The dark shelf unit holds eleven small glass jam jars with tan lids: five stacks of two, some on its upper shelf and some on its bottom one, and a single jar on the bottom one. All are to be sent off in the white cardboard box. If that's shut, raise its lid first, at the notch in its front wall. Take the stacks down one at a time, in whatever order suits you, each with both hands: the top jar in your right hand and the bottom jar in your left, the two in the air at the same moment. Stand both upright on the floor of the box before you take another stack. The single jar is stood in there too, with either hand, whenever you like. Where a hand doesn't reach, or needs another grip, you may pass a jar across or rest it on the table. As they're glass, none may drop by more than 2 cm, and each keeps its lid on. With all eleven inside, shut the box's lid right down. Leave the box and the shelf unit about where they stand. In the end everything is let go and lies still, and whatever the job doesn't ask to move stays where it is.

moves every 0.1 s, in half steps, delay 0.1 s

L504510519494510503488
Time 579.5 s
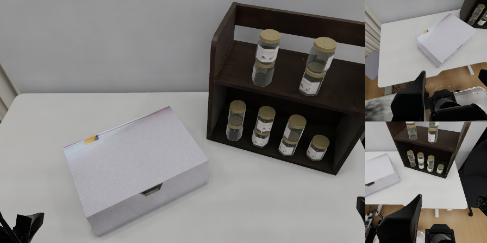C548 R577608304501565576600501497100 L428612304509574566598505481100

L509520538490522504488
L520532556487532510495
L526538566487534512500
L536542565490534518500
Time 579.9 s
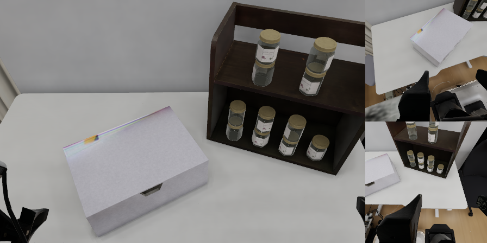C548 R577608304501565576600501497100 L430616309516578560594506467089

L543544561492534521500
L548544557497532523500
L551544554499532525500
L551542554503524527500
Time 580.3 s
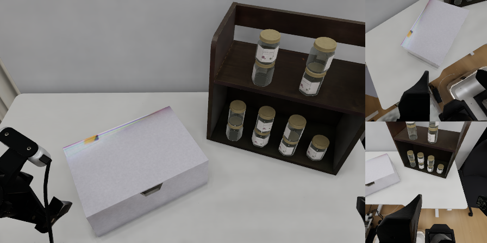C548 R577608304501565576600501497100 L435622317518583552586513450089

L551540554505522528500
L554540551506520530500
L555542550506520530500
L557544546506520530500
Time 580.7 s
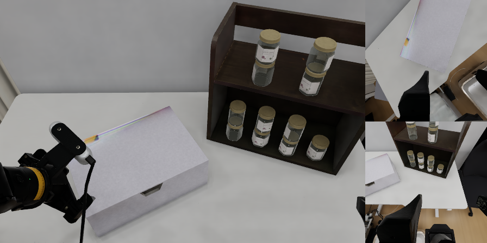C548 R577608304501565576600501497100 L444630327509585551573529438089

L560542543506520527500
L564538542506518527500
L567538542508518529500
L567538539508516531500
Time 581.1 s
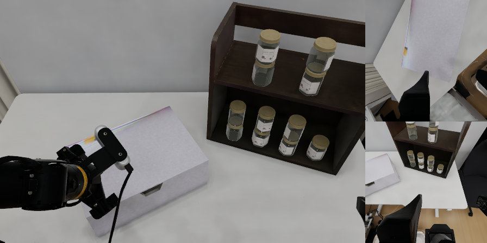C548 R577608304501565576600501497100 L453638333499585552559543431089

L567538536509516533500
L567536536513514534500
L563534534517512536500
L560530531520512533500
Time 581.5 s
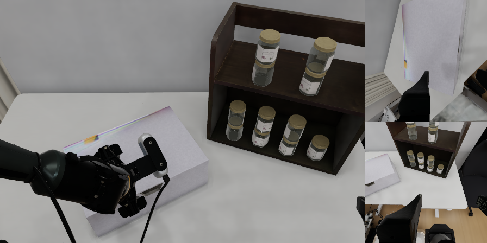C548 R577608304501565576600501497100 L463644338491583555544553428089

L553526527520510530500
L542520524518508525500
L529518522515504519500
L521516522514504515500
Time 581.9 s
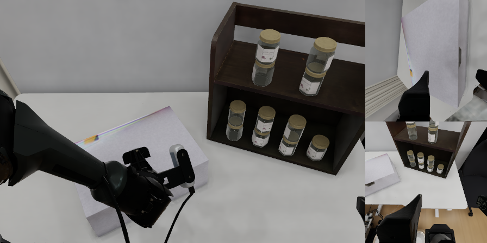C548 R577608304501565576600501497100 L472650342481575563529566430089

L516514520511502512500
L510508513510502507500
L502506514507500504500
L497506514
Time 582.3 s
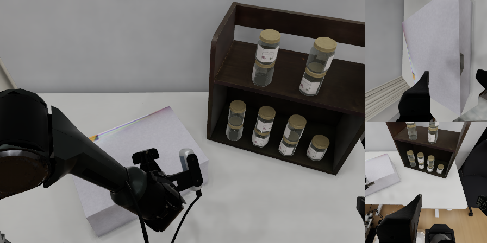C548 R577608304501565576600501497100 L475653345478571567523570433089

L495508515
L495510518
L495512518
L497512514
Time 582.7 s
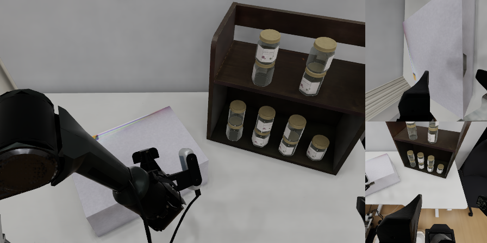C548 R577608304501565576600501497100 L475655347477570568522572434089

L500508508
L500504506
L501502504
L501502504
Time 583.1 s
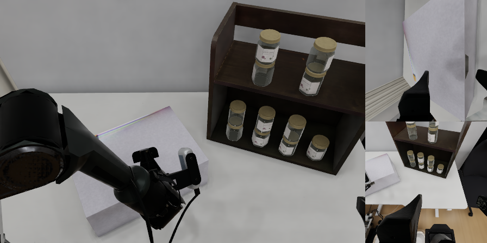C548 R577608304501565576600501497100 L475655348477570568522572434089

L501502504
hold
hold
hold
hold
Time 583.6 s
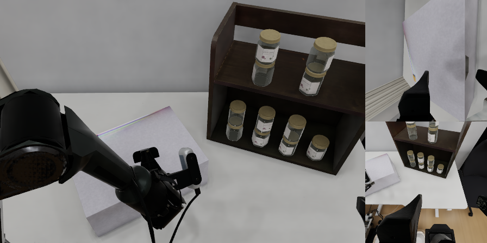C548 R577608304501565576600501497100 L475656348477570568522572434089

L494512511
L489526521
L488536531
L492538532
L494534528
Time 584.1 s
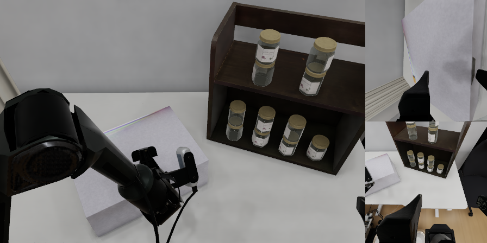C548 R577608304501565576600501497100 L473660352476569569522573435089

L496528525
L498508518
L500490514
L501470507
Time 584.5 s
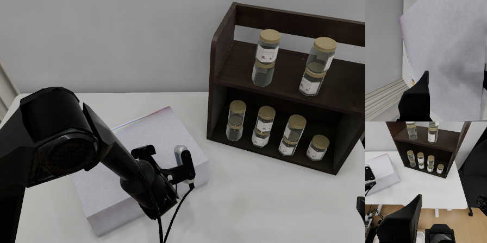C548 R577608304501565576600501497100 L471664356476569568522573435089

L501452504
R497496520499496501471 L498426507
R493490539496494501471 L494412511
R493490539496494501484 L493428510
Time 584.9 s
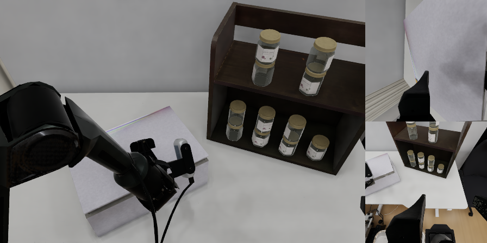C548 R577608306500566575600501498080 L472657357478570568522571433089

R492490544497496503500 L490426515
R489490549497494503500 L485418522
R487488556497492503500 L482406528
R489488541500494503500 L487430521
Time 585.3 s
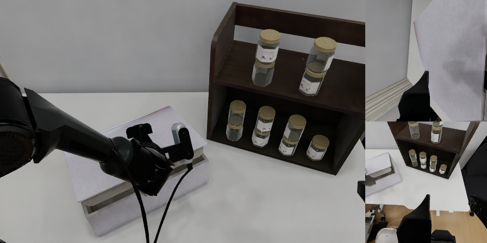C548 R576608311498569573600502500071 L471648359478570568521571433089

R489488541500496503500 L482432525
R490486548500496500500 L476426530
R487486556499494501500 L475414537
R490486542 L479434528
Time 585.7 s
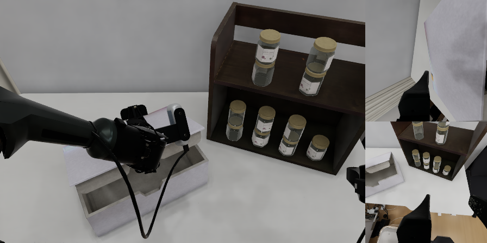C548 R573608319494571570600504505071 L469636364478570568522571433089

R487488545500496500500 L476438530
R484488553500494500500 L469434537
R484488556 L469432540
R482484566500496500500 L465432544
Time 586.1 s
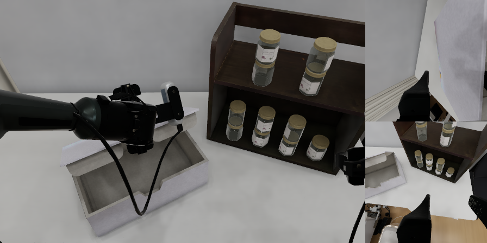C548 R571607326491573568600505508071 L466626369478570568522572434089

R479484574499494499500 L465434547
R476482583499494499500 L462436553
R473480586500494497500 L463440557
R473480586500494497500 L463446560
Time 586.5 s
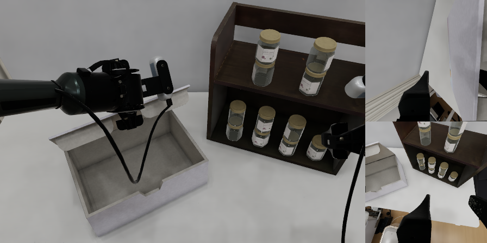C548 R567606337489575565599505510071 L460617378477570568523572434089

R473482586499496496500 L464450561
R473484586497496497500 L466456565
R473486586497496497500 L467464567
R472486584499496496500 L470474570
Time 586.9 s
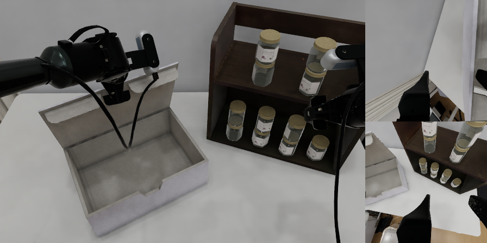C548 R563605350489578562599504513071 L453609389475570568523572435089

R471486583499496496500 L470478570501506499500
R472486584499496496500 L470484573501506499500
R472488584499496496500 L468488574501506499500
R472490581497496494500 L469494575
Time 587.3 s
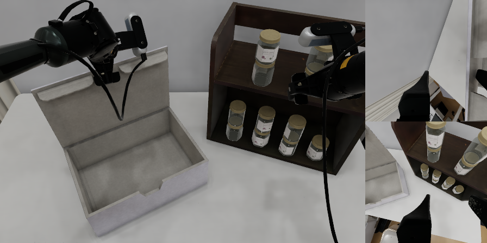C548 R558604364489580560599503515071 L447606400475570568523572434089

R472492578497496494500 L469498575
R475494578496498496500 L471504574
R479496574 L472508570503506497500
R487498551 L484504550503506497500
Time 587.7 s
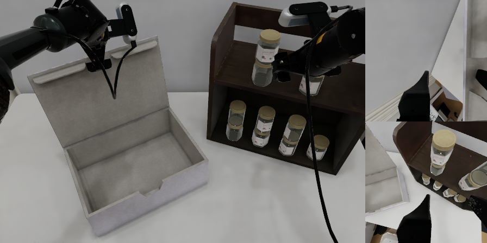C548 R553603377489581558599501517071 L440607413475570567523572434089

R489498544497498497500 L489506544
R492498541 L489508541
R493498542 L492508541
R493498534 L495504535
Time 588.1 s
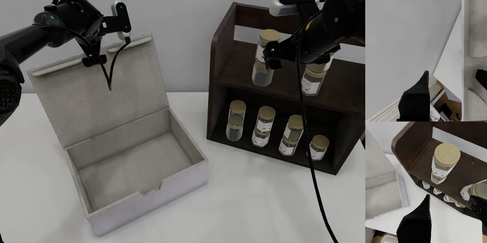C548 R551603385489581557599501517071 L436609420475570567522572434089

R494498528 L498504530
R495498521 L499502525
R497498517 L501502521
R498498516 L502500520
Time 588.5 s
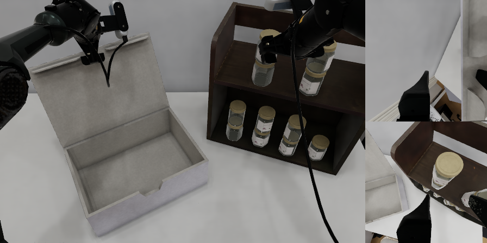C548 R550603389489581557598500518071 L434611423476570567522571434089

R498498516 L502500520
R498500516 L502500520
R500500514 L504500519
R500500508 L507496513
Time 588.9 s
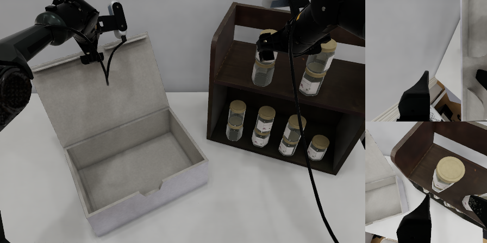C548 R549603392489581557598500518071 L433612426476570567522571433089

R501498504 L508494509
R503498503 L508494506
L508492506
L508492506
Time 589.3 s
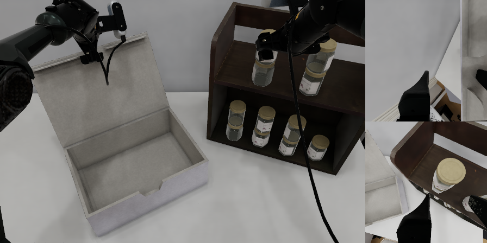C548 R549603393489581557598500518071 L432613427476570567522571433089

L507494504
L506494503
L504496502
hold
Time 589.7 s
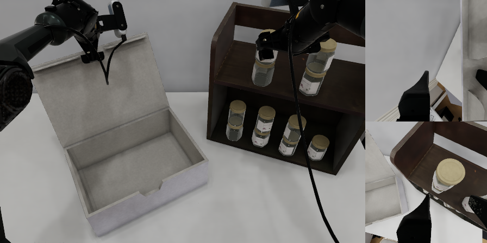C548 R549603393489582557598500518071 L433612427478570568522572434089

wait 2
R495500518 L505486487
R489502538 L511474473
R489502552 L515460455
R488502555 L520450443
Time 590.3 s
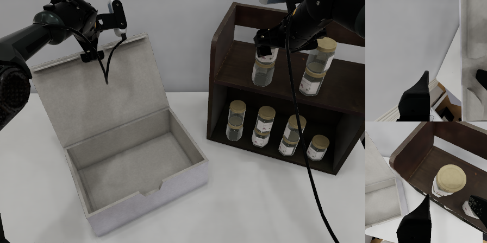C548 R548603397489582557598500518071 L434610426478569569522572434089

R492500546 L523462445500498497500
R493500537 L524476455499498496500
R495500521500500500460 L539496463502500490478
R497498508500500500460 L553508466505500485478
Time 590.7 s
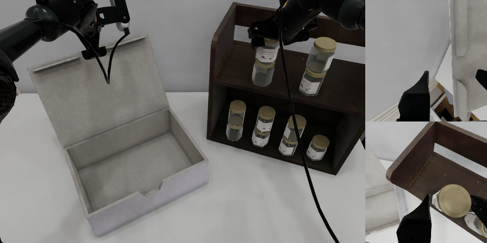C548 R547603404489582557598500518071 L438604420480569570523573435089

R499498501500500500475 L565514469508502479489
R500498500500500500485 L570514475511502476500
R500498500500500500485 L570514475511502473500
R500498500500500500485 L572514474511502473500
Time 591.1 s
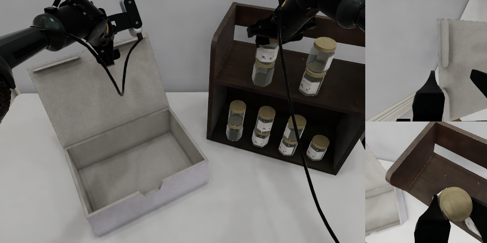C548 R547603406490582557598500518046 L449607414489568572532571437067

R500488494 L570514472511502473500
R502478490 L570514472512502472500
R505476465 L569514471511504471500
R510476441 L570512470508504471500
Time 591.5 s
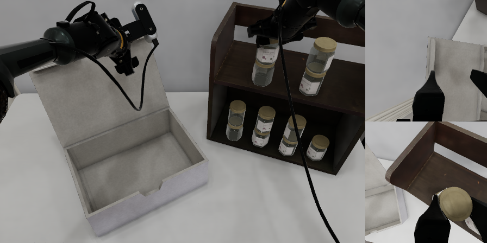C548 R547603405490582556598500518046 L459610411499566576541569441067

R511478424 L570510470508504471500
R507484420504502502490 L572510471508504471500
R495500425507510502490 L572510471505504470500
R485516429506516500490 L572508471505506470500
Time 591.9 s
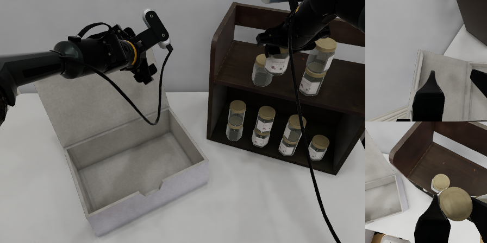C548 R550602392491584554599500517046 L472613406512561579553563443067

R475530436506522500490 L572508471501506472500
R472536441506524500490 L570512472499508473500
R470540445507524502490 L572514474498508474500
R469540447507524502490 L572520474496508476500
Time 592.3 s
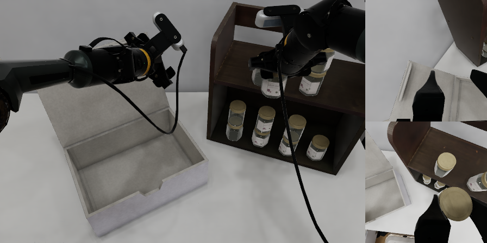C548 R547608381498585553600499507046 L483613403523556579561556443067

R470542445507524502490 L573526472492508477500
R470542445506524503490 L573528472489508477500
R472544444507524504490 L572528474488508478500
R473546443506524503490 L571522477488506478500
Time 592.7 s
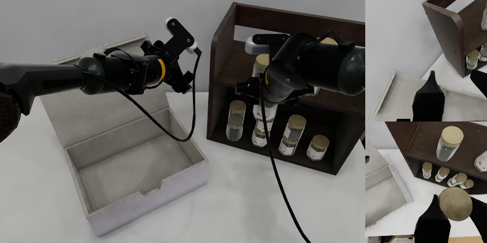C548 R542616371506584553600497493046 L495614400535554577566545439067

R475548441504524502490 L574516480488506478500
R478550441503524500490 L574514480488504478500
R479556440501524499490 L574514480485504478500
R482560440501524499490 L574514480485504478500
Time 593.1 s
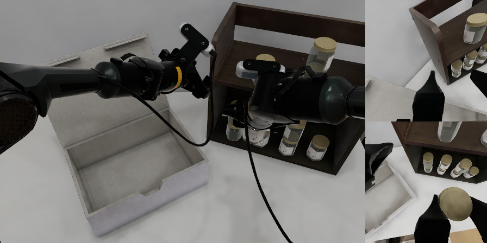C548 R535625360511584554598501479046 L508617396546554571569529433067

R483556441503524497490 L576512481485504478500
R486552444504522496490 L576510481484502477500
R493540455504518496490 L577510482484502477500
R500532465506514495490 L578508481484502477500
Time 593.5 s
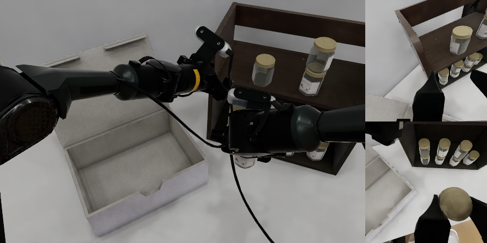C548 R531633351517584552595501468046 L519618393553553566570518430067

R506518480504508496490 L553506486488500484500
R510508490504504496490 L547504491489500486500
R510502496503502494490 L544502497490500487500
R511502498503500494490 L537502498493500490500
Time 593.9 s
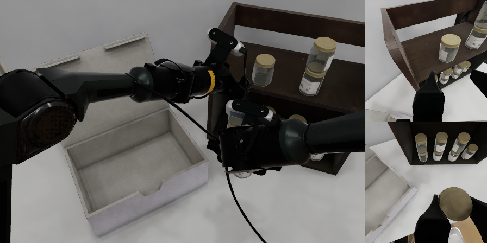C548 R530637347519583552593502462046 L530619391560551562570503429067

R511502498503500494490 L530502499496502496500
R510500499503500494490 L525502504
R508500500 L522502509
R507500499 L521502511499500501500
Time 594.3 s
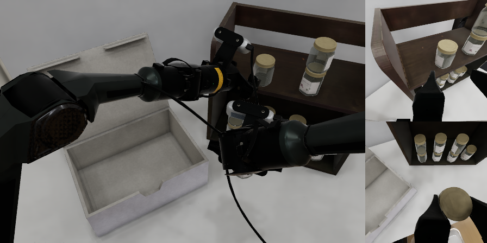C548 R530637347521582553593501462046 L535618392562549561570499429067

R504502499 L515504510
L512506510
L511508509
L511508509
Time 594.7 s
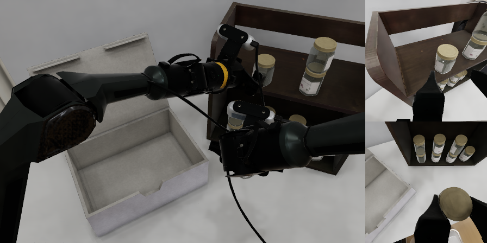C548 R531637347521582553593500462046 L537618394563548562571498429067

L513508507
L510510505
L506512500
L502512496
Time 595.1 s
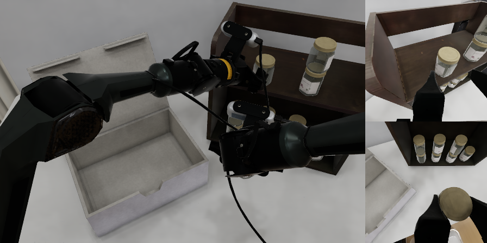C548 R531637347522582553593500462046 L539617396562549561570499429067

L500512497
L500510497
L500510497
L500508497
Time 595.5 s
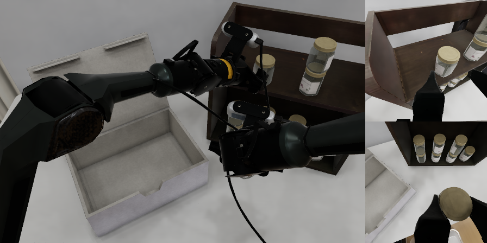C548 R531637347522582553593500462046 L539618396562549561570499429067

L500506497
hold
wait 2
L515502513
L529502528
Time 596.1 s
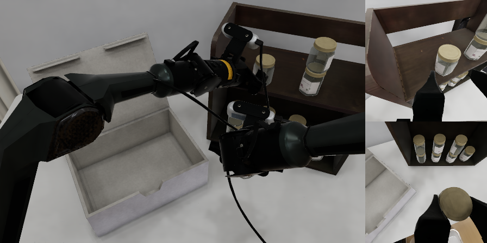C548 R531637347522582553593500462046 L540619396562550561571499429067

L540500539501500499500
L540500542
L534500536
L527498529
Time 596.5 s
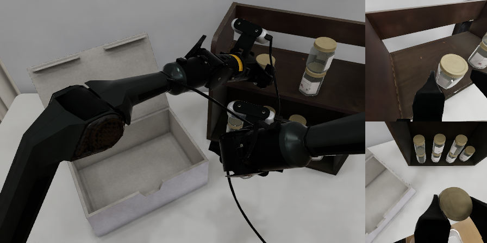C548 R531637347522582553593500462046 L546619402562549561570499429067

L514498517500498500463
L505498509500498500463
L500498503500500500478
L500498503500500500484
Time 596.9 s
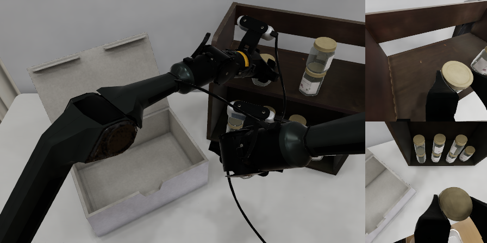C548 R531637347522582553593500462046 L549620405562550561571498429047

L500498503501500501484
L499498501500500500484
L496486498
L492476494
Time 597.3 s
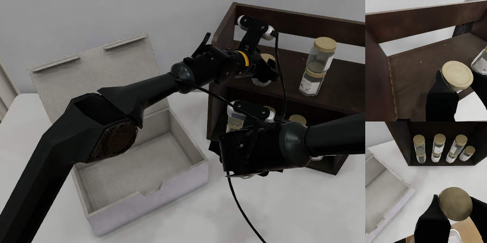C548 R531637347522582553593500462046 L549620405562550561571499429046

L475476477
L460474461
L448474450
L446472446504500496490
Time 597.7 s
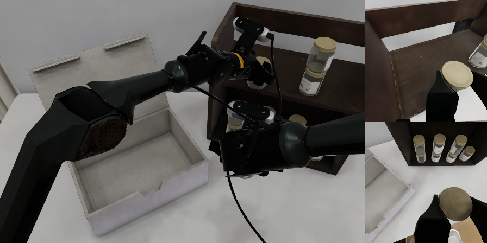C548 R531637347522582553593500462046 L544620401561553560571499429046

L441474449504502493490
L438476454503502494490
L432482468502500493490
L424486484502496493490
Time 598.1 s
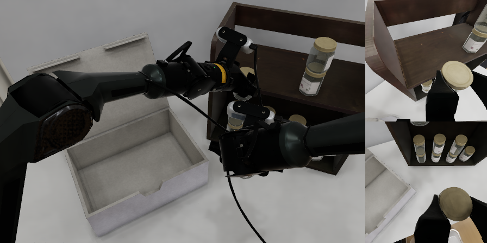C548 R531637347522582553593500462046 L534620391560554559571498429046

L421490498503492492490
L419496505503490492490
L422502510504488493490
L425506513504484493490
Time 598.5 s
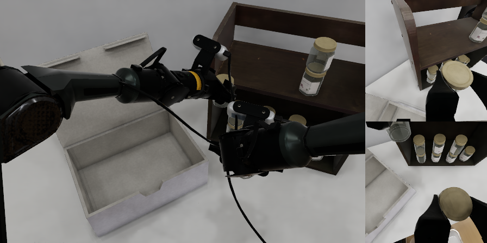C548 R531637347522582553593500462046 L520624390558555560573496432046

L427512513507482493490
L427516513507480493490
L427520513509478495490
L427522513509478495490
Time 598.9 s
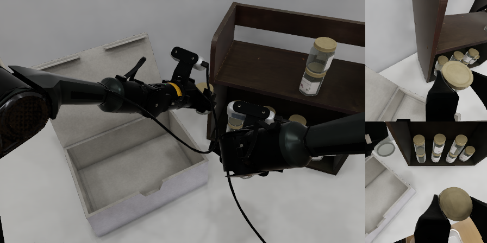C548 R531637347522582553593500462046 L509630390553555564579495439046

L426522515511476498490
L426524515510474499490
L426528518511472500490
L426534520510470502490
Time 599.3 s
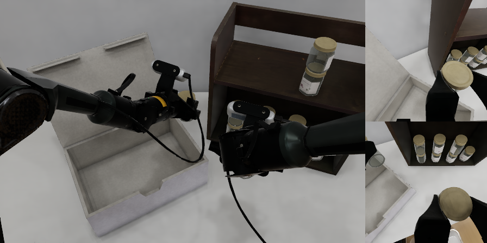C548 R531637347522582553593500462046 L498637391545554571586496449046

L427542528508468503490
L427544530507466502490
L435548536507468502490
L441552539507468499490
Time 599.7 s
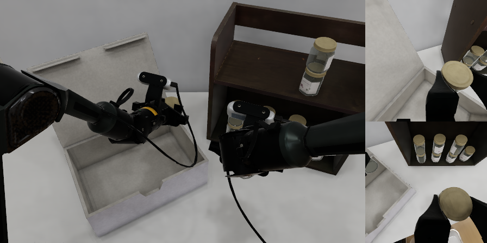C548 R531637347522582553593500462046 L488645394532553579593498464046

L454558538507474499490
L465558539509478497490
L476560533509484497490
L484562526509488495490
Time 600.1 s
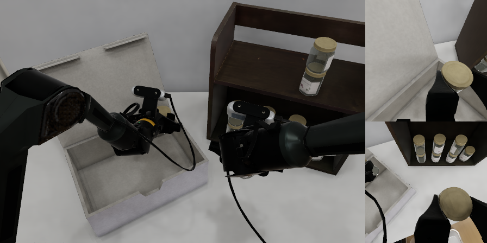C548 R531637347522582553593500462046 L481658398521553582597500475046

L490564518507492496490
L494558514507496496490
L498534513509498497490
L501526513509500497490
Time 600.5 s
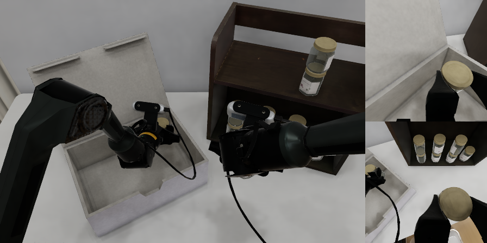C548 R531637347522582553593500462046 L479672399518553583598499480046

L500520514509500497490
L500520514509500497490
L500516511506498497490
L500508511506498497490
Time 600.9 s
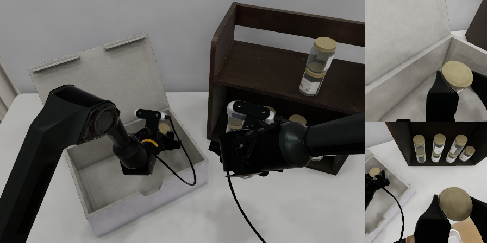C548 R531637347522582553593500462046 L479678400518553583598500479046

L500502511509500497490
L500500511509500497490
L498502510509500497490
L498502510506498497490
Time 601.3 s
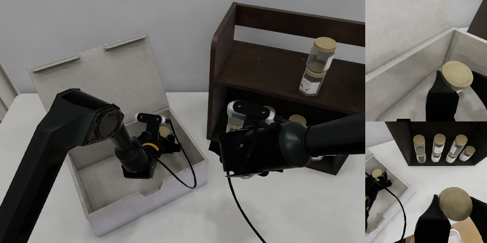C548 R531637347522582553593500462046 L480681400518552583598500479046

L498502510506498497490
L500498511506500497490
L497498508
L497498506
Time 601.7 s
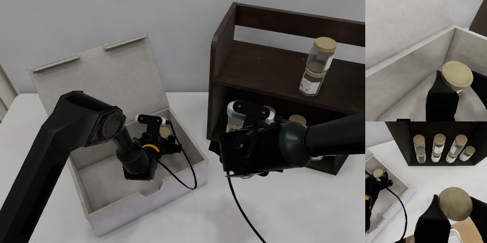C548 R531637347522582553593500462046 L480682400518551584598499480046

L497498506
L496498504
L496498504
L496498504
L497498503
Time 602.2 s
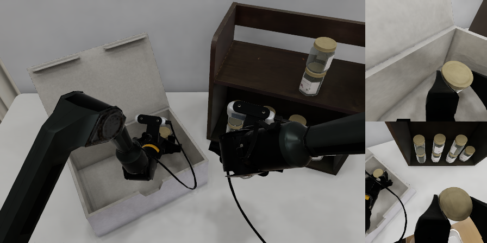C548 R531637347522582553593500462046 L480683401518550584598499479046

hold
hold
hold
L499498501500498500516
L500498500500500500516
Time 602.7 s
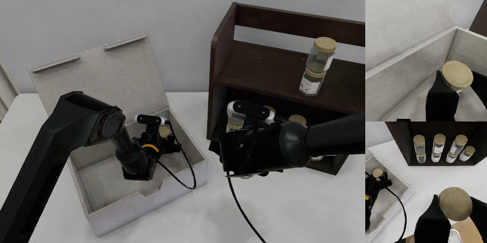C548 R531637347522582553593500462046 L479682401518550585598499479046

L500498500500500500511
hold
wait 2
L501476499
L500454497
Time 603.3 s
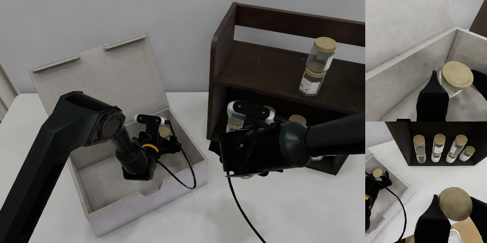C548 R531637347522582553593500462046 L479682401518550585598499480061

L502430496
L500420494
L500428492
L496440487
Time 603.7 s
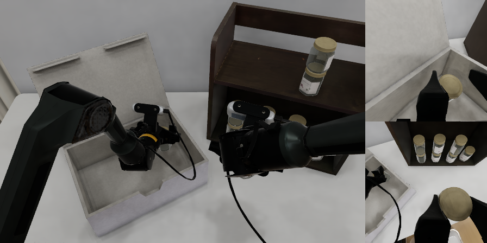C548 R531637347522582553593500462046 L480670402519548586598498480061

L492450486
R483504514 L468462478
R467510526 L446468474
R448514541 L427476470
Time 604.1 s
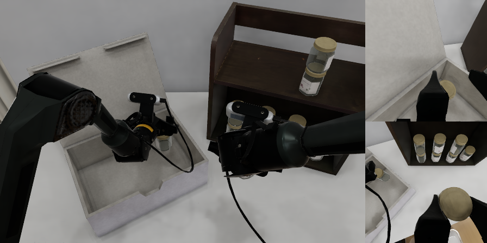C548 R530638348522582553593500462046 L477661401519548586598498480061

R438514548 L423476468
R435516550499498501490 L425472469
R438518551 L429470471
R439518549 L427468472
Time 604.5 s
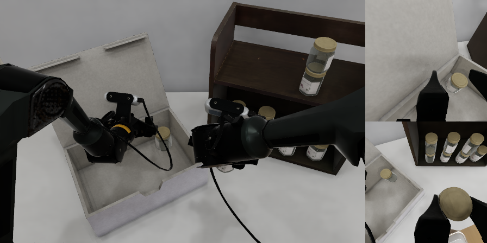C548 R521641354521582554593500463046 L465658397517550585598499481061

R441520548 L426470474
R438518545500502503490 L426470474
R436518543 L427472472
R435518542 L439476473
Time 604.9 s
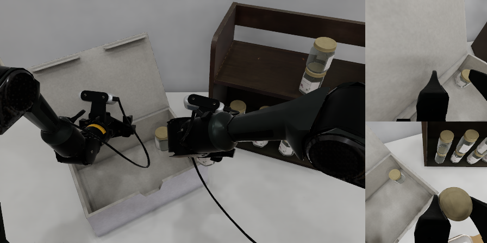C548 R510646361521582553593500464046 L452653393517550585598499481061

R434518543497502503490 L448478474
R436518543 L472486482
R439520546 L489494488
R446522551 L502498493
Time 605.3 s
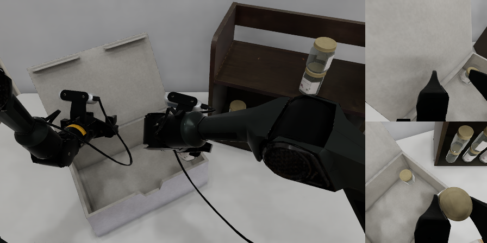C548 R498651369521582553593500463046 L442649390518549585598498480061

R452526557 L502498493
R461530561500500500490 L502498493
R468534563 L502498493
R479542556501500501490 L502500496
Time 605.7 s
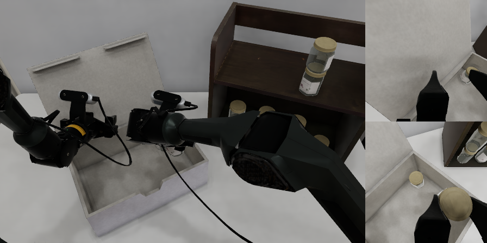C548 R489658378522582553593499463046 L442649390518549585598498480061

R486550546501498501490
R492558529
R492564518
R488564514
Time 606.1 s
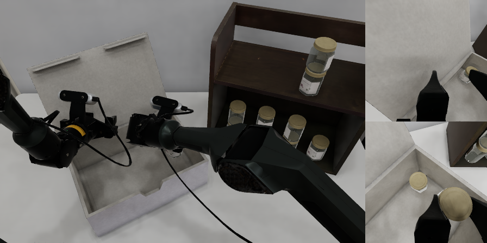C548 R489669383524582552593497462046 L442649389518550585598498480061

R487564515504498507490
R485548517504500507490
R485536517504500507490
R488518517504500507490
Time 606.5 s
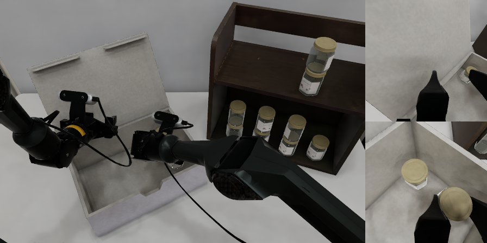C548 R489682383524582551593496463046 L442649389518550585598498480061

R488508517505498509490
R488502514504498507525
R490502512503498506525
R493500510501498504517
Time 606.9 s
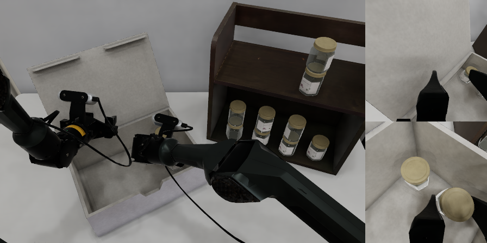C548 R488684384524582552593497463054 L442649389518550585598498480061

R493496510
R493494510
R493494510
R494494508
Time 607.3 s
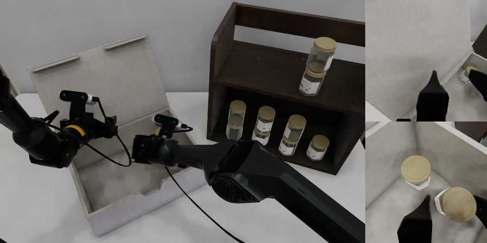C548 R488684384523582552593498463070 L442649389518550585598498480061

R496472507
R497448503
R499424501
R503412497
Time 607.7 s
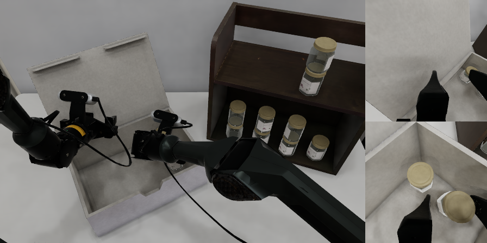C548 R487680386520582554593501464070 L442649389518550585598498480061

R509418492
R516428493494498500500
R523436498490494501500
R534456507484484512500
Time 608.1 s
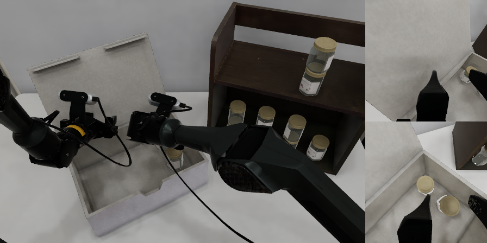C548 R486665387518582555594502465070 L442649389518550585598498480061

R541474517480476522500
R543488517481470532500
R545496510483466535500
R544498497492466538500
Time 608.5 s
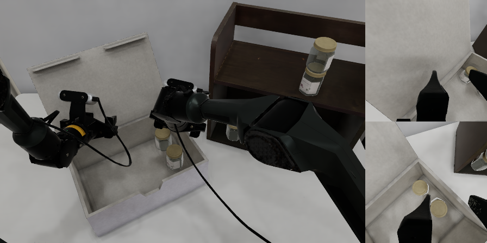C548 R493660389506588548596508473070 L442649389518550585598498480061

R544498489497468541500
R547502486509472538500
R551506485516478534500
R555514495526488522500
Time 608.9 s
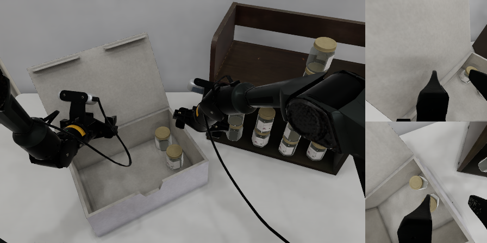C548 R504661388476587543595530491070 L442649389518550585598498480061

R554518502534494512500
R538512505528500504500
R543514514533510491500
R553520521537518484500
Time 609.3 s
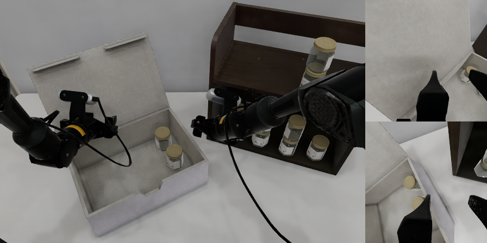C548 R511665387468579552592538499070 L442649389518550585598498480061

R559528524538522476500
R555532520536524471500
R548528516532526470500
R546522511531530468500
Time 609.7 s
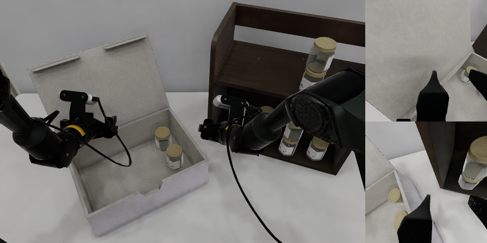C548 R520668393484568572596528495070 L442649389518550585598498480061

R544518503529532467500
R541510500529532467500
R537506493529532467500
R536504488528532465500
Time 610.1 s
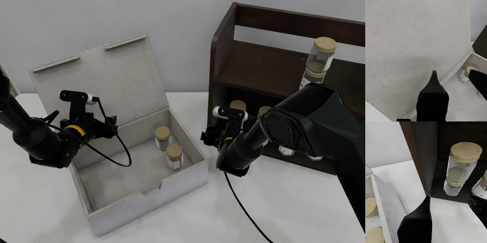C548 R525672394504558582598514485070 L442649389518550585598498480061

R531502492521526472500
R528498501516522479500
R522496509510514488500
R517496512506508492500
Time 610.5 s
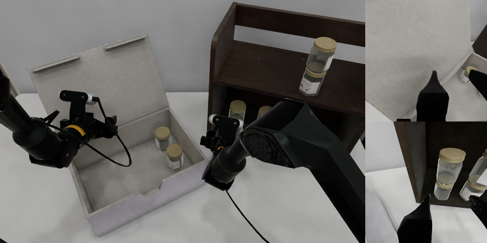C548 R529673393523545586596502473070 L442649389518550585598498480061

R514498512502504496500
R515500513
R514502515
R511504514
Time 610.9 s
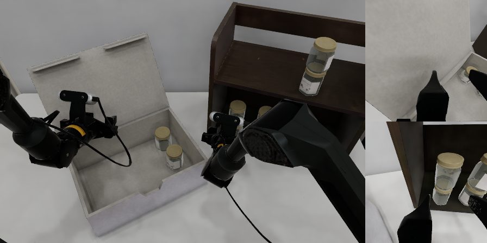C548 R531672396526542587595501470070 L442649389518550585598498480061

R507506507
R504506502
R501506499
R501506499
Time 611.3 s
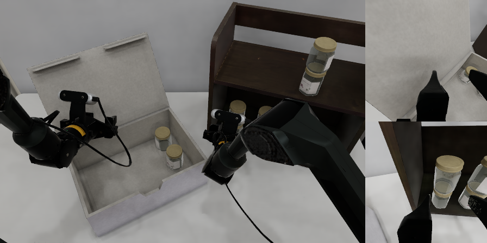C548 R532671398527541587595501469070 L442649389518550585598498480061

R501506499
R503506497
R502506496
R500504497
hold
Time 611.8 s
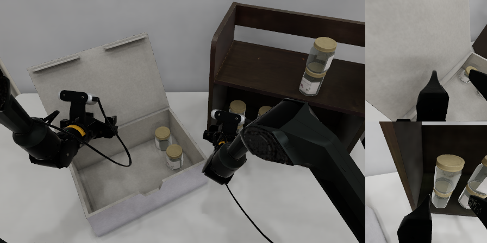C548 R532672398527542587595501469070 L442649389518550585598498480061

hold
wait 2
R507500519
R512500539
R517498556
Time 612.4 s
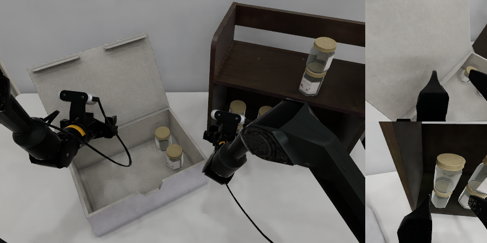C548 R533672399528542586595500470070 L442649389518550585598498480061

R518496563
R515496554
R511496544
R505498526501498499460
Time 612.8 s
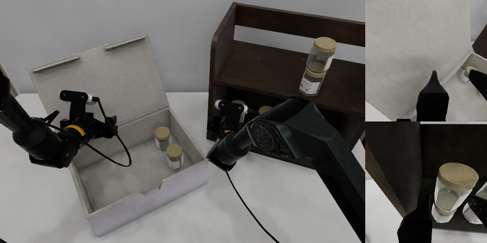C548 R535673407528542586595500469070 L442649389518550585598498480061

R501498513501498499460
R497498506500500500475
R498496504500500500485
R498496504500500500485
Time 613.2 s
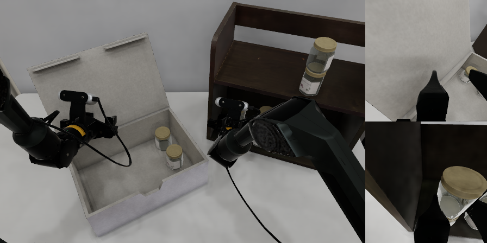C548 R536673410527542586595500470047 L442649389518550585598498480061

R500498503501500501485
R499486499
R499476493
R490476469 L521504508498500504505
R483474447 L542508515496502507505
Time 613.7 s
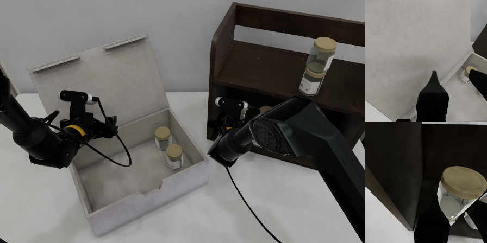C548 R536672409527543586596499470047 L442649389519550585598498479062

R478470433 L563512523493502507500
R478466430507500502490 L570518525491502508500
R483442439507488502490 L572524518488500508500
R489422447508476500490 L572524515488500508500
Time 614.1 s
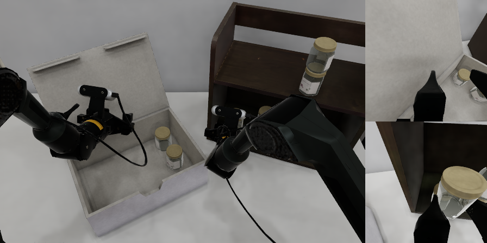C548 R533671399525545586596498473047 L454649392520552583597501476065

R491426467510476502490 L548520510490500507500
R492422471508470503490 L549520511490500507500
R493416466506462503490 L558522512488500508500
R496434476506472503490 L546520508490500507500
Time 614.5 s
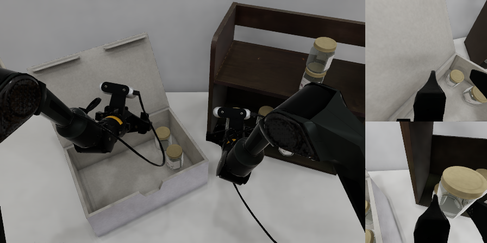C548 R531661391512544589599498488047 L464651394519556580597503475065

R494434473503468503490 L551522510488500508500
R495430466500462503490 L556522513486498508500
R498444472500470503490 L545520510488500508500
R494438470503470503490 L549520511487502507500
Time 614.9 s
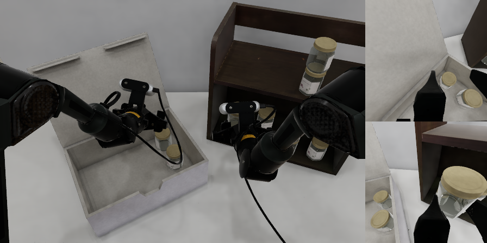C548 R531651386494545589600499507047 L473653396517561578596506474065

R491430464504466504490 L556522516486502508500
R492440469504470504490 L548520513487502507500
R490436466504468504490 L552520511489506505500
R487430460504466504490 L556520513489506502500
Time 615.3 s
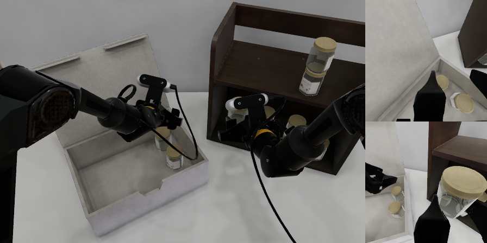C548 R529642381478545587597500525047 L482654398516565574596509472065

R490436463504470504490 L552518511490506501500
R488436461504470504490 L562518510492508500500
R490436457506470503490 L573522513493508498500
R494444459504474502490 L583526512494510497500
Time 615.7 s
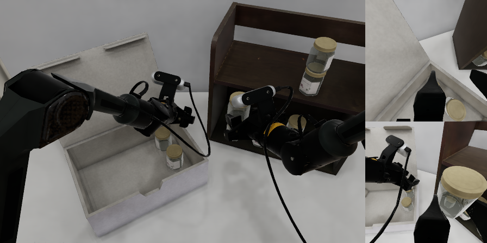C548 R528632375462544582591500542047 L491656401518568571594508468065

R497456465506480500490 L587530508497508497500
R499472479504488502490 L585538500500506497500
R500484489 L585540494504502496500
R500488494 L580542488509498495500
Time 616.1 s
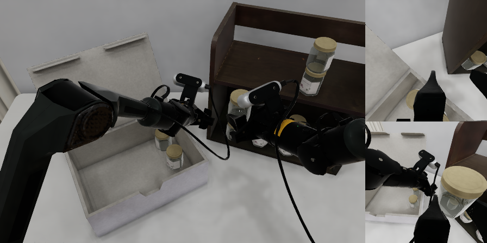C548 R527627371454543578586499551047 L505660402522568570593507464065

R502490496 L575540487513496493500
R500488497 L575534484517496489500
R500488497 L576530481520498486500
R501490499 L574524480520500481500
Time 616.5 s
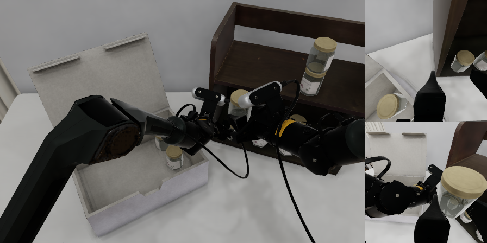C548 R527627370454543578586499552047 L517667398523562575594506465065

R500492500 L567518481519502482500
R500494500 L553512486515502483500
R499494501 L537516498512502489500
R499496501 L525522506507502493500
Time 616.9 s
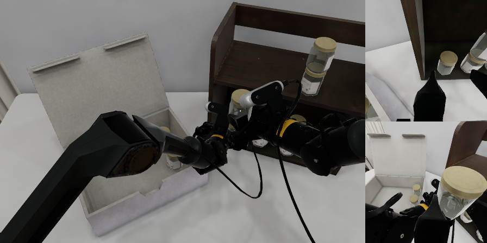C548 R527626370453542578586500552047 L527670395529554579594502465065

L517524512504500496500
L511522512
L508518512
L505518511
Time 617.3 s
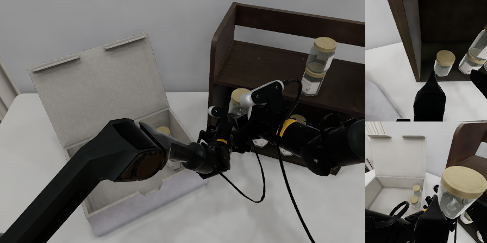C548 R527626370453542578586500552047 L531674395531551580593500464065

L504520513
L502520514
L500520514
L497514511
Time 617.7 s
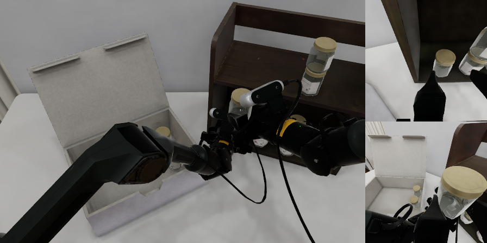C548 R527626370453542578586500552047 L532676397531550581593500464065

L497510508
L498508507
L498506507
L497506506
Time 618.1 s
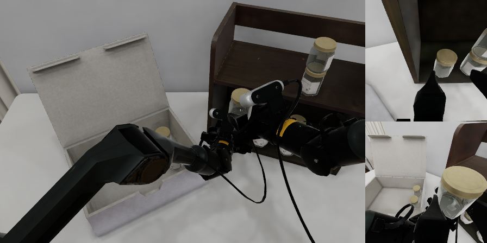C548 R527626370453542578586500552047 L532677397531550581593499465065

L497508506
L497506506
L499504501
hold
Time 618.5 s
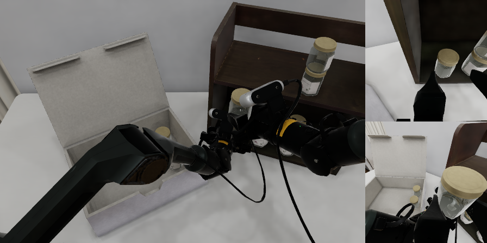C548 R527626370453542578586500552047 L531678398531550581594500465065

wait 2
L508510517
L513518534
L517518550
L515516554
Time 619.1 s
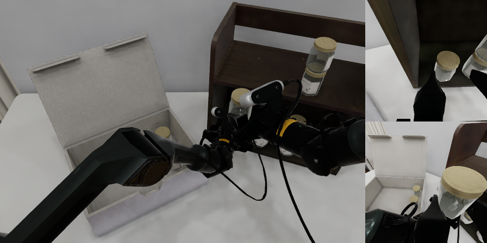C548 R527626370453542578586500552047 L534679401532549581593500463065

L513510548
L512506539
L506504521497498500464
L501504507497498500464
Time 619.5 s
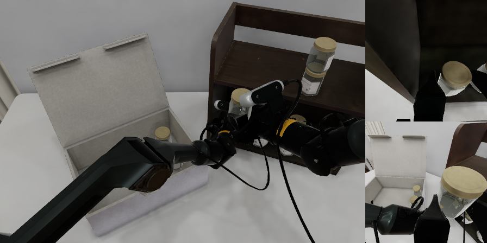C548 R527626370453542578586500552047 L536680409531549581593500464058

L500504500497498500479
L499504499499500499484
L499504499499500499484
L499504499499500499484
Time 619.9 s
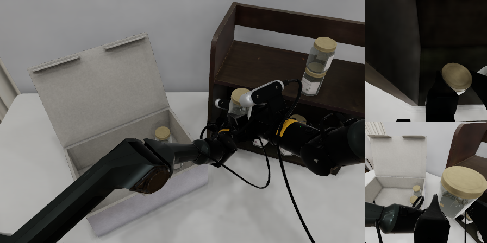C548 R527626370453542578586500552047 L536680410531550581593500464047

L497492494
L495480489
L487472466
L482464449
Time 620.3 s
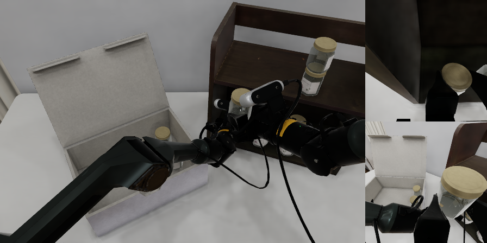C548 R527626370453542578586500552047 L535680409531551580593500464047

L482456443
L486448447504498496490
L474428467496498490490
L459410486486496485490
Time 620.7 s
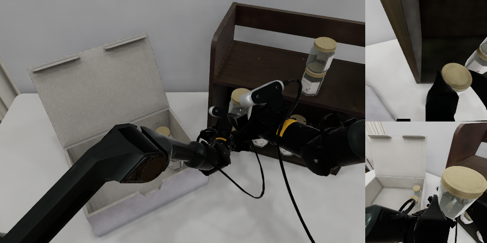C548 R527626370453542578586500552047 L531679399530554578593501464047

L435390498481490482490
L418382500481486482490
L414392496488482487490
L421408489496480493490
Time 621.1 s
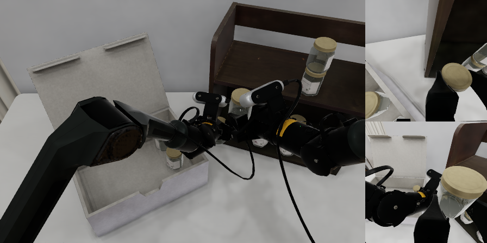C548 R527626370453542578586500552047 L522666396531561573594491467047

L425426485501478499490
L425436485506478503490
L420440488510474505490
L417444488511474506490
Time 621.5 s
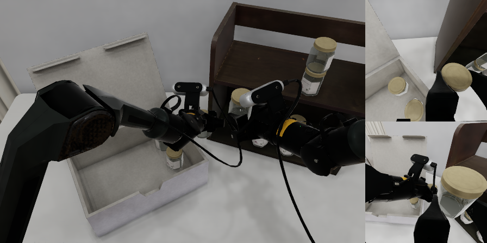C548 R527626370453542578586500552047 L507654393523563574597489480047

L413450486511472509490
L413456486511470509490
L411464485511470509490
L410468483510468510490
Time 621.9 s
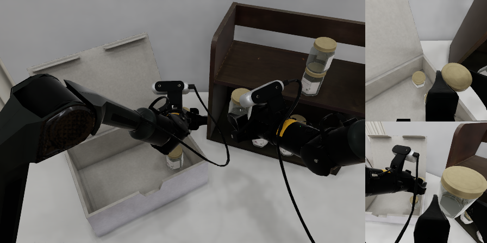C548 R527626370453542578586500552047 L493649391508561579600494494047

L408476485508468509490
L408480485508466509490
L407486486510466507490
L404490489510464505490
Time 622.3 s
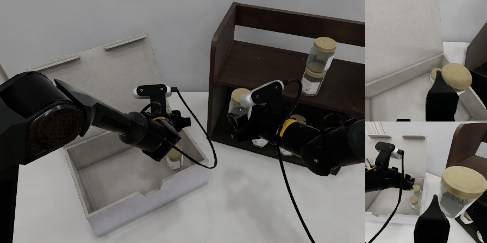C548 R527626370453542578586500552047 L480648388492559580599501510047

L403496490510462505490
L403498490510462505490
L403504490511462503490
L403512487508462503490
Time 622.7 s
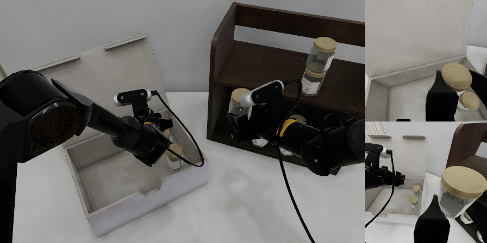C548 R527626370453541578586500552047 L467650386477557579596502526047

L404522486508462503490
L406526484508462503490
L410530483511464503490
L411534482511464503490
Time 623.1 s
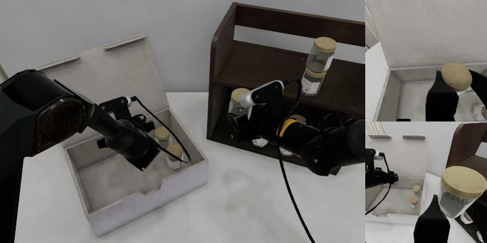C548 R527626370453541578586500552047 L452654384460554574588502547047

L424544484511470503490
L435550487508474503490
L458562493508484503490
L477562499507494504490
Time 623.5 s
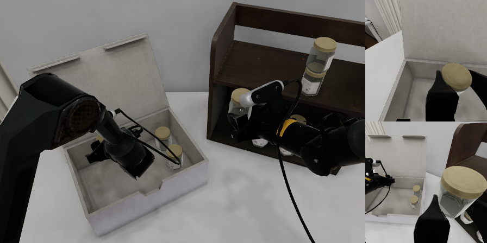C548 R527626370453541578586500552047 L440664381448552567579501561047

L491540505508498503490
L498530510508500503490
L500524511508500503490
L498524510508500503490
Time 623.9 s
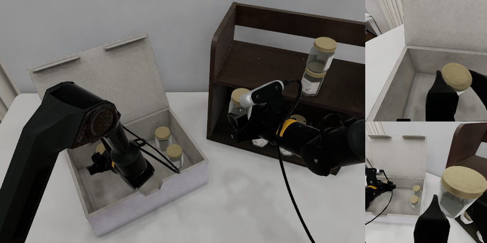C548 R527626370453541578586500552047 L439674380447552566578501562047

L497520508507500502490
L497510508507500502490
L497506508507500504490
L497504508507500504490
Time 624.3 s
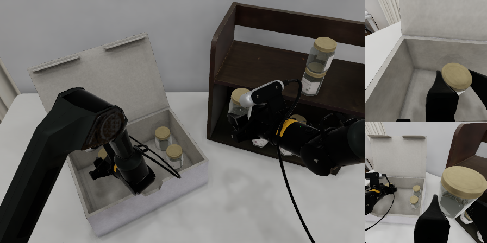C548 R527626370453541578586500552047 L439679380447552567578500562047

L497504508507500504490
L497504508507500502490
L497504508507500502490
L498504507506500503490
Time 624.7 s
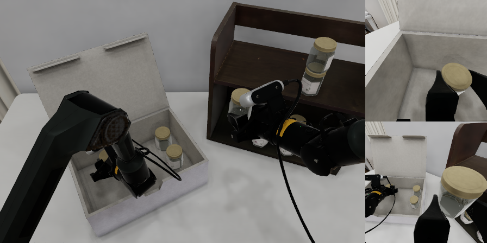C548 R527626370453541578586500552047 L439681381446551567578500562047

L497504506
L498504504
L499504501
hold
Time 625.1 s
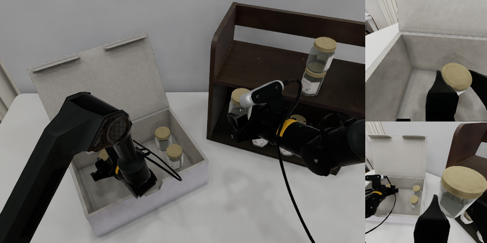C548 R527626370453541578586500552047 L439681381446550568578500562047

hold
hold
hold
hold
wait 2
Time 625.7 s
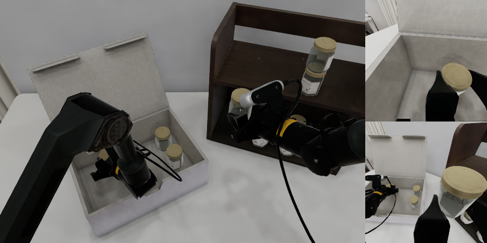C548 R527626370453541578586500552047 L438681382446549568578500562047

hold
R490510495 L499502499499500499520
R481518488500498500490 L499502499499500499520
R475526485499496499490 L499502499499500499514
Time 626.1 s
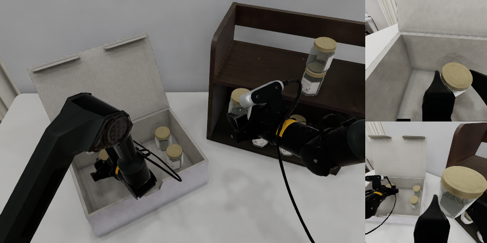C548 R527626370453541578586500552047 L438682382446549568578500562052

R477530481499496499490 L501494501
R477532481499496499490 L501468501
R478532480499496499490 L501444501
R479530481 L501420501
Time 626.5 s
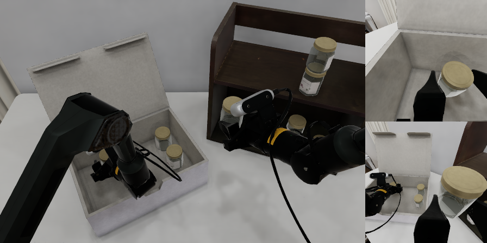C548 R522630367451541577584501554047 L439681382447550568578499562066

R482528481499496499490 L500408497
R486522485 L500420494
R485524484 L502434493
R481528480500496497490 L502444493496502498500
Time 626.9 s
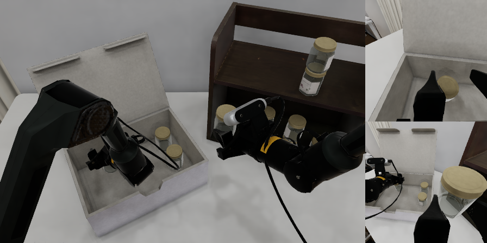C548 R519633365449541575583501555047 L439668383447549569579499562066

R479532478 L509464492492508486519
R479532478 L514480492489514474519
R479532478499498499490 L521494491487518466509
R481530480 L530498491488520461500
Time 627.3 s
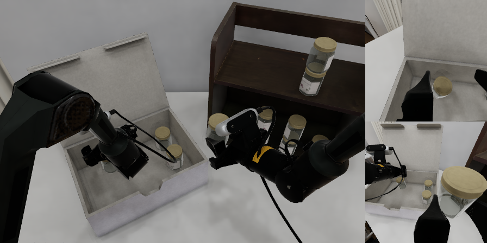C548 R514638362448542575582501557047 L440663381454557568581495558084

R481532480500496497490 L537496490487520460500
R478532480 L541494486486522459500
R477530481 L546492482486522459500
R477528481501498499490 L549490479486522459500
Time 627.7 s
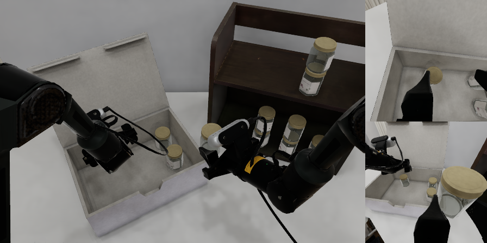C548 R510642359447542573581501559047 L446664380477570567584480550084

R475526485 L550488477484520457500
R472524491503498500490 L552484476483518458500
R469522493 L555482473479518460500
R469522496503498500490 L556480472477518461500
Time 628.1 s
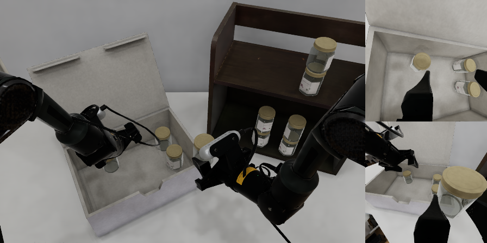C548 R507647356446542573580500560047 L453663377498578562583466545084

R469522496 L556478472471516467500
R468522498500496500490 L557474476468514469500
R466522499 L561470483464512476500
R466522502 L561468486460508480500
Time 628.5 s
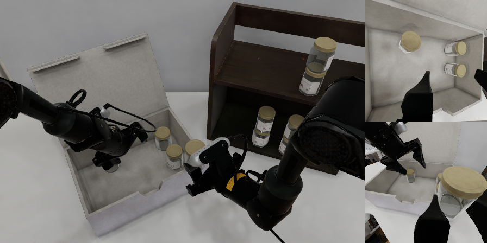C548 R501651355445542572579500561047 L463660371522587545578457545084

R464522506 L563468485455502493500
R466520510 L561468483452502501500
R467514517500498500490 L564472478453500511500
R473512520 L564474472454500516500
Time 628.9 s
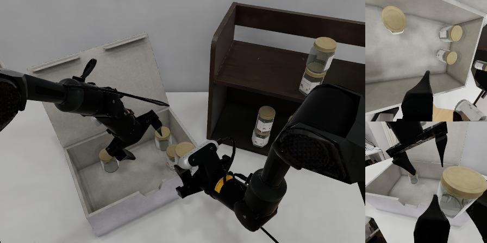C548 R495654356444541572579501561047 L473655370527594523577465554084

R483510516 L546480476468500513500
R484508515 L536480477474498513500
R487508515 L533480480480498514500
R487508515 L535478481480496514500
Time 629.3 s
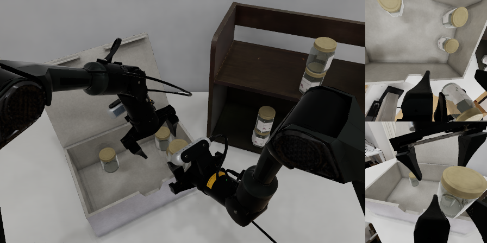C548 R491654359443540572579501562047 L482652368520598505578481559084

R488508514 L529480481484498512500
R493508510 L519486485488500508500
R491508511 L515488486491500508500
R490506512 L513488488493500507500
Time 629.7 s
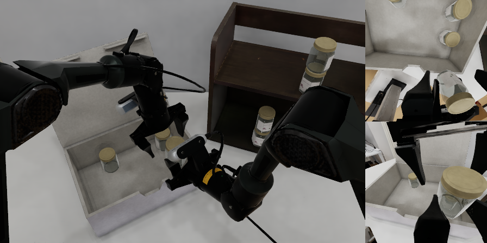C548 R490654361443541572579501562047 L486649366515599498578490562084

R490506515 L516486488494500508500
R490506515 L516486488494500508500
R488506514 L516486488493498507500
R490506512 L513486488493498507500
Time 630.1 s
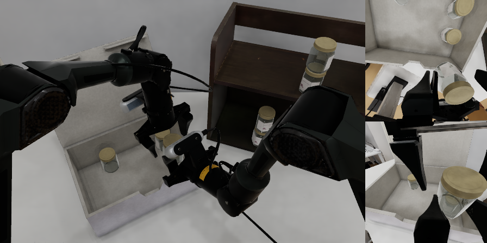C548 R488654363443541572579501562047 L487648365510599495577495563084

R494508508 L509490492496500504500
R498508504 L506492492
R499508501 L503496494
R499506501 L504496496
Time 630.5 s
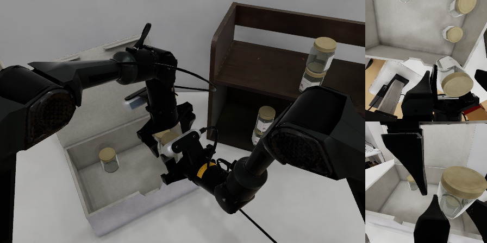C548 R487655364443541571579501562047 L489647364508599492577499564084

R499506501 L504496496
R499506501 L504496496
L503496497
L501496499
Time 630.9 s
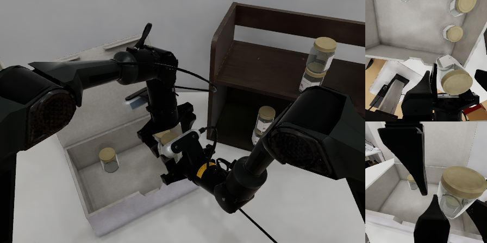C548 R487655364443541571578501562047 L489647363508599492577499564084

hold
hold
hold
L500498500500500500460
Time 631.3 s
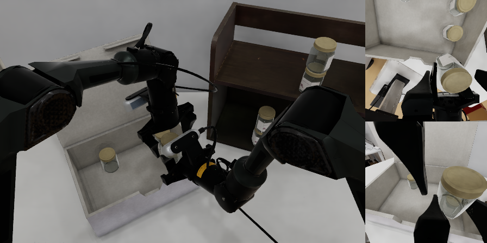C548 R487655364443542571578500562047 L489647363508599492577499564084

L500498500500500500460
L500500500500500500461
L500500500500500500480
L501500501500500500484
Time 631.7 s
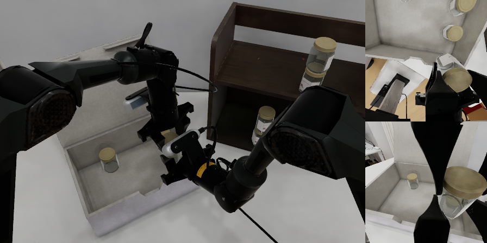C548 R487655364443542571578500562047 L489646363507599492577500564047

L500500500500500500484
L500500500500500500484
R501500499500500500524
R501500499500500500524
R500500500500500500516
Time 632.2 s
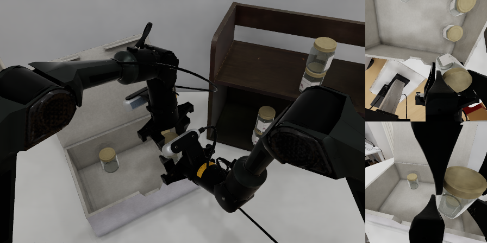C548 R487655364443542571578500562054 L489646363507599492577500564047

hold
hold
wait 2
R515502481
R529504461
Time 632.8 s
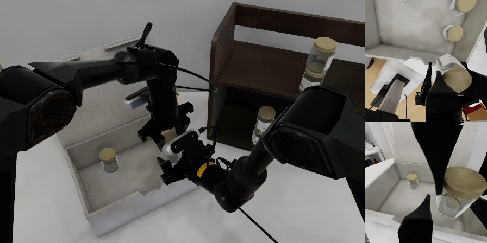C548 R487655364443542571578500562070 L489646363507599492577500564047

R544504448499502499500
R550500442
R556482461494506500500 L483514502503510500490
R566468479493510498500 L465528503503518500490
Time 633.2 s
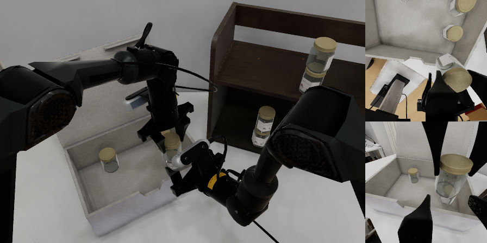C548 R492656358443543570578498563070 L489646363507599492577500564047

R571458499490514498500 L445542503503528500490
R578462509487516495500 L435544504506534500490
R582466514486518494500 L438544493504538499490
R580470512485518492500 L444542481504538499490
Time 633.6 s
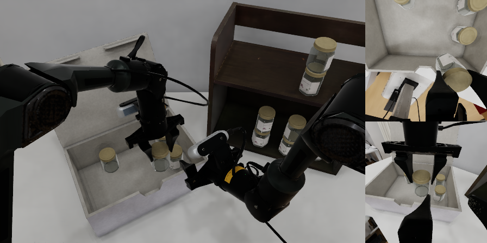C548 R503647357448545573581501558070 L480655361504599489586502551047

R582472511483516491500 L460546475503534497490
R582472511483516491500 L470550474503528497490
R583474510483516491500 L483560488504516496490
R580474507483516491500 L493568498504508496490
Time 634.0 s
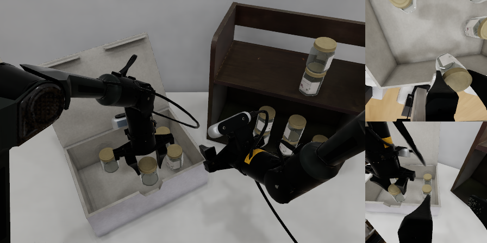C548 R514641361455550574586502551070 L474662356503599488593502536047

R581474504483516491500 L497578506
R581474504483514491500 L497582503
R579474505483516494500 L496570501
R575470506485516495500 L496556501
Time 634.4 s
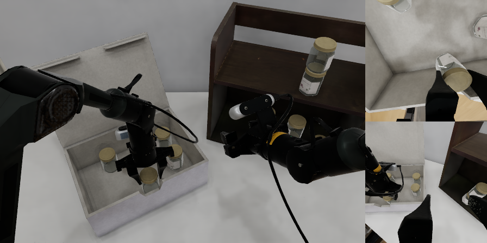C548 R528633363464557574591502542070 L473675356503599489595500531047

R570464511486514494500 L497540503
R569460512487514495500 L499528501
R569460512486514497500 L499516501501498499519
R568458510486512497500 L499508501501498499519
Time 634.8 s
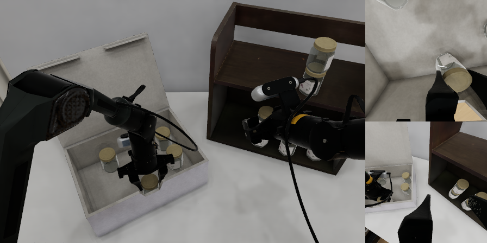C548 R540626366472562573594501535070 L473682356503599489595501531049

R566458512486512497500 L499504501500498497513
R566458512486512497500 L497504500
R566458512486512497500 L497480500
R566458512486514497500 L497454497
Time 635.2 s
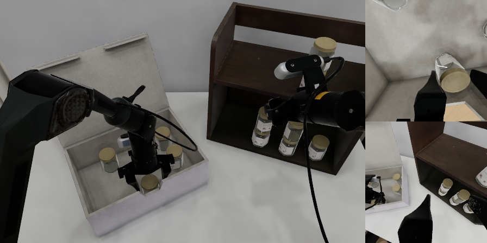C548 R550620369478566572596501529070 L473682356503599490595500531065

R561462509487512498500 L497428497
R555466506489512500500 L497410497
R545472504492508500500 L497418494
R549470506489510500500 L497420494
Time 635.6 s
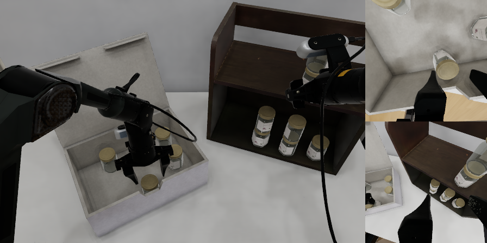C548 R562612372486571569598500521070 L473672357504599490595499531065

R556464507489510500500 L500420497
R559462510489510500500 L503442500
R553472510489510500500 L503466500
R539482507487508501500 L503484500
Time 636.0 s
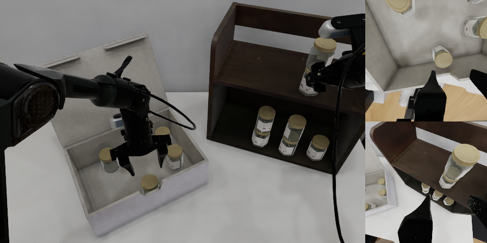C548 R572605375491573568599499515070 L472662356504599490595499531065

R525492512489504502500 L503488500
R515498519491504503500 L504488502
R509502519493502501500 L504488502
R502506517494502503500 L504490502
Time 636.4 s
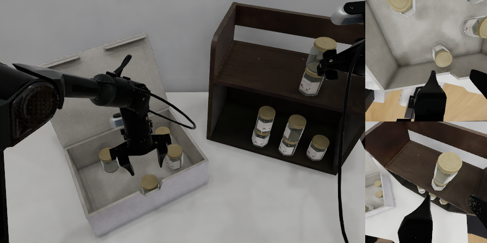C548 R577602377493575566599499512070 L472662356504599489595499531065

R500508514 L501494501
R497508514
R497506514
R495506515
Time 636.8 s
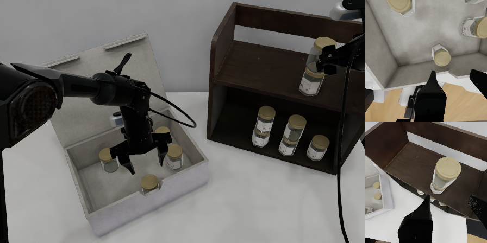C548 R578602381493575565599499511070 L473660356504599490595499532065

R493508513
R493508507
R493508501
R494506497
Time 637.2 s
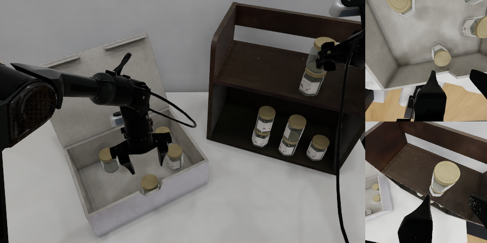C548 R578602383494576565599499511070 L473660356504599490595499532065

R494508497
R494508497
R493508498
R494506497
R496502498
hold
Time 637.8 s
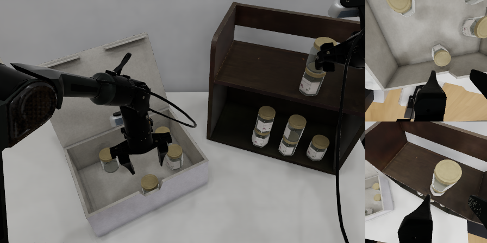C548 R578602383493576564599500511070 L473660356504599490595499532065

hold
hold
hold
R497502520
R493502539
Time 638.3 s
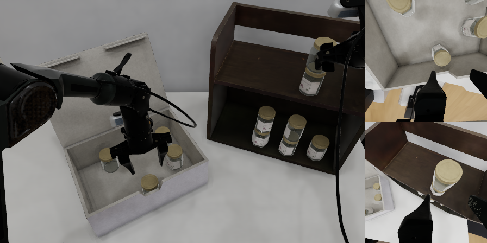C548 R577602383493577564599500511070 L473660356504599490595499532065

R491502555
R493500559
R496498551
R497498541
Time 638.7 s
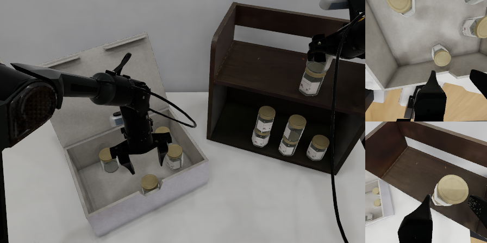C548 R576603392493577564599501511070 L473660356504599490595499532065

R499500523500500497461
R501500510500500497461
R501500501500500497476
R501500501501500499485
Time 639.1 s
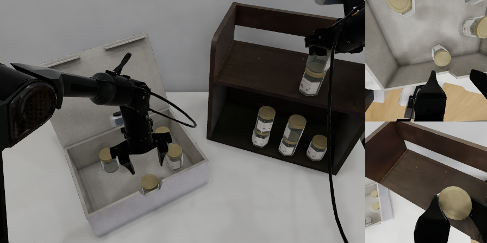C548 R575603396493577564599501510047 L473660356504599490595499532065

R501500501501500499485
R501500501501500499485
R502488496
R503478492
R505478468
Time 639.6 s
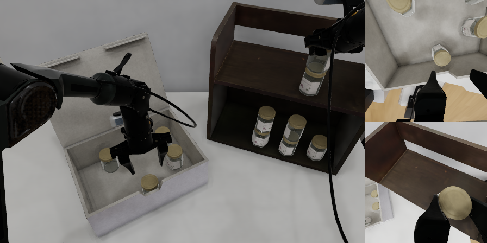C548 R575603396493577563599500510047 L473660356504599490595499532065

R507476444
R508478427
R509484420
R499502424501498501490
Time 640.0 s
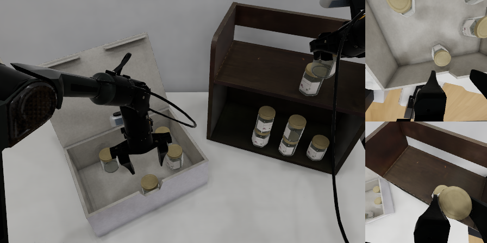C548 R575601389493577563599500511047 L473660356504599490595499532065

R486520430501496501490
R472538447503494503490
R461546465506492503490
R454548480507492504490
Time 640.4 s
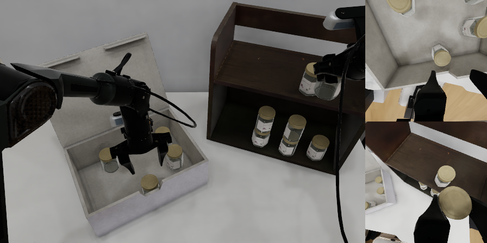C548 R575605376493579561599500512047 L473660356504599490595499532065

R454550489508492503490
R453550494508494503490
R455552499508494503490
R455558501507494504490
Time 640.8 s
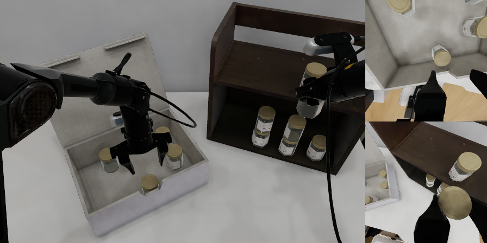C548 R566616372488578561598501518047 L473660356504599490595499532065

R456562503504496504490
R456564503506496503490
R458562502506498500490
R458562502506498500490
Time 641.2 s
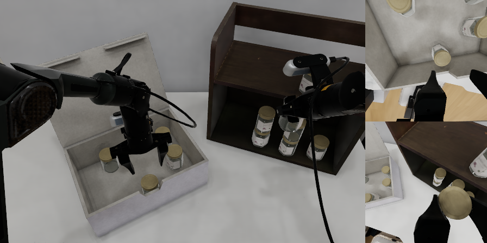C548 R558628372484578560598503522047 L473660356504599490595499532065

R457562504
R456562503
R456560503506500500490
R455560501
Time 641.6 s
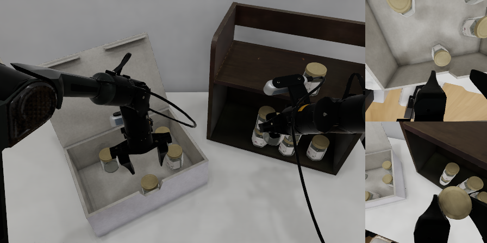C548 R551638371483578560597503524047 L473660356504599490595499532065

R458560502506500497490
R459560500
R459560500
R462564500
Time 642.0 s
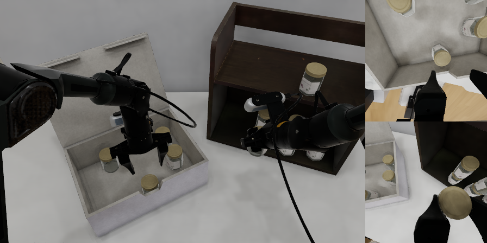C548 R541651371483578561596501526047 L473660356504599490595499532065

R466566499504504499490
R476566504
R481566507506502500490
R491566511507504502490
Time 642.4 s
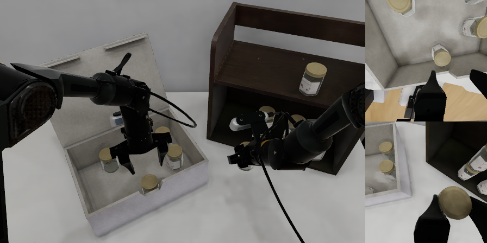C548 R536665369484579559596499526047 L473660356504599490595499532065

R493562513508502503490
R495538513508500503490
R494530514508500503490
R495524515507500502490
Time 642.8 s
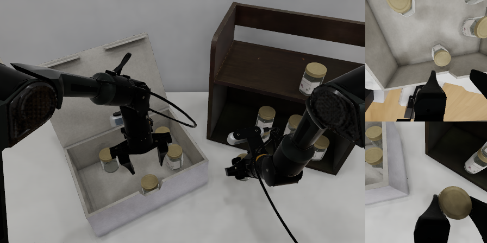C548 R536676369485579560597499525047 L473660356504599490595499532065

R497524514506502503490
R497520511506500503490
R497514511506500503490
R497508511507500502490
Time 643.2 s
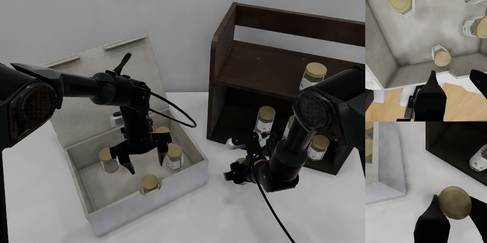C548 R535682369485579560597499526047 L473660356504599490595499532065

R498506513507502502490
R500506511506502503490
R500506511506502503490
R498506510506500503490
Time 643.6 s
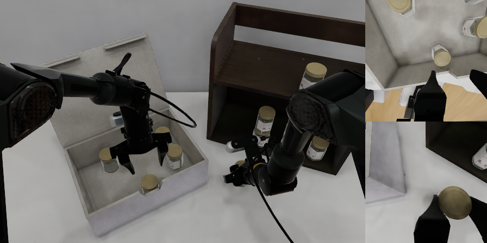C548 R535685369485578560597499525047 L473660356504599490595499532065

R498502510507500502490
R500500508
R501500504
hold
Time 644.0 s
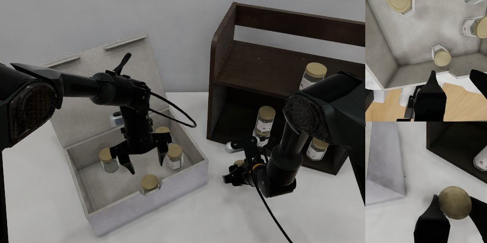C548 R535685370484577562597499526047 L473660356504599490595499532065

hold
R504500502
hold
hold
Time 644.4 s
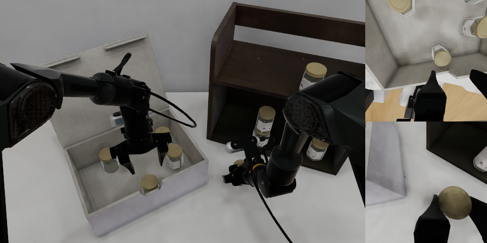C548 R535685370484576562597499526047 L473660356504599490595499532065

hold
R501500499500500500524
R501500499500500500524
R500500500500500500516
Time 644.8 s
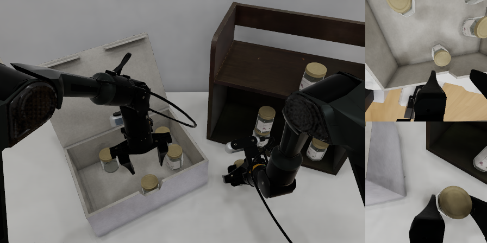C548 R535685370484576563597499526061 L473660356504599490595499532065

hold
hold
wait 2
R499476499
R499452499
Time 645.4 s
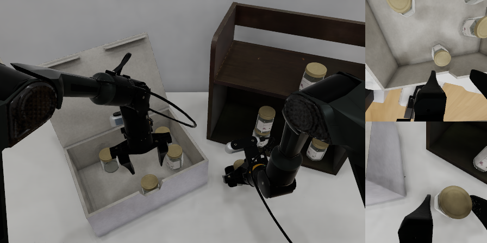C548 R535685370484576563597499526069 L473660356504599490595499532065

R500418497
R503396494
R512398492
R520410489500500497500
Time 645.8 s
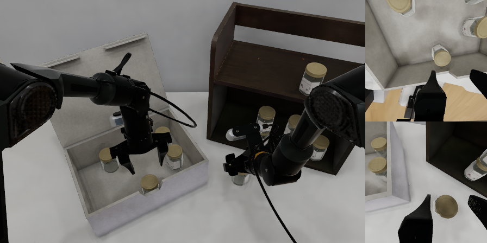C548 R534671372483575564597500525069 L473660356504599490595499532065

R543426490506502497500
R562434493511506500500
R574440497516506502500
R571442499520504503500
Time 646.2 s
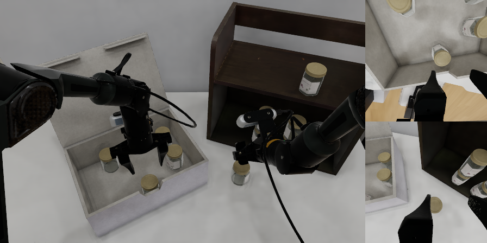C548 R541658371485572568597499523069 L473660356504599490595499532065

R566440501524504505500
R565438502525504506500
R565436502524504508500
R564436503524504508500
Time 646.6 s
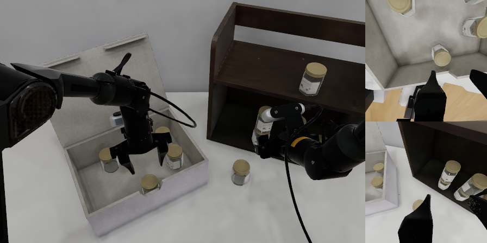C548 R553649371485563576598498520069 L473660356504599490595499532065

R564438503525504506500
R564440503525504506500
R563440506525504506500
R563440506527506505500
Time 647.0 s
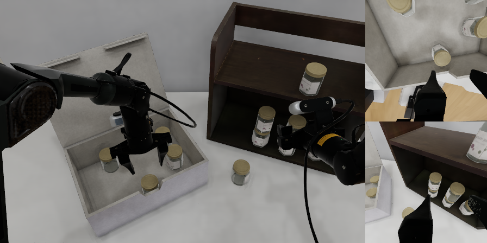C548 R564640372486552584599499517069 L473660356504599490595499532065

R563440509527506505500
R563442512527508505500
R543456522520504503500
R523470528513502502500
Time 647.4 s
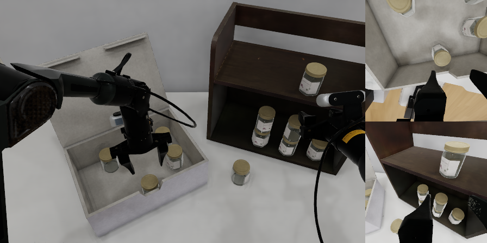C548 R575631374489539591599500512069 L473660356504599490595499532065

R512478530508502500500
R508486523506502500500
R505492520
R502496520
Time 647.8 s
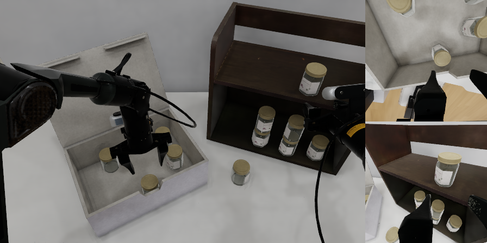C548 R576628378489535593599500512069 L473660356504599490595499532065

R502496523
R502498523
R502498523
R501502518
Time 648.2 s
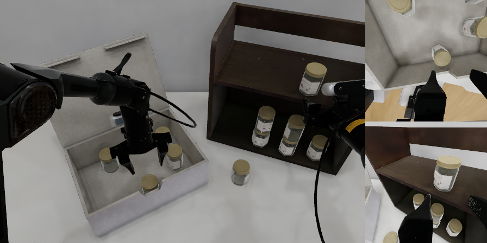C548 R577627381489534594599500512069 L473660356504599490595499532065

R501502513
R503502509
R503502506
R504502504
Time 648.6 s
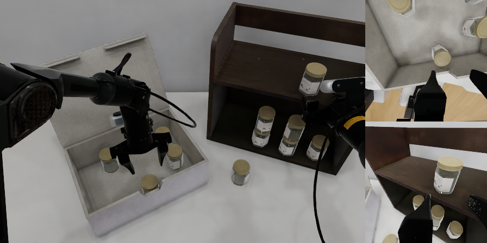C548 R576627382489534594599500512069 L473660356504599490595499532065

R503502503
R503502503
R503502503
hold
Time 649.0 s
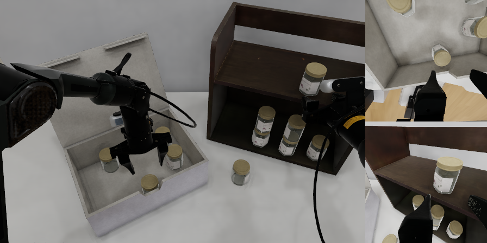C548 R577627383489534593599500511069 L473660356504599490595499532065

hold
hold
hold
R498500521 L509492516503498503520
R495500541 L517484533506496503520
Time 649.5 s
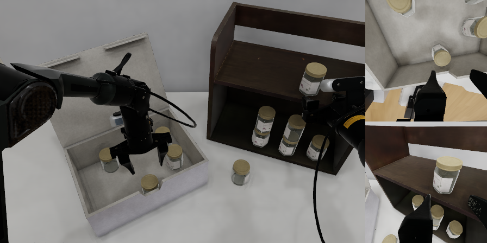C548 R577628383490534593599500511069 L473660357505599490595499532070

R493500556 L524480540507494504510
R491500561 L524486538504496507500
R494500552 L522492532501496507500
R496500542 L519494526501496507500
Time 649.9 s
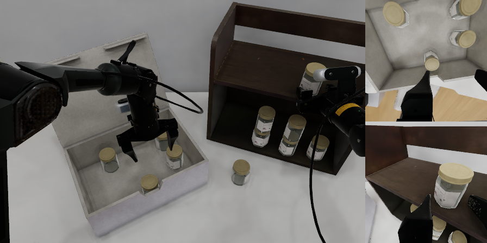C548 R576628393490534593599500511069 L477655365505600496594497535084

R498502524500500500461 L516496523501496507500
R498502510500500500461 L515496522503498506500
R499500501500500500476 L514498520503498506500
R500500500500500500485 L514498517503498506500
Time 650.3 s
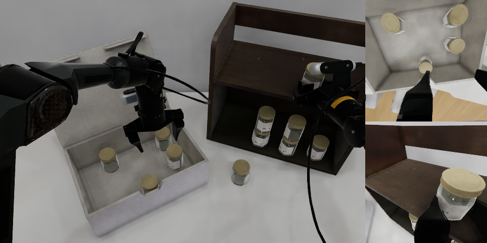C548 R575628397490534593599500511047 L480653370503600499593498537084

R500500500500500500485 L512500516501498507500
R500500500501500499485 L512502513500498506500
R499488496 L511504512
R500478492 L510504510500498506500
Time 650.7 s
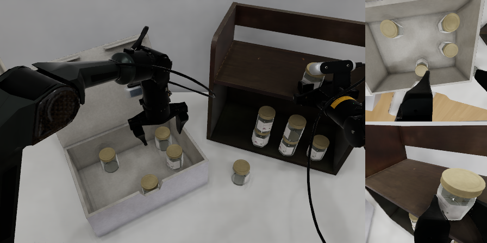C548 R575628397490534593599500511047 L482651374502600501592498538084

R504478466 L508504509
R506476442 L507504507
R502478424 L507504507501500504500
R502478418506498500490 L505504506
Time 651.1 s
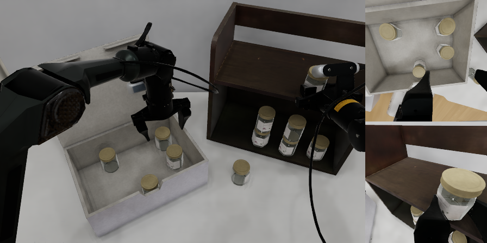C548 R575627392490536593599500510047 L484650376501600502592498539084

R482474426510496502490 L507506504
R464472432511494503490 L507508504498500504500
R442476447513492502490 L506508503
R429478457513492502490 L504508502500498506500
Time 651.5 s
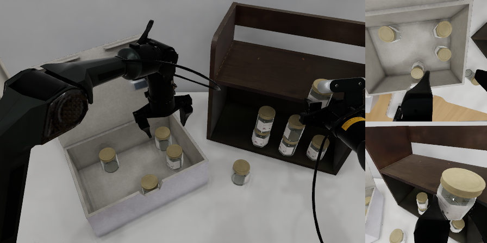C548 R572626378488537592599502512047 L485649378501600503592498540084

R426484468513492499490 L501508499
R426486474510494499490 L503510497
R427492478509494497490 L502512496
R426500479506494497490 L502512496
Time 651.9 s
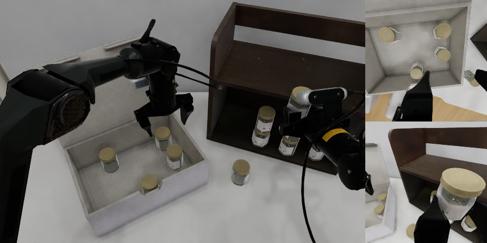C548 R559626373483535592598502517047 L485649379500600504591498540084

R427510481506494497490 L500512494
R430518481503494497490 L500510494
R431520485503494497490 L502508496
R431518491503494497490 L500506497
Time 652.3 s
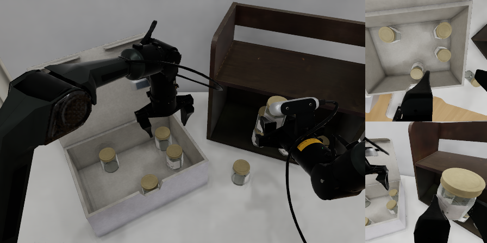C548 R546631369480537591598501521047 L485649379499600504592499540084

R428518496506494497490
R428518499507494499490
R428520499507494499490
R429520501507494502490
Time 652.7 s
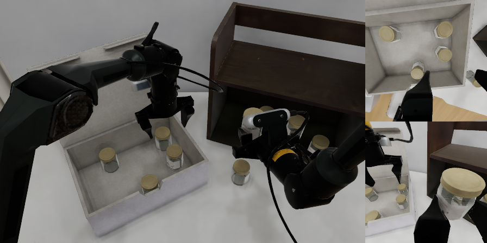C548 R535636367477539589597500525047 L485650378498600503592500540084

R428522502507494502490
R428522502508494503490
R428522502508494503490
R428522502508494503490
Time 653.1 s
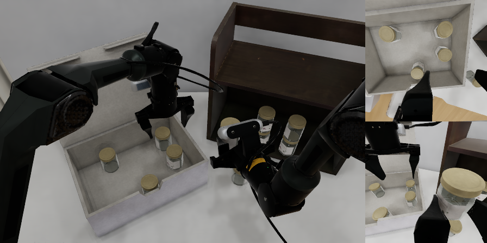C548 R523643366473540588596499529047 L485650378498600503592500540084

R426522503508494503490
R426522503508494503490
R426520503510494505490
R426520503510494505490
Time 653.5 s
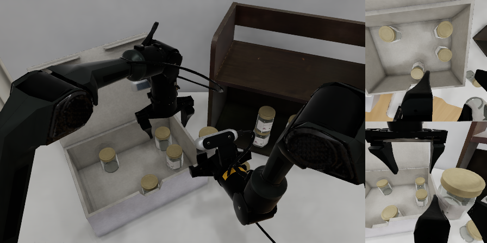C548 R509651365469539587594500534047 L485650378498600503592500540084

R425518508510494505490
R425516511508494503490
R427512522508496503490
R433512531507496502490
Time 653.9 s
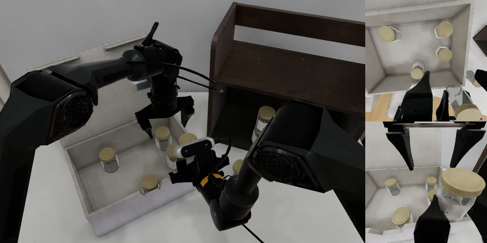C548 R498657366466537587593501536047 L485650378498600503592500540084

R455506526506496500490
R469498532
R478492538
R480488540
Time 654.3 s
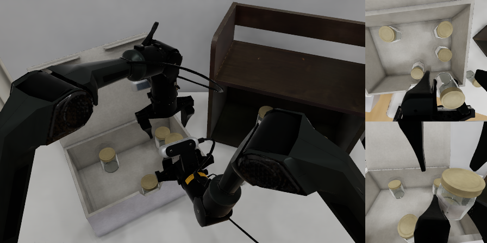C548 R488660370464536586592501538047 L485650378498600503592500540084

R485486539
R489486527
R491486522
R489486521506498497490
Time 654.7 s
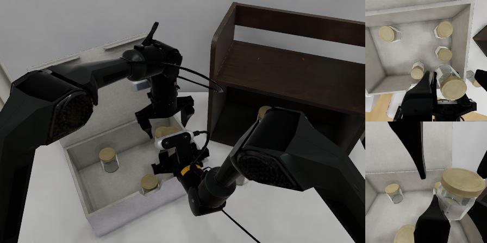C548 R486660375464536586593501538047 L485650378498600503592500540084

R489486524506498500490
R489486524506498500490
R492486524
R492484521
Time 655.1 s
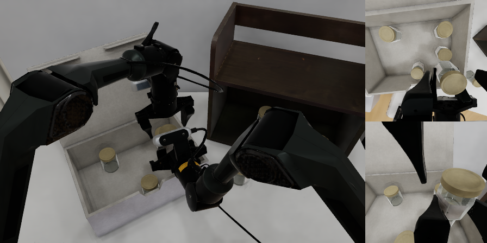C548 R485661377464536586593501538047 L485650378498600503592500540084

R494484517506498497490
R495484513506498497490
R497486508506498500490
R498486507
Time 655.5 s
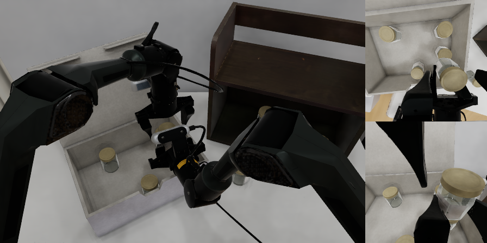C548 R484661379464536586593501538047 L485650378498600503592500540084

R500484508
R498484507
R497486506
R498486504
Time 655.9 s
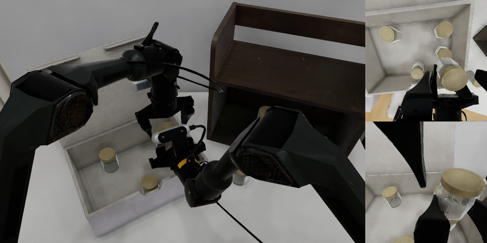C548 R484661379464536586592500538047 L485650378498600503592500540084

R498488504
R500490503
R499492501
R499494501
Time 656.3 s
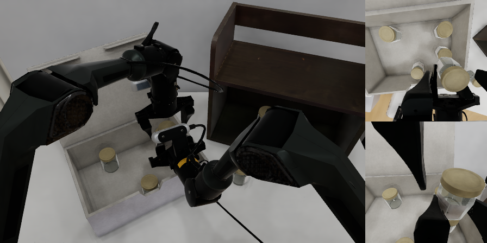C548 R484660380464534587592500539047 L485650378498600503592500540084

hold
hold
hold
L500500500500500500460
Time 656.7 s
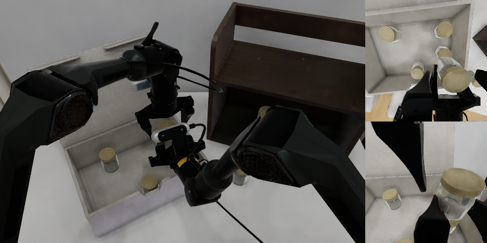C548 R484659380464534587592500538047 L485650378498600503592500540084

L500500500500500500460
L500500500500500500460
L500500500500500500479
L500500500500500500484
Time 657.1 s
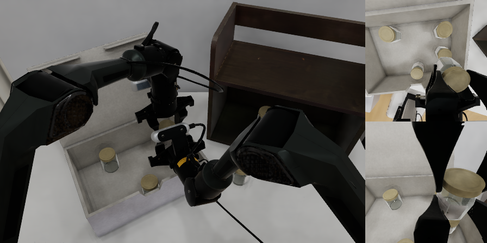C548 R484659380464534587592500539047 L485650378498600503592500540047

L500500500500500500484
L500500500500500500484
R500502500499500499524
R500502500499500499524
R501502499499500499516
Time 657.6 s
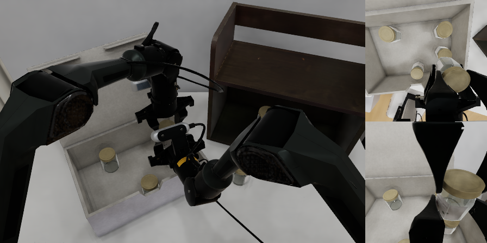C548 R483658380463533587592500539061 L485650378498600503592500540047

R503510497
R504512496
R504510496
R503510497
R514512474
R523514451
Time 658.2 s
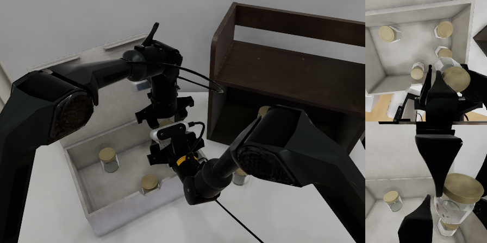C548 R484658380463533587592500539069 L485650378498600503592500540047

R531510440
R527502436499500501500
R537496457486498500500
R549494479473496495500
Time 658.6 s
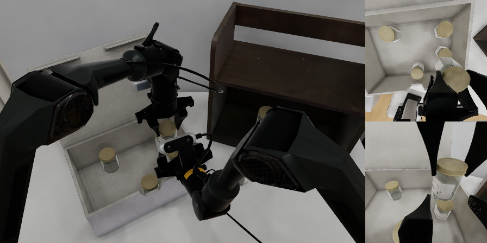C548 R489660371464536586592498539069 L485650378498600503592500540047

R558500492461494490500
R565508496452492487500
R568516491450490484500
R568520485448490483500
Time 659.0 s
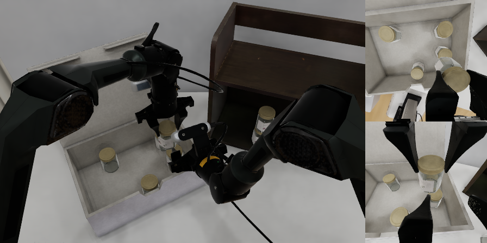C548 R497658371465551579592502540069 L485650378498600503592500540047

R568522482448490483500
R570522481447488481500
R568522482448490480500 L479500495
R565518488450492482500 L458500490500502500490
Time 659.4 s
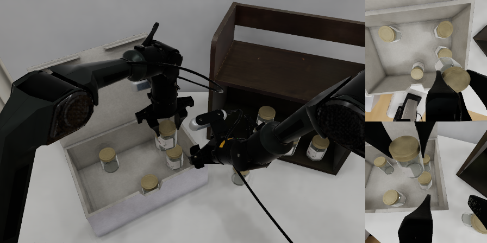C548 R509660370467573559590506542069 L485650378498600503592500540047

R561514492451494480500 L435502484500504500490
R561514495453494479500 L427502484501506499490
R564516495454498475500 L421502481501506499490
R565520493454498472500 L423502479501508499490
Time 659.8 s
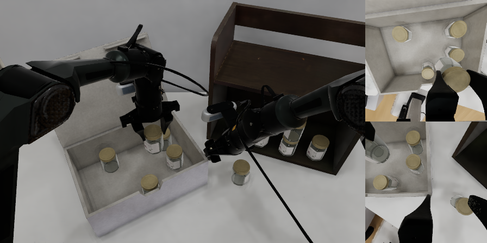C548 R519662369474590536590509543069 L476651375497600501592502540047

R571528491453504467500 L426502479501508499490
R574530491456504465500 L426502479501508499490
R563532491464506471500 L426502479501506499490
R547536491472506477500 L424502478503506497490
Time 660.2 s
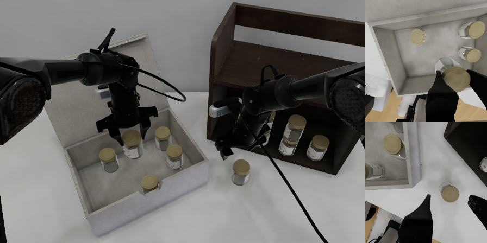C548 R531665370490599512591504541069 L462651370497600501593502536047

R527546491483504485500 L428504479503506497490
R514548492490502490500 L438504481503506497490
R509540495495502494500 L455504487
R503524500 L476516492
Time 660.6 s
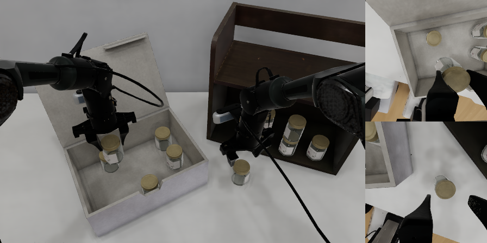C548 R535671368498600503592501540069 L449651367497600502594502534047

R500512503 L489526497
R500506503 L496530498
R501504501 L499530499
R501504501 L499530496
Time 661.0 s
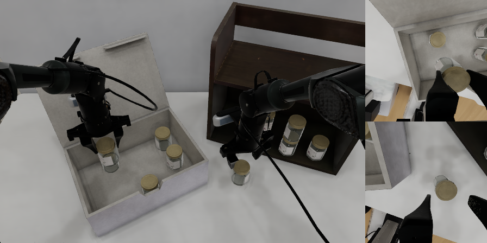C548 R535673368498600502592500539069 L447653367498600504594501533047

R501506501 L499532496
R501504501 L499530496
L499530496
L499528496
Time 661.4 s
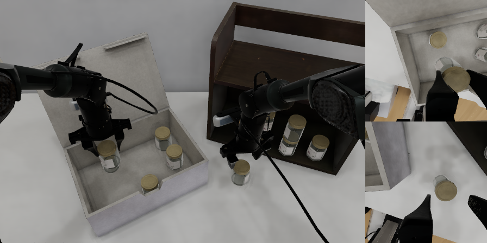C548 R535673368499600502592500539069 L447656367498600504594500533047

L499522496
L497516494
L497514494
L497514494
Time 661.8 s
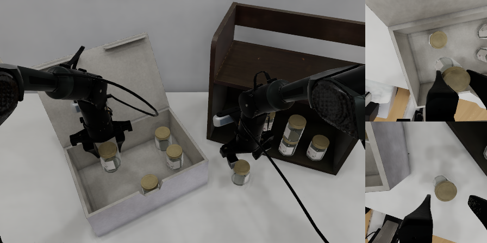C548 R535673369499600502592500539069 L447658367498600504594500533047

L499510496
L500506497
hold
hold
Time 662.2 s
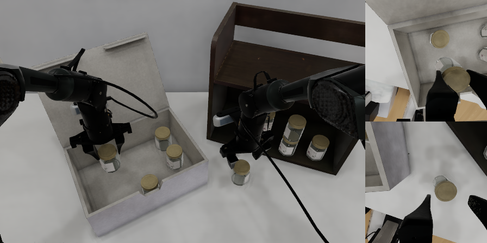C548 R535673369499600502592500539069 L447659366498600503594500533047

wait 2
R500518503
R498534504
R500546506
R500550506
R500542506
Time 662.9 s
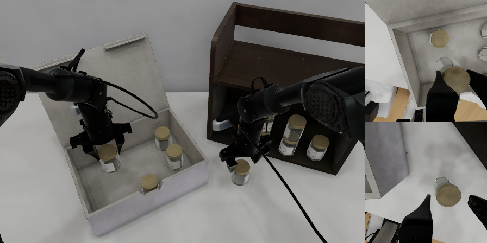C548 R535678369499600502592500539069 L447659366499600503594500533047

R500534506
R500520506501500501461
R500508506501500501461
R501500504501500501476
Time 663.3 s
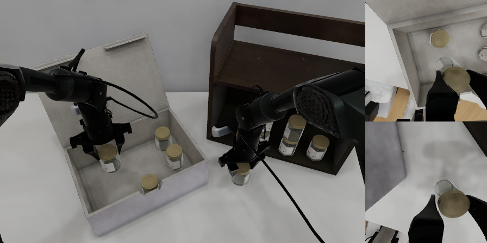C548 R535684369499600502592500539051 L447659366499600503594500533047

R501500504501500501485
R500500503501500501485
R501500504501500501485
R500486503
R500472503
R500452503
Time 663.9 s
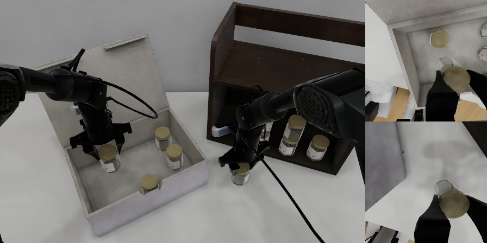C548 R535684369499600502592500539046 L447659366499600503594500533047

R500432500
R496426496500498497490
R492430491
R485434490499498496490
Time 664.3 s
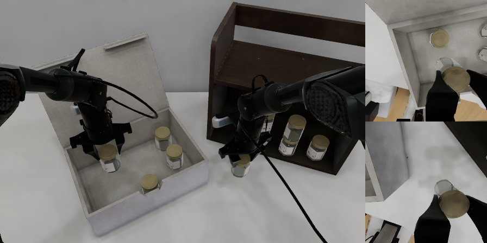C548 R535677371498600504592500539046 L447659366499600503594500533047

R479434492500496494490
R472432496503496494490 L500520500
R470434498503496494490 L499540501
R469436499503496494490 L500562503
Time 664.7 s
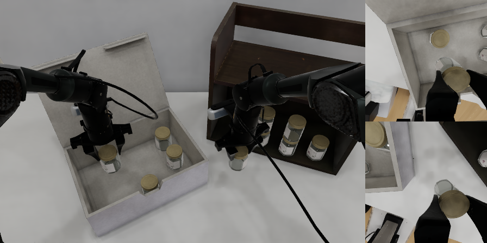C548 R532667371500600505591498541046 L447661366499600503594500533047

R466438499503496494490 L500572503
R463440502504496496490 L498574504501502501490
R462442503 L500572506
R459444506504498499490 L498558507
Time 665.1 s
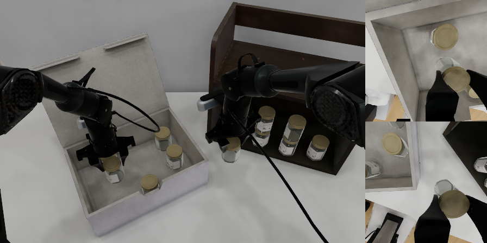C548 R527660371502600507590495543046 L447671365499600502594500533047

R456448506 L497546506
R453454506503498500490 L497530506
R450462506501498501490 L497522506
R450472503500498503490 L498512504503500500520
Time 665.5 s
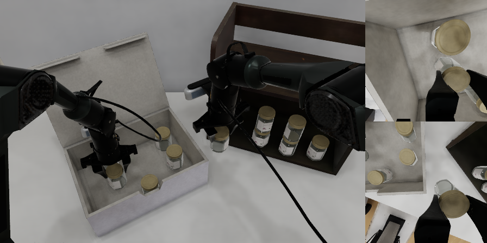C548 R518651375500599510589495544046 L447681366499600502595501532047

R448476500 L498504504503500500520
R444482496497500503490 L497500503501500501514
R439486491496500504490 L496500501
R440496483494498503490 L496478501
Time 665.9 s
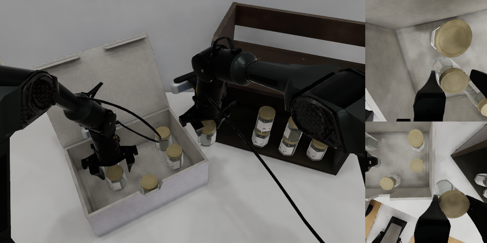C548 R509648377499599512589496546046 L448682366499600503595500532065

R440502477493498504490 L496456498
R443510471493498501490 L496436501
R446516469492500500490 L497426500
R451522466492500500490 L499428499
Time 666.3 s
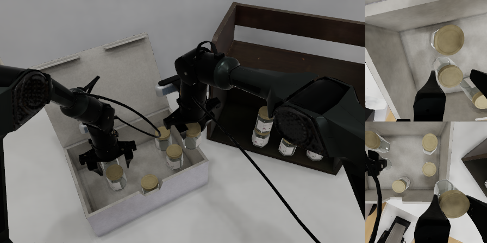C548 R500650375497599510588498548046 L447676366498600503595500533066

R456526465490500498490 L501432499
R461530465492502497490 L500440500
R466534466492502497490 L501446501
R473546468493502498490 L495464494
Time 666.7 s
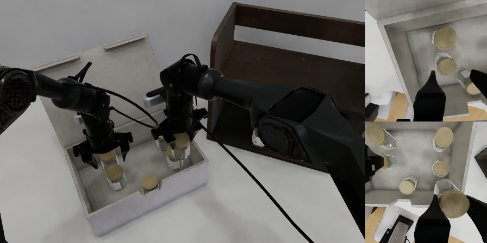C548 R493656371497600506588499548046 L446666365498600502595502532066

R478556474493500498490 L486478488
R485568481 L482488484
R489572488 L482494481
R492552491 L489494488
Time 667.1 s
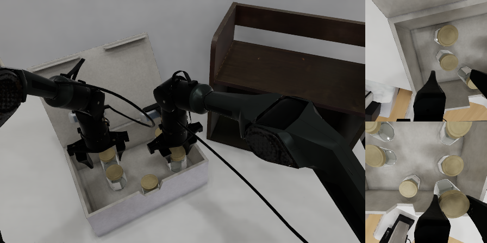C548 R491667368499600503587499548046 L444664363497600501595502532066

R495544491 L493492496
R495538491 L494492497
R495536491 L496492498
R497532491 L496492498
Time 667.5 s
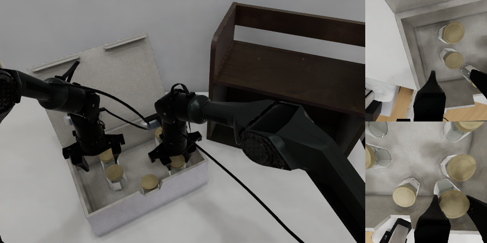C548 R490675368499600503587499549046 L442664361497600501595502532066

R497524491 L497492500
R497518491 L499492499
R497516491 L499494499
R496514493 L500494500
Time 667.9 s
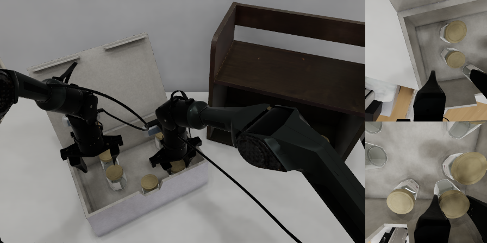C548 R490680368499600503587500549046 L441664360497600501595502532066

R497516491 L499494501
R497516491 L497492500
R496512493 L499492501
R496504493 L500492503
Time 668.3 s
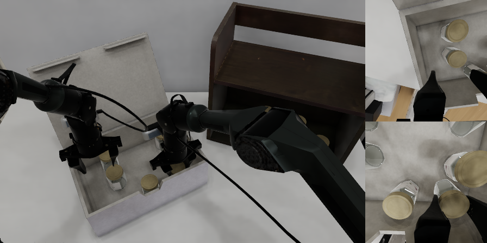C548 R490682367499600503587500549046 L440664360497600501595502532066

R496504493 L501492504
R496504493 L503492503
R496504493 L503492503
R496504493 L503494503
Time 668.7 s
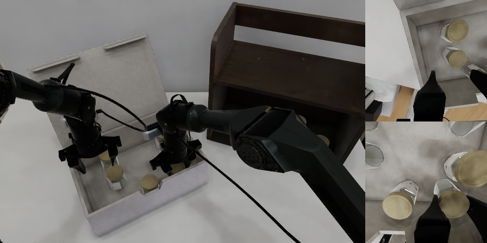C548 R490682367499600503587500549046 L440664360498600502595502532066

R497504494
R497504494
R497504494
R497504494
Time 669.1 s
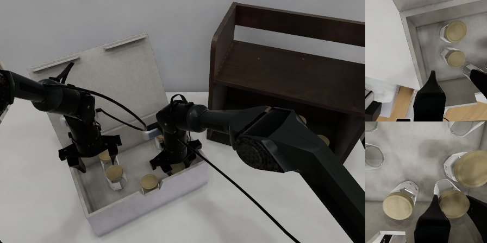C548 R490682367499600503588500548046 L441663360498600502595501532066

R497504494
R499504496
R499504496
R499502496
R499502496500500500519
R499502496500500500519
R500502497500500500513
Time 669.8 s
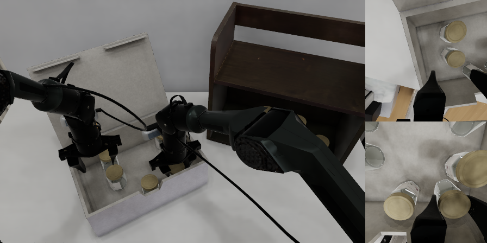C548 R489683367499600503588500548057 L441663360498600502595501532066

R508496503
R508492509
R507492507
R504490507
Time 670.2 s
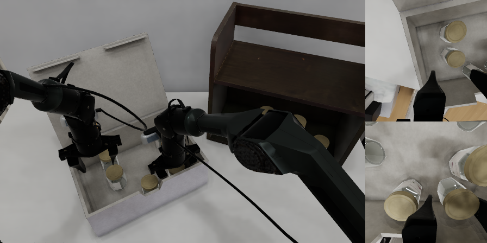C548 R489684365499600502588500548064 L441663360498600502595501532066

R503464509
R503442509
R504410504
R506392500
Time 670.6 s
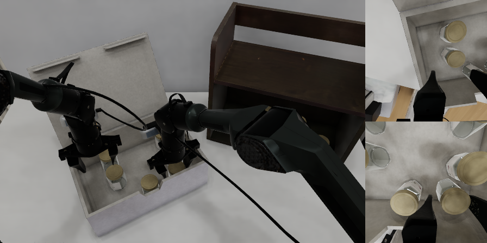C548 R489679367497600504588501548064 L441663360498600502595501532066

R511402503499500501500
R513418507501502504500
R533448521507506516506
R553470527512512527506
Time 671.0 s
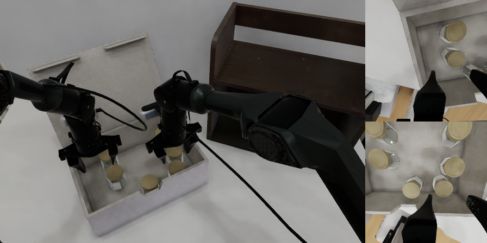C548 R490663368496600505588502547065 L441663360498600502595501532066

R566488532519516535500
R565494534526520539500
R560496529531522536500
R559496524533524532500
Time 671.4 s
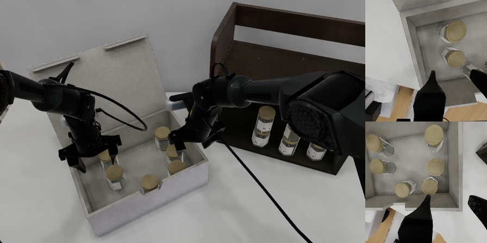C548 R501661371479597514592514538069 L441663360498600502595501532066

R556498521536526527500
R556500519539528521500
R557502520541532514500
R557502523541534508500
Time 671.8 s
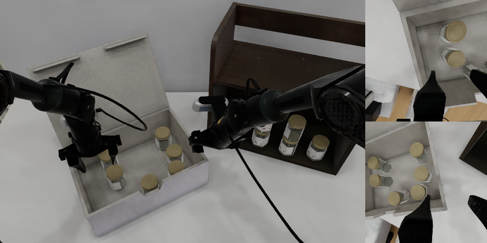C548 R510662373470590533594521528069 L441663360498600502595501532066

R559504527538536500500
R560506529537538495500
R559508527534538490500
R555516523530538485500
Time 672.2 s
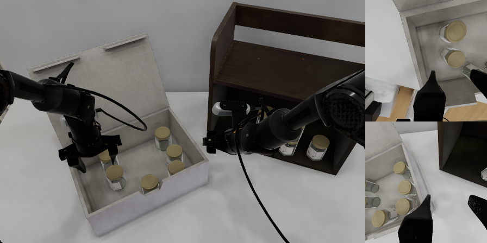C548 R521663376477579556597520511069 L441663360498600502595501532066

R555522520529536481500
R555524517526538481500
R555522514525538480500
R552520511525540480500
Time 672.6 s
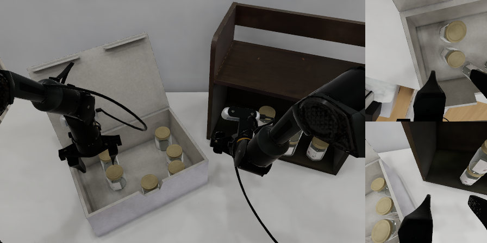C548 R529666380497569572599513491069 L441663360498600502595501532066

R548518513526540481500
R545514513527540480500
R545516510527540480500
R545516510526538478500
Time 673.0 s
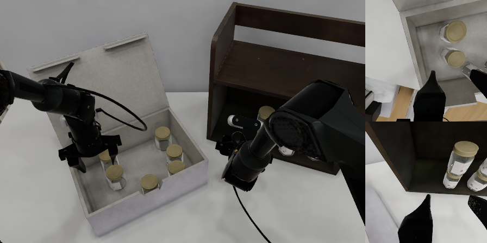C548 R539670382525557579594504467069 L441663360498600502595501532066

R540512520522530482500
R536506527517520486500
R527504529514512489500
R523502528510508490500
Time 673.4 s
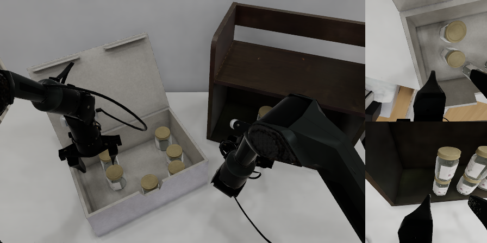C548 R545672385542545579588501453069 L441663360498600502595501532066

R518502525507504493500
R512500522503500494500
R511500520
R506500521503498494500
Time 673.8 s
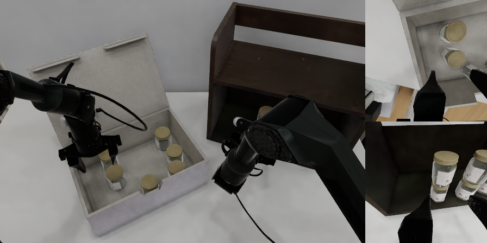C548 R549672388545541579586501450069 L441663360498600502595501532066

R505500523503498494500
R504502521503498494500
R504500516503496494500
R501500510
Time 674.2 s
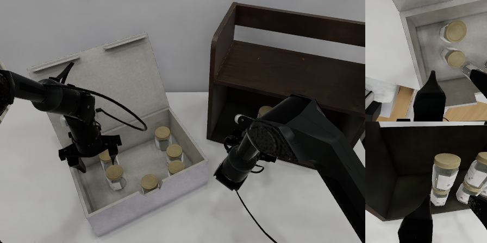C548 R550672391546540579586501450069 L441663360498600502595501532066

R498500507
R500502506
R500502506
R498500504
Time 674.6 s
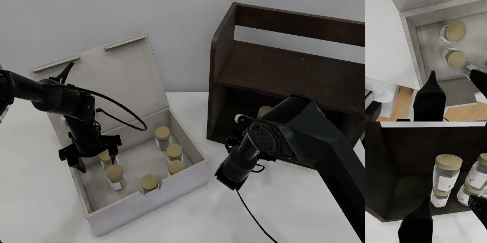C548 R550672391545540580587500451069 L441663360498600502595501532066

R498498504
hold
hold
hold
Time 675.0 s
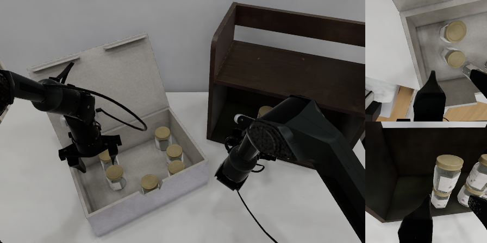C548 R550672392545539580587500451069 L441663360498600502595501532066

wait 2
R511500517501500499500 L520494509500502500519
R520498536504500499500 L542488521500502500519
R528498550506500497500 L561482527500502500509
R530498555506500497500 L570482525
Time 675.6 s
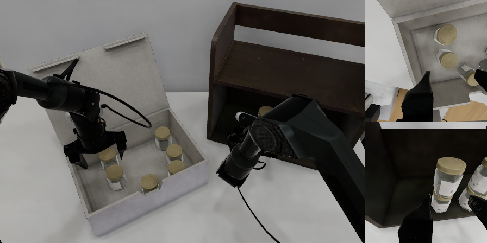C548 R551672394545538581587500451069 L444662362499600505595500531084

R524498546 L572486521493500501500
R519500537503500497500 L572486521493500501500
R509502521501498499461 L566488518493500501500
R501504510500498500461 L562488516494500503500
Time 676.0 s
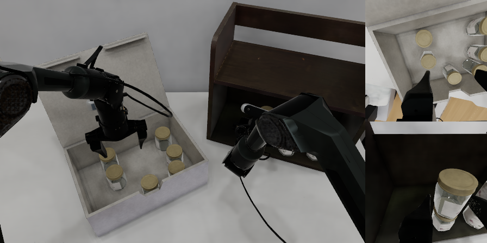C548 R556671402547534582587500450069 L456657368500600505596499529084

R497504503499498501476 L555490514494500503500
R497504500499500501485 L549492514494500503500
R497504500499500501485 L542494513494500503500
R497504500499500501485 L539496512494498503500
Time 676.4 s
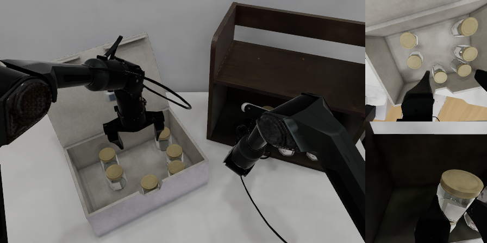C548 R557671404547533582587500451046 L468654372500600505596499527084

R496494496 L535498511494498503500
R493482490 L532498508
R481482468494500503490 L528500506
R473480448493500504490 L527500505
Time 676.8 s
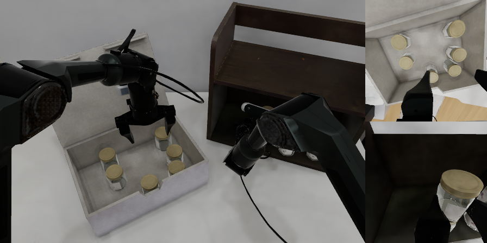C548 R557671403547534582587499451046 L475652375500600505596499527084

R460482434493500507490 L524502505496500501500
R455482427493498507490 L523502503
R450480432494494505490 L518502502
R444478438497490506490 L518502502
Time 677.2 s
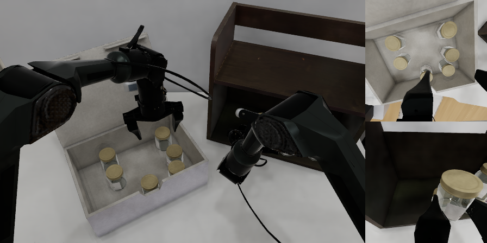C548 R551669395545538581588498452046 L479651377500600505597499526084

R437476444501484504490 L516504502
R432474448503478503490 L514504500
R429470454506474503490 L511504500
R429464460507472502490 L510504499
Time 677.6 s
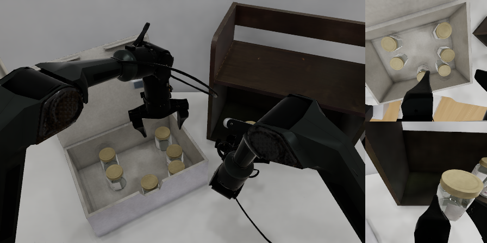C548 R540667384536541584592497462046 L482650378500600505597499526084

R428460461508470503490 L510504499
R429456460510470502490 L510506499
R429456457508470503490 L509506497
R431456456508470503490 L507506499497500503500
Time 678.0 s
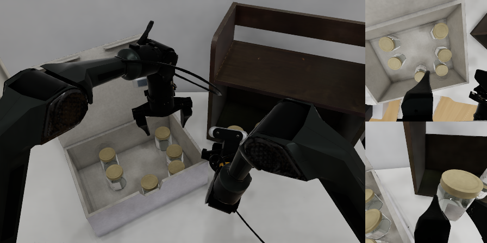C548 R529664378522540589597498477046 L484649379500600505597499526084

R429456457508470503490 L503508497
R429458457508470503490 L500508497
R425462461508470503490 L499508496
R425468464507470502490 L497508497
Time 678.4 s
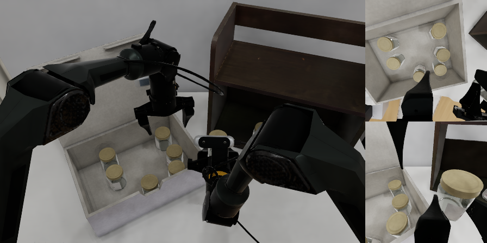C548 R516659370504539592600499496046 L485649379500600505597498525084

R422476472507472502490 L496508496
R419482478507472502490 L496508496
R413490489506474503490 L497508497
R408498499506476503490 L499506499
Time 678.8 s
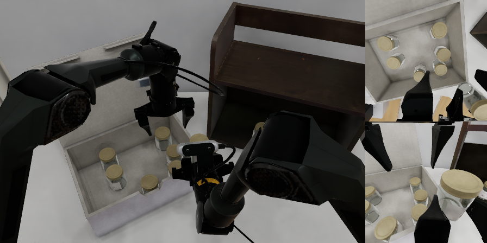C548 R503657366489537592599500512046 L485650379500600504597499526084

R413506513506478500490
R424508525506482500490
R448504521503488500490
R468498530503494500490
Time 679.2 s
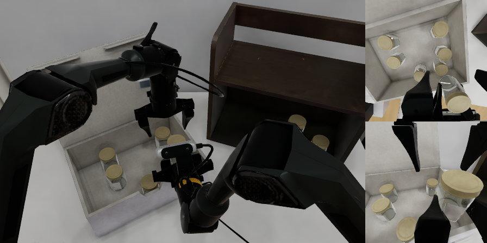C548 R490659368478535591597500524046 L485650378499600503597500526084

R482494539
R485492542
R488490536
R489490524
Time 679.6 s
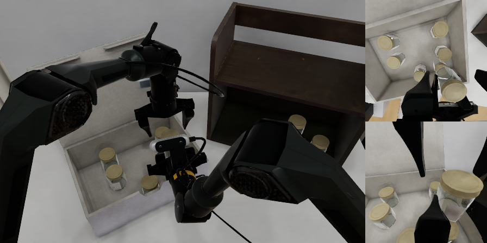C548 R487660374477535591597499525046 L485650378499600503597500526084

R490490518
R491492517
R490492518
R491490520
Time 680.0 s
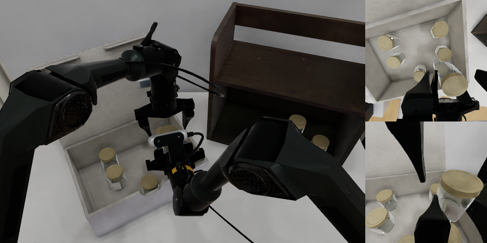C548 R486660377477535591597499525046 L485650378499600503597500526084

R491490520
R492490518
R493490513
R494490505
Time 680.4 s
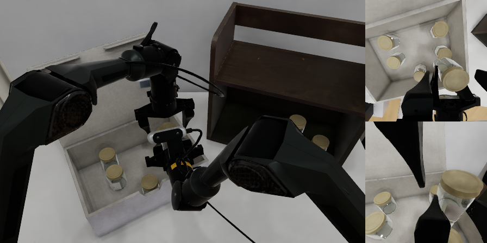C548 R485660379477535591597499525046 L485650378499600503597500526084

R494488503
R494488503
R494490503
R494490503
R496490501
R499494501
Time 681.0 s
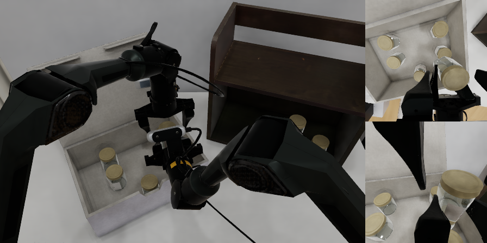C548 R485660380477535591597499525046 L485650378499600503597500526084

R499494501
R499494501
R499494501
R499494501
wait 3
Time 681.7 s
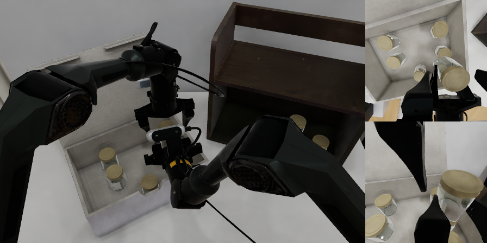C548 R484659380477534591597499525046 L485650378499600503597500526084

hold
hold
L500500500500500500460
L500500500500500500460
L500500500500500500460
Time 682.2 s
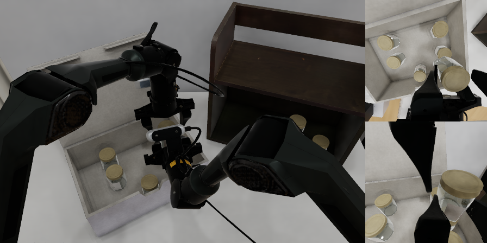C548 R484659380477534591597499525046 L485650378499600503597500526070

L500500500500500500480
L499500499500500500484
L499500499500500500484
L499500499500500500484
R501502499500500500525
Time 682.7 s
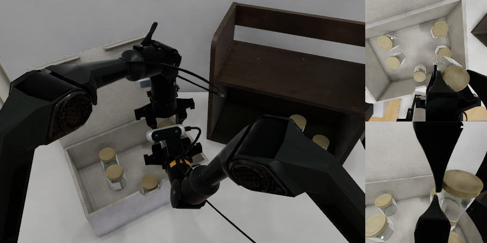C548 R484659380476534591597499525046 L485650378499600503597500526047

R501502499500500500525
R501502499500500500516
R501504499
R501504499
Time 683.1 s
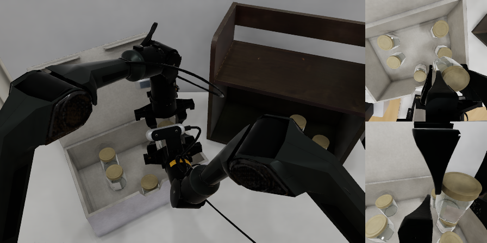C548 R484658380476534591597500525069 L485650378499600503597500526047

R501504499
R501504499
R506506478
R514506457
R523506437
R524504423
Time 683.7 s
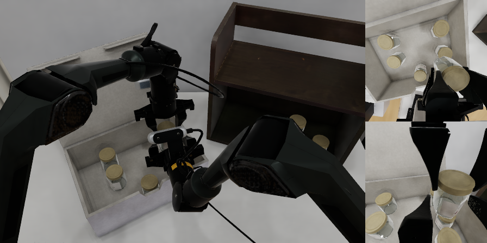C548 R485659377476533591597499525069 L485651378499600503597500526047

R542504436494506503500
R559502452491512505500
R579504475491518508500
R588504491491520508500
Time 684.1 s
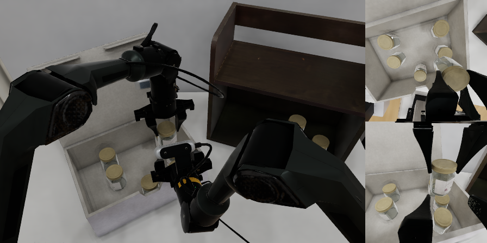C548 R489659367476535591597500525069 L485651378499600503597500526047

R592506504490522510500
R594506513488524508500
R593508520490524507500
R590512520490524507500
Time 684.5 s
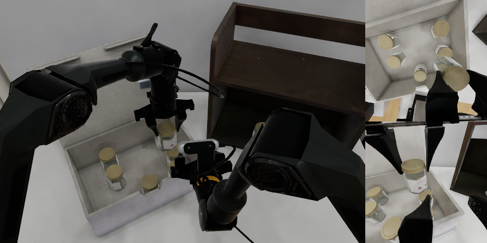C548 R504658368486538591599507513069 L485651378499600503597500526047

R590518522489524505500
R587520522489524505500
R586526524487524504500 L503492480499496501490
R581530525486524502500 L505488459494494503490
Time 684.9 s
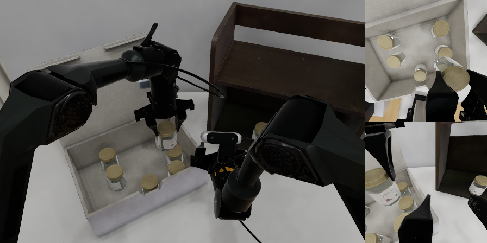C548 R518659373497541591599510499069 L485651378499600502597500526047

R577538524487524501500 L509482437491492505490
R576544525487524501500 L511482424491492505490
R570554525487524498500 L514484418491492505490
R566562526487526498500 L515488417494492503490
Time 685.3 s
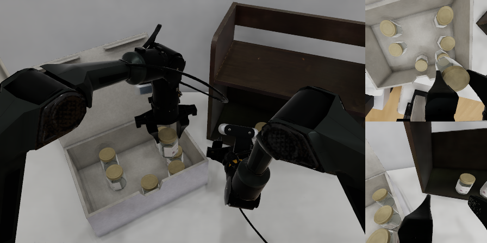C548 R530663379508545589598511486069 L487648368497600499595503530047

R559572522489526494500 L519494419497492500490
R555578517489526494500 L521498420499494496490
R549584511489526491500 L524508423502494493490
R546586508490524490500 L523514426503494492490
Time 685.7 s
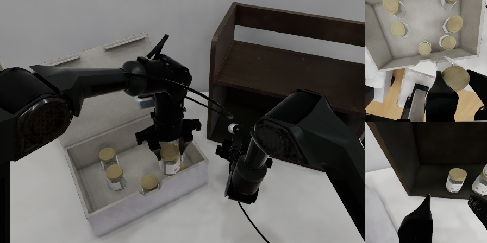C548 R538671383519547586596509474069 L488646356495600497594506533047

R542586504492522488500 L515528428506492492490
R544586503493522487500 L508540435507490493490
R539562512498518489500 L499558452507492496490
R538540520502512490500 L492568469507494499490
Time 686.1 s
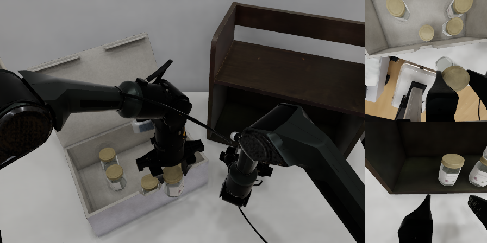C548 R544686386533549581592503461069 L490651342499600499593501537047

R534520531505508490500 L492574486507496502490
R533510538507504490500 L495582494
R520506525504502493500 L499590499
R512506510 L499592499
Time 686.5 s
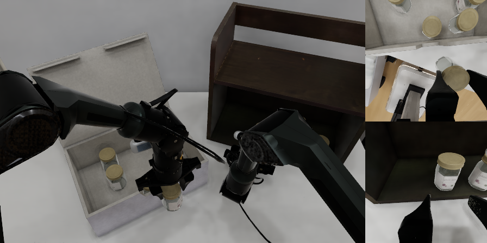C548 R549689390538545581590502457069 L489660339499600502591500540047

R507506499 L500590500
R504508496 L497590500
R504508496 L497576500
R506508495 L494564500
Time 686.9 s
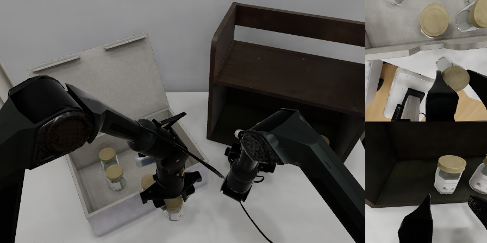C548 R550689392538544581590502457069 L489674339499600503592499540047

R504506496 L494548500
R503504497 L494538500
L494526500499500501520
L494518500499502501520
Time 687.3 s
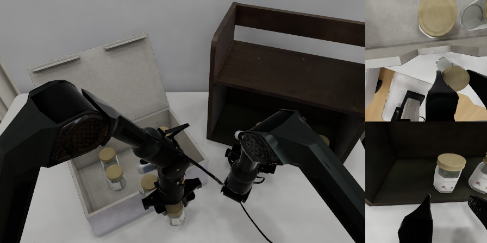C548 R550690392539544581590500457069 L489681339500600503592499540049

L494514500499502501514
L493514498
L493514498
L492514497
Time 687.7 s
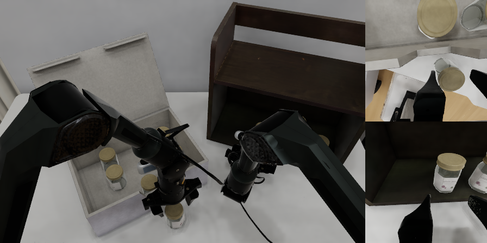C548 R550690392539544581590500457069 L489682339500600503591499540066

L493512496
L494484497
L496454498
L499432499
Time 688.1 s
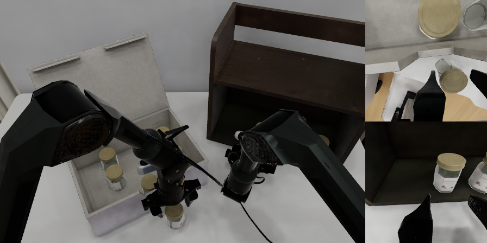C548 R550690392539544581590500457069 L489683339500600503592499540066

L497424497
L497430494
L500440494
L503458494
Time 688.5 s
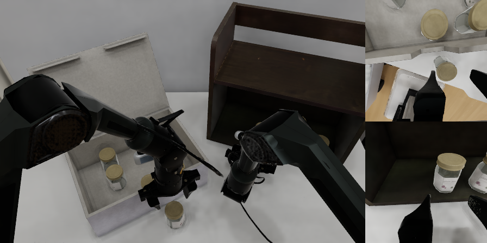C548 R550690392539544581590500457069 L488672340499600503592500539066

L504462496
L509464497
L510464499
L510466499
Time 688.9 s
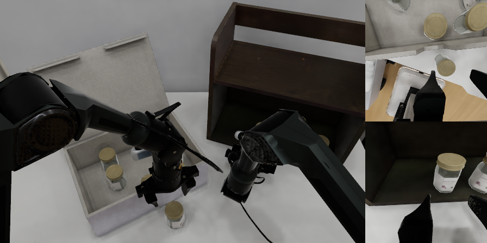C548 R550690392539544581590500457069 L487667339498600503592501539066

L508466500
L507468499
L509468497
L510472499
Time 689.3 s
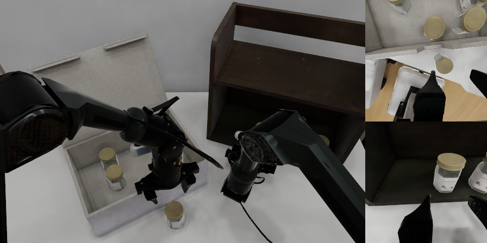C548 R550690392539544581590500457069 L487665339498600503592501539066

L510478499
L510482499
L510484499
L510486499
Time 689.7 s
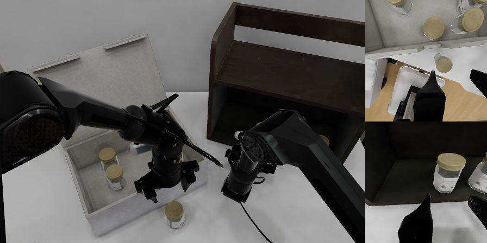C548 R550690392539544581590500457069 L487663339498600503592501539066

L510486499
L507488499
L504492499
hold
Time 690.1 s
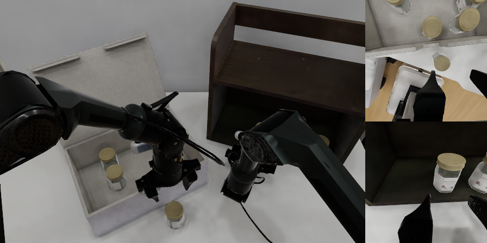C548 R550690392539544581590500457069 L488661339499600503592500539066

hold
hold
hold
R509498519506500497500 L499494523501502501519
R519498537510500496500 L499488545501504501519
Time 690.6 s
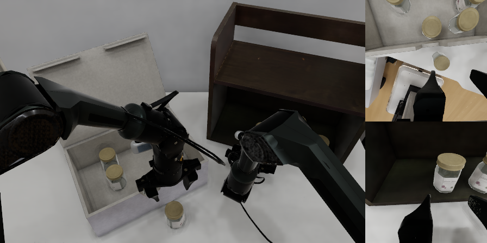C548 R550690392539544581590500457069 L489661339499600503592499539071

R525496553513500493500 L492484565501506501509
R524494560513498493500 L485486575498506504500
R517494553510496493500 L481492570496506504500
R513494543509496495500 L482494566496506504500
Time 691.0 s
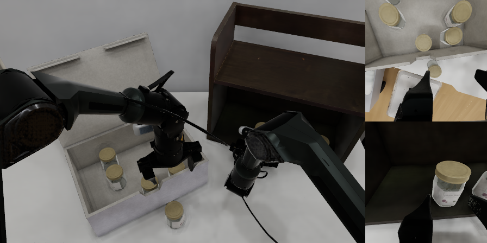C548 R555690398541538583589500455069 L489657348500600505593498537084

R505496526506496497461 L486496558497506503500
R500498514503496497461 L487496553497506503500
R494498508501496499476 L487498548497506503500
R494498505501498499485 L487500545497504503500
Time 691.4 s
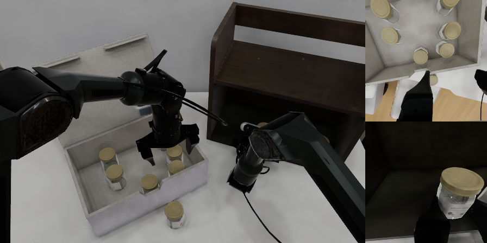C548 R557689403542535584590500456047 L488653360500600505594498533084

R496498504500498500485 L488502539497504503500
R496498504500496500485 L489504535
R493488498 L489504532
R492478494 L491504531497502503500
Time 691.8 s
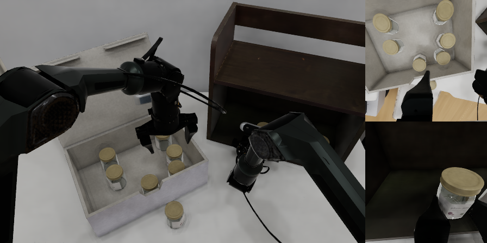C548 R557689403541534584590500456047 L487652367500600505595498530084

R483478470493500504490 L491506528
R472478450488500508490 L491506525497502503500
R462478434484500512490 L491506522
R458480429484498512490 L489508521497502503500
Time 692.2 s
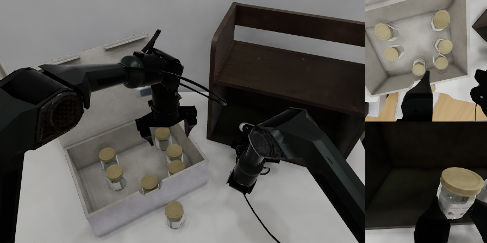C548 R555687399540538583590498457047 L487650372500600505596498529084

R454462439488492511490 L490508518
R452444449495486510490 L491510517
R456440462500486508490 L493510513
R451438466503482509490 L493510510
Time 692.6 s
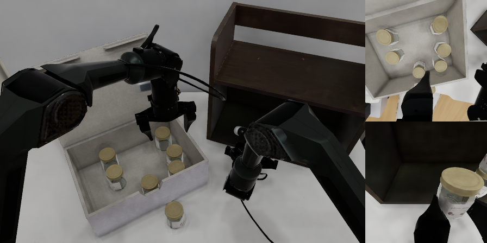C548 R549683390535545582592498461047 L486649375500600504596499528084

R446436466504478507490 L493510510
R443436466505478506490 L491512511
R439438464507478504490 L491512511499500501500
R437438463507476504490 L491510511
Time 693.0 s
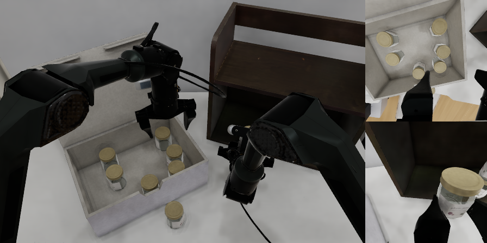C548 R540672384523545586596502473047 L486649376500600504596499527084

R438440460508476503490 L491510511
R436442458508476503490 L493510513
R432448457510478502490 L491512508
R431452456508478500490 L493514504
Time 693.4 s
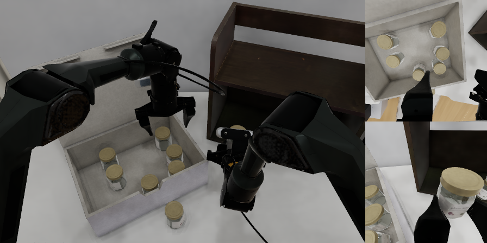C548 R531665378512543589599503485047 L486648378500600505596498527084

R429456457508478500490 L493514501
R429460457509478497490 L493514501
R428468461509478497490 L493514501
R426472462509478497490 L493514501
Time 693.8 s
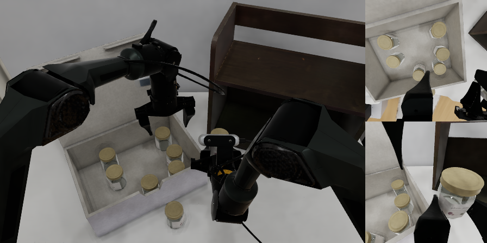C548 R516659371498540592600503501047 L486649378500600505596499527084

R422478472508480500490 L496510501
R413480480508480500490 L499506501
R410488492508480500490
R410498495507478499490
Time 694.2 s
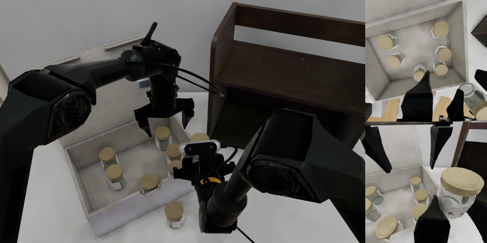C548 R503657366488537592599501513047 L485650378499600504596500527084

R415504512507480499490
R420508523504482499490
R444504520503488500490
R462500527500492500490
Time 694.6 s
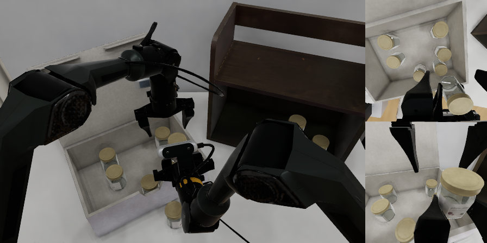C548 R490659368478534591597500523047 L485650378499600504596500527084

R479498536
R483496541
R486496535
R487496521
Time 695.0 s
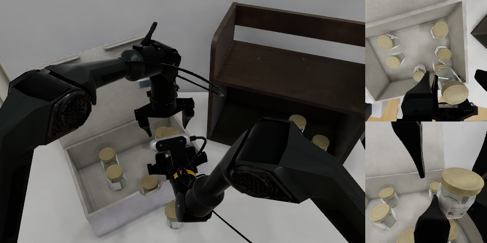C548 R487659374477534591597500525047 L485650378499600504596499527084

R488496517
R488494517
R490494518
R490494518
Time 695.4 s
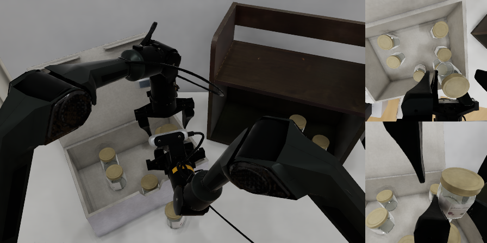C548 R486660377477535591597500525047 L485650378499600504596500527084

R490494518
R488494517
R490494512
R491492505
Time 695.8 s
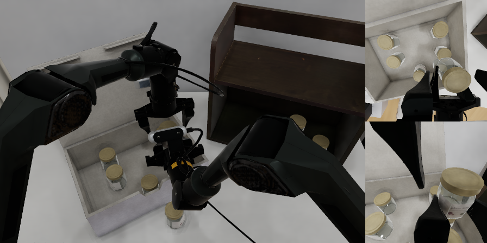C548 R485660380477535591597500525047 L485650378499600504596500527084

R493492501
R493494501
R493492501
R493492501
R494494500
R496494501
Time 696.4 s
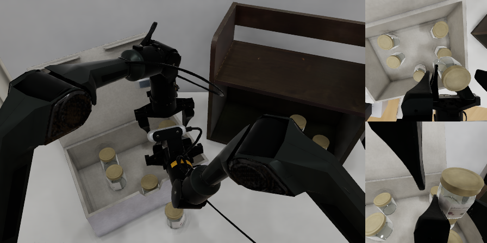C548 R485660380477535591597500525047 L485650378499600504596500527084

R496494501
R497494500
R499496501
R500496500
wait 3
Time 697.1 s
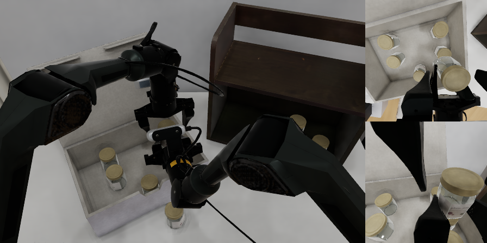C548 R484659380476535591597500525047 L485650378499600504596500527084

hold
hold
hold
L500500500500502500460
L499500501500502500460
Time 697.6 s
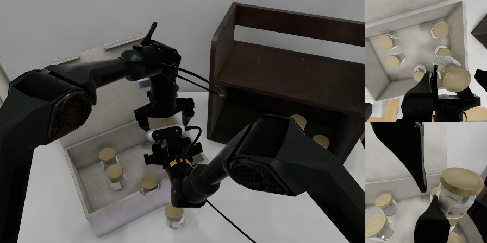C548 R484659380476535591597500525047 L485650378499600504596500527077

L500500500500502500460
L500500500500500500480
L497500500500500500484
L497500500500500500484
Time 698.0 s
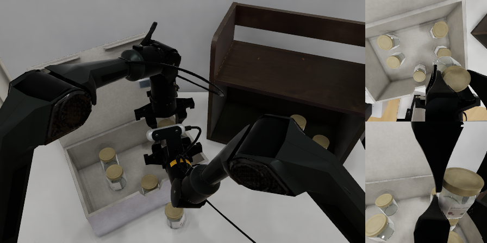C548 R484659380476535591597500526047 L485650378500600504596499527047

L500500500500500500484
R500500500503500500524
R500500500501500499524
R500502500500500500516
R501504499
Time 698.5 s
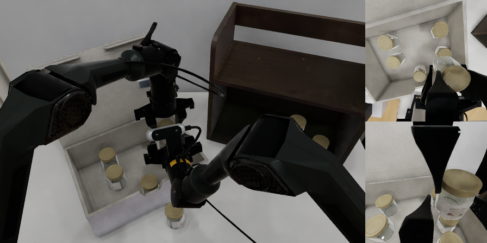C548 R484659380476534591597500526069 L485650378499600504596500527047

R501504499
R501504499
R501504499
R506506478
R513508458
R519506438
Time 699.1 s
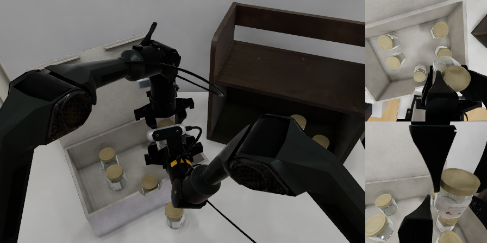C548 R485659379476534591597499526069 L485650378499600504596500527047

R519504427497500500500
R521500423493494498500 L483500497500512500490
R524498423489486497500 L466500496500524500490
R525502424483478494500 L448498494500536500490
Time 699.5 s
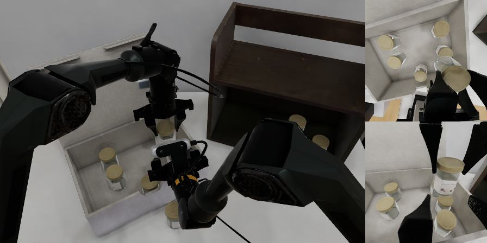C548 R487659369474536590596499528069 L485651378499600503597500526047

R522508421479470492500 L442492497504544499490
R518520420476468489500 L439490497504546499490
R517530418474466486500 L439492494504548499490
R514538418475468485500 L439494491503548497490
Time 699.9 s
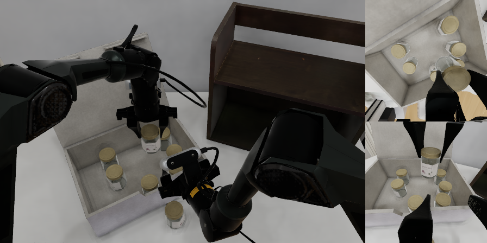C548 R491659357464545582591498541069 L474651375498600501600502504047

R514542418475468485500 L438494490504550496490
R515546420476468484500 L438494490504550496490
R515548420476468484500 L438494490504548496490
R516548421476468484500 L439494491506548497490
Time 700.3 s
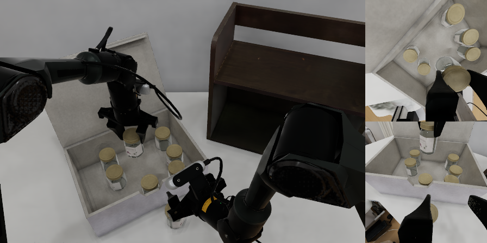C548 R494665343454559566581497559069 L462651372500600500596500473047

R518548423476470484500 L437494491506548497490
R510544447481478488500 L437496491504548499490
R501542472486486491500 L435496492504548499490
R493542496492492494500 L437494491504548499490
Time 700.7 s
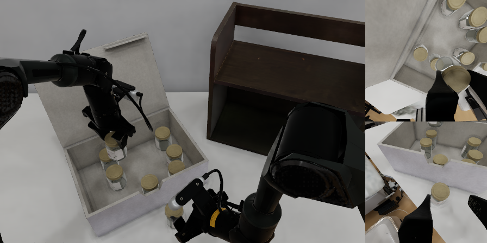C548 R495670332448568552570499572069 L451651369501600500586499448047

R488546511495498494500 L437494491504548499490
R490534512 L437494491506548497490
R497522506 L437496491504548499490
R503516500 L439498491504548499490
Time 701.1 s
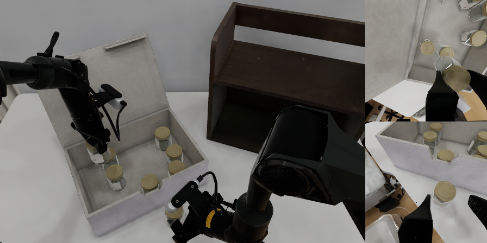C548 R493675333447569549568499573069 L439651367502600499569498427047

R504514499 L445500491504544499490
R503512500 L465500495504530499490
R503512500 L480512499504518499490
R504510499 L491520503504508499490
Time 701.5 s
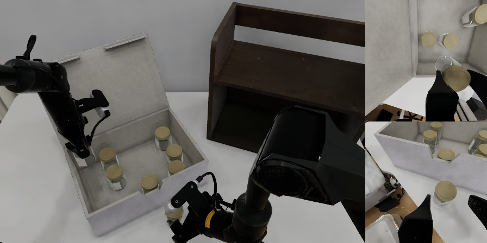C548 R493676333448570549568499573069 L431652365502600499551498414047

R503506500 L494524503504504499490
L496526501
L497528500
L499526499
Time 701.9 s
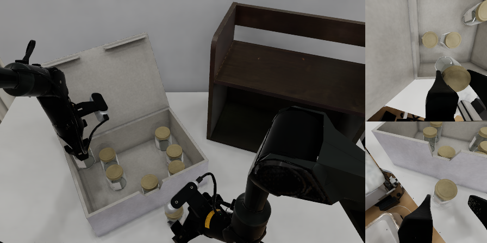C548 R493677333449571549568499573069 L430654365503600501548499412047

L500526500
L500524500
L500522500
L499516499
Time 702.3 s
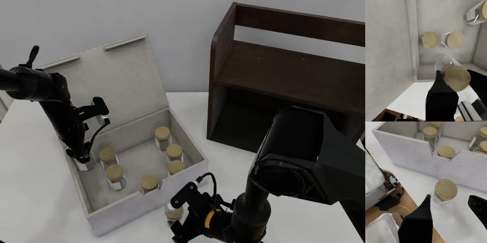C548 R493677333449571549568499573069 L430658365503600501548499412047

L499510499
L499508499
L500506500
L499506499
L499506499
L499506499
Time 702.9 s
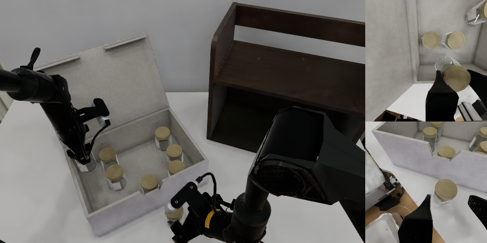C548 R493677333449571549568499573069 L430659365503600501548499412047

L500504500
hold
hold
hold
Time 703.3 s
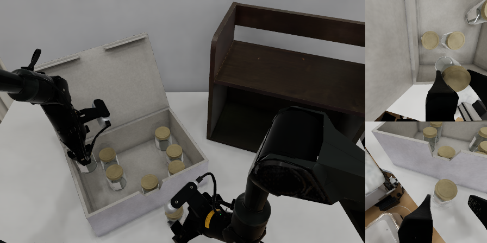C548 R493677333449571549568499573069 L430659365503600501548499412047

hold
R491512508
R483524516
R478532523
R475534523
R477528519
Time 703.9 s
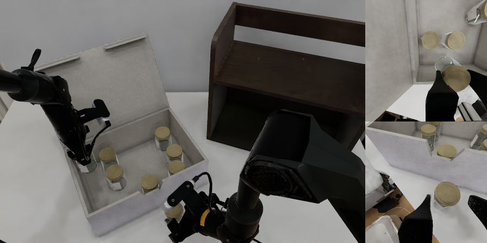C548 R491681336449571549569500572069 L430659365503600501548499412047

R480524514
R487514507500496500461
R493506501500496500461
R496502498500496500476
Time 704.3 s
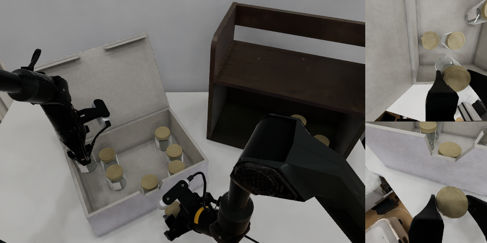C548 R488684339449571549570500572055 L430659365503600501548499412047

R497500497500498500485
R497500497500498500485
R497500497501498499485
R497486497
R499472499
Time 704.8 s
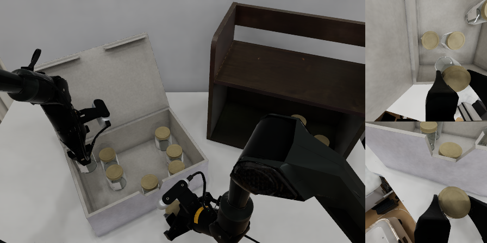C548 R488684339449571549569500572046 L430659365503600501548499412047

R500450500
R499432501
R500426503501500504490
R501430501498500504490
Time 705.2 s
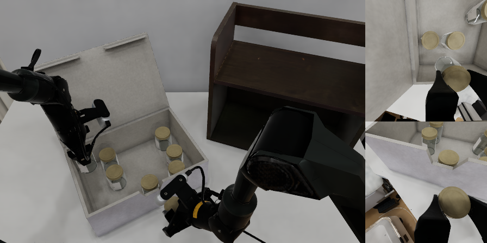C548 R487678339449571548569500573046 L430659365503600501548499412047

R501432501496500504490
R501434501493498504490
R501434504493498504490 L500520500
R503434506491498505490 L499542501
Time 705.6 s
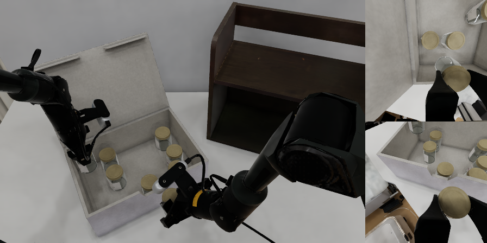C548 R487668339448572545568503573046 L430660365503600501548499412047

R501434507490500504490 L500562500
R500434511489500505490 L500574497
R494434520490502504490 L500576497
R489432527490502504490 L500574497
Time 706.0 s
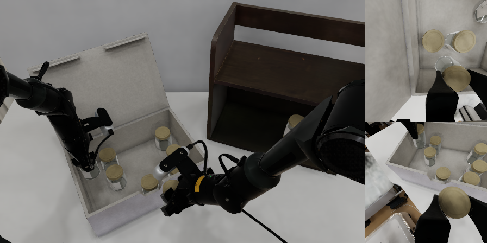C548 R488661339447575540568508573046 L430668366503600501549499413047

R485438536491504503490 L500560497
R480444543491506503490 L500548497
R476456547496508501490 L499534496
R473464550496510501490 L499526496
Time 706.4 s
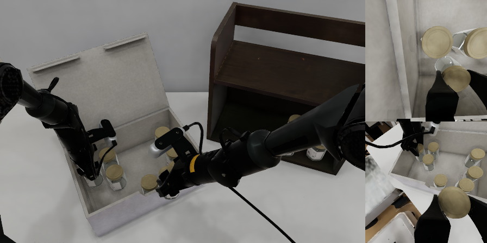C548 R486652345449578536570513571046 L430679366503600501549499413047

R470474553497510500490 L500514494500502500520
R470486553497510500490 L500506494500502500520
R470494553499512499490 L500504494497502500514
R469496551499512499490 L500504492
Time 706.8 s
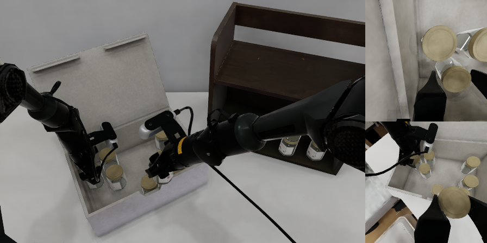C548 R481650354452579537573514567046 L430681366503600502548500413065

R469496551501512499490 L500480492
R469496551504512499490 L499454493
R470498547503510500490 L500426494
R473498544503510500490 L499412496
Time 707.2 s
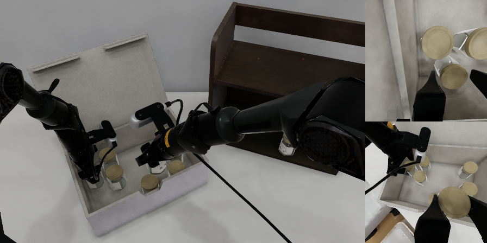C548 R476652362456581540578512562046 L430678366503600501548499412066

R476496536503508500490 L499420496
R475496537504510502490 L493432496
R472498543506510500490 L490440498
R467500550506512500490 L466452493
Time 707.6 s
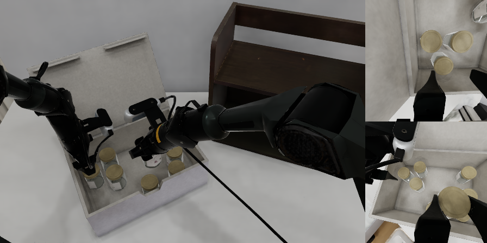C548 R473654368460581543581510558046 L430667365504600500548498412066

R464500553508514500490 L444462487
R460502560511518500490 L433474484503502503500
R457504568513522499490 L434484477
R455508572517526501490 L445492477
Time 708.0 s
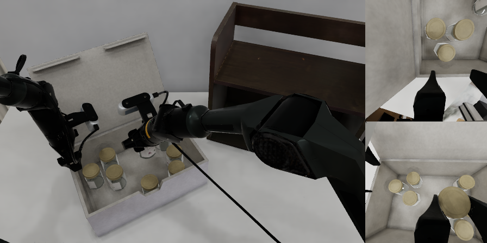C548 R468657378466580549586506550046 L422662364504600501549499413066

R455510572520528501490 L455498482
R461520564521528502490 L465502486
R469528554523528503490 L472504488
R481544532514518503490 L478506491
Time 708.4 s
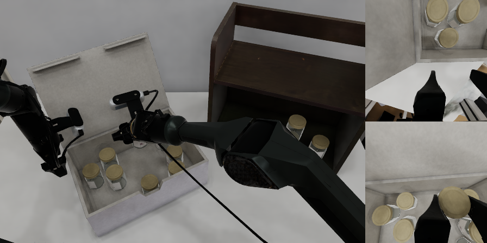C548 R462663390475575562593500537046 L414662360503600500548499412066

R487552515508510503490 L483506494
R490534504 L489504497
R490524501 L494502497
R486516502504498504490 L499502496
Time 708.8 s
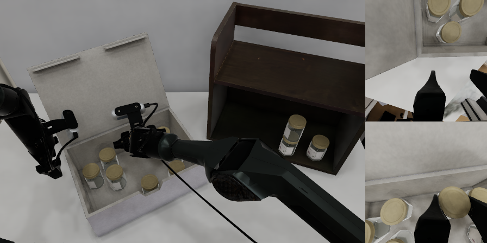C548 R462675393480573566595498530046 L411663360503600501548500412066

R483512502505498506490 L500502497
R482508501505496506490
R483502502504496504490
R480496502503496506490
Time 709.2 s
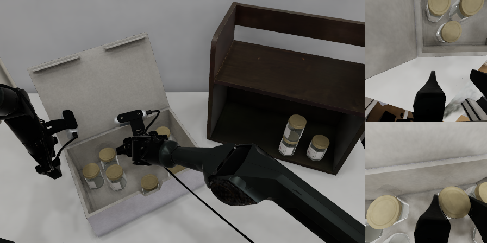C548 R462681393481572566595497530046 L411663360503600501548500412066

R480492502503496506490
R482494501503498506490
R484500501503498506490
R486504500
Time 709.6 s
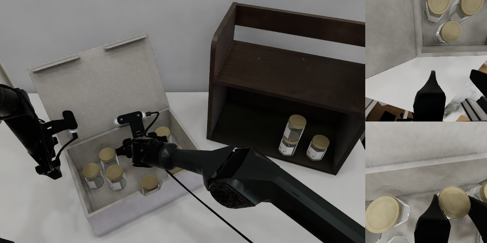C548 R461682393480572567595498530046 L411663359503600501548499412066

R489506497
R490506495
R492506494
R492506494
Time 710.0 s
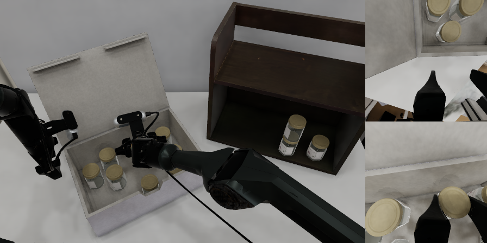C548 R461682394480571568595499530046 L411663359503600501548499412066

R492506494
R492506494
R492506494
R493506493
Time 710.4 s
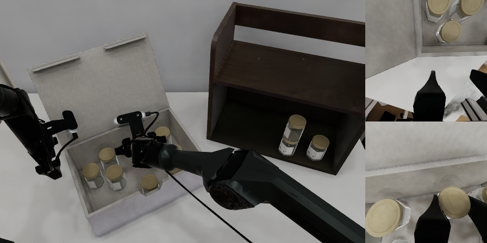C548 R461682394479570568595499530046 L411663359503600501548499412066

R495506494
R496506493
R497504494
R499504496
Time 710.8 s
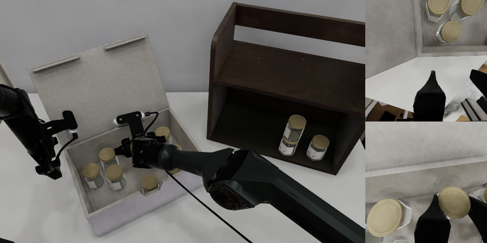C548 R460682394478570568595500531046 L411663359503600501548499412066

R499504496
R499504496499498499524
R499504496499498499524
R500502497499500499516
R501490504
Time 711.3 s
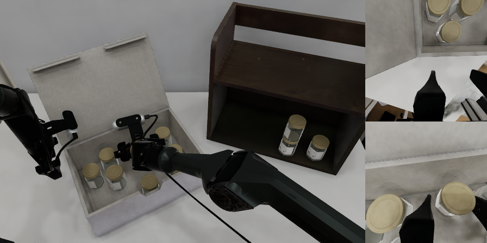C548 R459685392478571567595500532068 L411663359503600501548499412066

R504484510
R504484510
R504484510
R504460513
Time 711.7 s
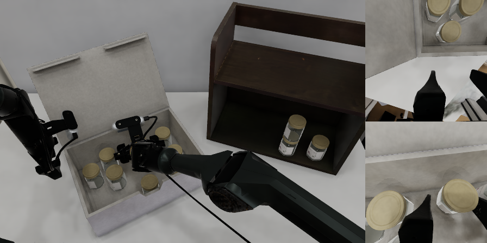C548 R459685392478572566595500532069 L411663359503600501548499412066

R504438513
R504410507
R507396502
R513412502
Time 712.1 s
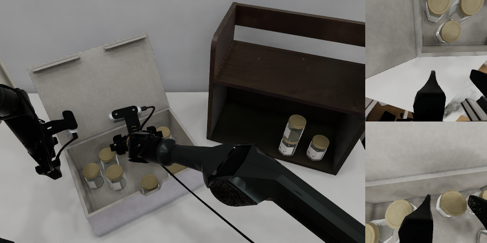C548 R458674393476570567595501533069 L411663359503600501548499412066

R517432501
R541464503489498500500
R566484506479496501500
R582494508474494505500
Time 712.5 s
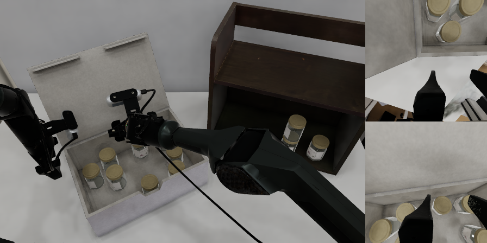C548 R461662393477572565595501533069 L411663359503600501548499412066

R583496507476494509500
R579494500480494514500
R575494495484494515500
R575494492488496517500
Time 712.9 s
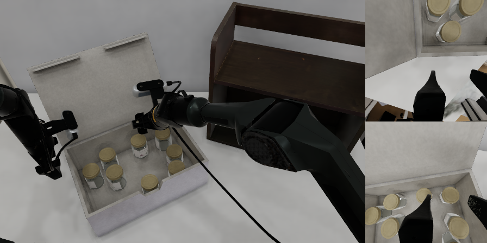C548 R475660394474579555594508533069 L411663359503600501548499412066

R575494492491500520500
R577494491497504520500
R578496490499506520500
R577498488504508516500
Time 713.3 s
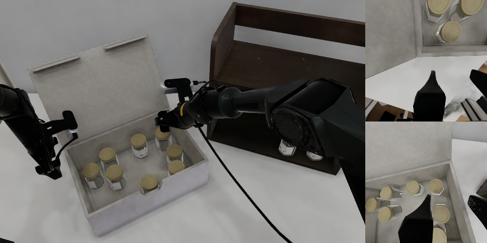C548 R490659392466580549593520532069 L411663359503600501548499412066

R578502490508510514500
R580506488511514512500
R580508488512516510500
R580512488514520506500
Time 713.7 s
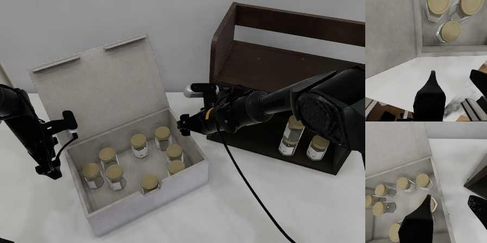C548 R503660389464577553593525527069 L411663359503600501548499412066

R582514488514522503500
R582516488516522499500
R585516488517524498500
R585518488517528495500
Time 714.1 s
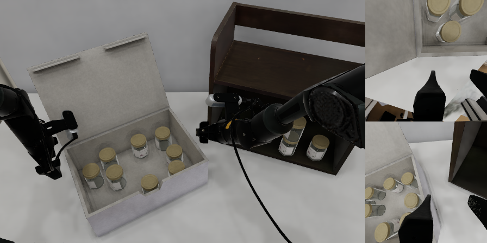C548 R516664386469573561595525518069 L411663359503600501548499412066

R587518487517530492500
R588518488516532491500
R590522487514534489500
R591526483513536485500
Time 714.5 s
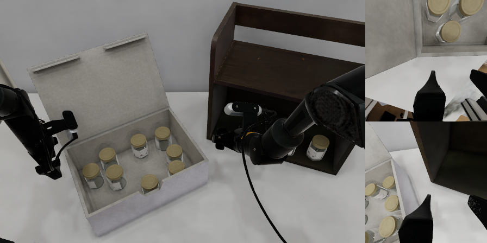C548 R528665384480569570597521506069 L411663359503600501548499412066

R594528480512538483500
R594526477513540482500
R593524476513542482500
R593520473513542479500
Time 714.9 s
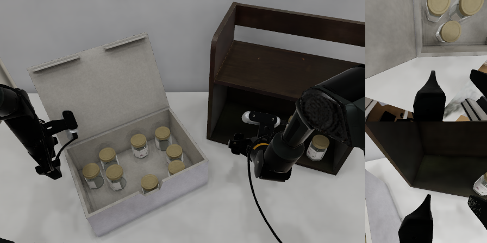C548 R544669382504563577598514484069 L411663359503600501548499412066

R596516470512542478500
R593514470513542476500
R586510471512538478500
R567506475509530480500
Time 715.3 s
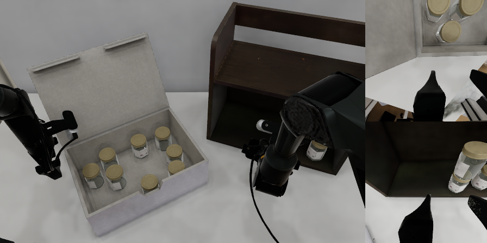C548 R556671380525557578593507465069 L411663359503600501548499412066

R553502494509520483500
R539500507507512487500
R534498515507508490500
R529498516507506493500
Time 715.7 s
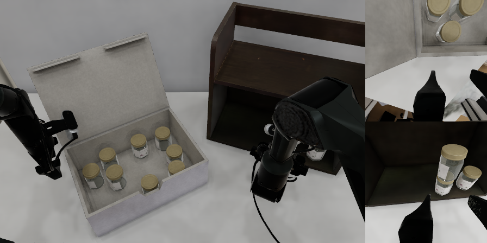C548 R564672378539552576588501453069 L411663359503600501548499412066

R524500516506504495500
R519500515504502493500
R515500516504500493500
R515498516504498493500
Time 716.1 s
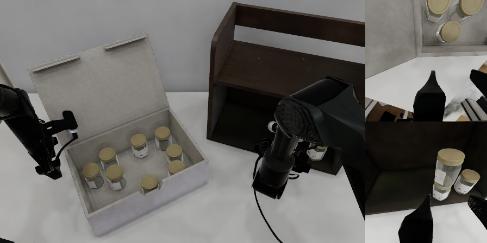C548 R568672380543549576587501450069 L411663359503600501548499412066

R514498515503498494500
R511500509
R507500504
R506502503
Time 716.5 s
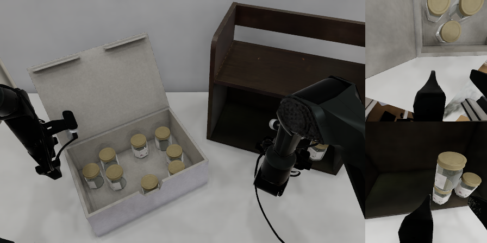C548 R569672382543548576587501451069 L411663359503600501548499412066

R504502502
R506502500
R506502500
R506500500
hold
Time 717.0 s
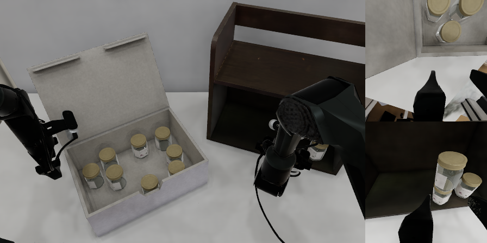C548 R569672383543548577587500451069 L411663359503600501548499412066

hold
hold
hold
hold
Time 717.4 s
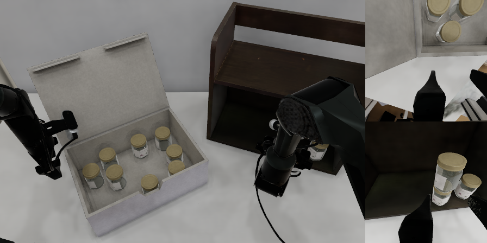C548 R569672383543547577587500451069 L411663359503600501548499412066

R511500517501500499500 L518492502497488500519
R520500536504500496500 L538484503496474498519
R525498550507500496500 L555476503494462497509
R528496556507500496500 L563466506496456498500
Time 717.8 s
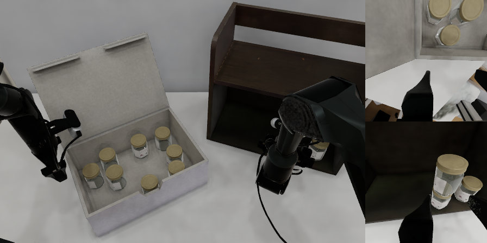C548 R572672386544546577587499451069 L415663359504600500555497417084

R523496550506500497500 L566460509497454500500
R517496542 L565458510496452501500
R508498526503498500462 L565460508496452501500
R501500513501498501462 L565462508497452503500
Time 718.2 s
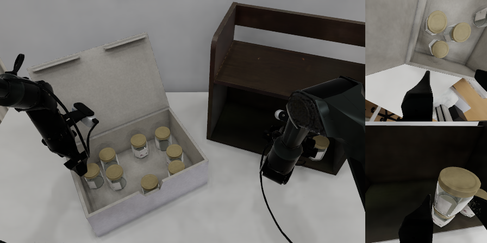C548 R576672393545542579587499450062 L426659359505600497575494434084

R496504504499498501476 L566464506497452503500
R496504501500500503485 L568466508497452503500
R496504501500500503485 L569468509497452503500
R496502501500500503485 L570470511497452503500
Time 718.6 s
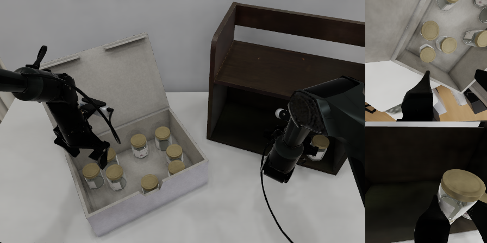C548 R576672394545541579587499451047 L437656359506600494589492455084

R494492497 L572474509497452503500
R493482493 L573478508496452504500
R481480471496500504490 L575484506496452504500
R472480450493500504490 L575486506496452504500
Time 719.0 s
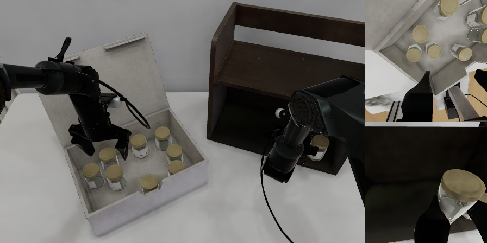C548 R576671394544542579587499451047 L451652360506600494598493484084

R461480435493500504490 L573486508496452504500
R457482428493500507490 L573484508496452504500
R448480436496492507490 L571484508496454504500
R441476443498484504490 L568482508497454503500
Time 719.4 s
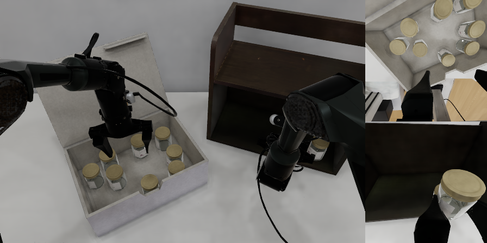C548 R569669384542547578589497454047 L464651361507599492599494512084

R431474456500476503490 L562484507498458504500
R425472464501470501490 L559484507498460504500
R422470469504466502490 L552486506497466503500
R419468472507464502490 L547486506497468503500
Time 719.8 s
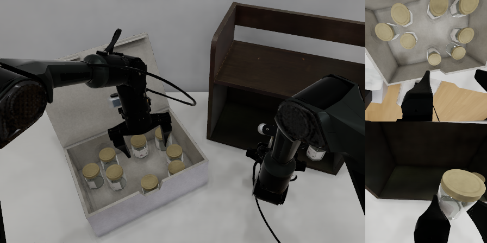C548 R558668376530550581594497466047 L475649362507599492594496535084

R417466474507462502490 L539486504498472504500
R419466472507462502490 L538486503500476503500
R419466472508462503490 L534486501500478503500
R417468471507462504490 L531488501500480503500
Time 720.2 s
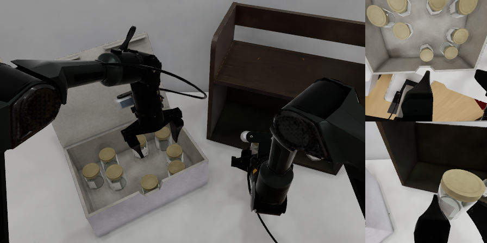C548 R544665372512549586599498488047 L481648363508599492587497549084

R417468471507462504490 L527488502500482503500
R417466471507462504490 L524488502499484501500
R417466471507460504490 L521488502500486503500
R417466471507460504490 L520488501500488503500
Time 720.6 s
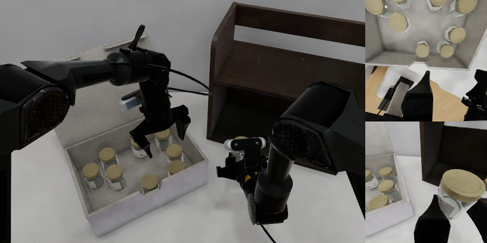C548 R530663367492549587600499510047 L486648363508599492581499558084

R416468469508460503490 L518490499501490501500
R416468469508460503490 L517490501501490501500
R415468468510460505490 L511490500501494501500
R415468468510458505490 L507490502
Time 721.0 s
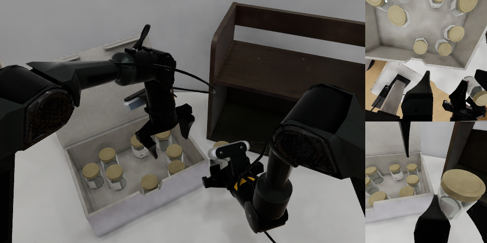C548 R517661361472548583595500532047 L488647363508599492578499563084

R413468469510458505490 L504492502
R412466471510460505490 L503492503
R410466483511464506490 L503492503
R412468495511468506490 L504492502
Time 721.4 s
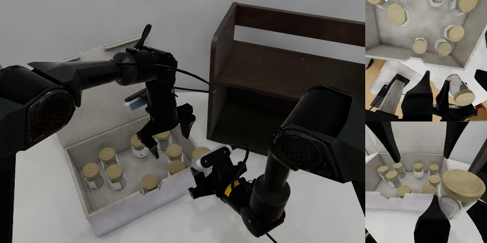C548 R506659357456547577587500550047 L489647363508599492577499564084

R436474502507478504490 L503492500
R453482514506488503490 L500496500
R465488524
R468488530
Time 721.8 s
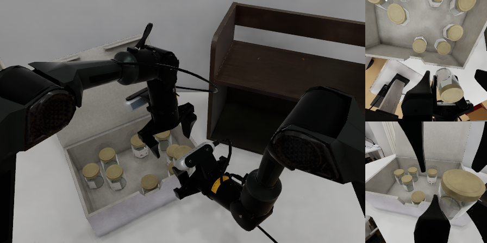C548 R494656356444543571578500562047 L489646363507599492577499564084

R475490529
R484492521
R487492518
R487490518
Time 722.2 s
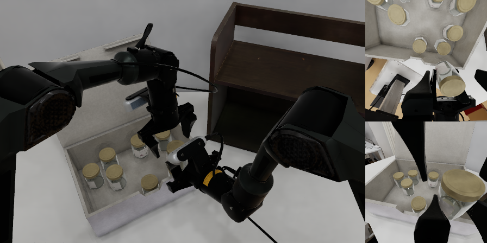C548 R490656360444543571578500562047 L489647363507599492577499563084

R485488517
R484488518
R484488518
R487490518
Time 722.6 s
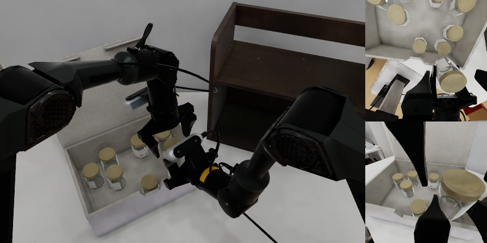C548 R488657362444543571578500562047 L489647363507599492577499563084

R493490513
R494488508
R496488507
R494488505
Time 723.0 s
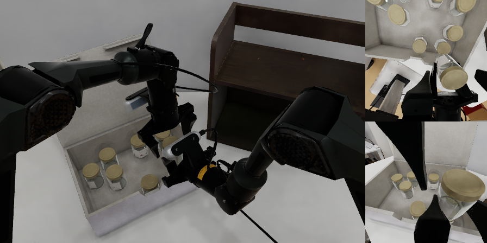C548 R487657363444543571578500562047 L489647363507599492577499563084

R496488504
R496488504
R496488504
R498488504
R497490503
R499492501
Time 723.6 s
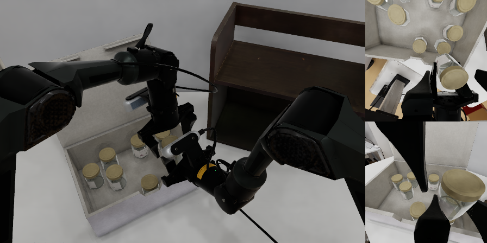C548 R487656364444543571578500563047 L489647363507599492577499563084

R499492501
R499494501
hold
hold
hold
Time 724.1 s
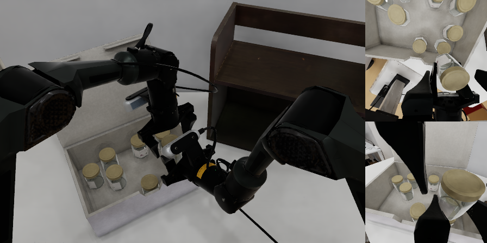C548 R487656364443542571578500563047 L489647363507599492577499563084

L500498500500500500460
L500498500500500500460
L500500500500500500460
L500500500500500500480
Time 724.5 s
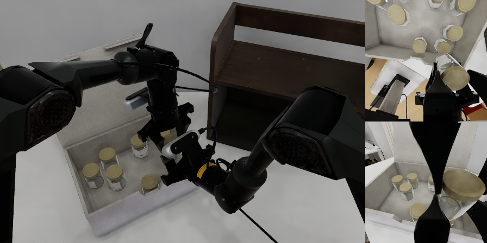C548 R487656364443542571578500562047 L489646363507599492577499563049

L500500500500500500484
L500500500500500500484
L500500500500500500484
R500500500500500500524
R500500500500500500524
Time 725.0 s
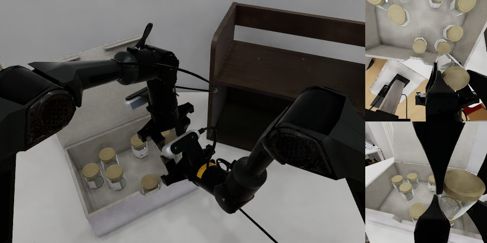C548 R487656364443542571578500562047 L489646363507599492577499563047

R500500500500500500516
R503506497
R503508497
R503506497
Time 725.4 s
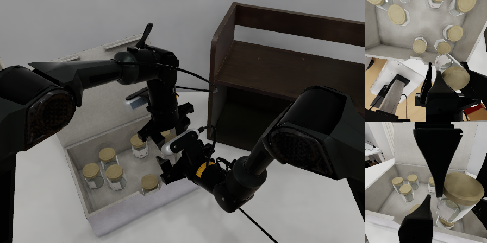C548 R486654365443541571578500562069 L489646363507599492577499563047

R503506497
R518508481
R532510461
R548510446497500497500
R553506439
R562510455493510501500
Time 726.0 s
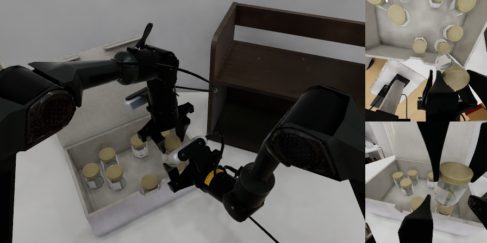C548 R492656359443542571578498563069 L489646363507599492577499563047

R572514474490520501500
R579522497487530501500
R585526511487534501500
R584530519486538500500
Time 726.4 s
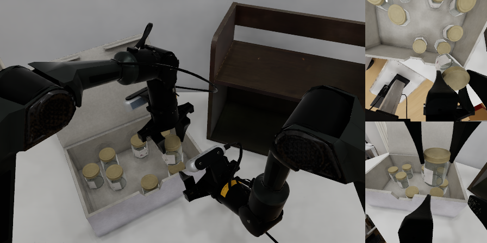C548 R502658355450545574583500555069 L489646363507599492577499563047

R586534524487540498500
R588540527486542497500
R593546525486544494500
R591550524486546491500
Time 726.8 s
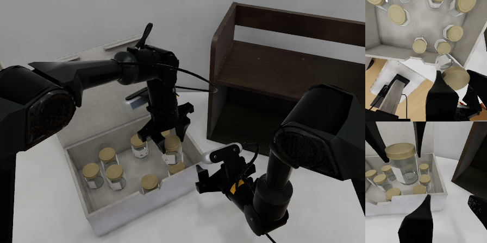C548 R514661360466548581593503537069 L489646363507599492577499563047

R590552522486548491500
R584550525487550493500 L510500482499496499490
R583550524490550493500 L522500462499492499490
R577552521493550493500 L534504443499486499490
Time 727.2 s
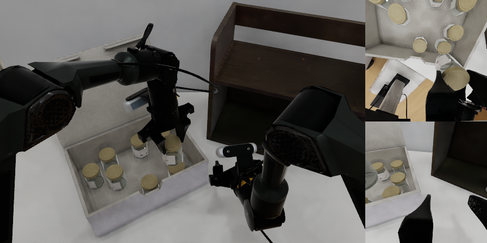C548 R527667364490552585599500512069 L489646362507599492577500564047

R577552518493550493500 L543506435500482497490
R575554515493552496500 L543514435500480497490
R576556514494552497500 L542522436500480497490
R576560511496550498500 L539534439500480497490
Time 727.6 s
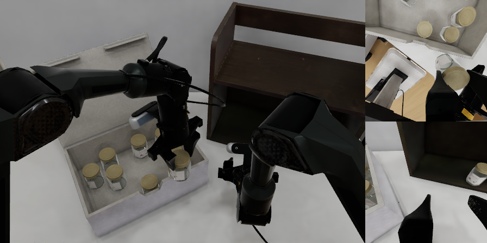C548 R538673369515553584599498484069 L495648351506599491571501570047

R576562511497550500500 L537544443500478497490
R576560511499548501500 L536552447503478497490
R577558512501548501500 L534558451503478497490
R577554518503542500500 L527568458501482499490
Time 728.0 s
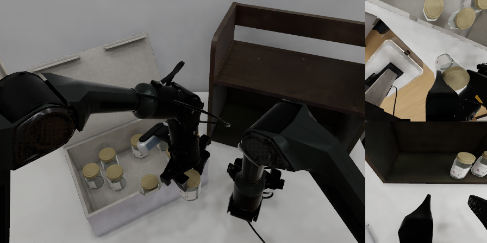C548 R550682372536552577591498458069 L501654341508599493563500577047

R576548522504538502500 L521578467500484500490
R573534536507528499500 L511586479500490500490
R568522546507518496500 L505590490
R557512546506510495500 L500590497
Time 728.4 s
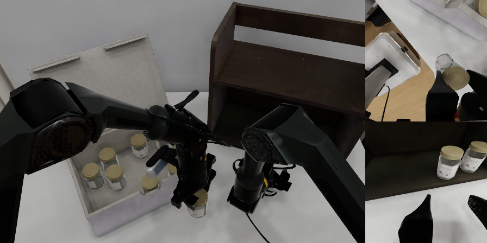C548 R561688377551550570581500441069 L504665336509599494557499582047

R544506541503504494500 L499590499
R525506526 L497576500
R511506512 L496564498
R504508502 L494548500
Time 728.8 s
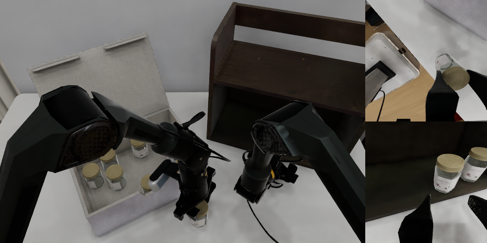C548 R568689384554547570579501438069 L505678336509599495557499582047

R503508497 L494538500
R503508497 L494526500499500501520
R503506497 L494518500499500501520
R503504497 L494512500499500501514
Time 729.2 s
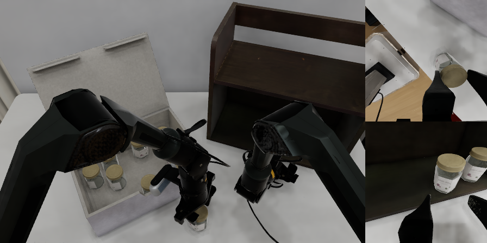C548 R568689384554547570579500439069 L505682336509599495557499582058

R503502500 L494512500
L496512501
L496510501
L497508500
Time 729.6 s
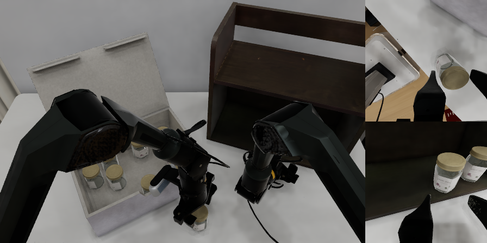C548 R568689384554547570579500439069 L504683336509600495557499582065

L500478500
L500450500
L500428500
L499420499
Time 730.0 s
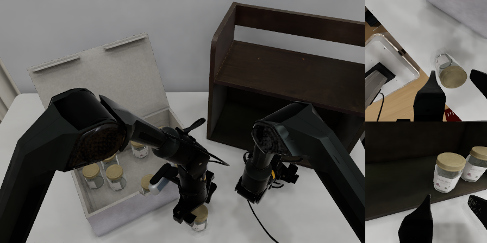C548 R568689384554547570579500439069 L504680336509599495557499582065

L496428496
L497440494
L499456496
L502462496
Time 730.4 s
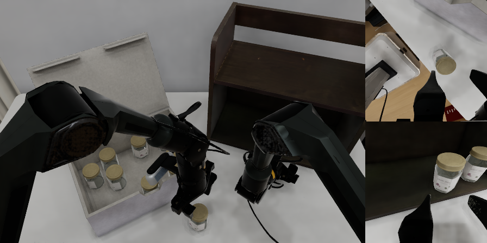C548 R568689384554547570579500439069 L504670336509599495557499582065

L503464497
L503464497
L503466497
L502468496
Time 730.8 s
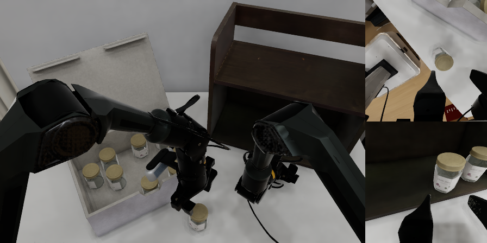C548 R568689384554547570579500439069 L504666336509599494557500582065

L502468496
L503470497
L503474497
L503478497
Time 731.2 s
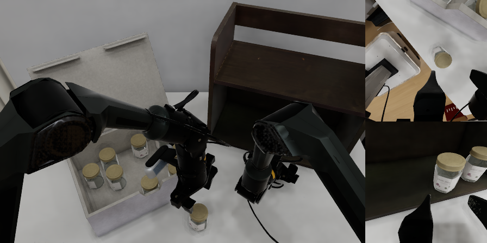C548 R568689384554547570579500439069 L504663336509599494557500582065

L503482497
L503486497
L501486499
L500486497
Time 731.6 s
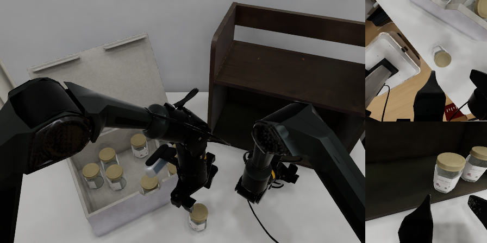C548 R568689384554547570579500439069 L504663336509599494557500582065

L501486499
L501490499
L501494499
hold
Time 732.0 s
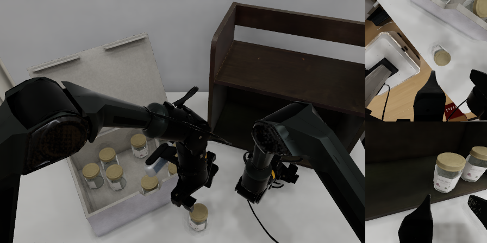C548 R568689384554547570579500439069 L504661336509599494557499582065

hold
hold
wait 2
R512500516503500497500 L490492518500504500519
R525500532504500496500 L479482536500510500519
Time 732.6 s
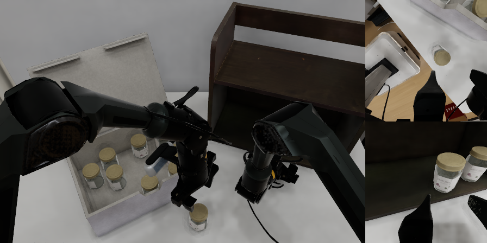C548 R568690384554547570579499439069 L505661336509599495557499582070

R533498546507500496500 L469474551500514500509
R535498552507500496500 L466470557500518500500
R530498546504498496500 L466472554499516501500
R524498538504498496500 L470474547499516501500
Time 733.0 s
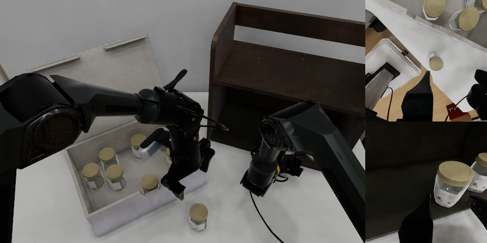C548 R573690390555544571579500438069 L501657343509599495561499579084

R512498522503498497462 L472478543497514500500
R504500510501498499462 L473480539499514499500
R498500504500500500476 L475484535499512499500
R499500501500500500485 L479486531499512499500
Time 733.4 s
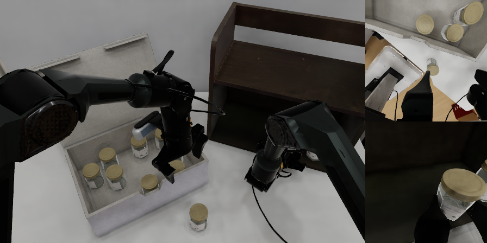C548 R576690394556542572579499439047 L496653351508600494568499573084

R499500501500500500485 L484486529499510499500
R499500501500500500485 L484486526497508500500
R496490498 L485490522497508500500
R493478493 L485494519497506500500
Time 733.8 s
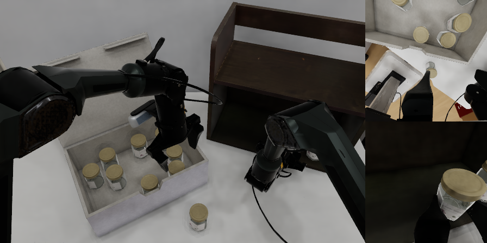C548 R576690394556542572579499439047 L494649356508600494572499570084

R478478474497500503490 L487498518497506500500
R466478455494502505490 L488500517497506500500
R452482441493500507490 L488502514497506500500
R448486433493500510490 L490506512496506501500
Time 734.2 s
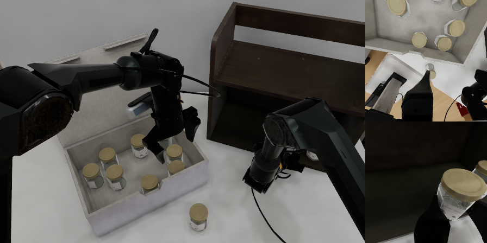C548 R573687390555543571580498440047 L492646360508600494574498567084

R444480438494492508490 L488508511496504501500
R439472444496486507490 L490508510
R435462454497478503490 L490508510496504501500
R433458461499472501490 L491508508
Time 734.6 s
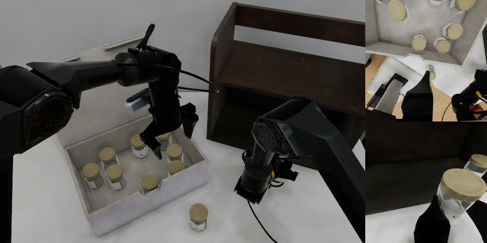C548 R564684381550547573583498445047 L490645362508600494576498565084

R430454467499466501490 L491508508
R429452471501462501490 L491508508497504500500
R426450474501458501490 L493510504
R426450474504458502490 L496512501
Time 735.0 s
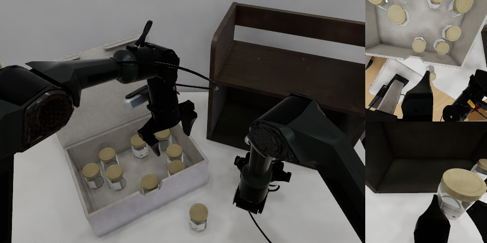C548 R553678376535549580592497462047 L489645363507600494577498564084

R427446475504458502490 L497512500
R429446474504458504490 L497512500
R427446472504458504490 L497512500
R427446470504456504490 L499510499
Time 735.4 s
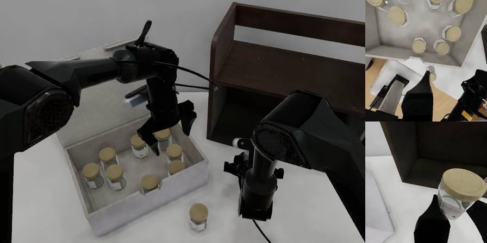C548 R541671372515549586599497485047 L489645363507600493577499563084

R426448468504456504490 L500506500
R425450467504456504490 L501504499
R423454465505456506490
R422456464505456506490
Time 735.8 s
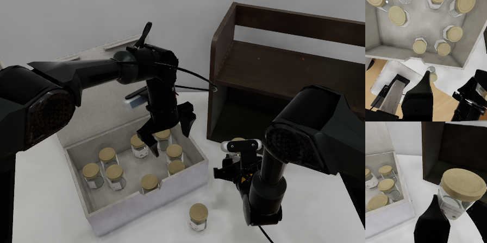C548 R529664367493549587600498509047 L489646363507599492577499563084

R420460462507456504490
R420462462507458504490
R419466461507458504490
R419470461507458504490
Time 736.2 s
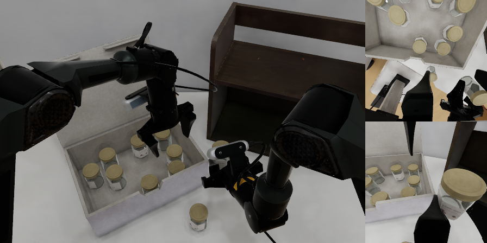C548 R518660362474548584595500530047 L489646363507599492577499563084

R416472464510458505490
R416474466510458505490
R413476483510464505490
R414476499508470506490
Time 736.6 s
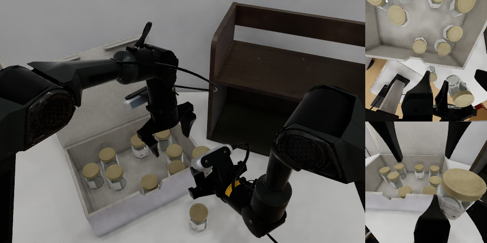C548 R504658356453545576585500553047 L489646363507599492577499563084

R436484502506480503490
R454494513501488501490
R465498522
R468498525
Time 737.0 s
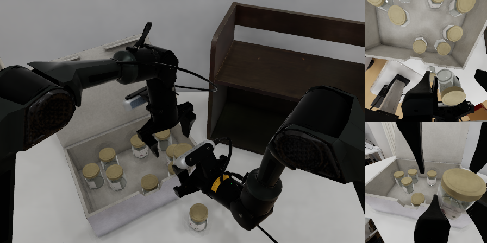C548 R494655357444542571579500562047 L489646363507599492577499563084

R475496526
R484498518
R485498514
R487496512
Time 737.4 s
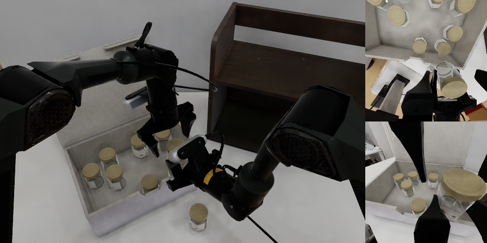C548 R490656361443542571578501562047 L489646363507599492577499563084

R485496514
R484496515
R485496517
R487494512
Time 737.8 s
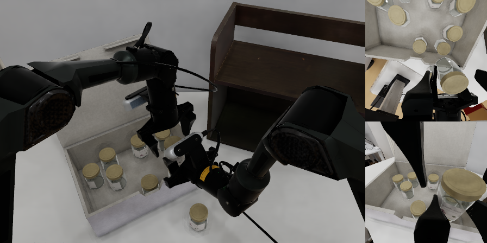C548 R488656363443542571578501562047 L489646363507599492577499563084

R491494508
R493494504
R496496501
R496496501
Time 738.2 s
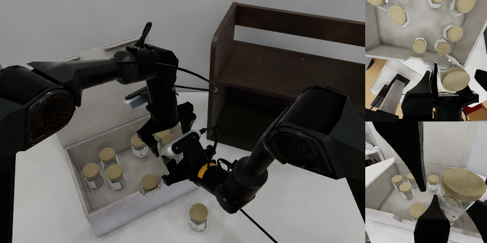C548 R487656364443542571578501562047 L489646363507599492577499563084

R496494501
R496494501
R496494501
R497494503
R499496501
R499496501
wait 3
L500500500500500500460
L500500500500500500460
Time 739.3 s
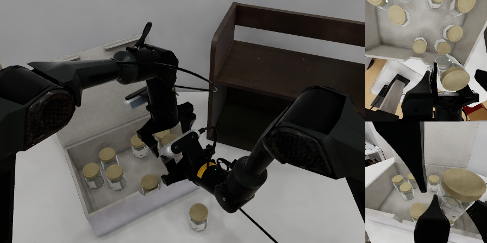C548 R487656364443542570578501563047 L489646363507599492577499563077

L500500500500500500461
L500500500500500500480
L500500500500500500484
L500500500500500500484
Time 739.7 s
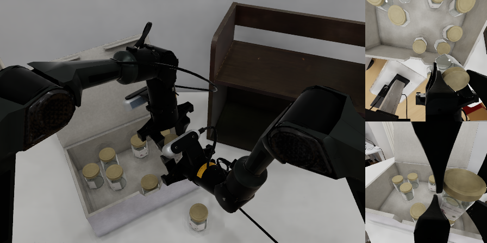C548 R487656364443542570578501563047 L489646363507599492577499563047

L500500500500500500484
R500498500500500500524
R500498500500500500524
R500500500500500500516
R503508497
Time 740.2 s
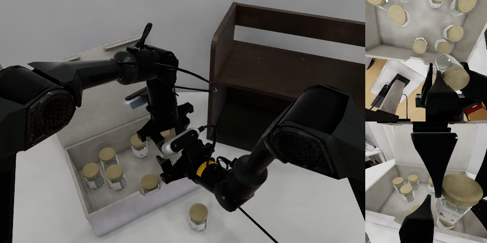C548 R486654365443541571578501563068 L489646363507599492577500563047

R504510496 L501496501
R503510497 L501496501
R503510497
R518512478
R532514461
R546514443497500497500
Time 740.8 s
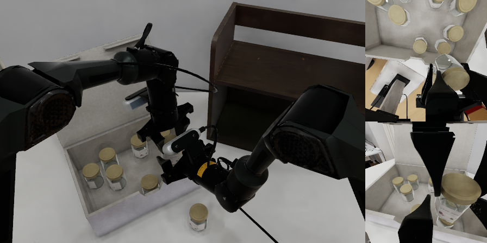C548 R488655364443542571578500563069 L489647363507599492577500563047

R549506435496498498500
R542508436488494490500 L479500495500494500490
R537516440478492482500 L456504489500486500490
R534524443471488475500 L434506482500480500490
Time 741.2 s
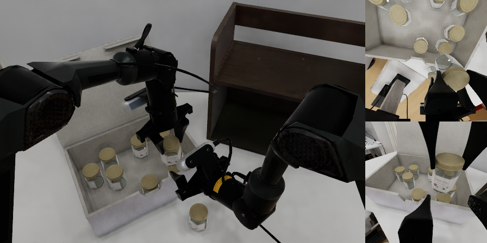C548 R495657355444545569577499564069 L488647363507599492577500563047

R533536439467484468500 L427506481501476499490
R534540437464482465500 L423506479503474497490
R537540440466482464500 L423506479503474497490
R540540440466484464500 L424506478501474499490
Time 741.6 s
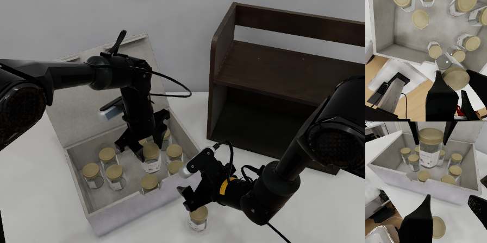C548 R499660346446563556572499570069 L476648359507599491570502572047

R540540438466484464500 L423506479501474499490
R539536442467484465500 L427508478501474499490
R534530449471486467500 L435508481503478497490
R524520464480490475500 L451506486503482497490
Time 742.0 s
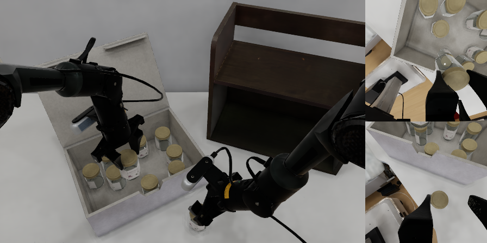C548 R506666337456581538565499576069 L463650355508599492559501581047

R513520476484494483500 L471514492503488497490
R505520485489496488500 L486522497501494499490
R502520490492498491500 L493524498
R502524493493500493500 L496526498
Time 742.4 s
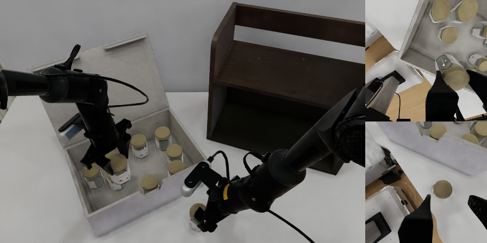C548 R508669333464589528560499580069 L456652353510599494552500585047

R499524496496500496500 L496528496
R497522497 L496528496
R496520498 L497526494
R491518503 L499526496
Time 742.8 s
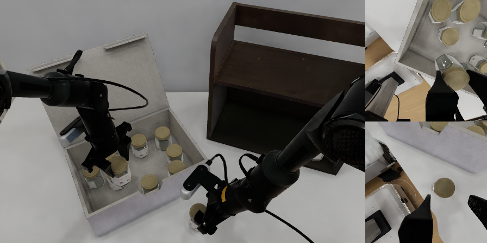C548 R509673332466590526560500580069 L456655354510599495552499585047

R490516504 L497524494
R491510503 L497518494
R494506500 L497512494
R496504498 L497508494
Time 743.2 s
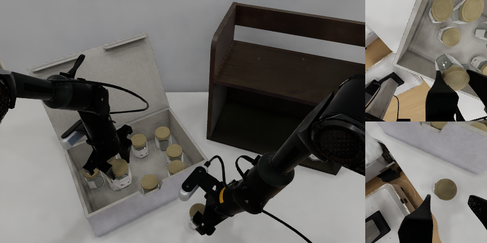C548 R508675333466591526560499580069 L456657354510599495552499585047

L497508494
L499506496
L499504499
hold
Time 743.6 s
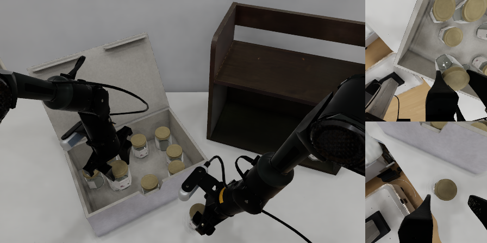C548 R508675333466590526560499580069 L456658353510599494552500585047

hold
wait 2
R494514505
R487528512
R483538514
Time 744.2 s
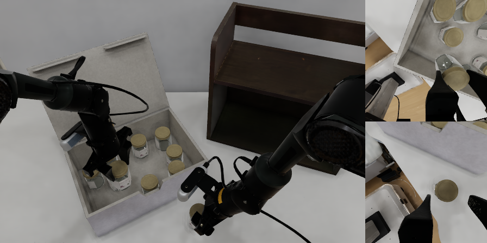C548 R507676333466591526560500580069 L456658353510599494552500585047

R483542514
R487536512
R488530511
R493516507500500500461
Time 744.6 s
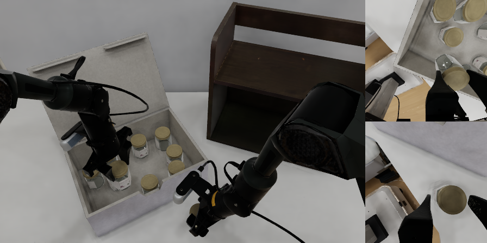C548 R504683335467591526561500580069 L456658353510599494552500585047

R496506504500498500461
R500500503500498500476
R501500501499500499485
R503500500499500499485
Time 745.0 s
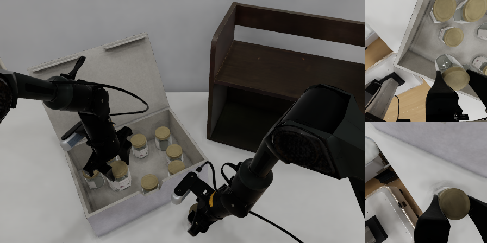C548 R503685336466591526560500580047 L456658353510599494552500585047

R503500500499500499485
R501486499
R501472499
R501454499
R500442500
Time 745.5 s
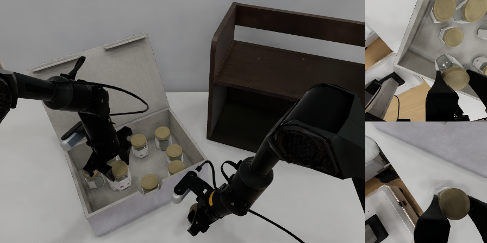C548 R504683336467591525560500580047 L456658353510599494552500585047

R500444500
R501450499
R500456500499502501490
R494456500
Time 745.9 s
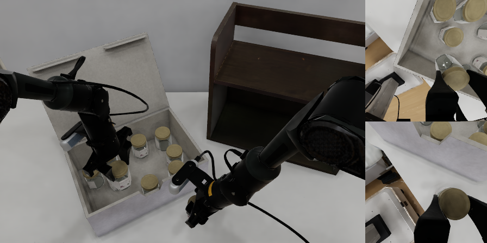C548 R503675337466591526561500579047 L456658353510599494552500585047

R490456504497504503490 L500520500
R486454505497504503490 L500542500
R481452509497506503490 L500562500
R480452511497506503490 L497574497
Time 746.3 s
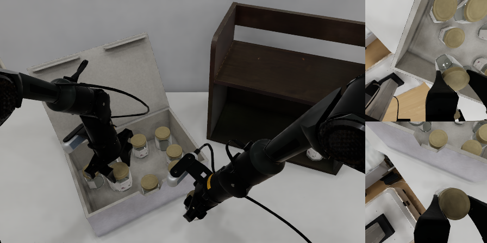C548 R502669337467591525563502578047 L456662353510599494552500585047

R481454512498506504490 L497576497
R481454512498506504490 L499574499
R480454514499508501490 L500560497
R480454516499508501490 L500548497
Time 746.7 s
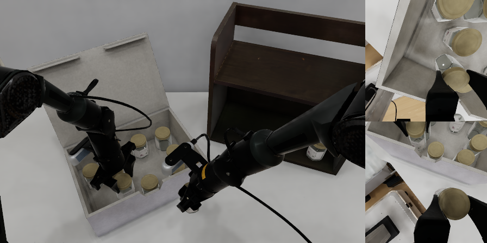C548 R499663339467591524566504575047 L456675353510599494552500585047

R481454518499508501490 L499534496
R481456518499508501490 L499526496
R480458519499510501490 L499514496500500500520
R480458522500512500490 L497508494500500500520
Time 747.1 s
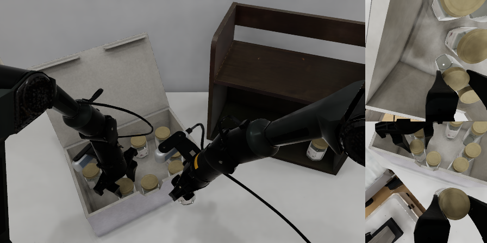C548 R496657342468592524570505572047 L456680354510599495552499585049

R478460523500512500490 L497504494500500500514
R477464525500512500490 L497504494
R475470526500512500490 L496478493
R475478526500512497490 L497454491
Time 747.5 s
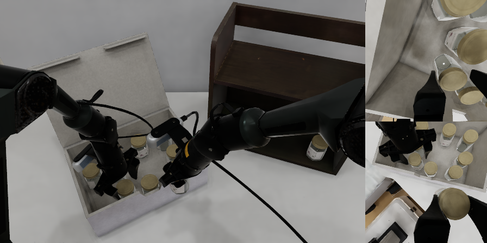C548 R492652346470592527575505566047 L456681354510599496552498585066

R477484525499510496490 L497428494
R480488522499510496490 L496414493
R484492518500508497490 L495422491
R481494521500508497490 L492434491
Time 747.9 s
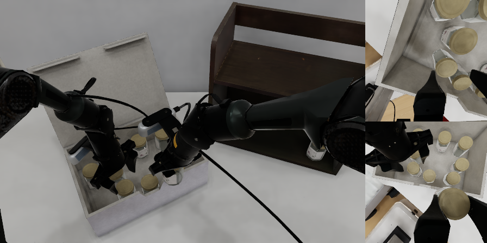C548 R488650351473592528579505561047 L456670354511599496551498586066

R477496525500510497490 L489444494
R472496529500512497490 L465460486
R468498530503512497490 L443474477
R461504540503514497490 L426484465498502504500
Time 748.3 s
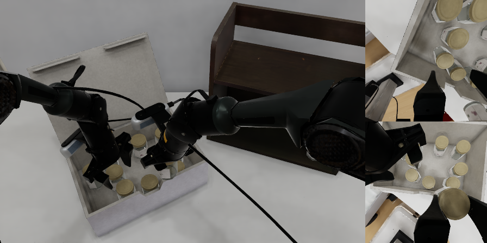C548 R485650355476593529582504557047 L455663352511599495551498586066

R452508548503518497490 L423488460
R449514556503522497490 L430490467
R449518559504524499490 L436494470
R452526559506524497490 L445498477
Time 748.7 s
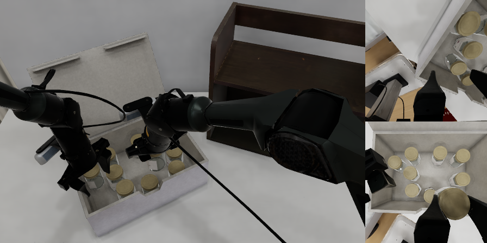C548 R476653364481592533588502547047 L442661346510599493550501587066

R454532557507524499490 L454502480
R463544548506522500490 L462502486
R469554543506520500490 L468504486
R482564525503512500490 L473502489
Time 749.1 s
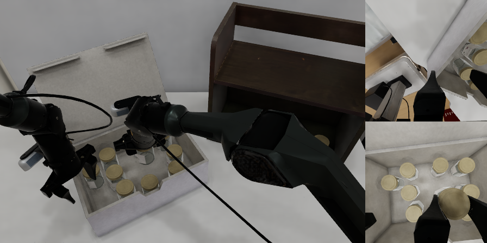C548 R468662373486591538594500535047 L434662342510599493551501586066

R493566513503506500490 L479502489
R496544504 L486498494
R491534505 L493498498
R490526507 L497496500
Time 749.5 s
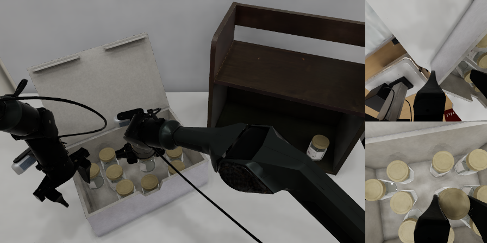C548 R468673375489592538595499530047 L431663341510599493552501586066

R491526505 L499496501
R491522505
R491512505 L500496500
R493506507
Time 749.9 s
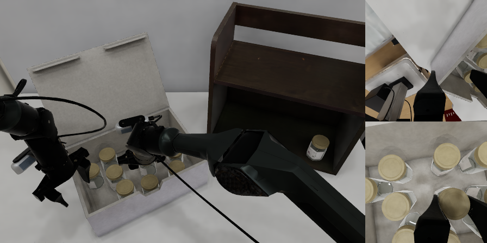C548 R468680375489592539595499530047 L431663341510599493552501585066

R491502508
R491502508
R491504508
R491506508
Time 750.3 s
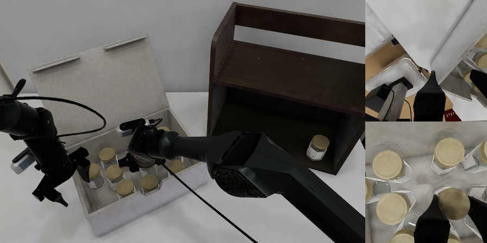C548 R468682375488591539595499530047 L431662341510599494552500585066

R494508505
R497508503
R499506501
R499506501
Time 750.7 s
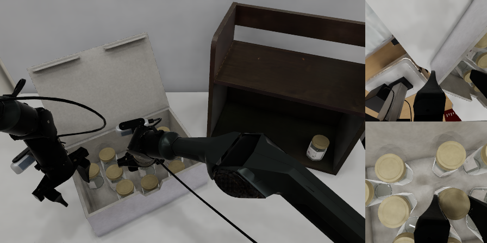C548 R467682376487591540595500530047 L431662341510599494552500585066

R499508501
R500506500
R500506500
R501506499
R501506499
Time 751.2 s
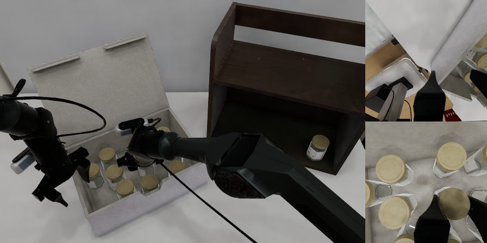C548 R466682376487590541595500531047 L431662341510599494552500585066

R501506499
R501506499
R501506499
R501506499
R501504499
R501504499499500499524
R501504499499500499524
R501502499499500499516
R497482503
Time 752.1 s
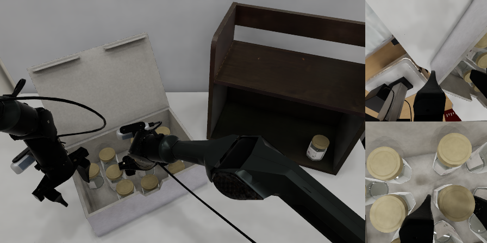C548 R467686375488591539595499531069 L431662341510599494552500585066

R494476505
R496478504
R496480504
R500462503
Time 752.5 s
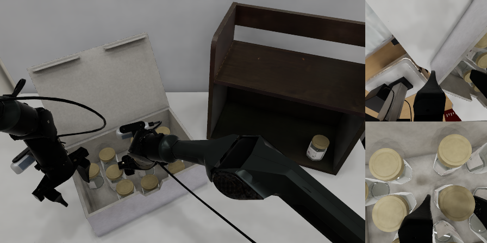C548 R467685375487591540595500531069 L431662341510599494552500585066

R501444501
R503416500
R506400497
R511416498
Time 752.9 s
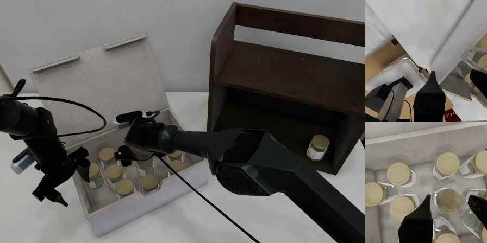C548 R466674376486590540595501531069 L431662341510599494552500585066

R517438498497500500500
R539466504493500504500
R563484509487498507500
R580494518487500512500
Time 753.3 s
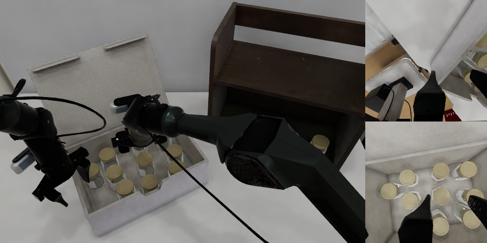C548 R467662376485590540595502531069 L431662341510599494552500585066

R583496521490502515500
R580496515494504520500
R579498508495504521500
R579500505498508521500
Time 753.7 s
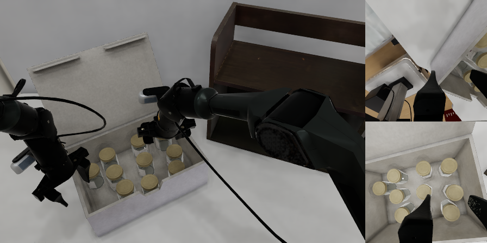C548 R481659379479592533595511529069 L431662341510599494552500585066

R581502504501510521500
R582506500504514519500
R584508498508516517500
R581514495509520516500
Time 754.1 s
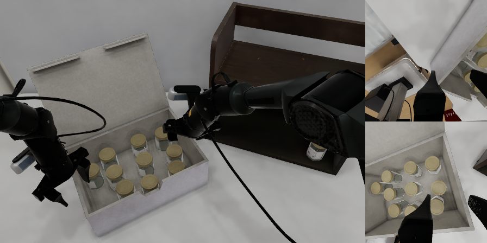C548 R497659379470589534595523522069 L431662341510599494552500585066

R582516497512522513500
R582522494512524510500
R582526494514526506500
R582530494516528502500
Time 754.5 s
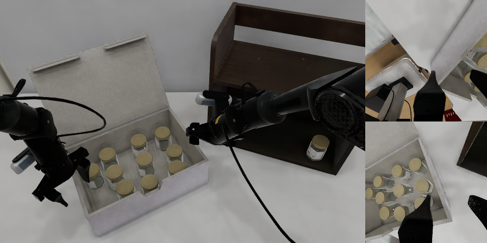C548 R510661377469585543595529512069 L431662341510599494552500585066

R584532495516530499500
R588534497516532493500
R589536498516532491500
R589538498517534486500
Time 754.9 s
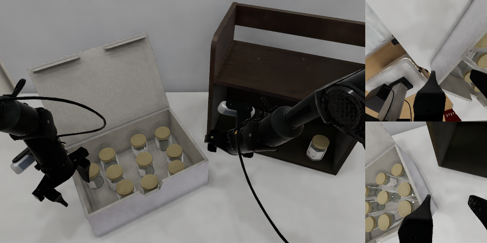C548 R523666376477581554596528499069 L431662341510599494552500585066

R592544498515536483500
R594548494513536479500
R595548493512536478500
R594548491513538476500
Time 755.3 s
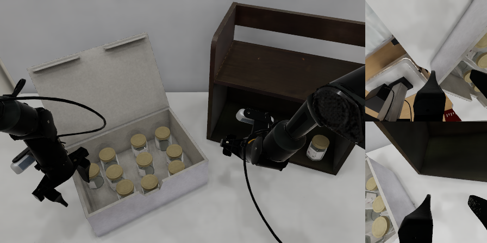C548 R536671378495577564596522481069 L431662341510599494552500585066

R594546491512540475500
R594544489512542475500
R594542486511542473500
R590540487512542475500
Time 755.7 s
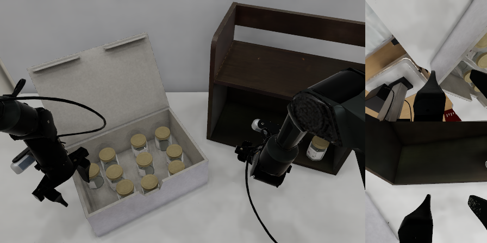C548 R549677377515573567592514464069 L431662341510599494552500585066

R585536488514542474500
R585536488514542474500
R585534486514544474500
R588532486514542474500
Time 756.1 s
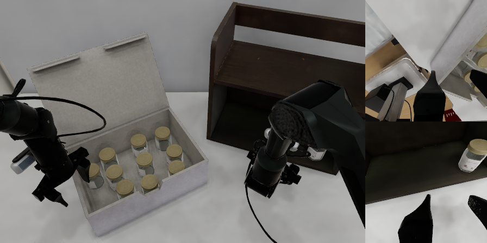C548 R564684376543564564581505441069 L431662341510599494552500585066

R587530487514538474500
R565520491511526479500
R557512502508516485500
R551506510507510487500
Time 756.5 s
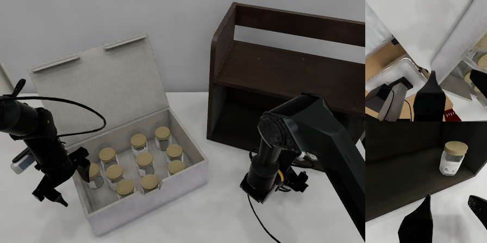C548 R575688375561554558569502427069 L431662341510599494552500585066

R549504514506508489500
R542504513503506489500
R529504508502502490500
R525502506500500492500
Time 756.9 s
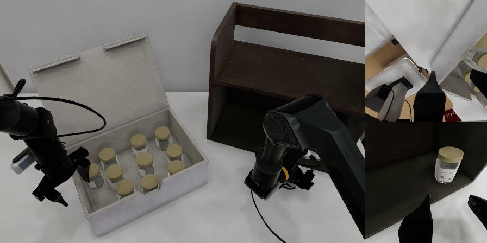C548 R581689378565550556564502423069 L431662341510599494552500585066

R522502506500498492500
R521502508500498492500
R521502508500498492500
R522502506500498492500
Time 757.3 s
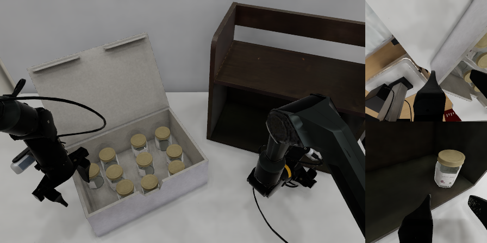C548 R583689380566549556564502423069 L431662341510599494552500585066

R522502506502498493500
R517502503502498493500
R513502499500498494500
R509502497500498494500
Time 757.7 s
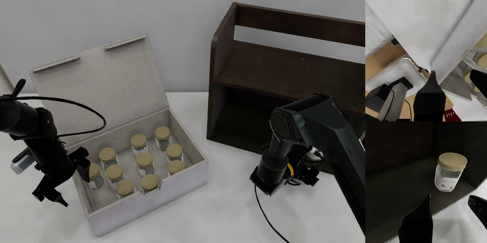C548 R585689381566548557564502423069 L431662341510599494552500585066

R507504496500498494500
R509504495500498494500
R509502495
R507502496
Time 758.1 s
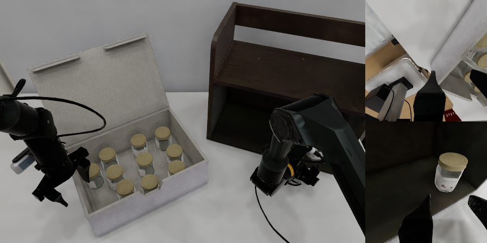C548 R586689381567548557565501424069 L431662341510599494552500585066

R504502496
R503502494
R502502496
hold
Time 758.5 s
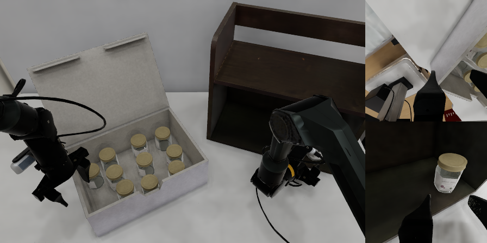C548 R586689381567547558565500424069 L431662341510599494552500585066

hold
R517500512501500499500 L521494508500504500519
R532500525503500497500 L541488517500510500519
R546500534503500494500 L563482526500514500509
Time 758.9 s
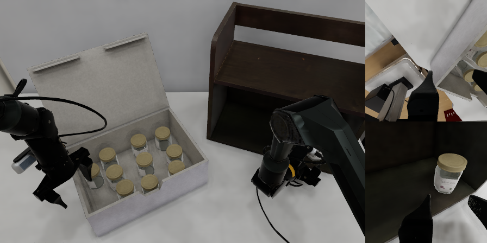C548 R587689381567546558565500424069 L431662341510599494552500585075

R547496544506500495500 L574478529500518500500
R537494542506500495500 L578478525497518500500
R529494536503498494500 L580480521496518501500
R515496524502498496461 L580480518496518501500
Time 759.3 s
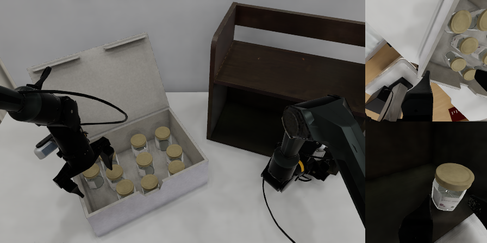C548 R595690387569543558564501423069 L444658346510599496561497579084

R505498514500498497461 L579482516494518503500
R500498508501498499476 L577482518494518503500
R498498507500498500485 L576482519494518503500
R498498507500500500485 L570484519496516501500
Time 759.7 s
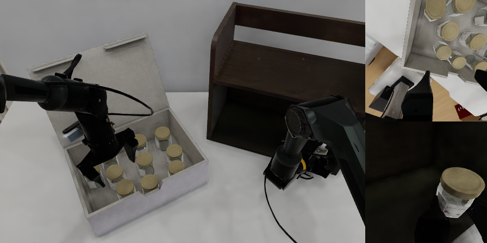C548 R597690388569542559565500424046 L458654350510599494569498572084

R500498506500500500485 L566484518497516503500
R496488501 L559488516497514503500
R493478496 L555488514497514503500
R472476479497500503490 L549490511497512503500
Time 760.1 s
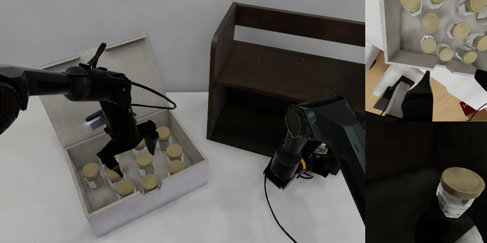C548 R597689389569542559565500424046 L469651354509599493575497566084

R454478463496500507490 L546492511497510503500
R439484450494500508490 L542492510497510503500
R434488441493500510490 L538494508498508504500
R432482443494496508490 L534494507498508504500
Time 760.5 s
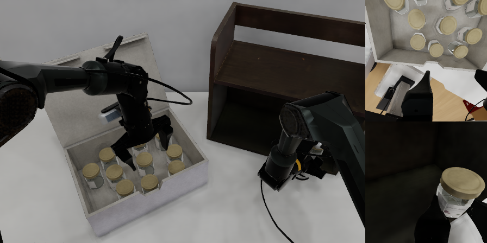C548 R591687385568544559566499425046 L476649356509599493579497561084

R431478447497494508490 L531496507498508504500
R429472454498486507490 L528496506497508503500
R426468460500482506490 L527496505497506503500
R426464462500476503490 L523498503497506503500
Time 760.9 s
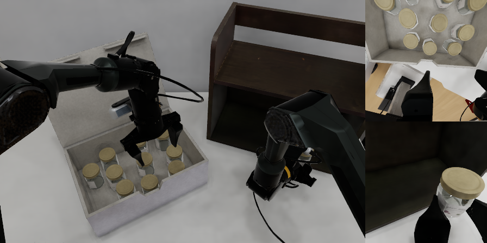C548 R578683377562548562571499430046 L481648358508599493582498558084

R425464467500472503490 L524498502497506503500
R426462471501468501490 L521498502498506504500
R423460474504466502490 L520498501498506504500
R422458475504464502490 L517500501498504504500
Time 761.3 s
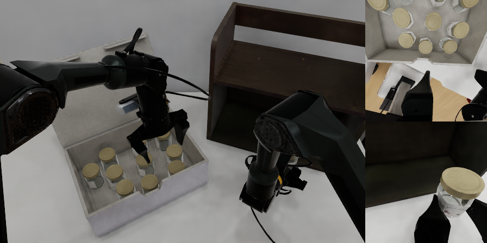C548 R565679372550550570582499442046 L485647359508599492583498555084

R420456476506462500490 L516500502497504503500
R422458475506462500490 L514500500
R422460475504462502490 L514500500499504501500
R422460472504464502490 L514502498
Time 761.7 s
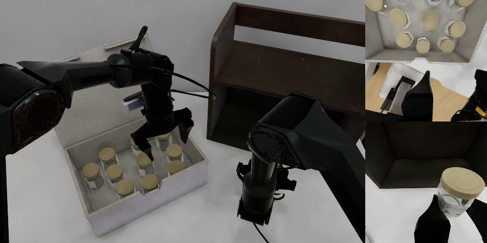C548 R552674368534550580592499461046 L487646359507599492584498554084

R422460472504464502490 L514502498
R420462471504462502490 L510502499
R420464471504462502490 L506502497
R420464471504462502490 L504504496
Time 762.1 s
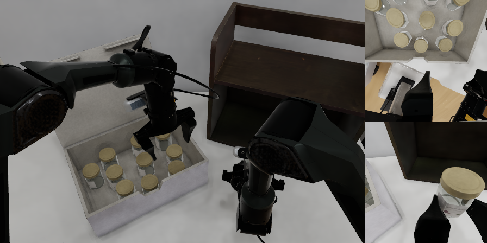C548 R540669364518550585598500479046 L488646360508599493585498553084

R420464471506462500490 L504504496
R419466472506462500490 L503504497
R419466472506460500490 L503504497
R419466472507460502490
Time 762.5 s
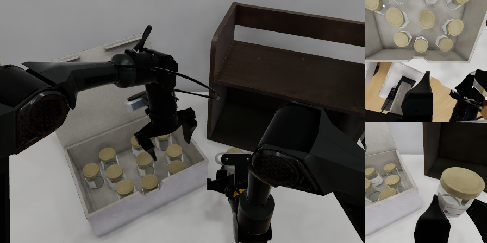C548 R525665359497549587600501502046 L489646359507599492585498553084

R417466471507460502490
R417464471508460500490
R417464471508460500490
R416464472508460500490
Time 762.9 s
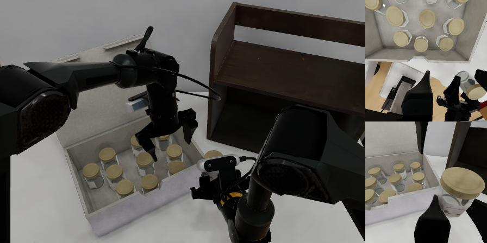C548 R512661355478547586597501524046 L489646359507599491585499553084

R417464474510460502490
R416466486508464503490
R417468499508468503490
R438472504506480503490
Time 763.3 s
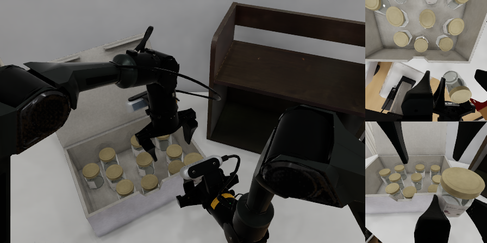C548 R499658351460544581590499544046 L489646359507599491585499553084

R456480517503488503490
R469484529
R472486535
R476488530
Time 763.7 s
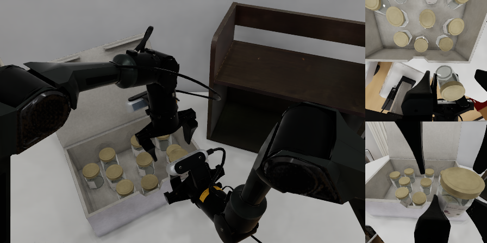C548 R493656353455543578586500550046 L489646359507599491585499553084

R484492518
R485496514
R487498512
R487496515
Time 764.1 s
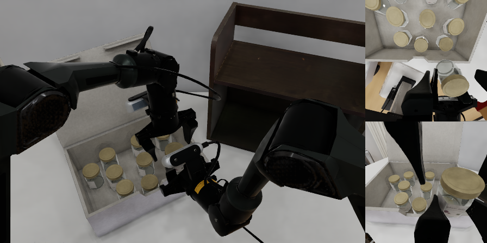C548 R490655357454542578586500551046 L489646359507599491585499553084

R487494515
R485494517
R485496514
R490496510
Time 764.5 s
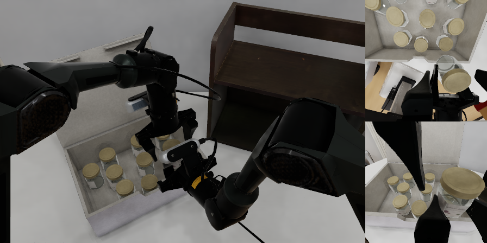C548 R488656360454543578586500551046 L489646359507599491585499553084

R493496504
R494494503
R494494500
R494494500
R496494501
R494494500
R496494501
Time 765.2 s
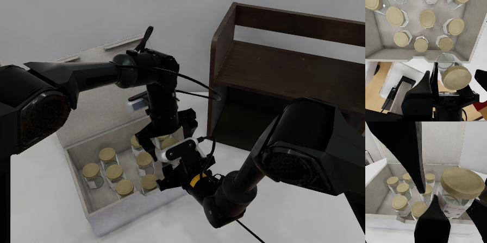C548 R488656361454543578586500551046 L489646359507599491585499553084

R497496500
R497496500
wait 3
L500498500500502500460
L500500500500502500460
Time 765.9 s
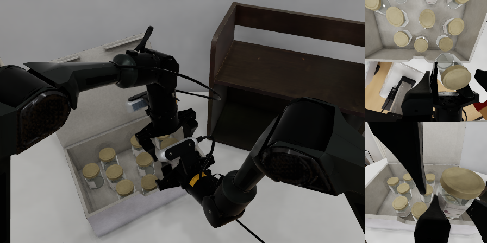C548 R487656361454543578586500551046 L489646359507599491585499553077

L500500500500502500461
L500500500500502500480
L500500500499500501484
L500500500500500500484
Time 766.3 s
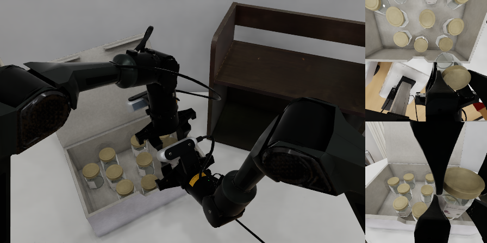C548 R487655361454543578586500551046 L489646359507599492585499553047

L500500500500500500484
R501500501501500499524
R501500501501500499524
R503500500500500500517
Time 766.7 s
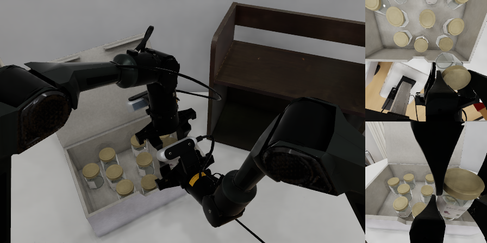C548 R487655361454542578586500551060 L489646359506599491585499553047

R504504499
R503504497
R503506497
R503506497
R519506474
R536510447
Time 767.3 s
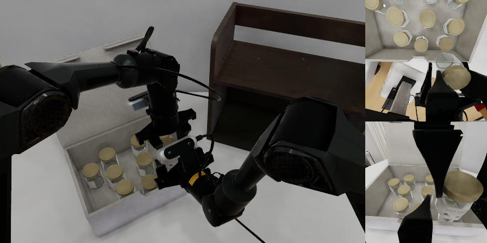C548 R487655361454542578586500551070 L489646359506599491585499553047

R539508442497502497500
R548496446496504498500 L489502500501510501490
R562486455494506500500 L476506498501518501490
R568484461493506501500 L472506499503522500490
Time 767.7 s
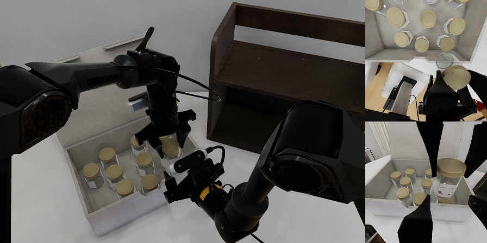C548 R494655352454543578586499551070 L488647359505599490586500551047

R572480474492508500500 L460504502504530499490
R577476485490508501500 L452504504504540499490
R582474494489510500500 L446504501504546499490
R585480497484512498500 L443506498504548499490
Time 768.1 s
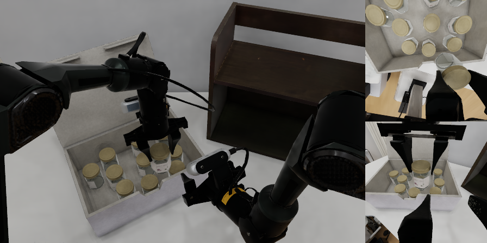C548 R505649348456545578587501548070 L481649357503599489594501534047

R584484495482510498500 L445506497504548499490
R585486494482510498500 L445506497504550499490
R585486491482510498500 L446506496503550500490
R584486490482512498500 L446506496503550500490
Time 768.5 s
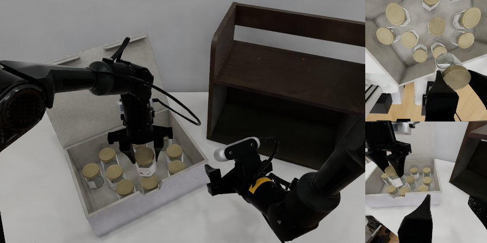C548 R517644349461549578590505543070 L473651356501599489599500510047

R584488490482512498500 L448506494503548500490
R585488488480512497500 L446506493501548499490
R584488487482510495500 L448506491501550499490
R582488485485510495500 L449506493501550499490
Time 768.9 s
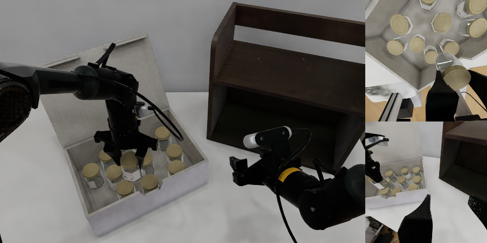C548 R532638349467555577594510533070 L463653353497599489598500479047

R581488484485510495500 L451506491501550499490
R583486483486512494500 L451506491501548499490
R581486481485512492500 L451506491503548500490
R581488481486512491500 L451506491503550500490
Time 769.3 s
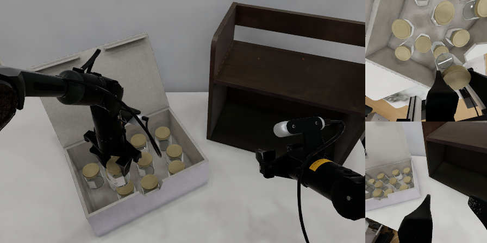C548 R546633348473558577596512524070 L454654351495599489588499453047

R580488480486514491500 L452508493503550500490
R578486481489514491500 L452508493501550499490
R577482482489516491500 L452512493501548499490
R574478488489518494500 L454516492501548499490
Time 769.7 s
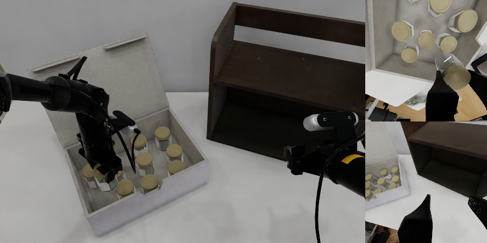C548 R558630346482562576598509516070 L447656349493599490574499432047

R570476489490520493500 L459538495503544500490
R568476491490520493500 L465560495503540500490
R550482492492516494500 L476554498503528500490
R546484490493514496500 L487566498500516500490
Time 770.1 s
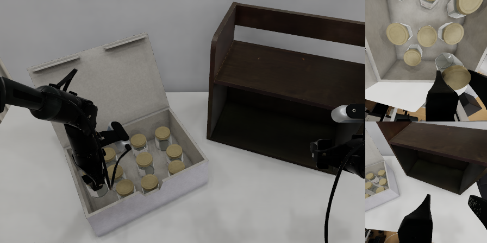C548 R572625345494566575600506502070 L439662347491599494552499415047

R547482489493514496500 L494576500
R547482489493514496500 L496582498
R540484490493512498500 L497570500
R533484491494510500500 L496558498
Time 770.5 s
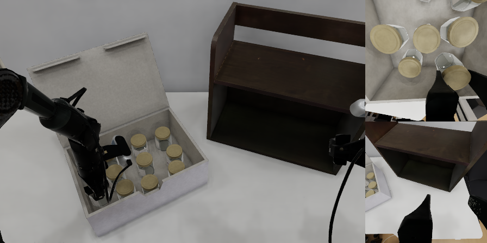C548 R580622344502567574600503494070 L439673347491599494547499412047

R529486492494510500500 L496542498
R526486492494508500500 L496532498
R523488492494508500500 L496520496497496500515
R521488491494508500500 L496512496497496500515
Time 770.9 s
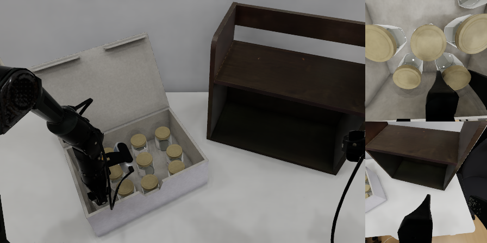C548 R586620342508569572599502487070 L438680348491599494546499411048

R517490492496506501500 L497506497500496500511
R517490492497506500500 L497506497
R516490493497504500500 L497484497
R513490493497504500500 L496460496
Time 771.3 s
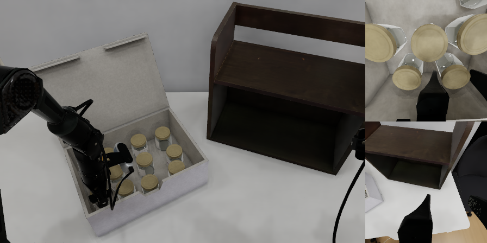C548 R590618341512569571598500483070 L438681348491599495547500412061

R509492495 L495432494
R506494495497502503500 L496414493
R504494496497502503500 L497414491
R503494497 L500414500
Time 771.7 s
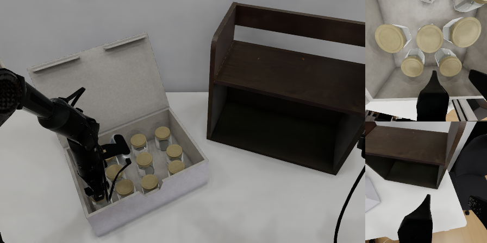C548 R592617340514570570598500480070 L438671348491599496547501412061

R503494497497502503500 L504412513500500500500
R503494497 L507430516
R503494497499502501500 L509436530506500500526
R503496497 L511438544511500500526
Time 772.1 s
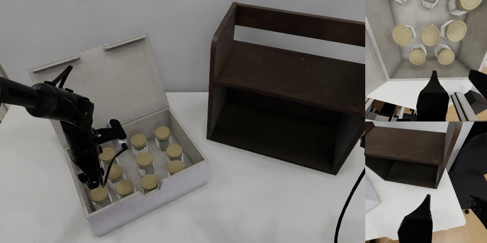C548 R593616340515570570598500479070 L438659350490599496547501412067

R502496496 L511440550511500500513
R500496497 L511440556514502503500
L510438560514502503500
R496498501 L511436564517502506500
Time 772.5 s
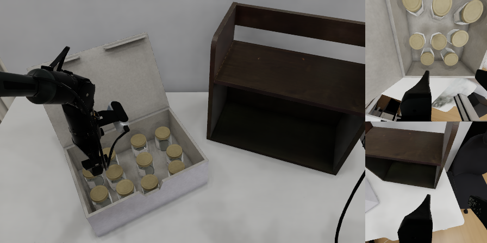C548 R594616339516570570598499478070 L439651358489599502547507412086

R496498501 L511434567517502506500
R496498501 L512434565518502508500
L512436565518504508500
L512438563518504508500
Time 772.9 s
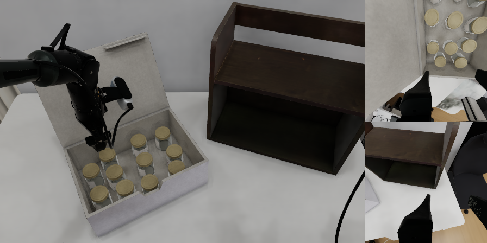C548 R594616340516570570598500478070 L441642368487599511546516412086

L512440563517502509500
L510456546511502506500
L510456546511500506500
L510454551513502507500
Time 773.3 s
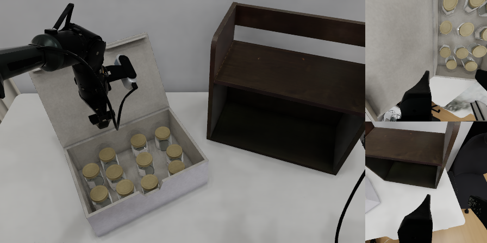C548 R594615340515570570598500479070 L443632379484596522543527414086

L509448563515502508500
L508446567517500506500
L502448569517500506500
L498450571517498506500
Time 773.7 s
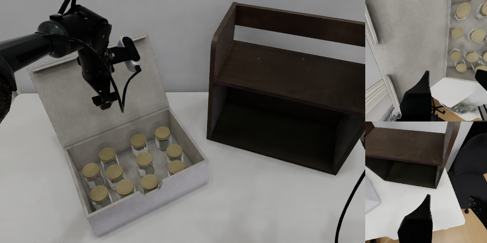C548 R594615340515570570598500479070 L444624390480593530541536416086

L489456570515498505500
L481460573514498503500
L472470576514498503500
L467478575513498505500
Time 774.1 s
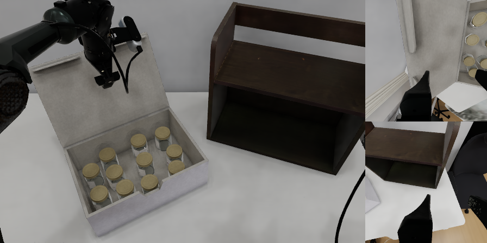C548 R594615340515570570598500479070 L444618403479590539541544420086

L463498571510498505500
L464516564508498503500
L475516543
L483520535
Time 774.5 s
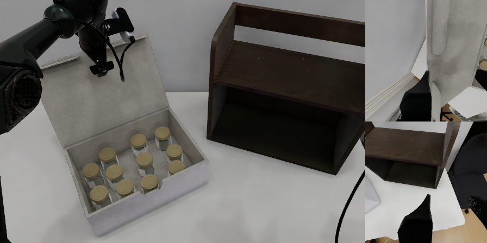C548 R594615340515570570598500479070 L438619413476588542542548423086

L489522529
L492522527
L492520524
L494510520
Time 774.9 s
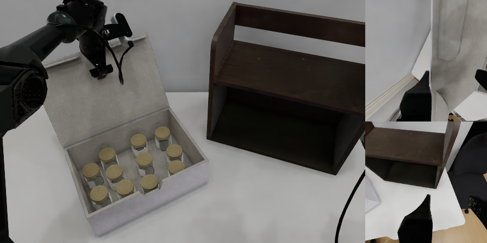C548 R594615340515570570598500479070 L436624417476587542542548423086

L494506517
L495504515
L495504515
L494506517
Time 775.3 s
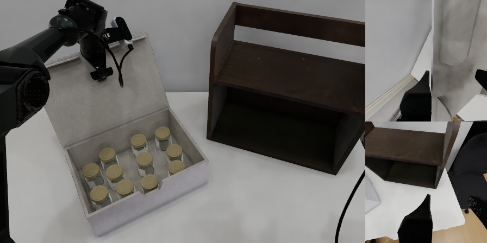C548 R594615340515570570598500479070 L435627418476588542542548423086

L494506517
L495504515
L497498514
L497492511
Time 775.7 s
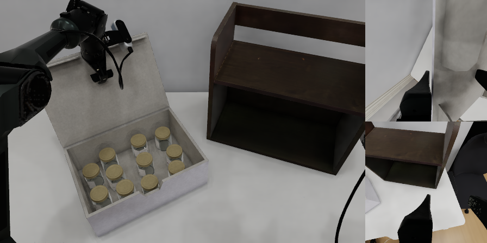C548 R594615340515570570598500479070 L434630419476588542542548423086

L498492510
L498492510
L498490510
L498490510
L500492508
L498492507
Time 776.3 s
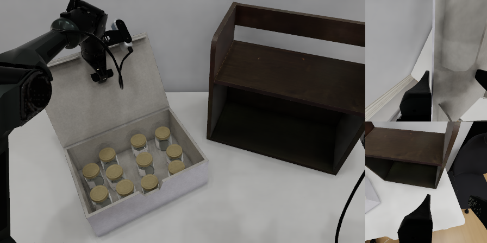C548 R594615340515570570598500479070 L434630420476587543542549423086

L498496504
hold
hold
hold
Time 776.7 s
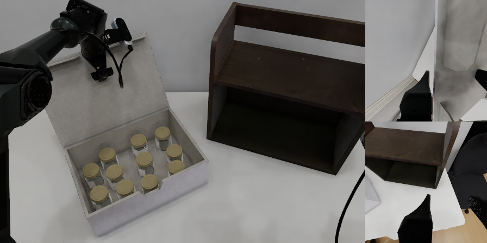C548 R594615340515570570598500479070 L434629421477587544542550424086

L506504489
L511508479
L517498462497498500500
L528480448
L539470433494498497500
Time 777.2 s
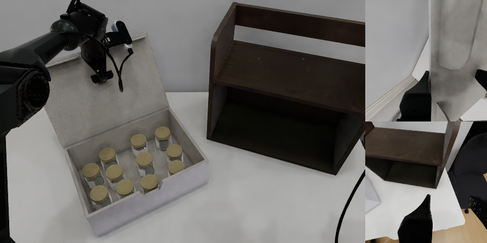C548 R594615340515570570598500479070 L435629419476586544541551424086

L545470422493498496500
L548474417492500497500
L549480412492500497500
L549486409490498498500
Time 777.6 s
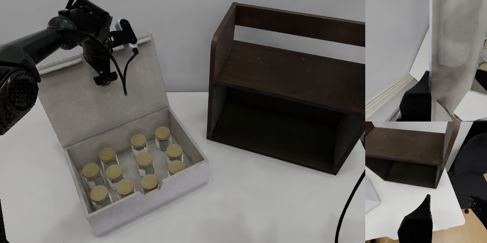C548 R594615340515570570598500479070 L440624409477587544542550424086

L548492408490498498500
L547498407489498497500
L547504407489498497500
L545510405489498497500
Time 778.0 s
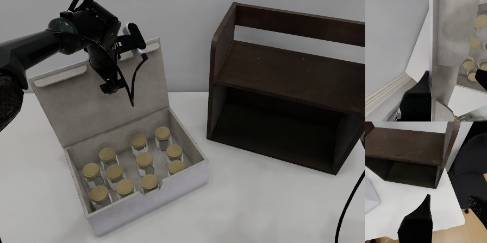C548 R594615340515570570598500479070 L448620397478588542542548423086

L544514407490498498500
L541520406490498498500
L540522408490498498500
L538526409492498500500
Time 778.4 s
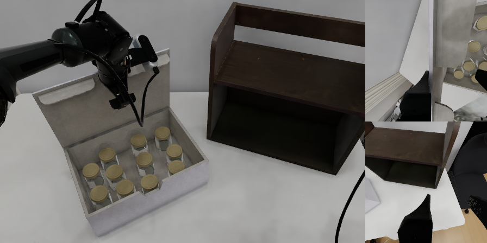C548 R594615340515570570598500479070 L455622384480589540542545421086

L537528411492496500500
L535532415492496500500
L532536417493496498500
L531540419493498498500
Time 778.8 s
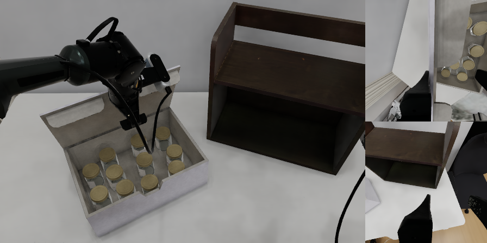C548 R594615340515570570598500479070 L462626372481591537543542420086

L531544422493498498500
L530550427493498498500
L529554432494496497500
L526560434494498497500
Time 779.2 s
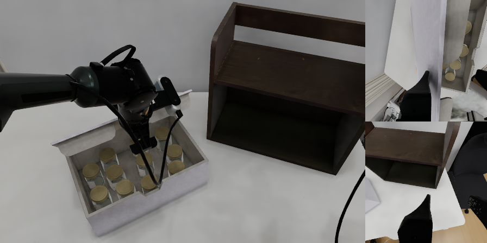C548 R594615340515570570598500479070 L467633361481592534543539419086

L524566438493498498500
L522574441492498500500
L520578445492498500500
L514582451493498498500
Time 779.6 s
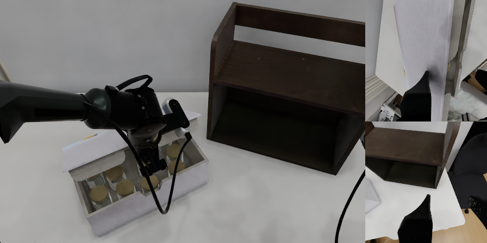C548 R594615340515570570598500479070 L472643353483593532544536418086

L513582455494498500500
L508582462494498500500
L505576468493498501500
L501560475493498501500
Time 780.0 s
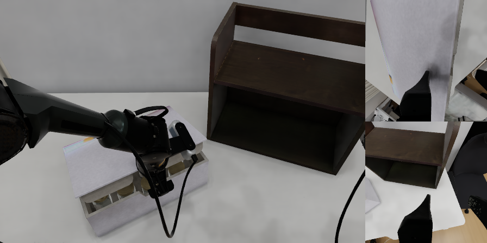C548 R594615340515570570598500479070 L475654348485594530545534418086

L498552477
L495544480
L493540481
L492536483
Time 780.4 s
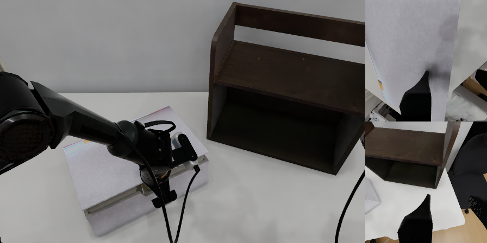C548 R594615340515570570598500479070 L476663346486595529546532417086

L491528484497500503500
L491524484
L491522484
L489524486
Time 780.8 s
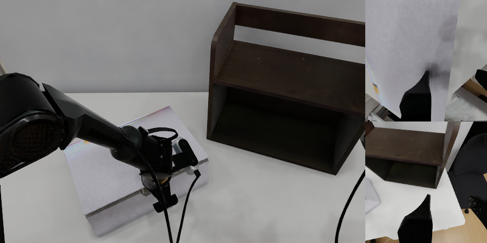C548 R594615340515570570598500479070 L477666346486595529546532417086

L488526487496498504500
L488522487496498504500
L488516487496498504500
L486510488
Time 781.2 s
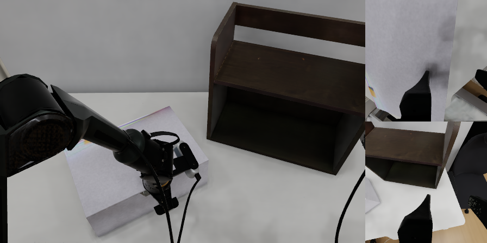C548 R594615340515570570598500479070 L477669345487595528545531416086

L486508488
L486508488
L486508488
L488508490
L488508490
L489506491
L490506490
L493506493
L495504494
L496504496
L496504496
L497476497
L500450500
L500414500
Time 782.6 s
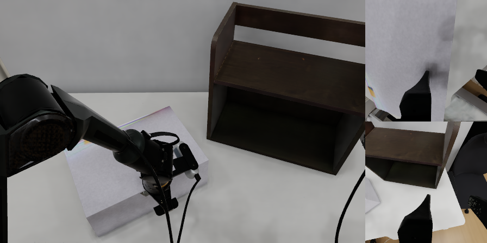C548 R594615340515570570598500479070 L476669344485595527546530416087

L510380507
L519374515507506493500
L522384518507506493500
L521420516506504492500
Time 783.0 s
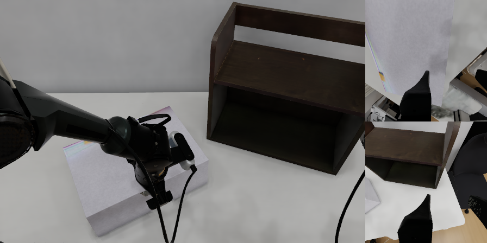C548 R594615340515570570598500479070 L474656342482595524546530416087

L519446518504504493500
L521464516506504492500
L519468518507504493500
L521468519509504492500
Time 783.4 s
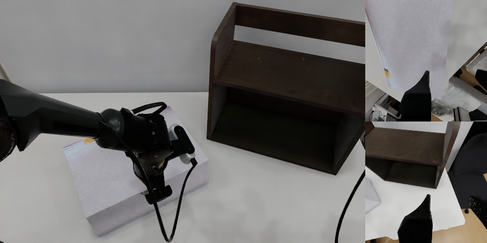C548 R594615340515570570598500479070 L474652342482595524546529416087

L521468519509504492500
L517474515506504495500
L510484510
L504492504
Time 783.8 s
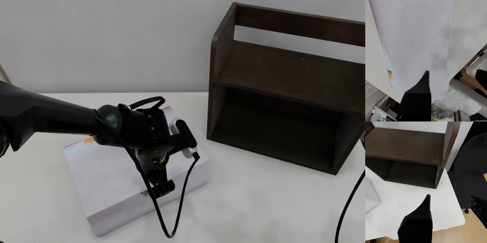C548 R594615340515570570598500479070 L476648344485595526546530417087

hold
hold
hold
hold
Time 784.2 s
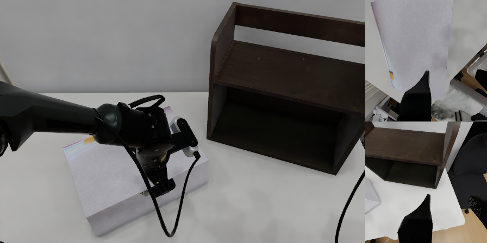C548 R594615340515570570598500479070 L476648344485595527545530416087

hold
hold
hold
hold
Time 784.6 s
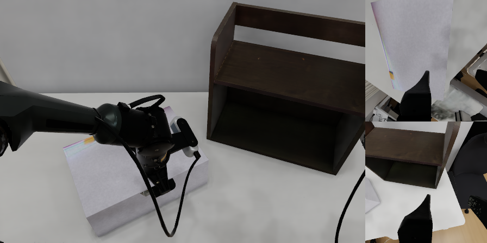C548 R594615340515570570598500479070 L476648344485595527545530416087

hold
hold
hold
hold
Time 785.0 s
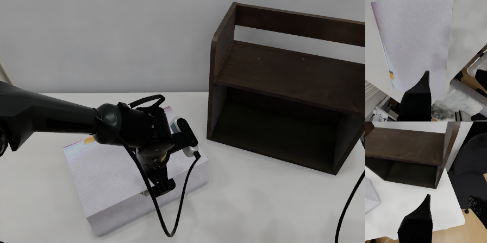C548 R594615340515570570598500479070 L476648344485595527545530416087

hold
hold
hold
hold
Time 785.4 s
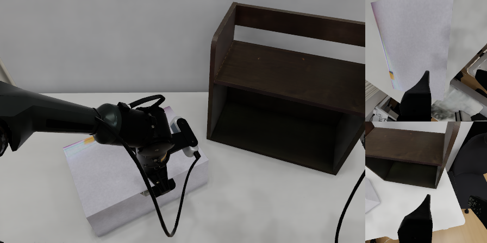C548 R594615340515570570598500479070 L476648344485595527545530416087

done
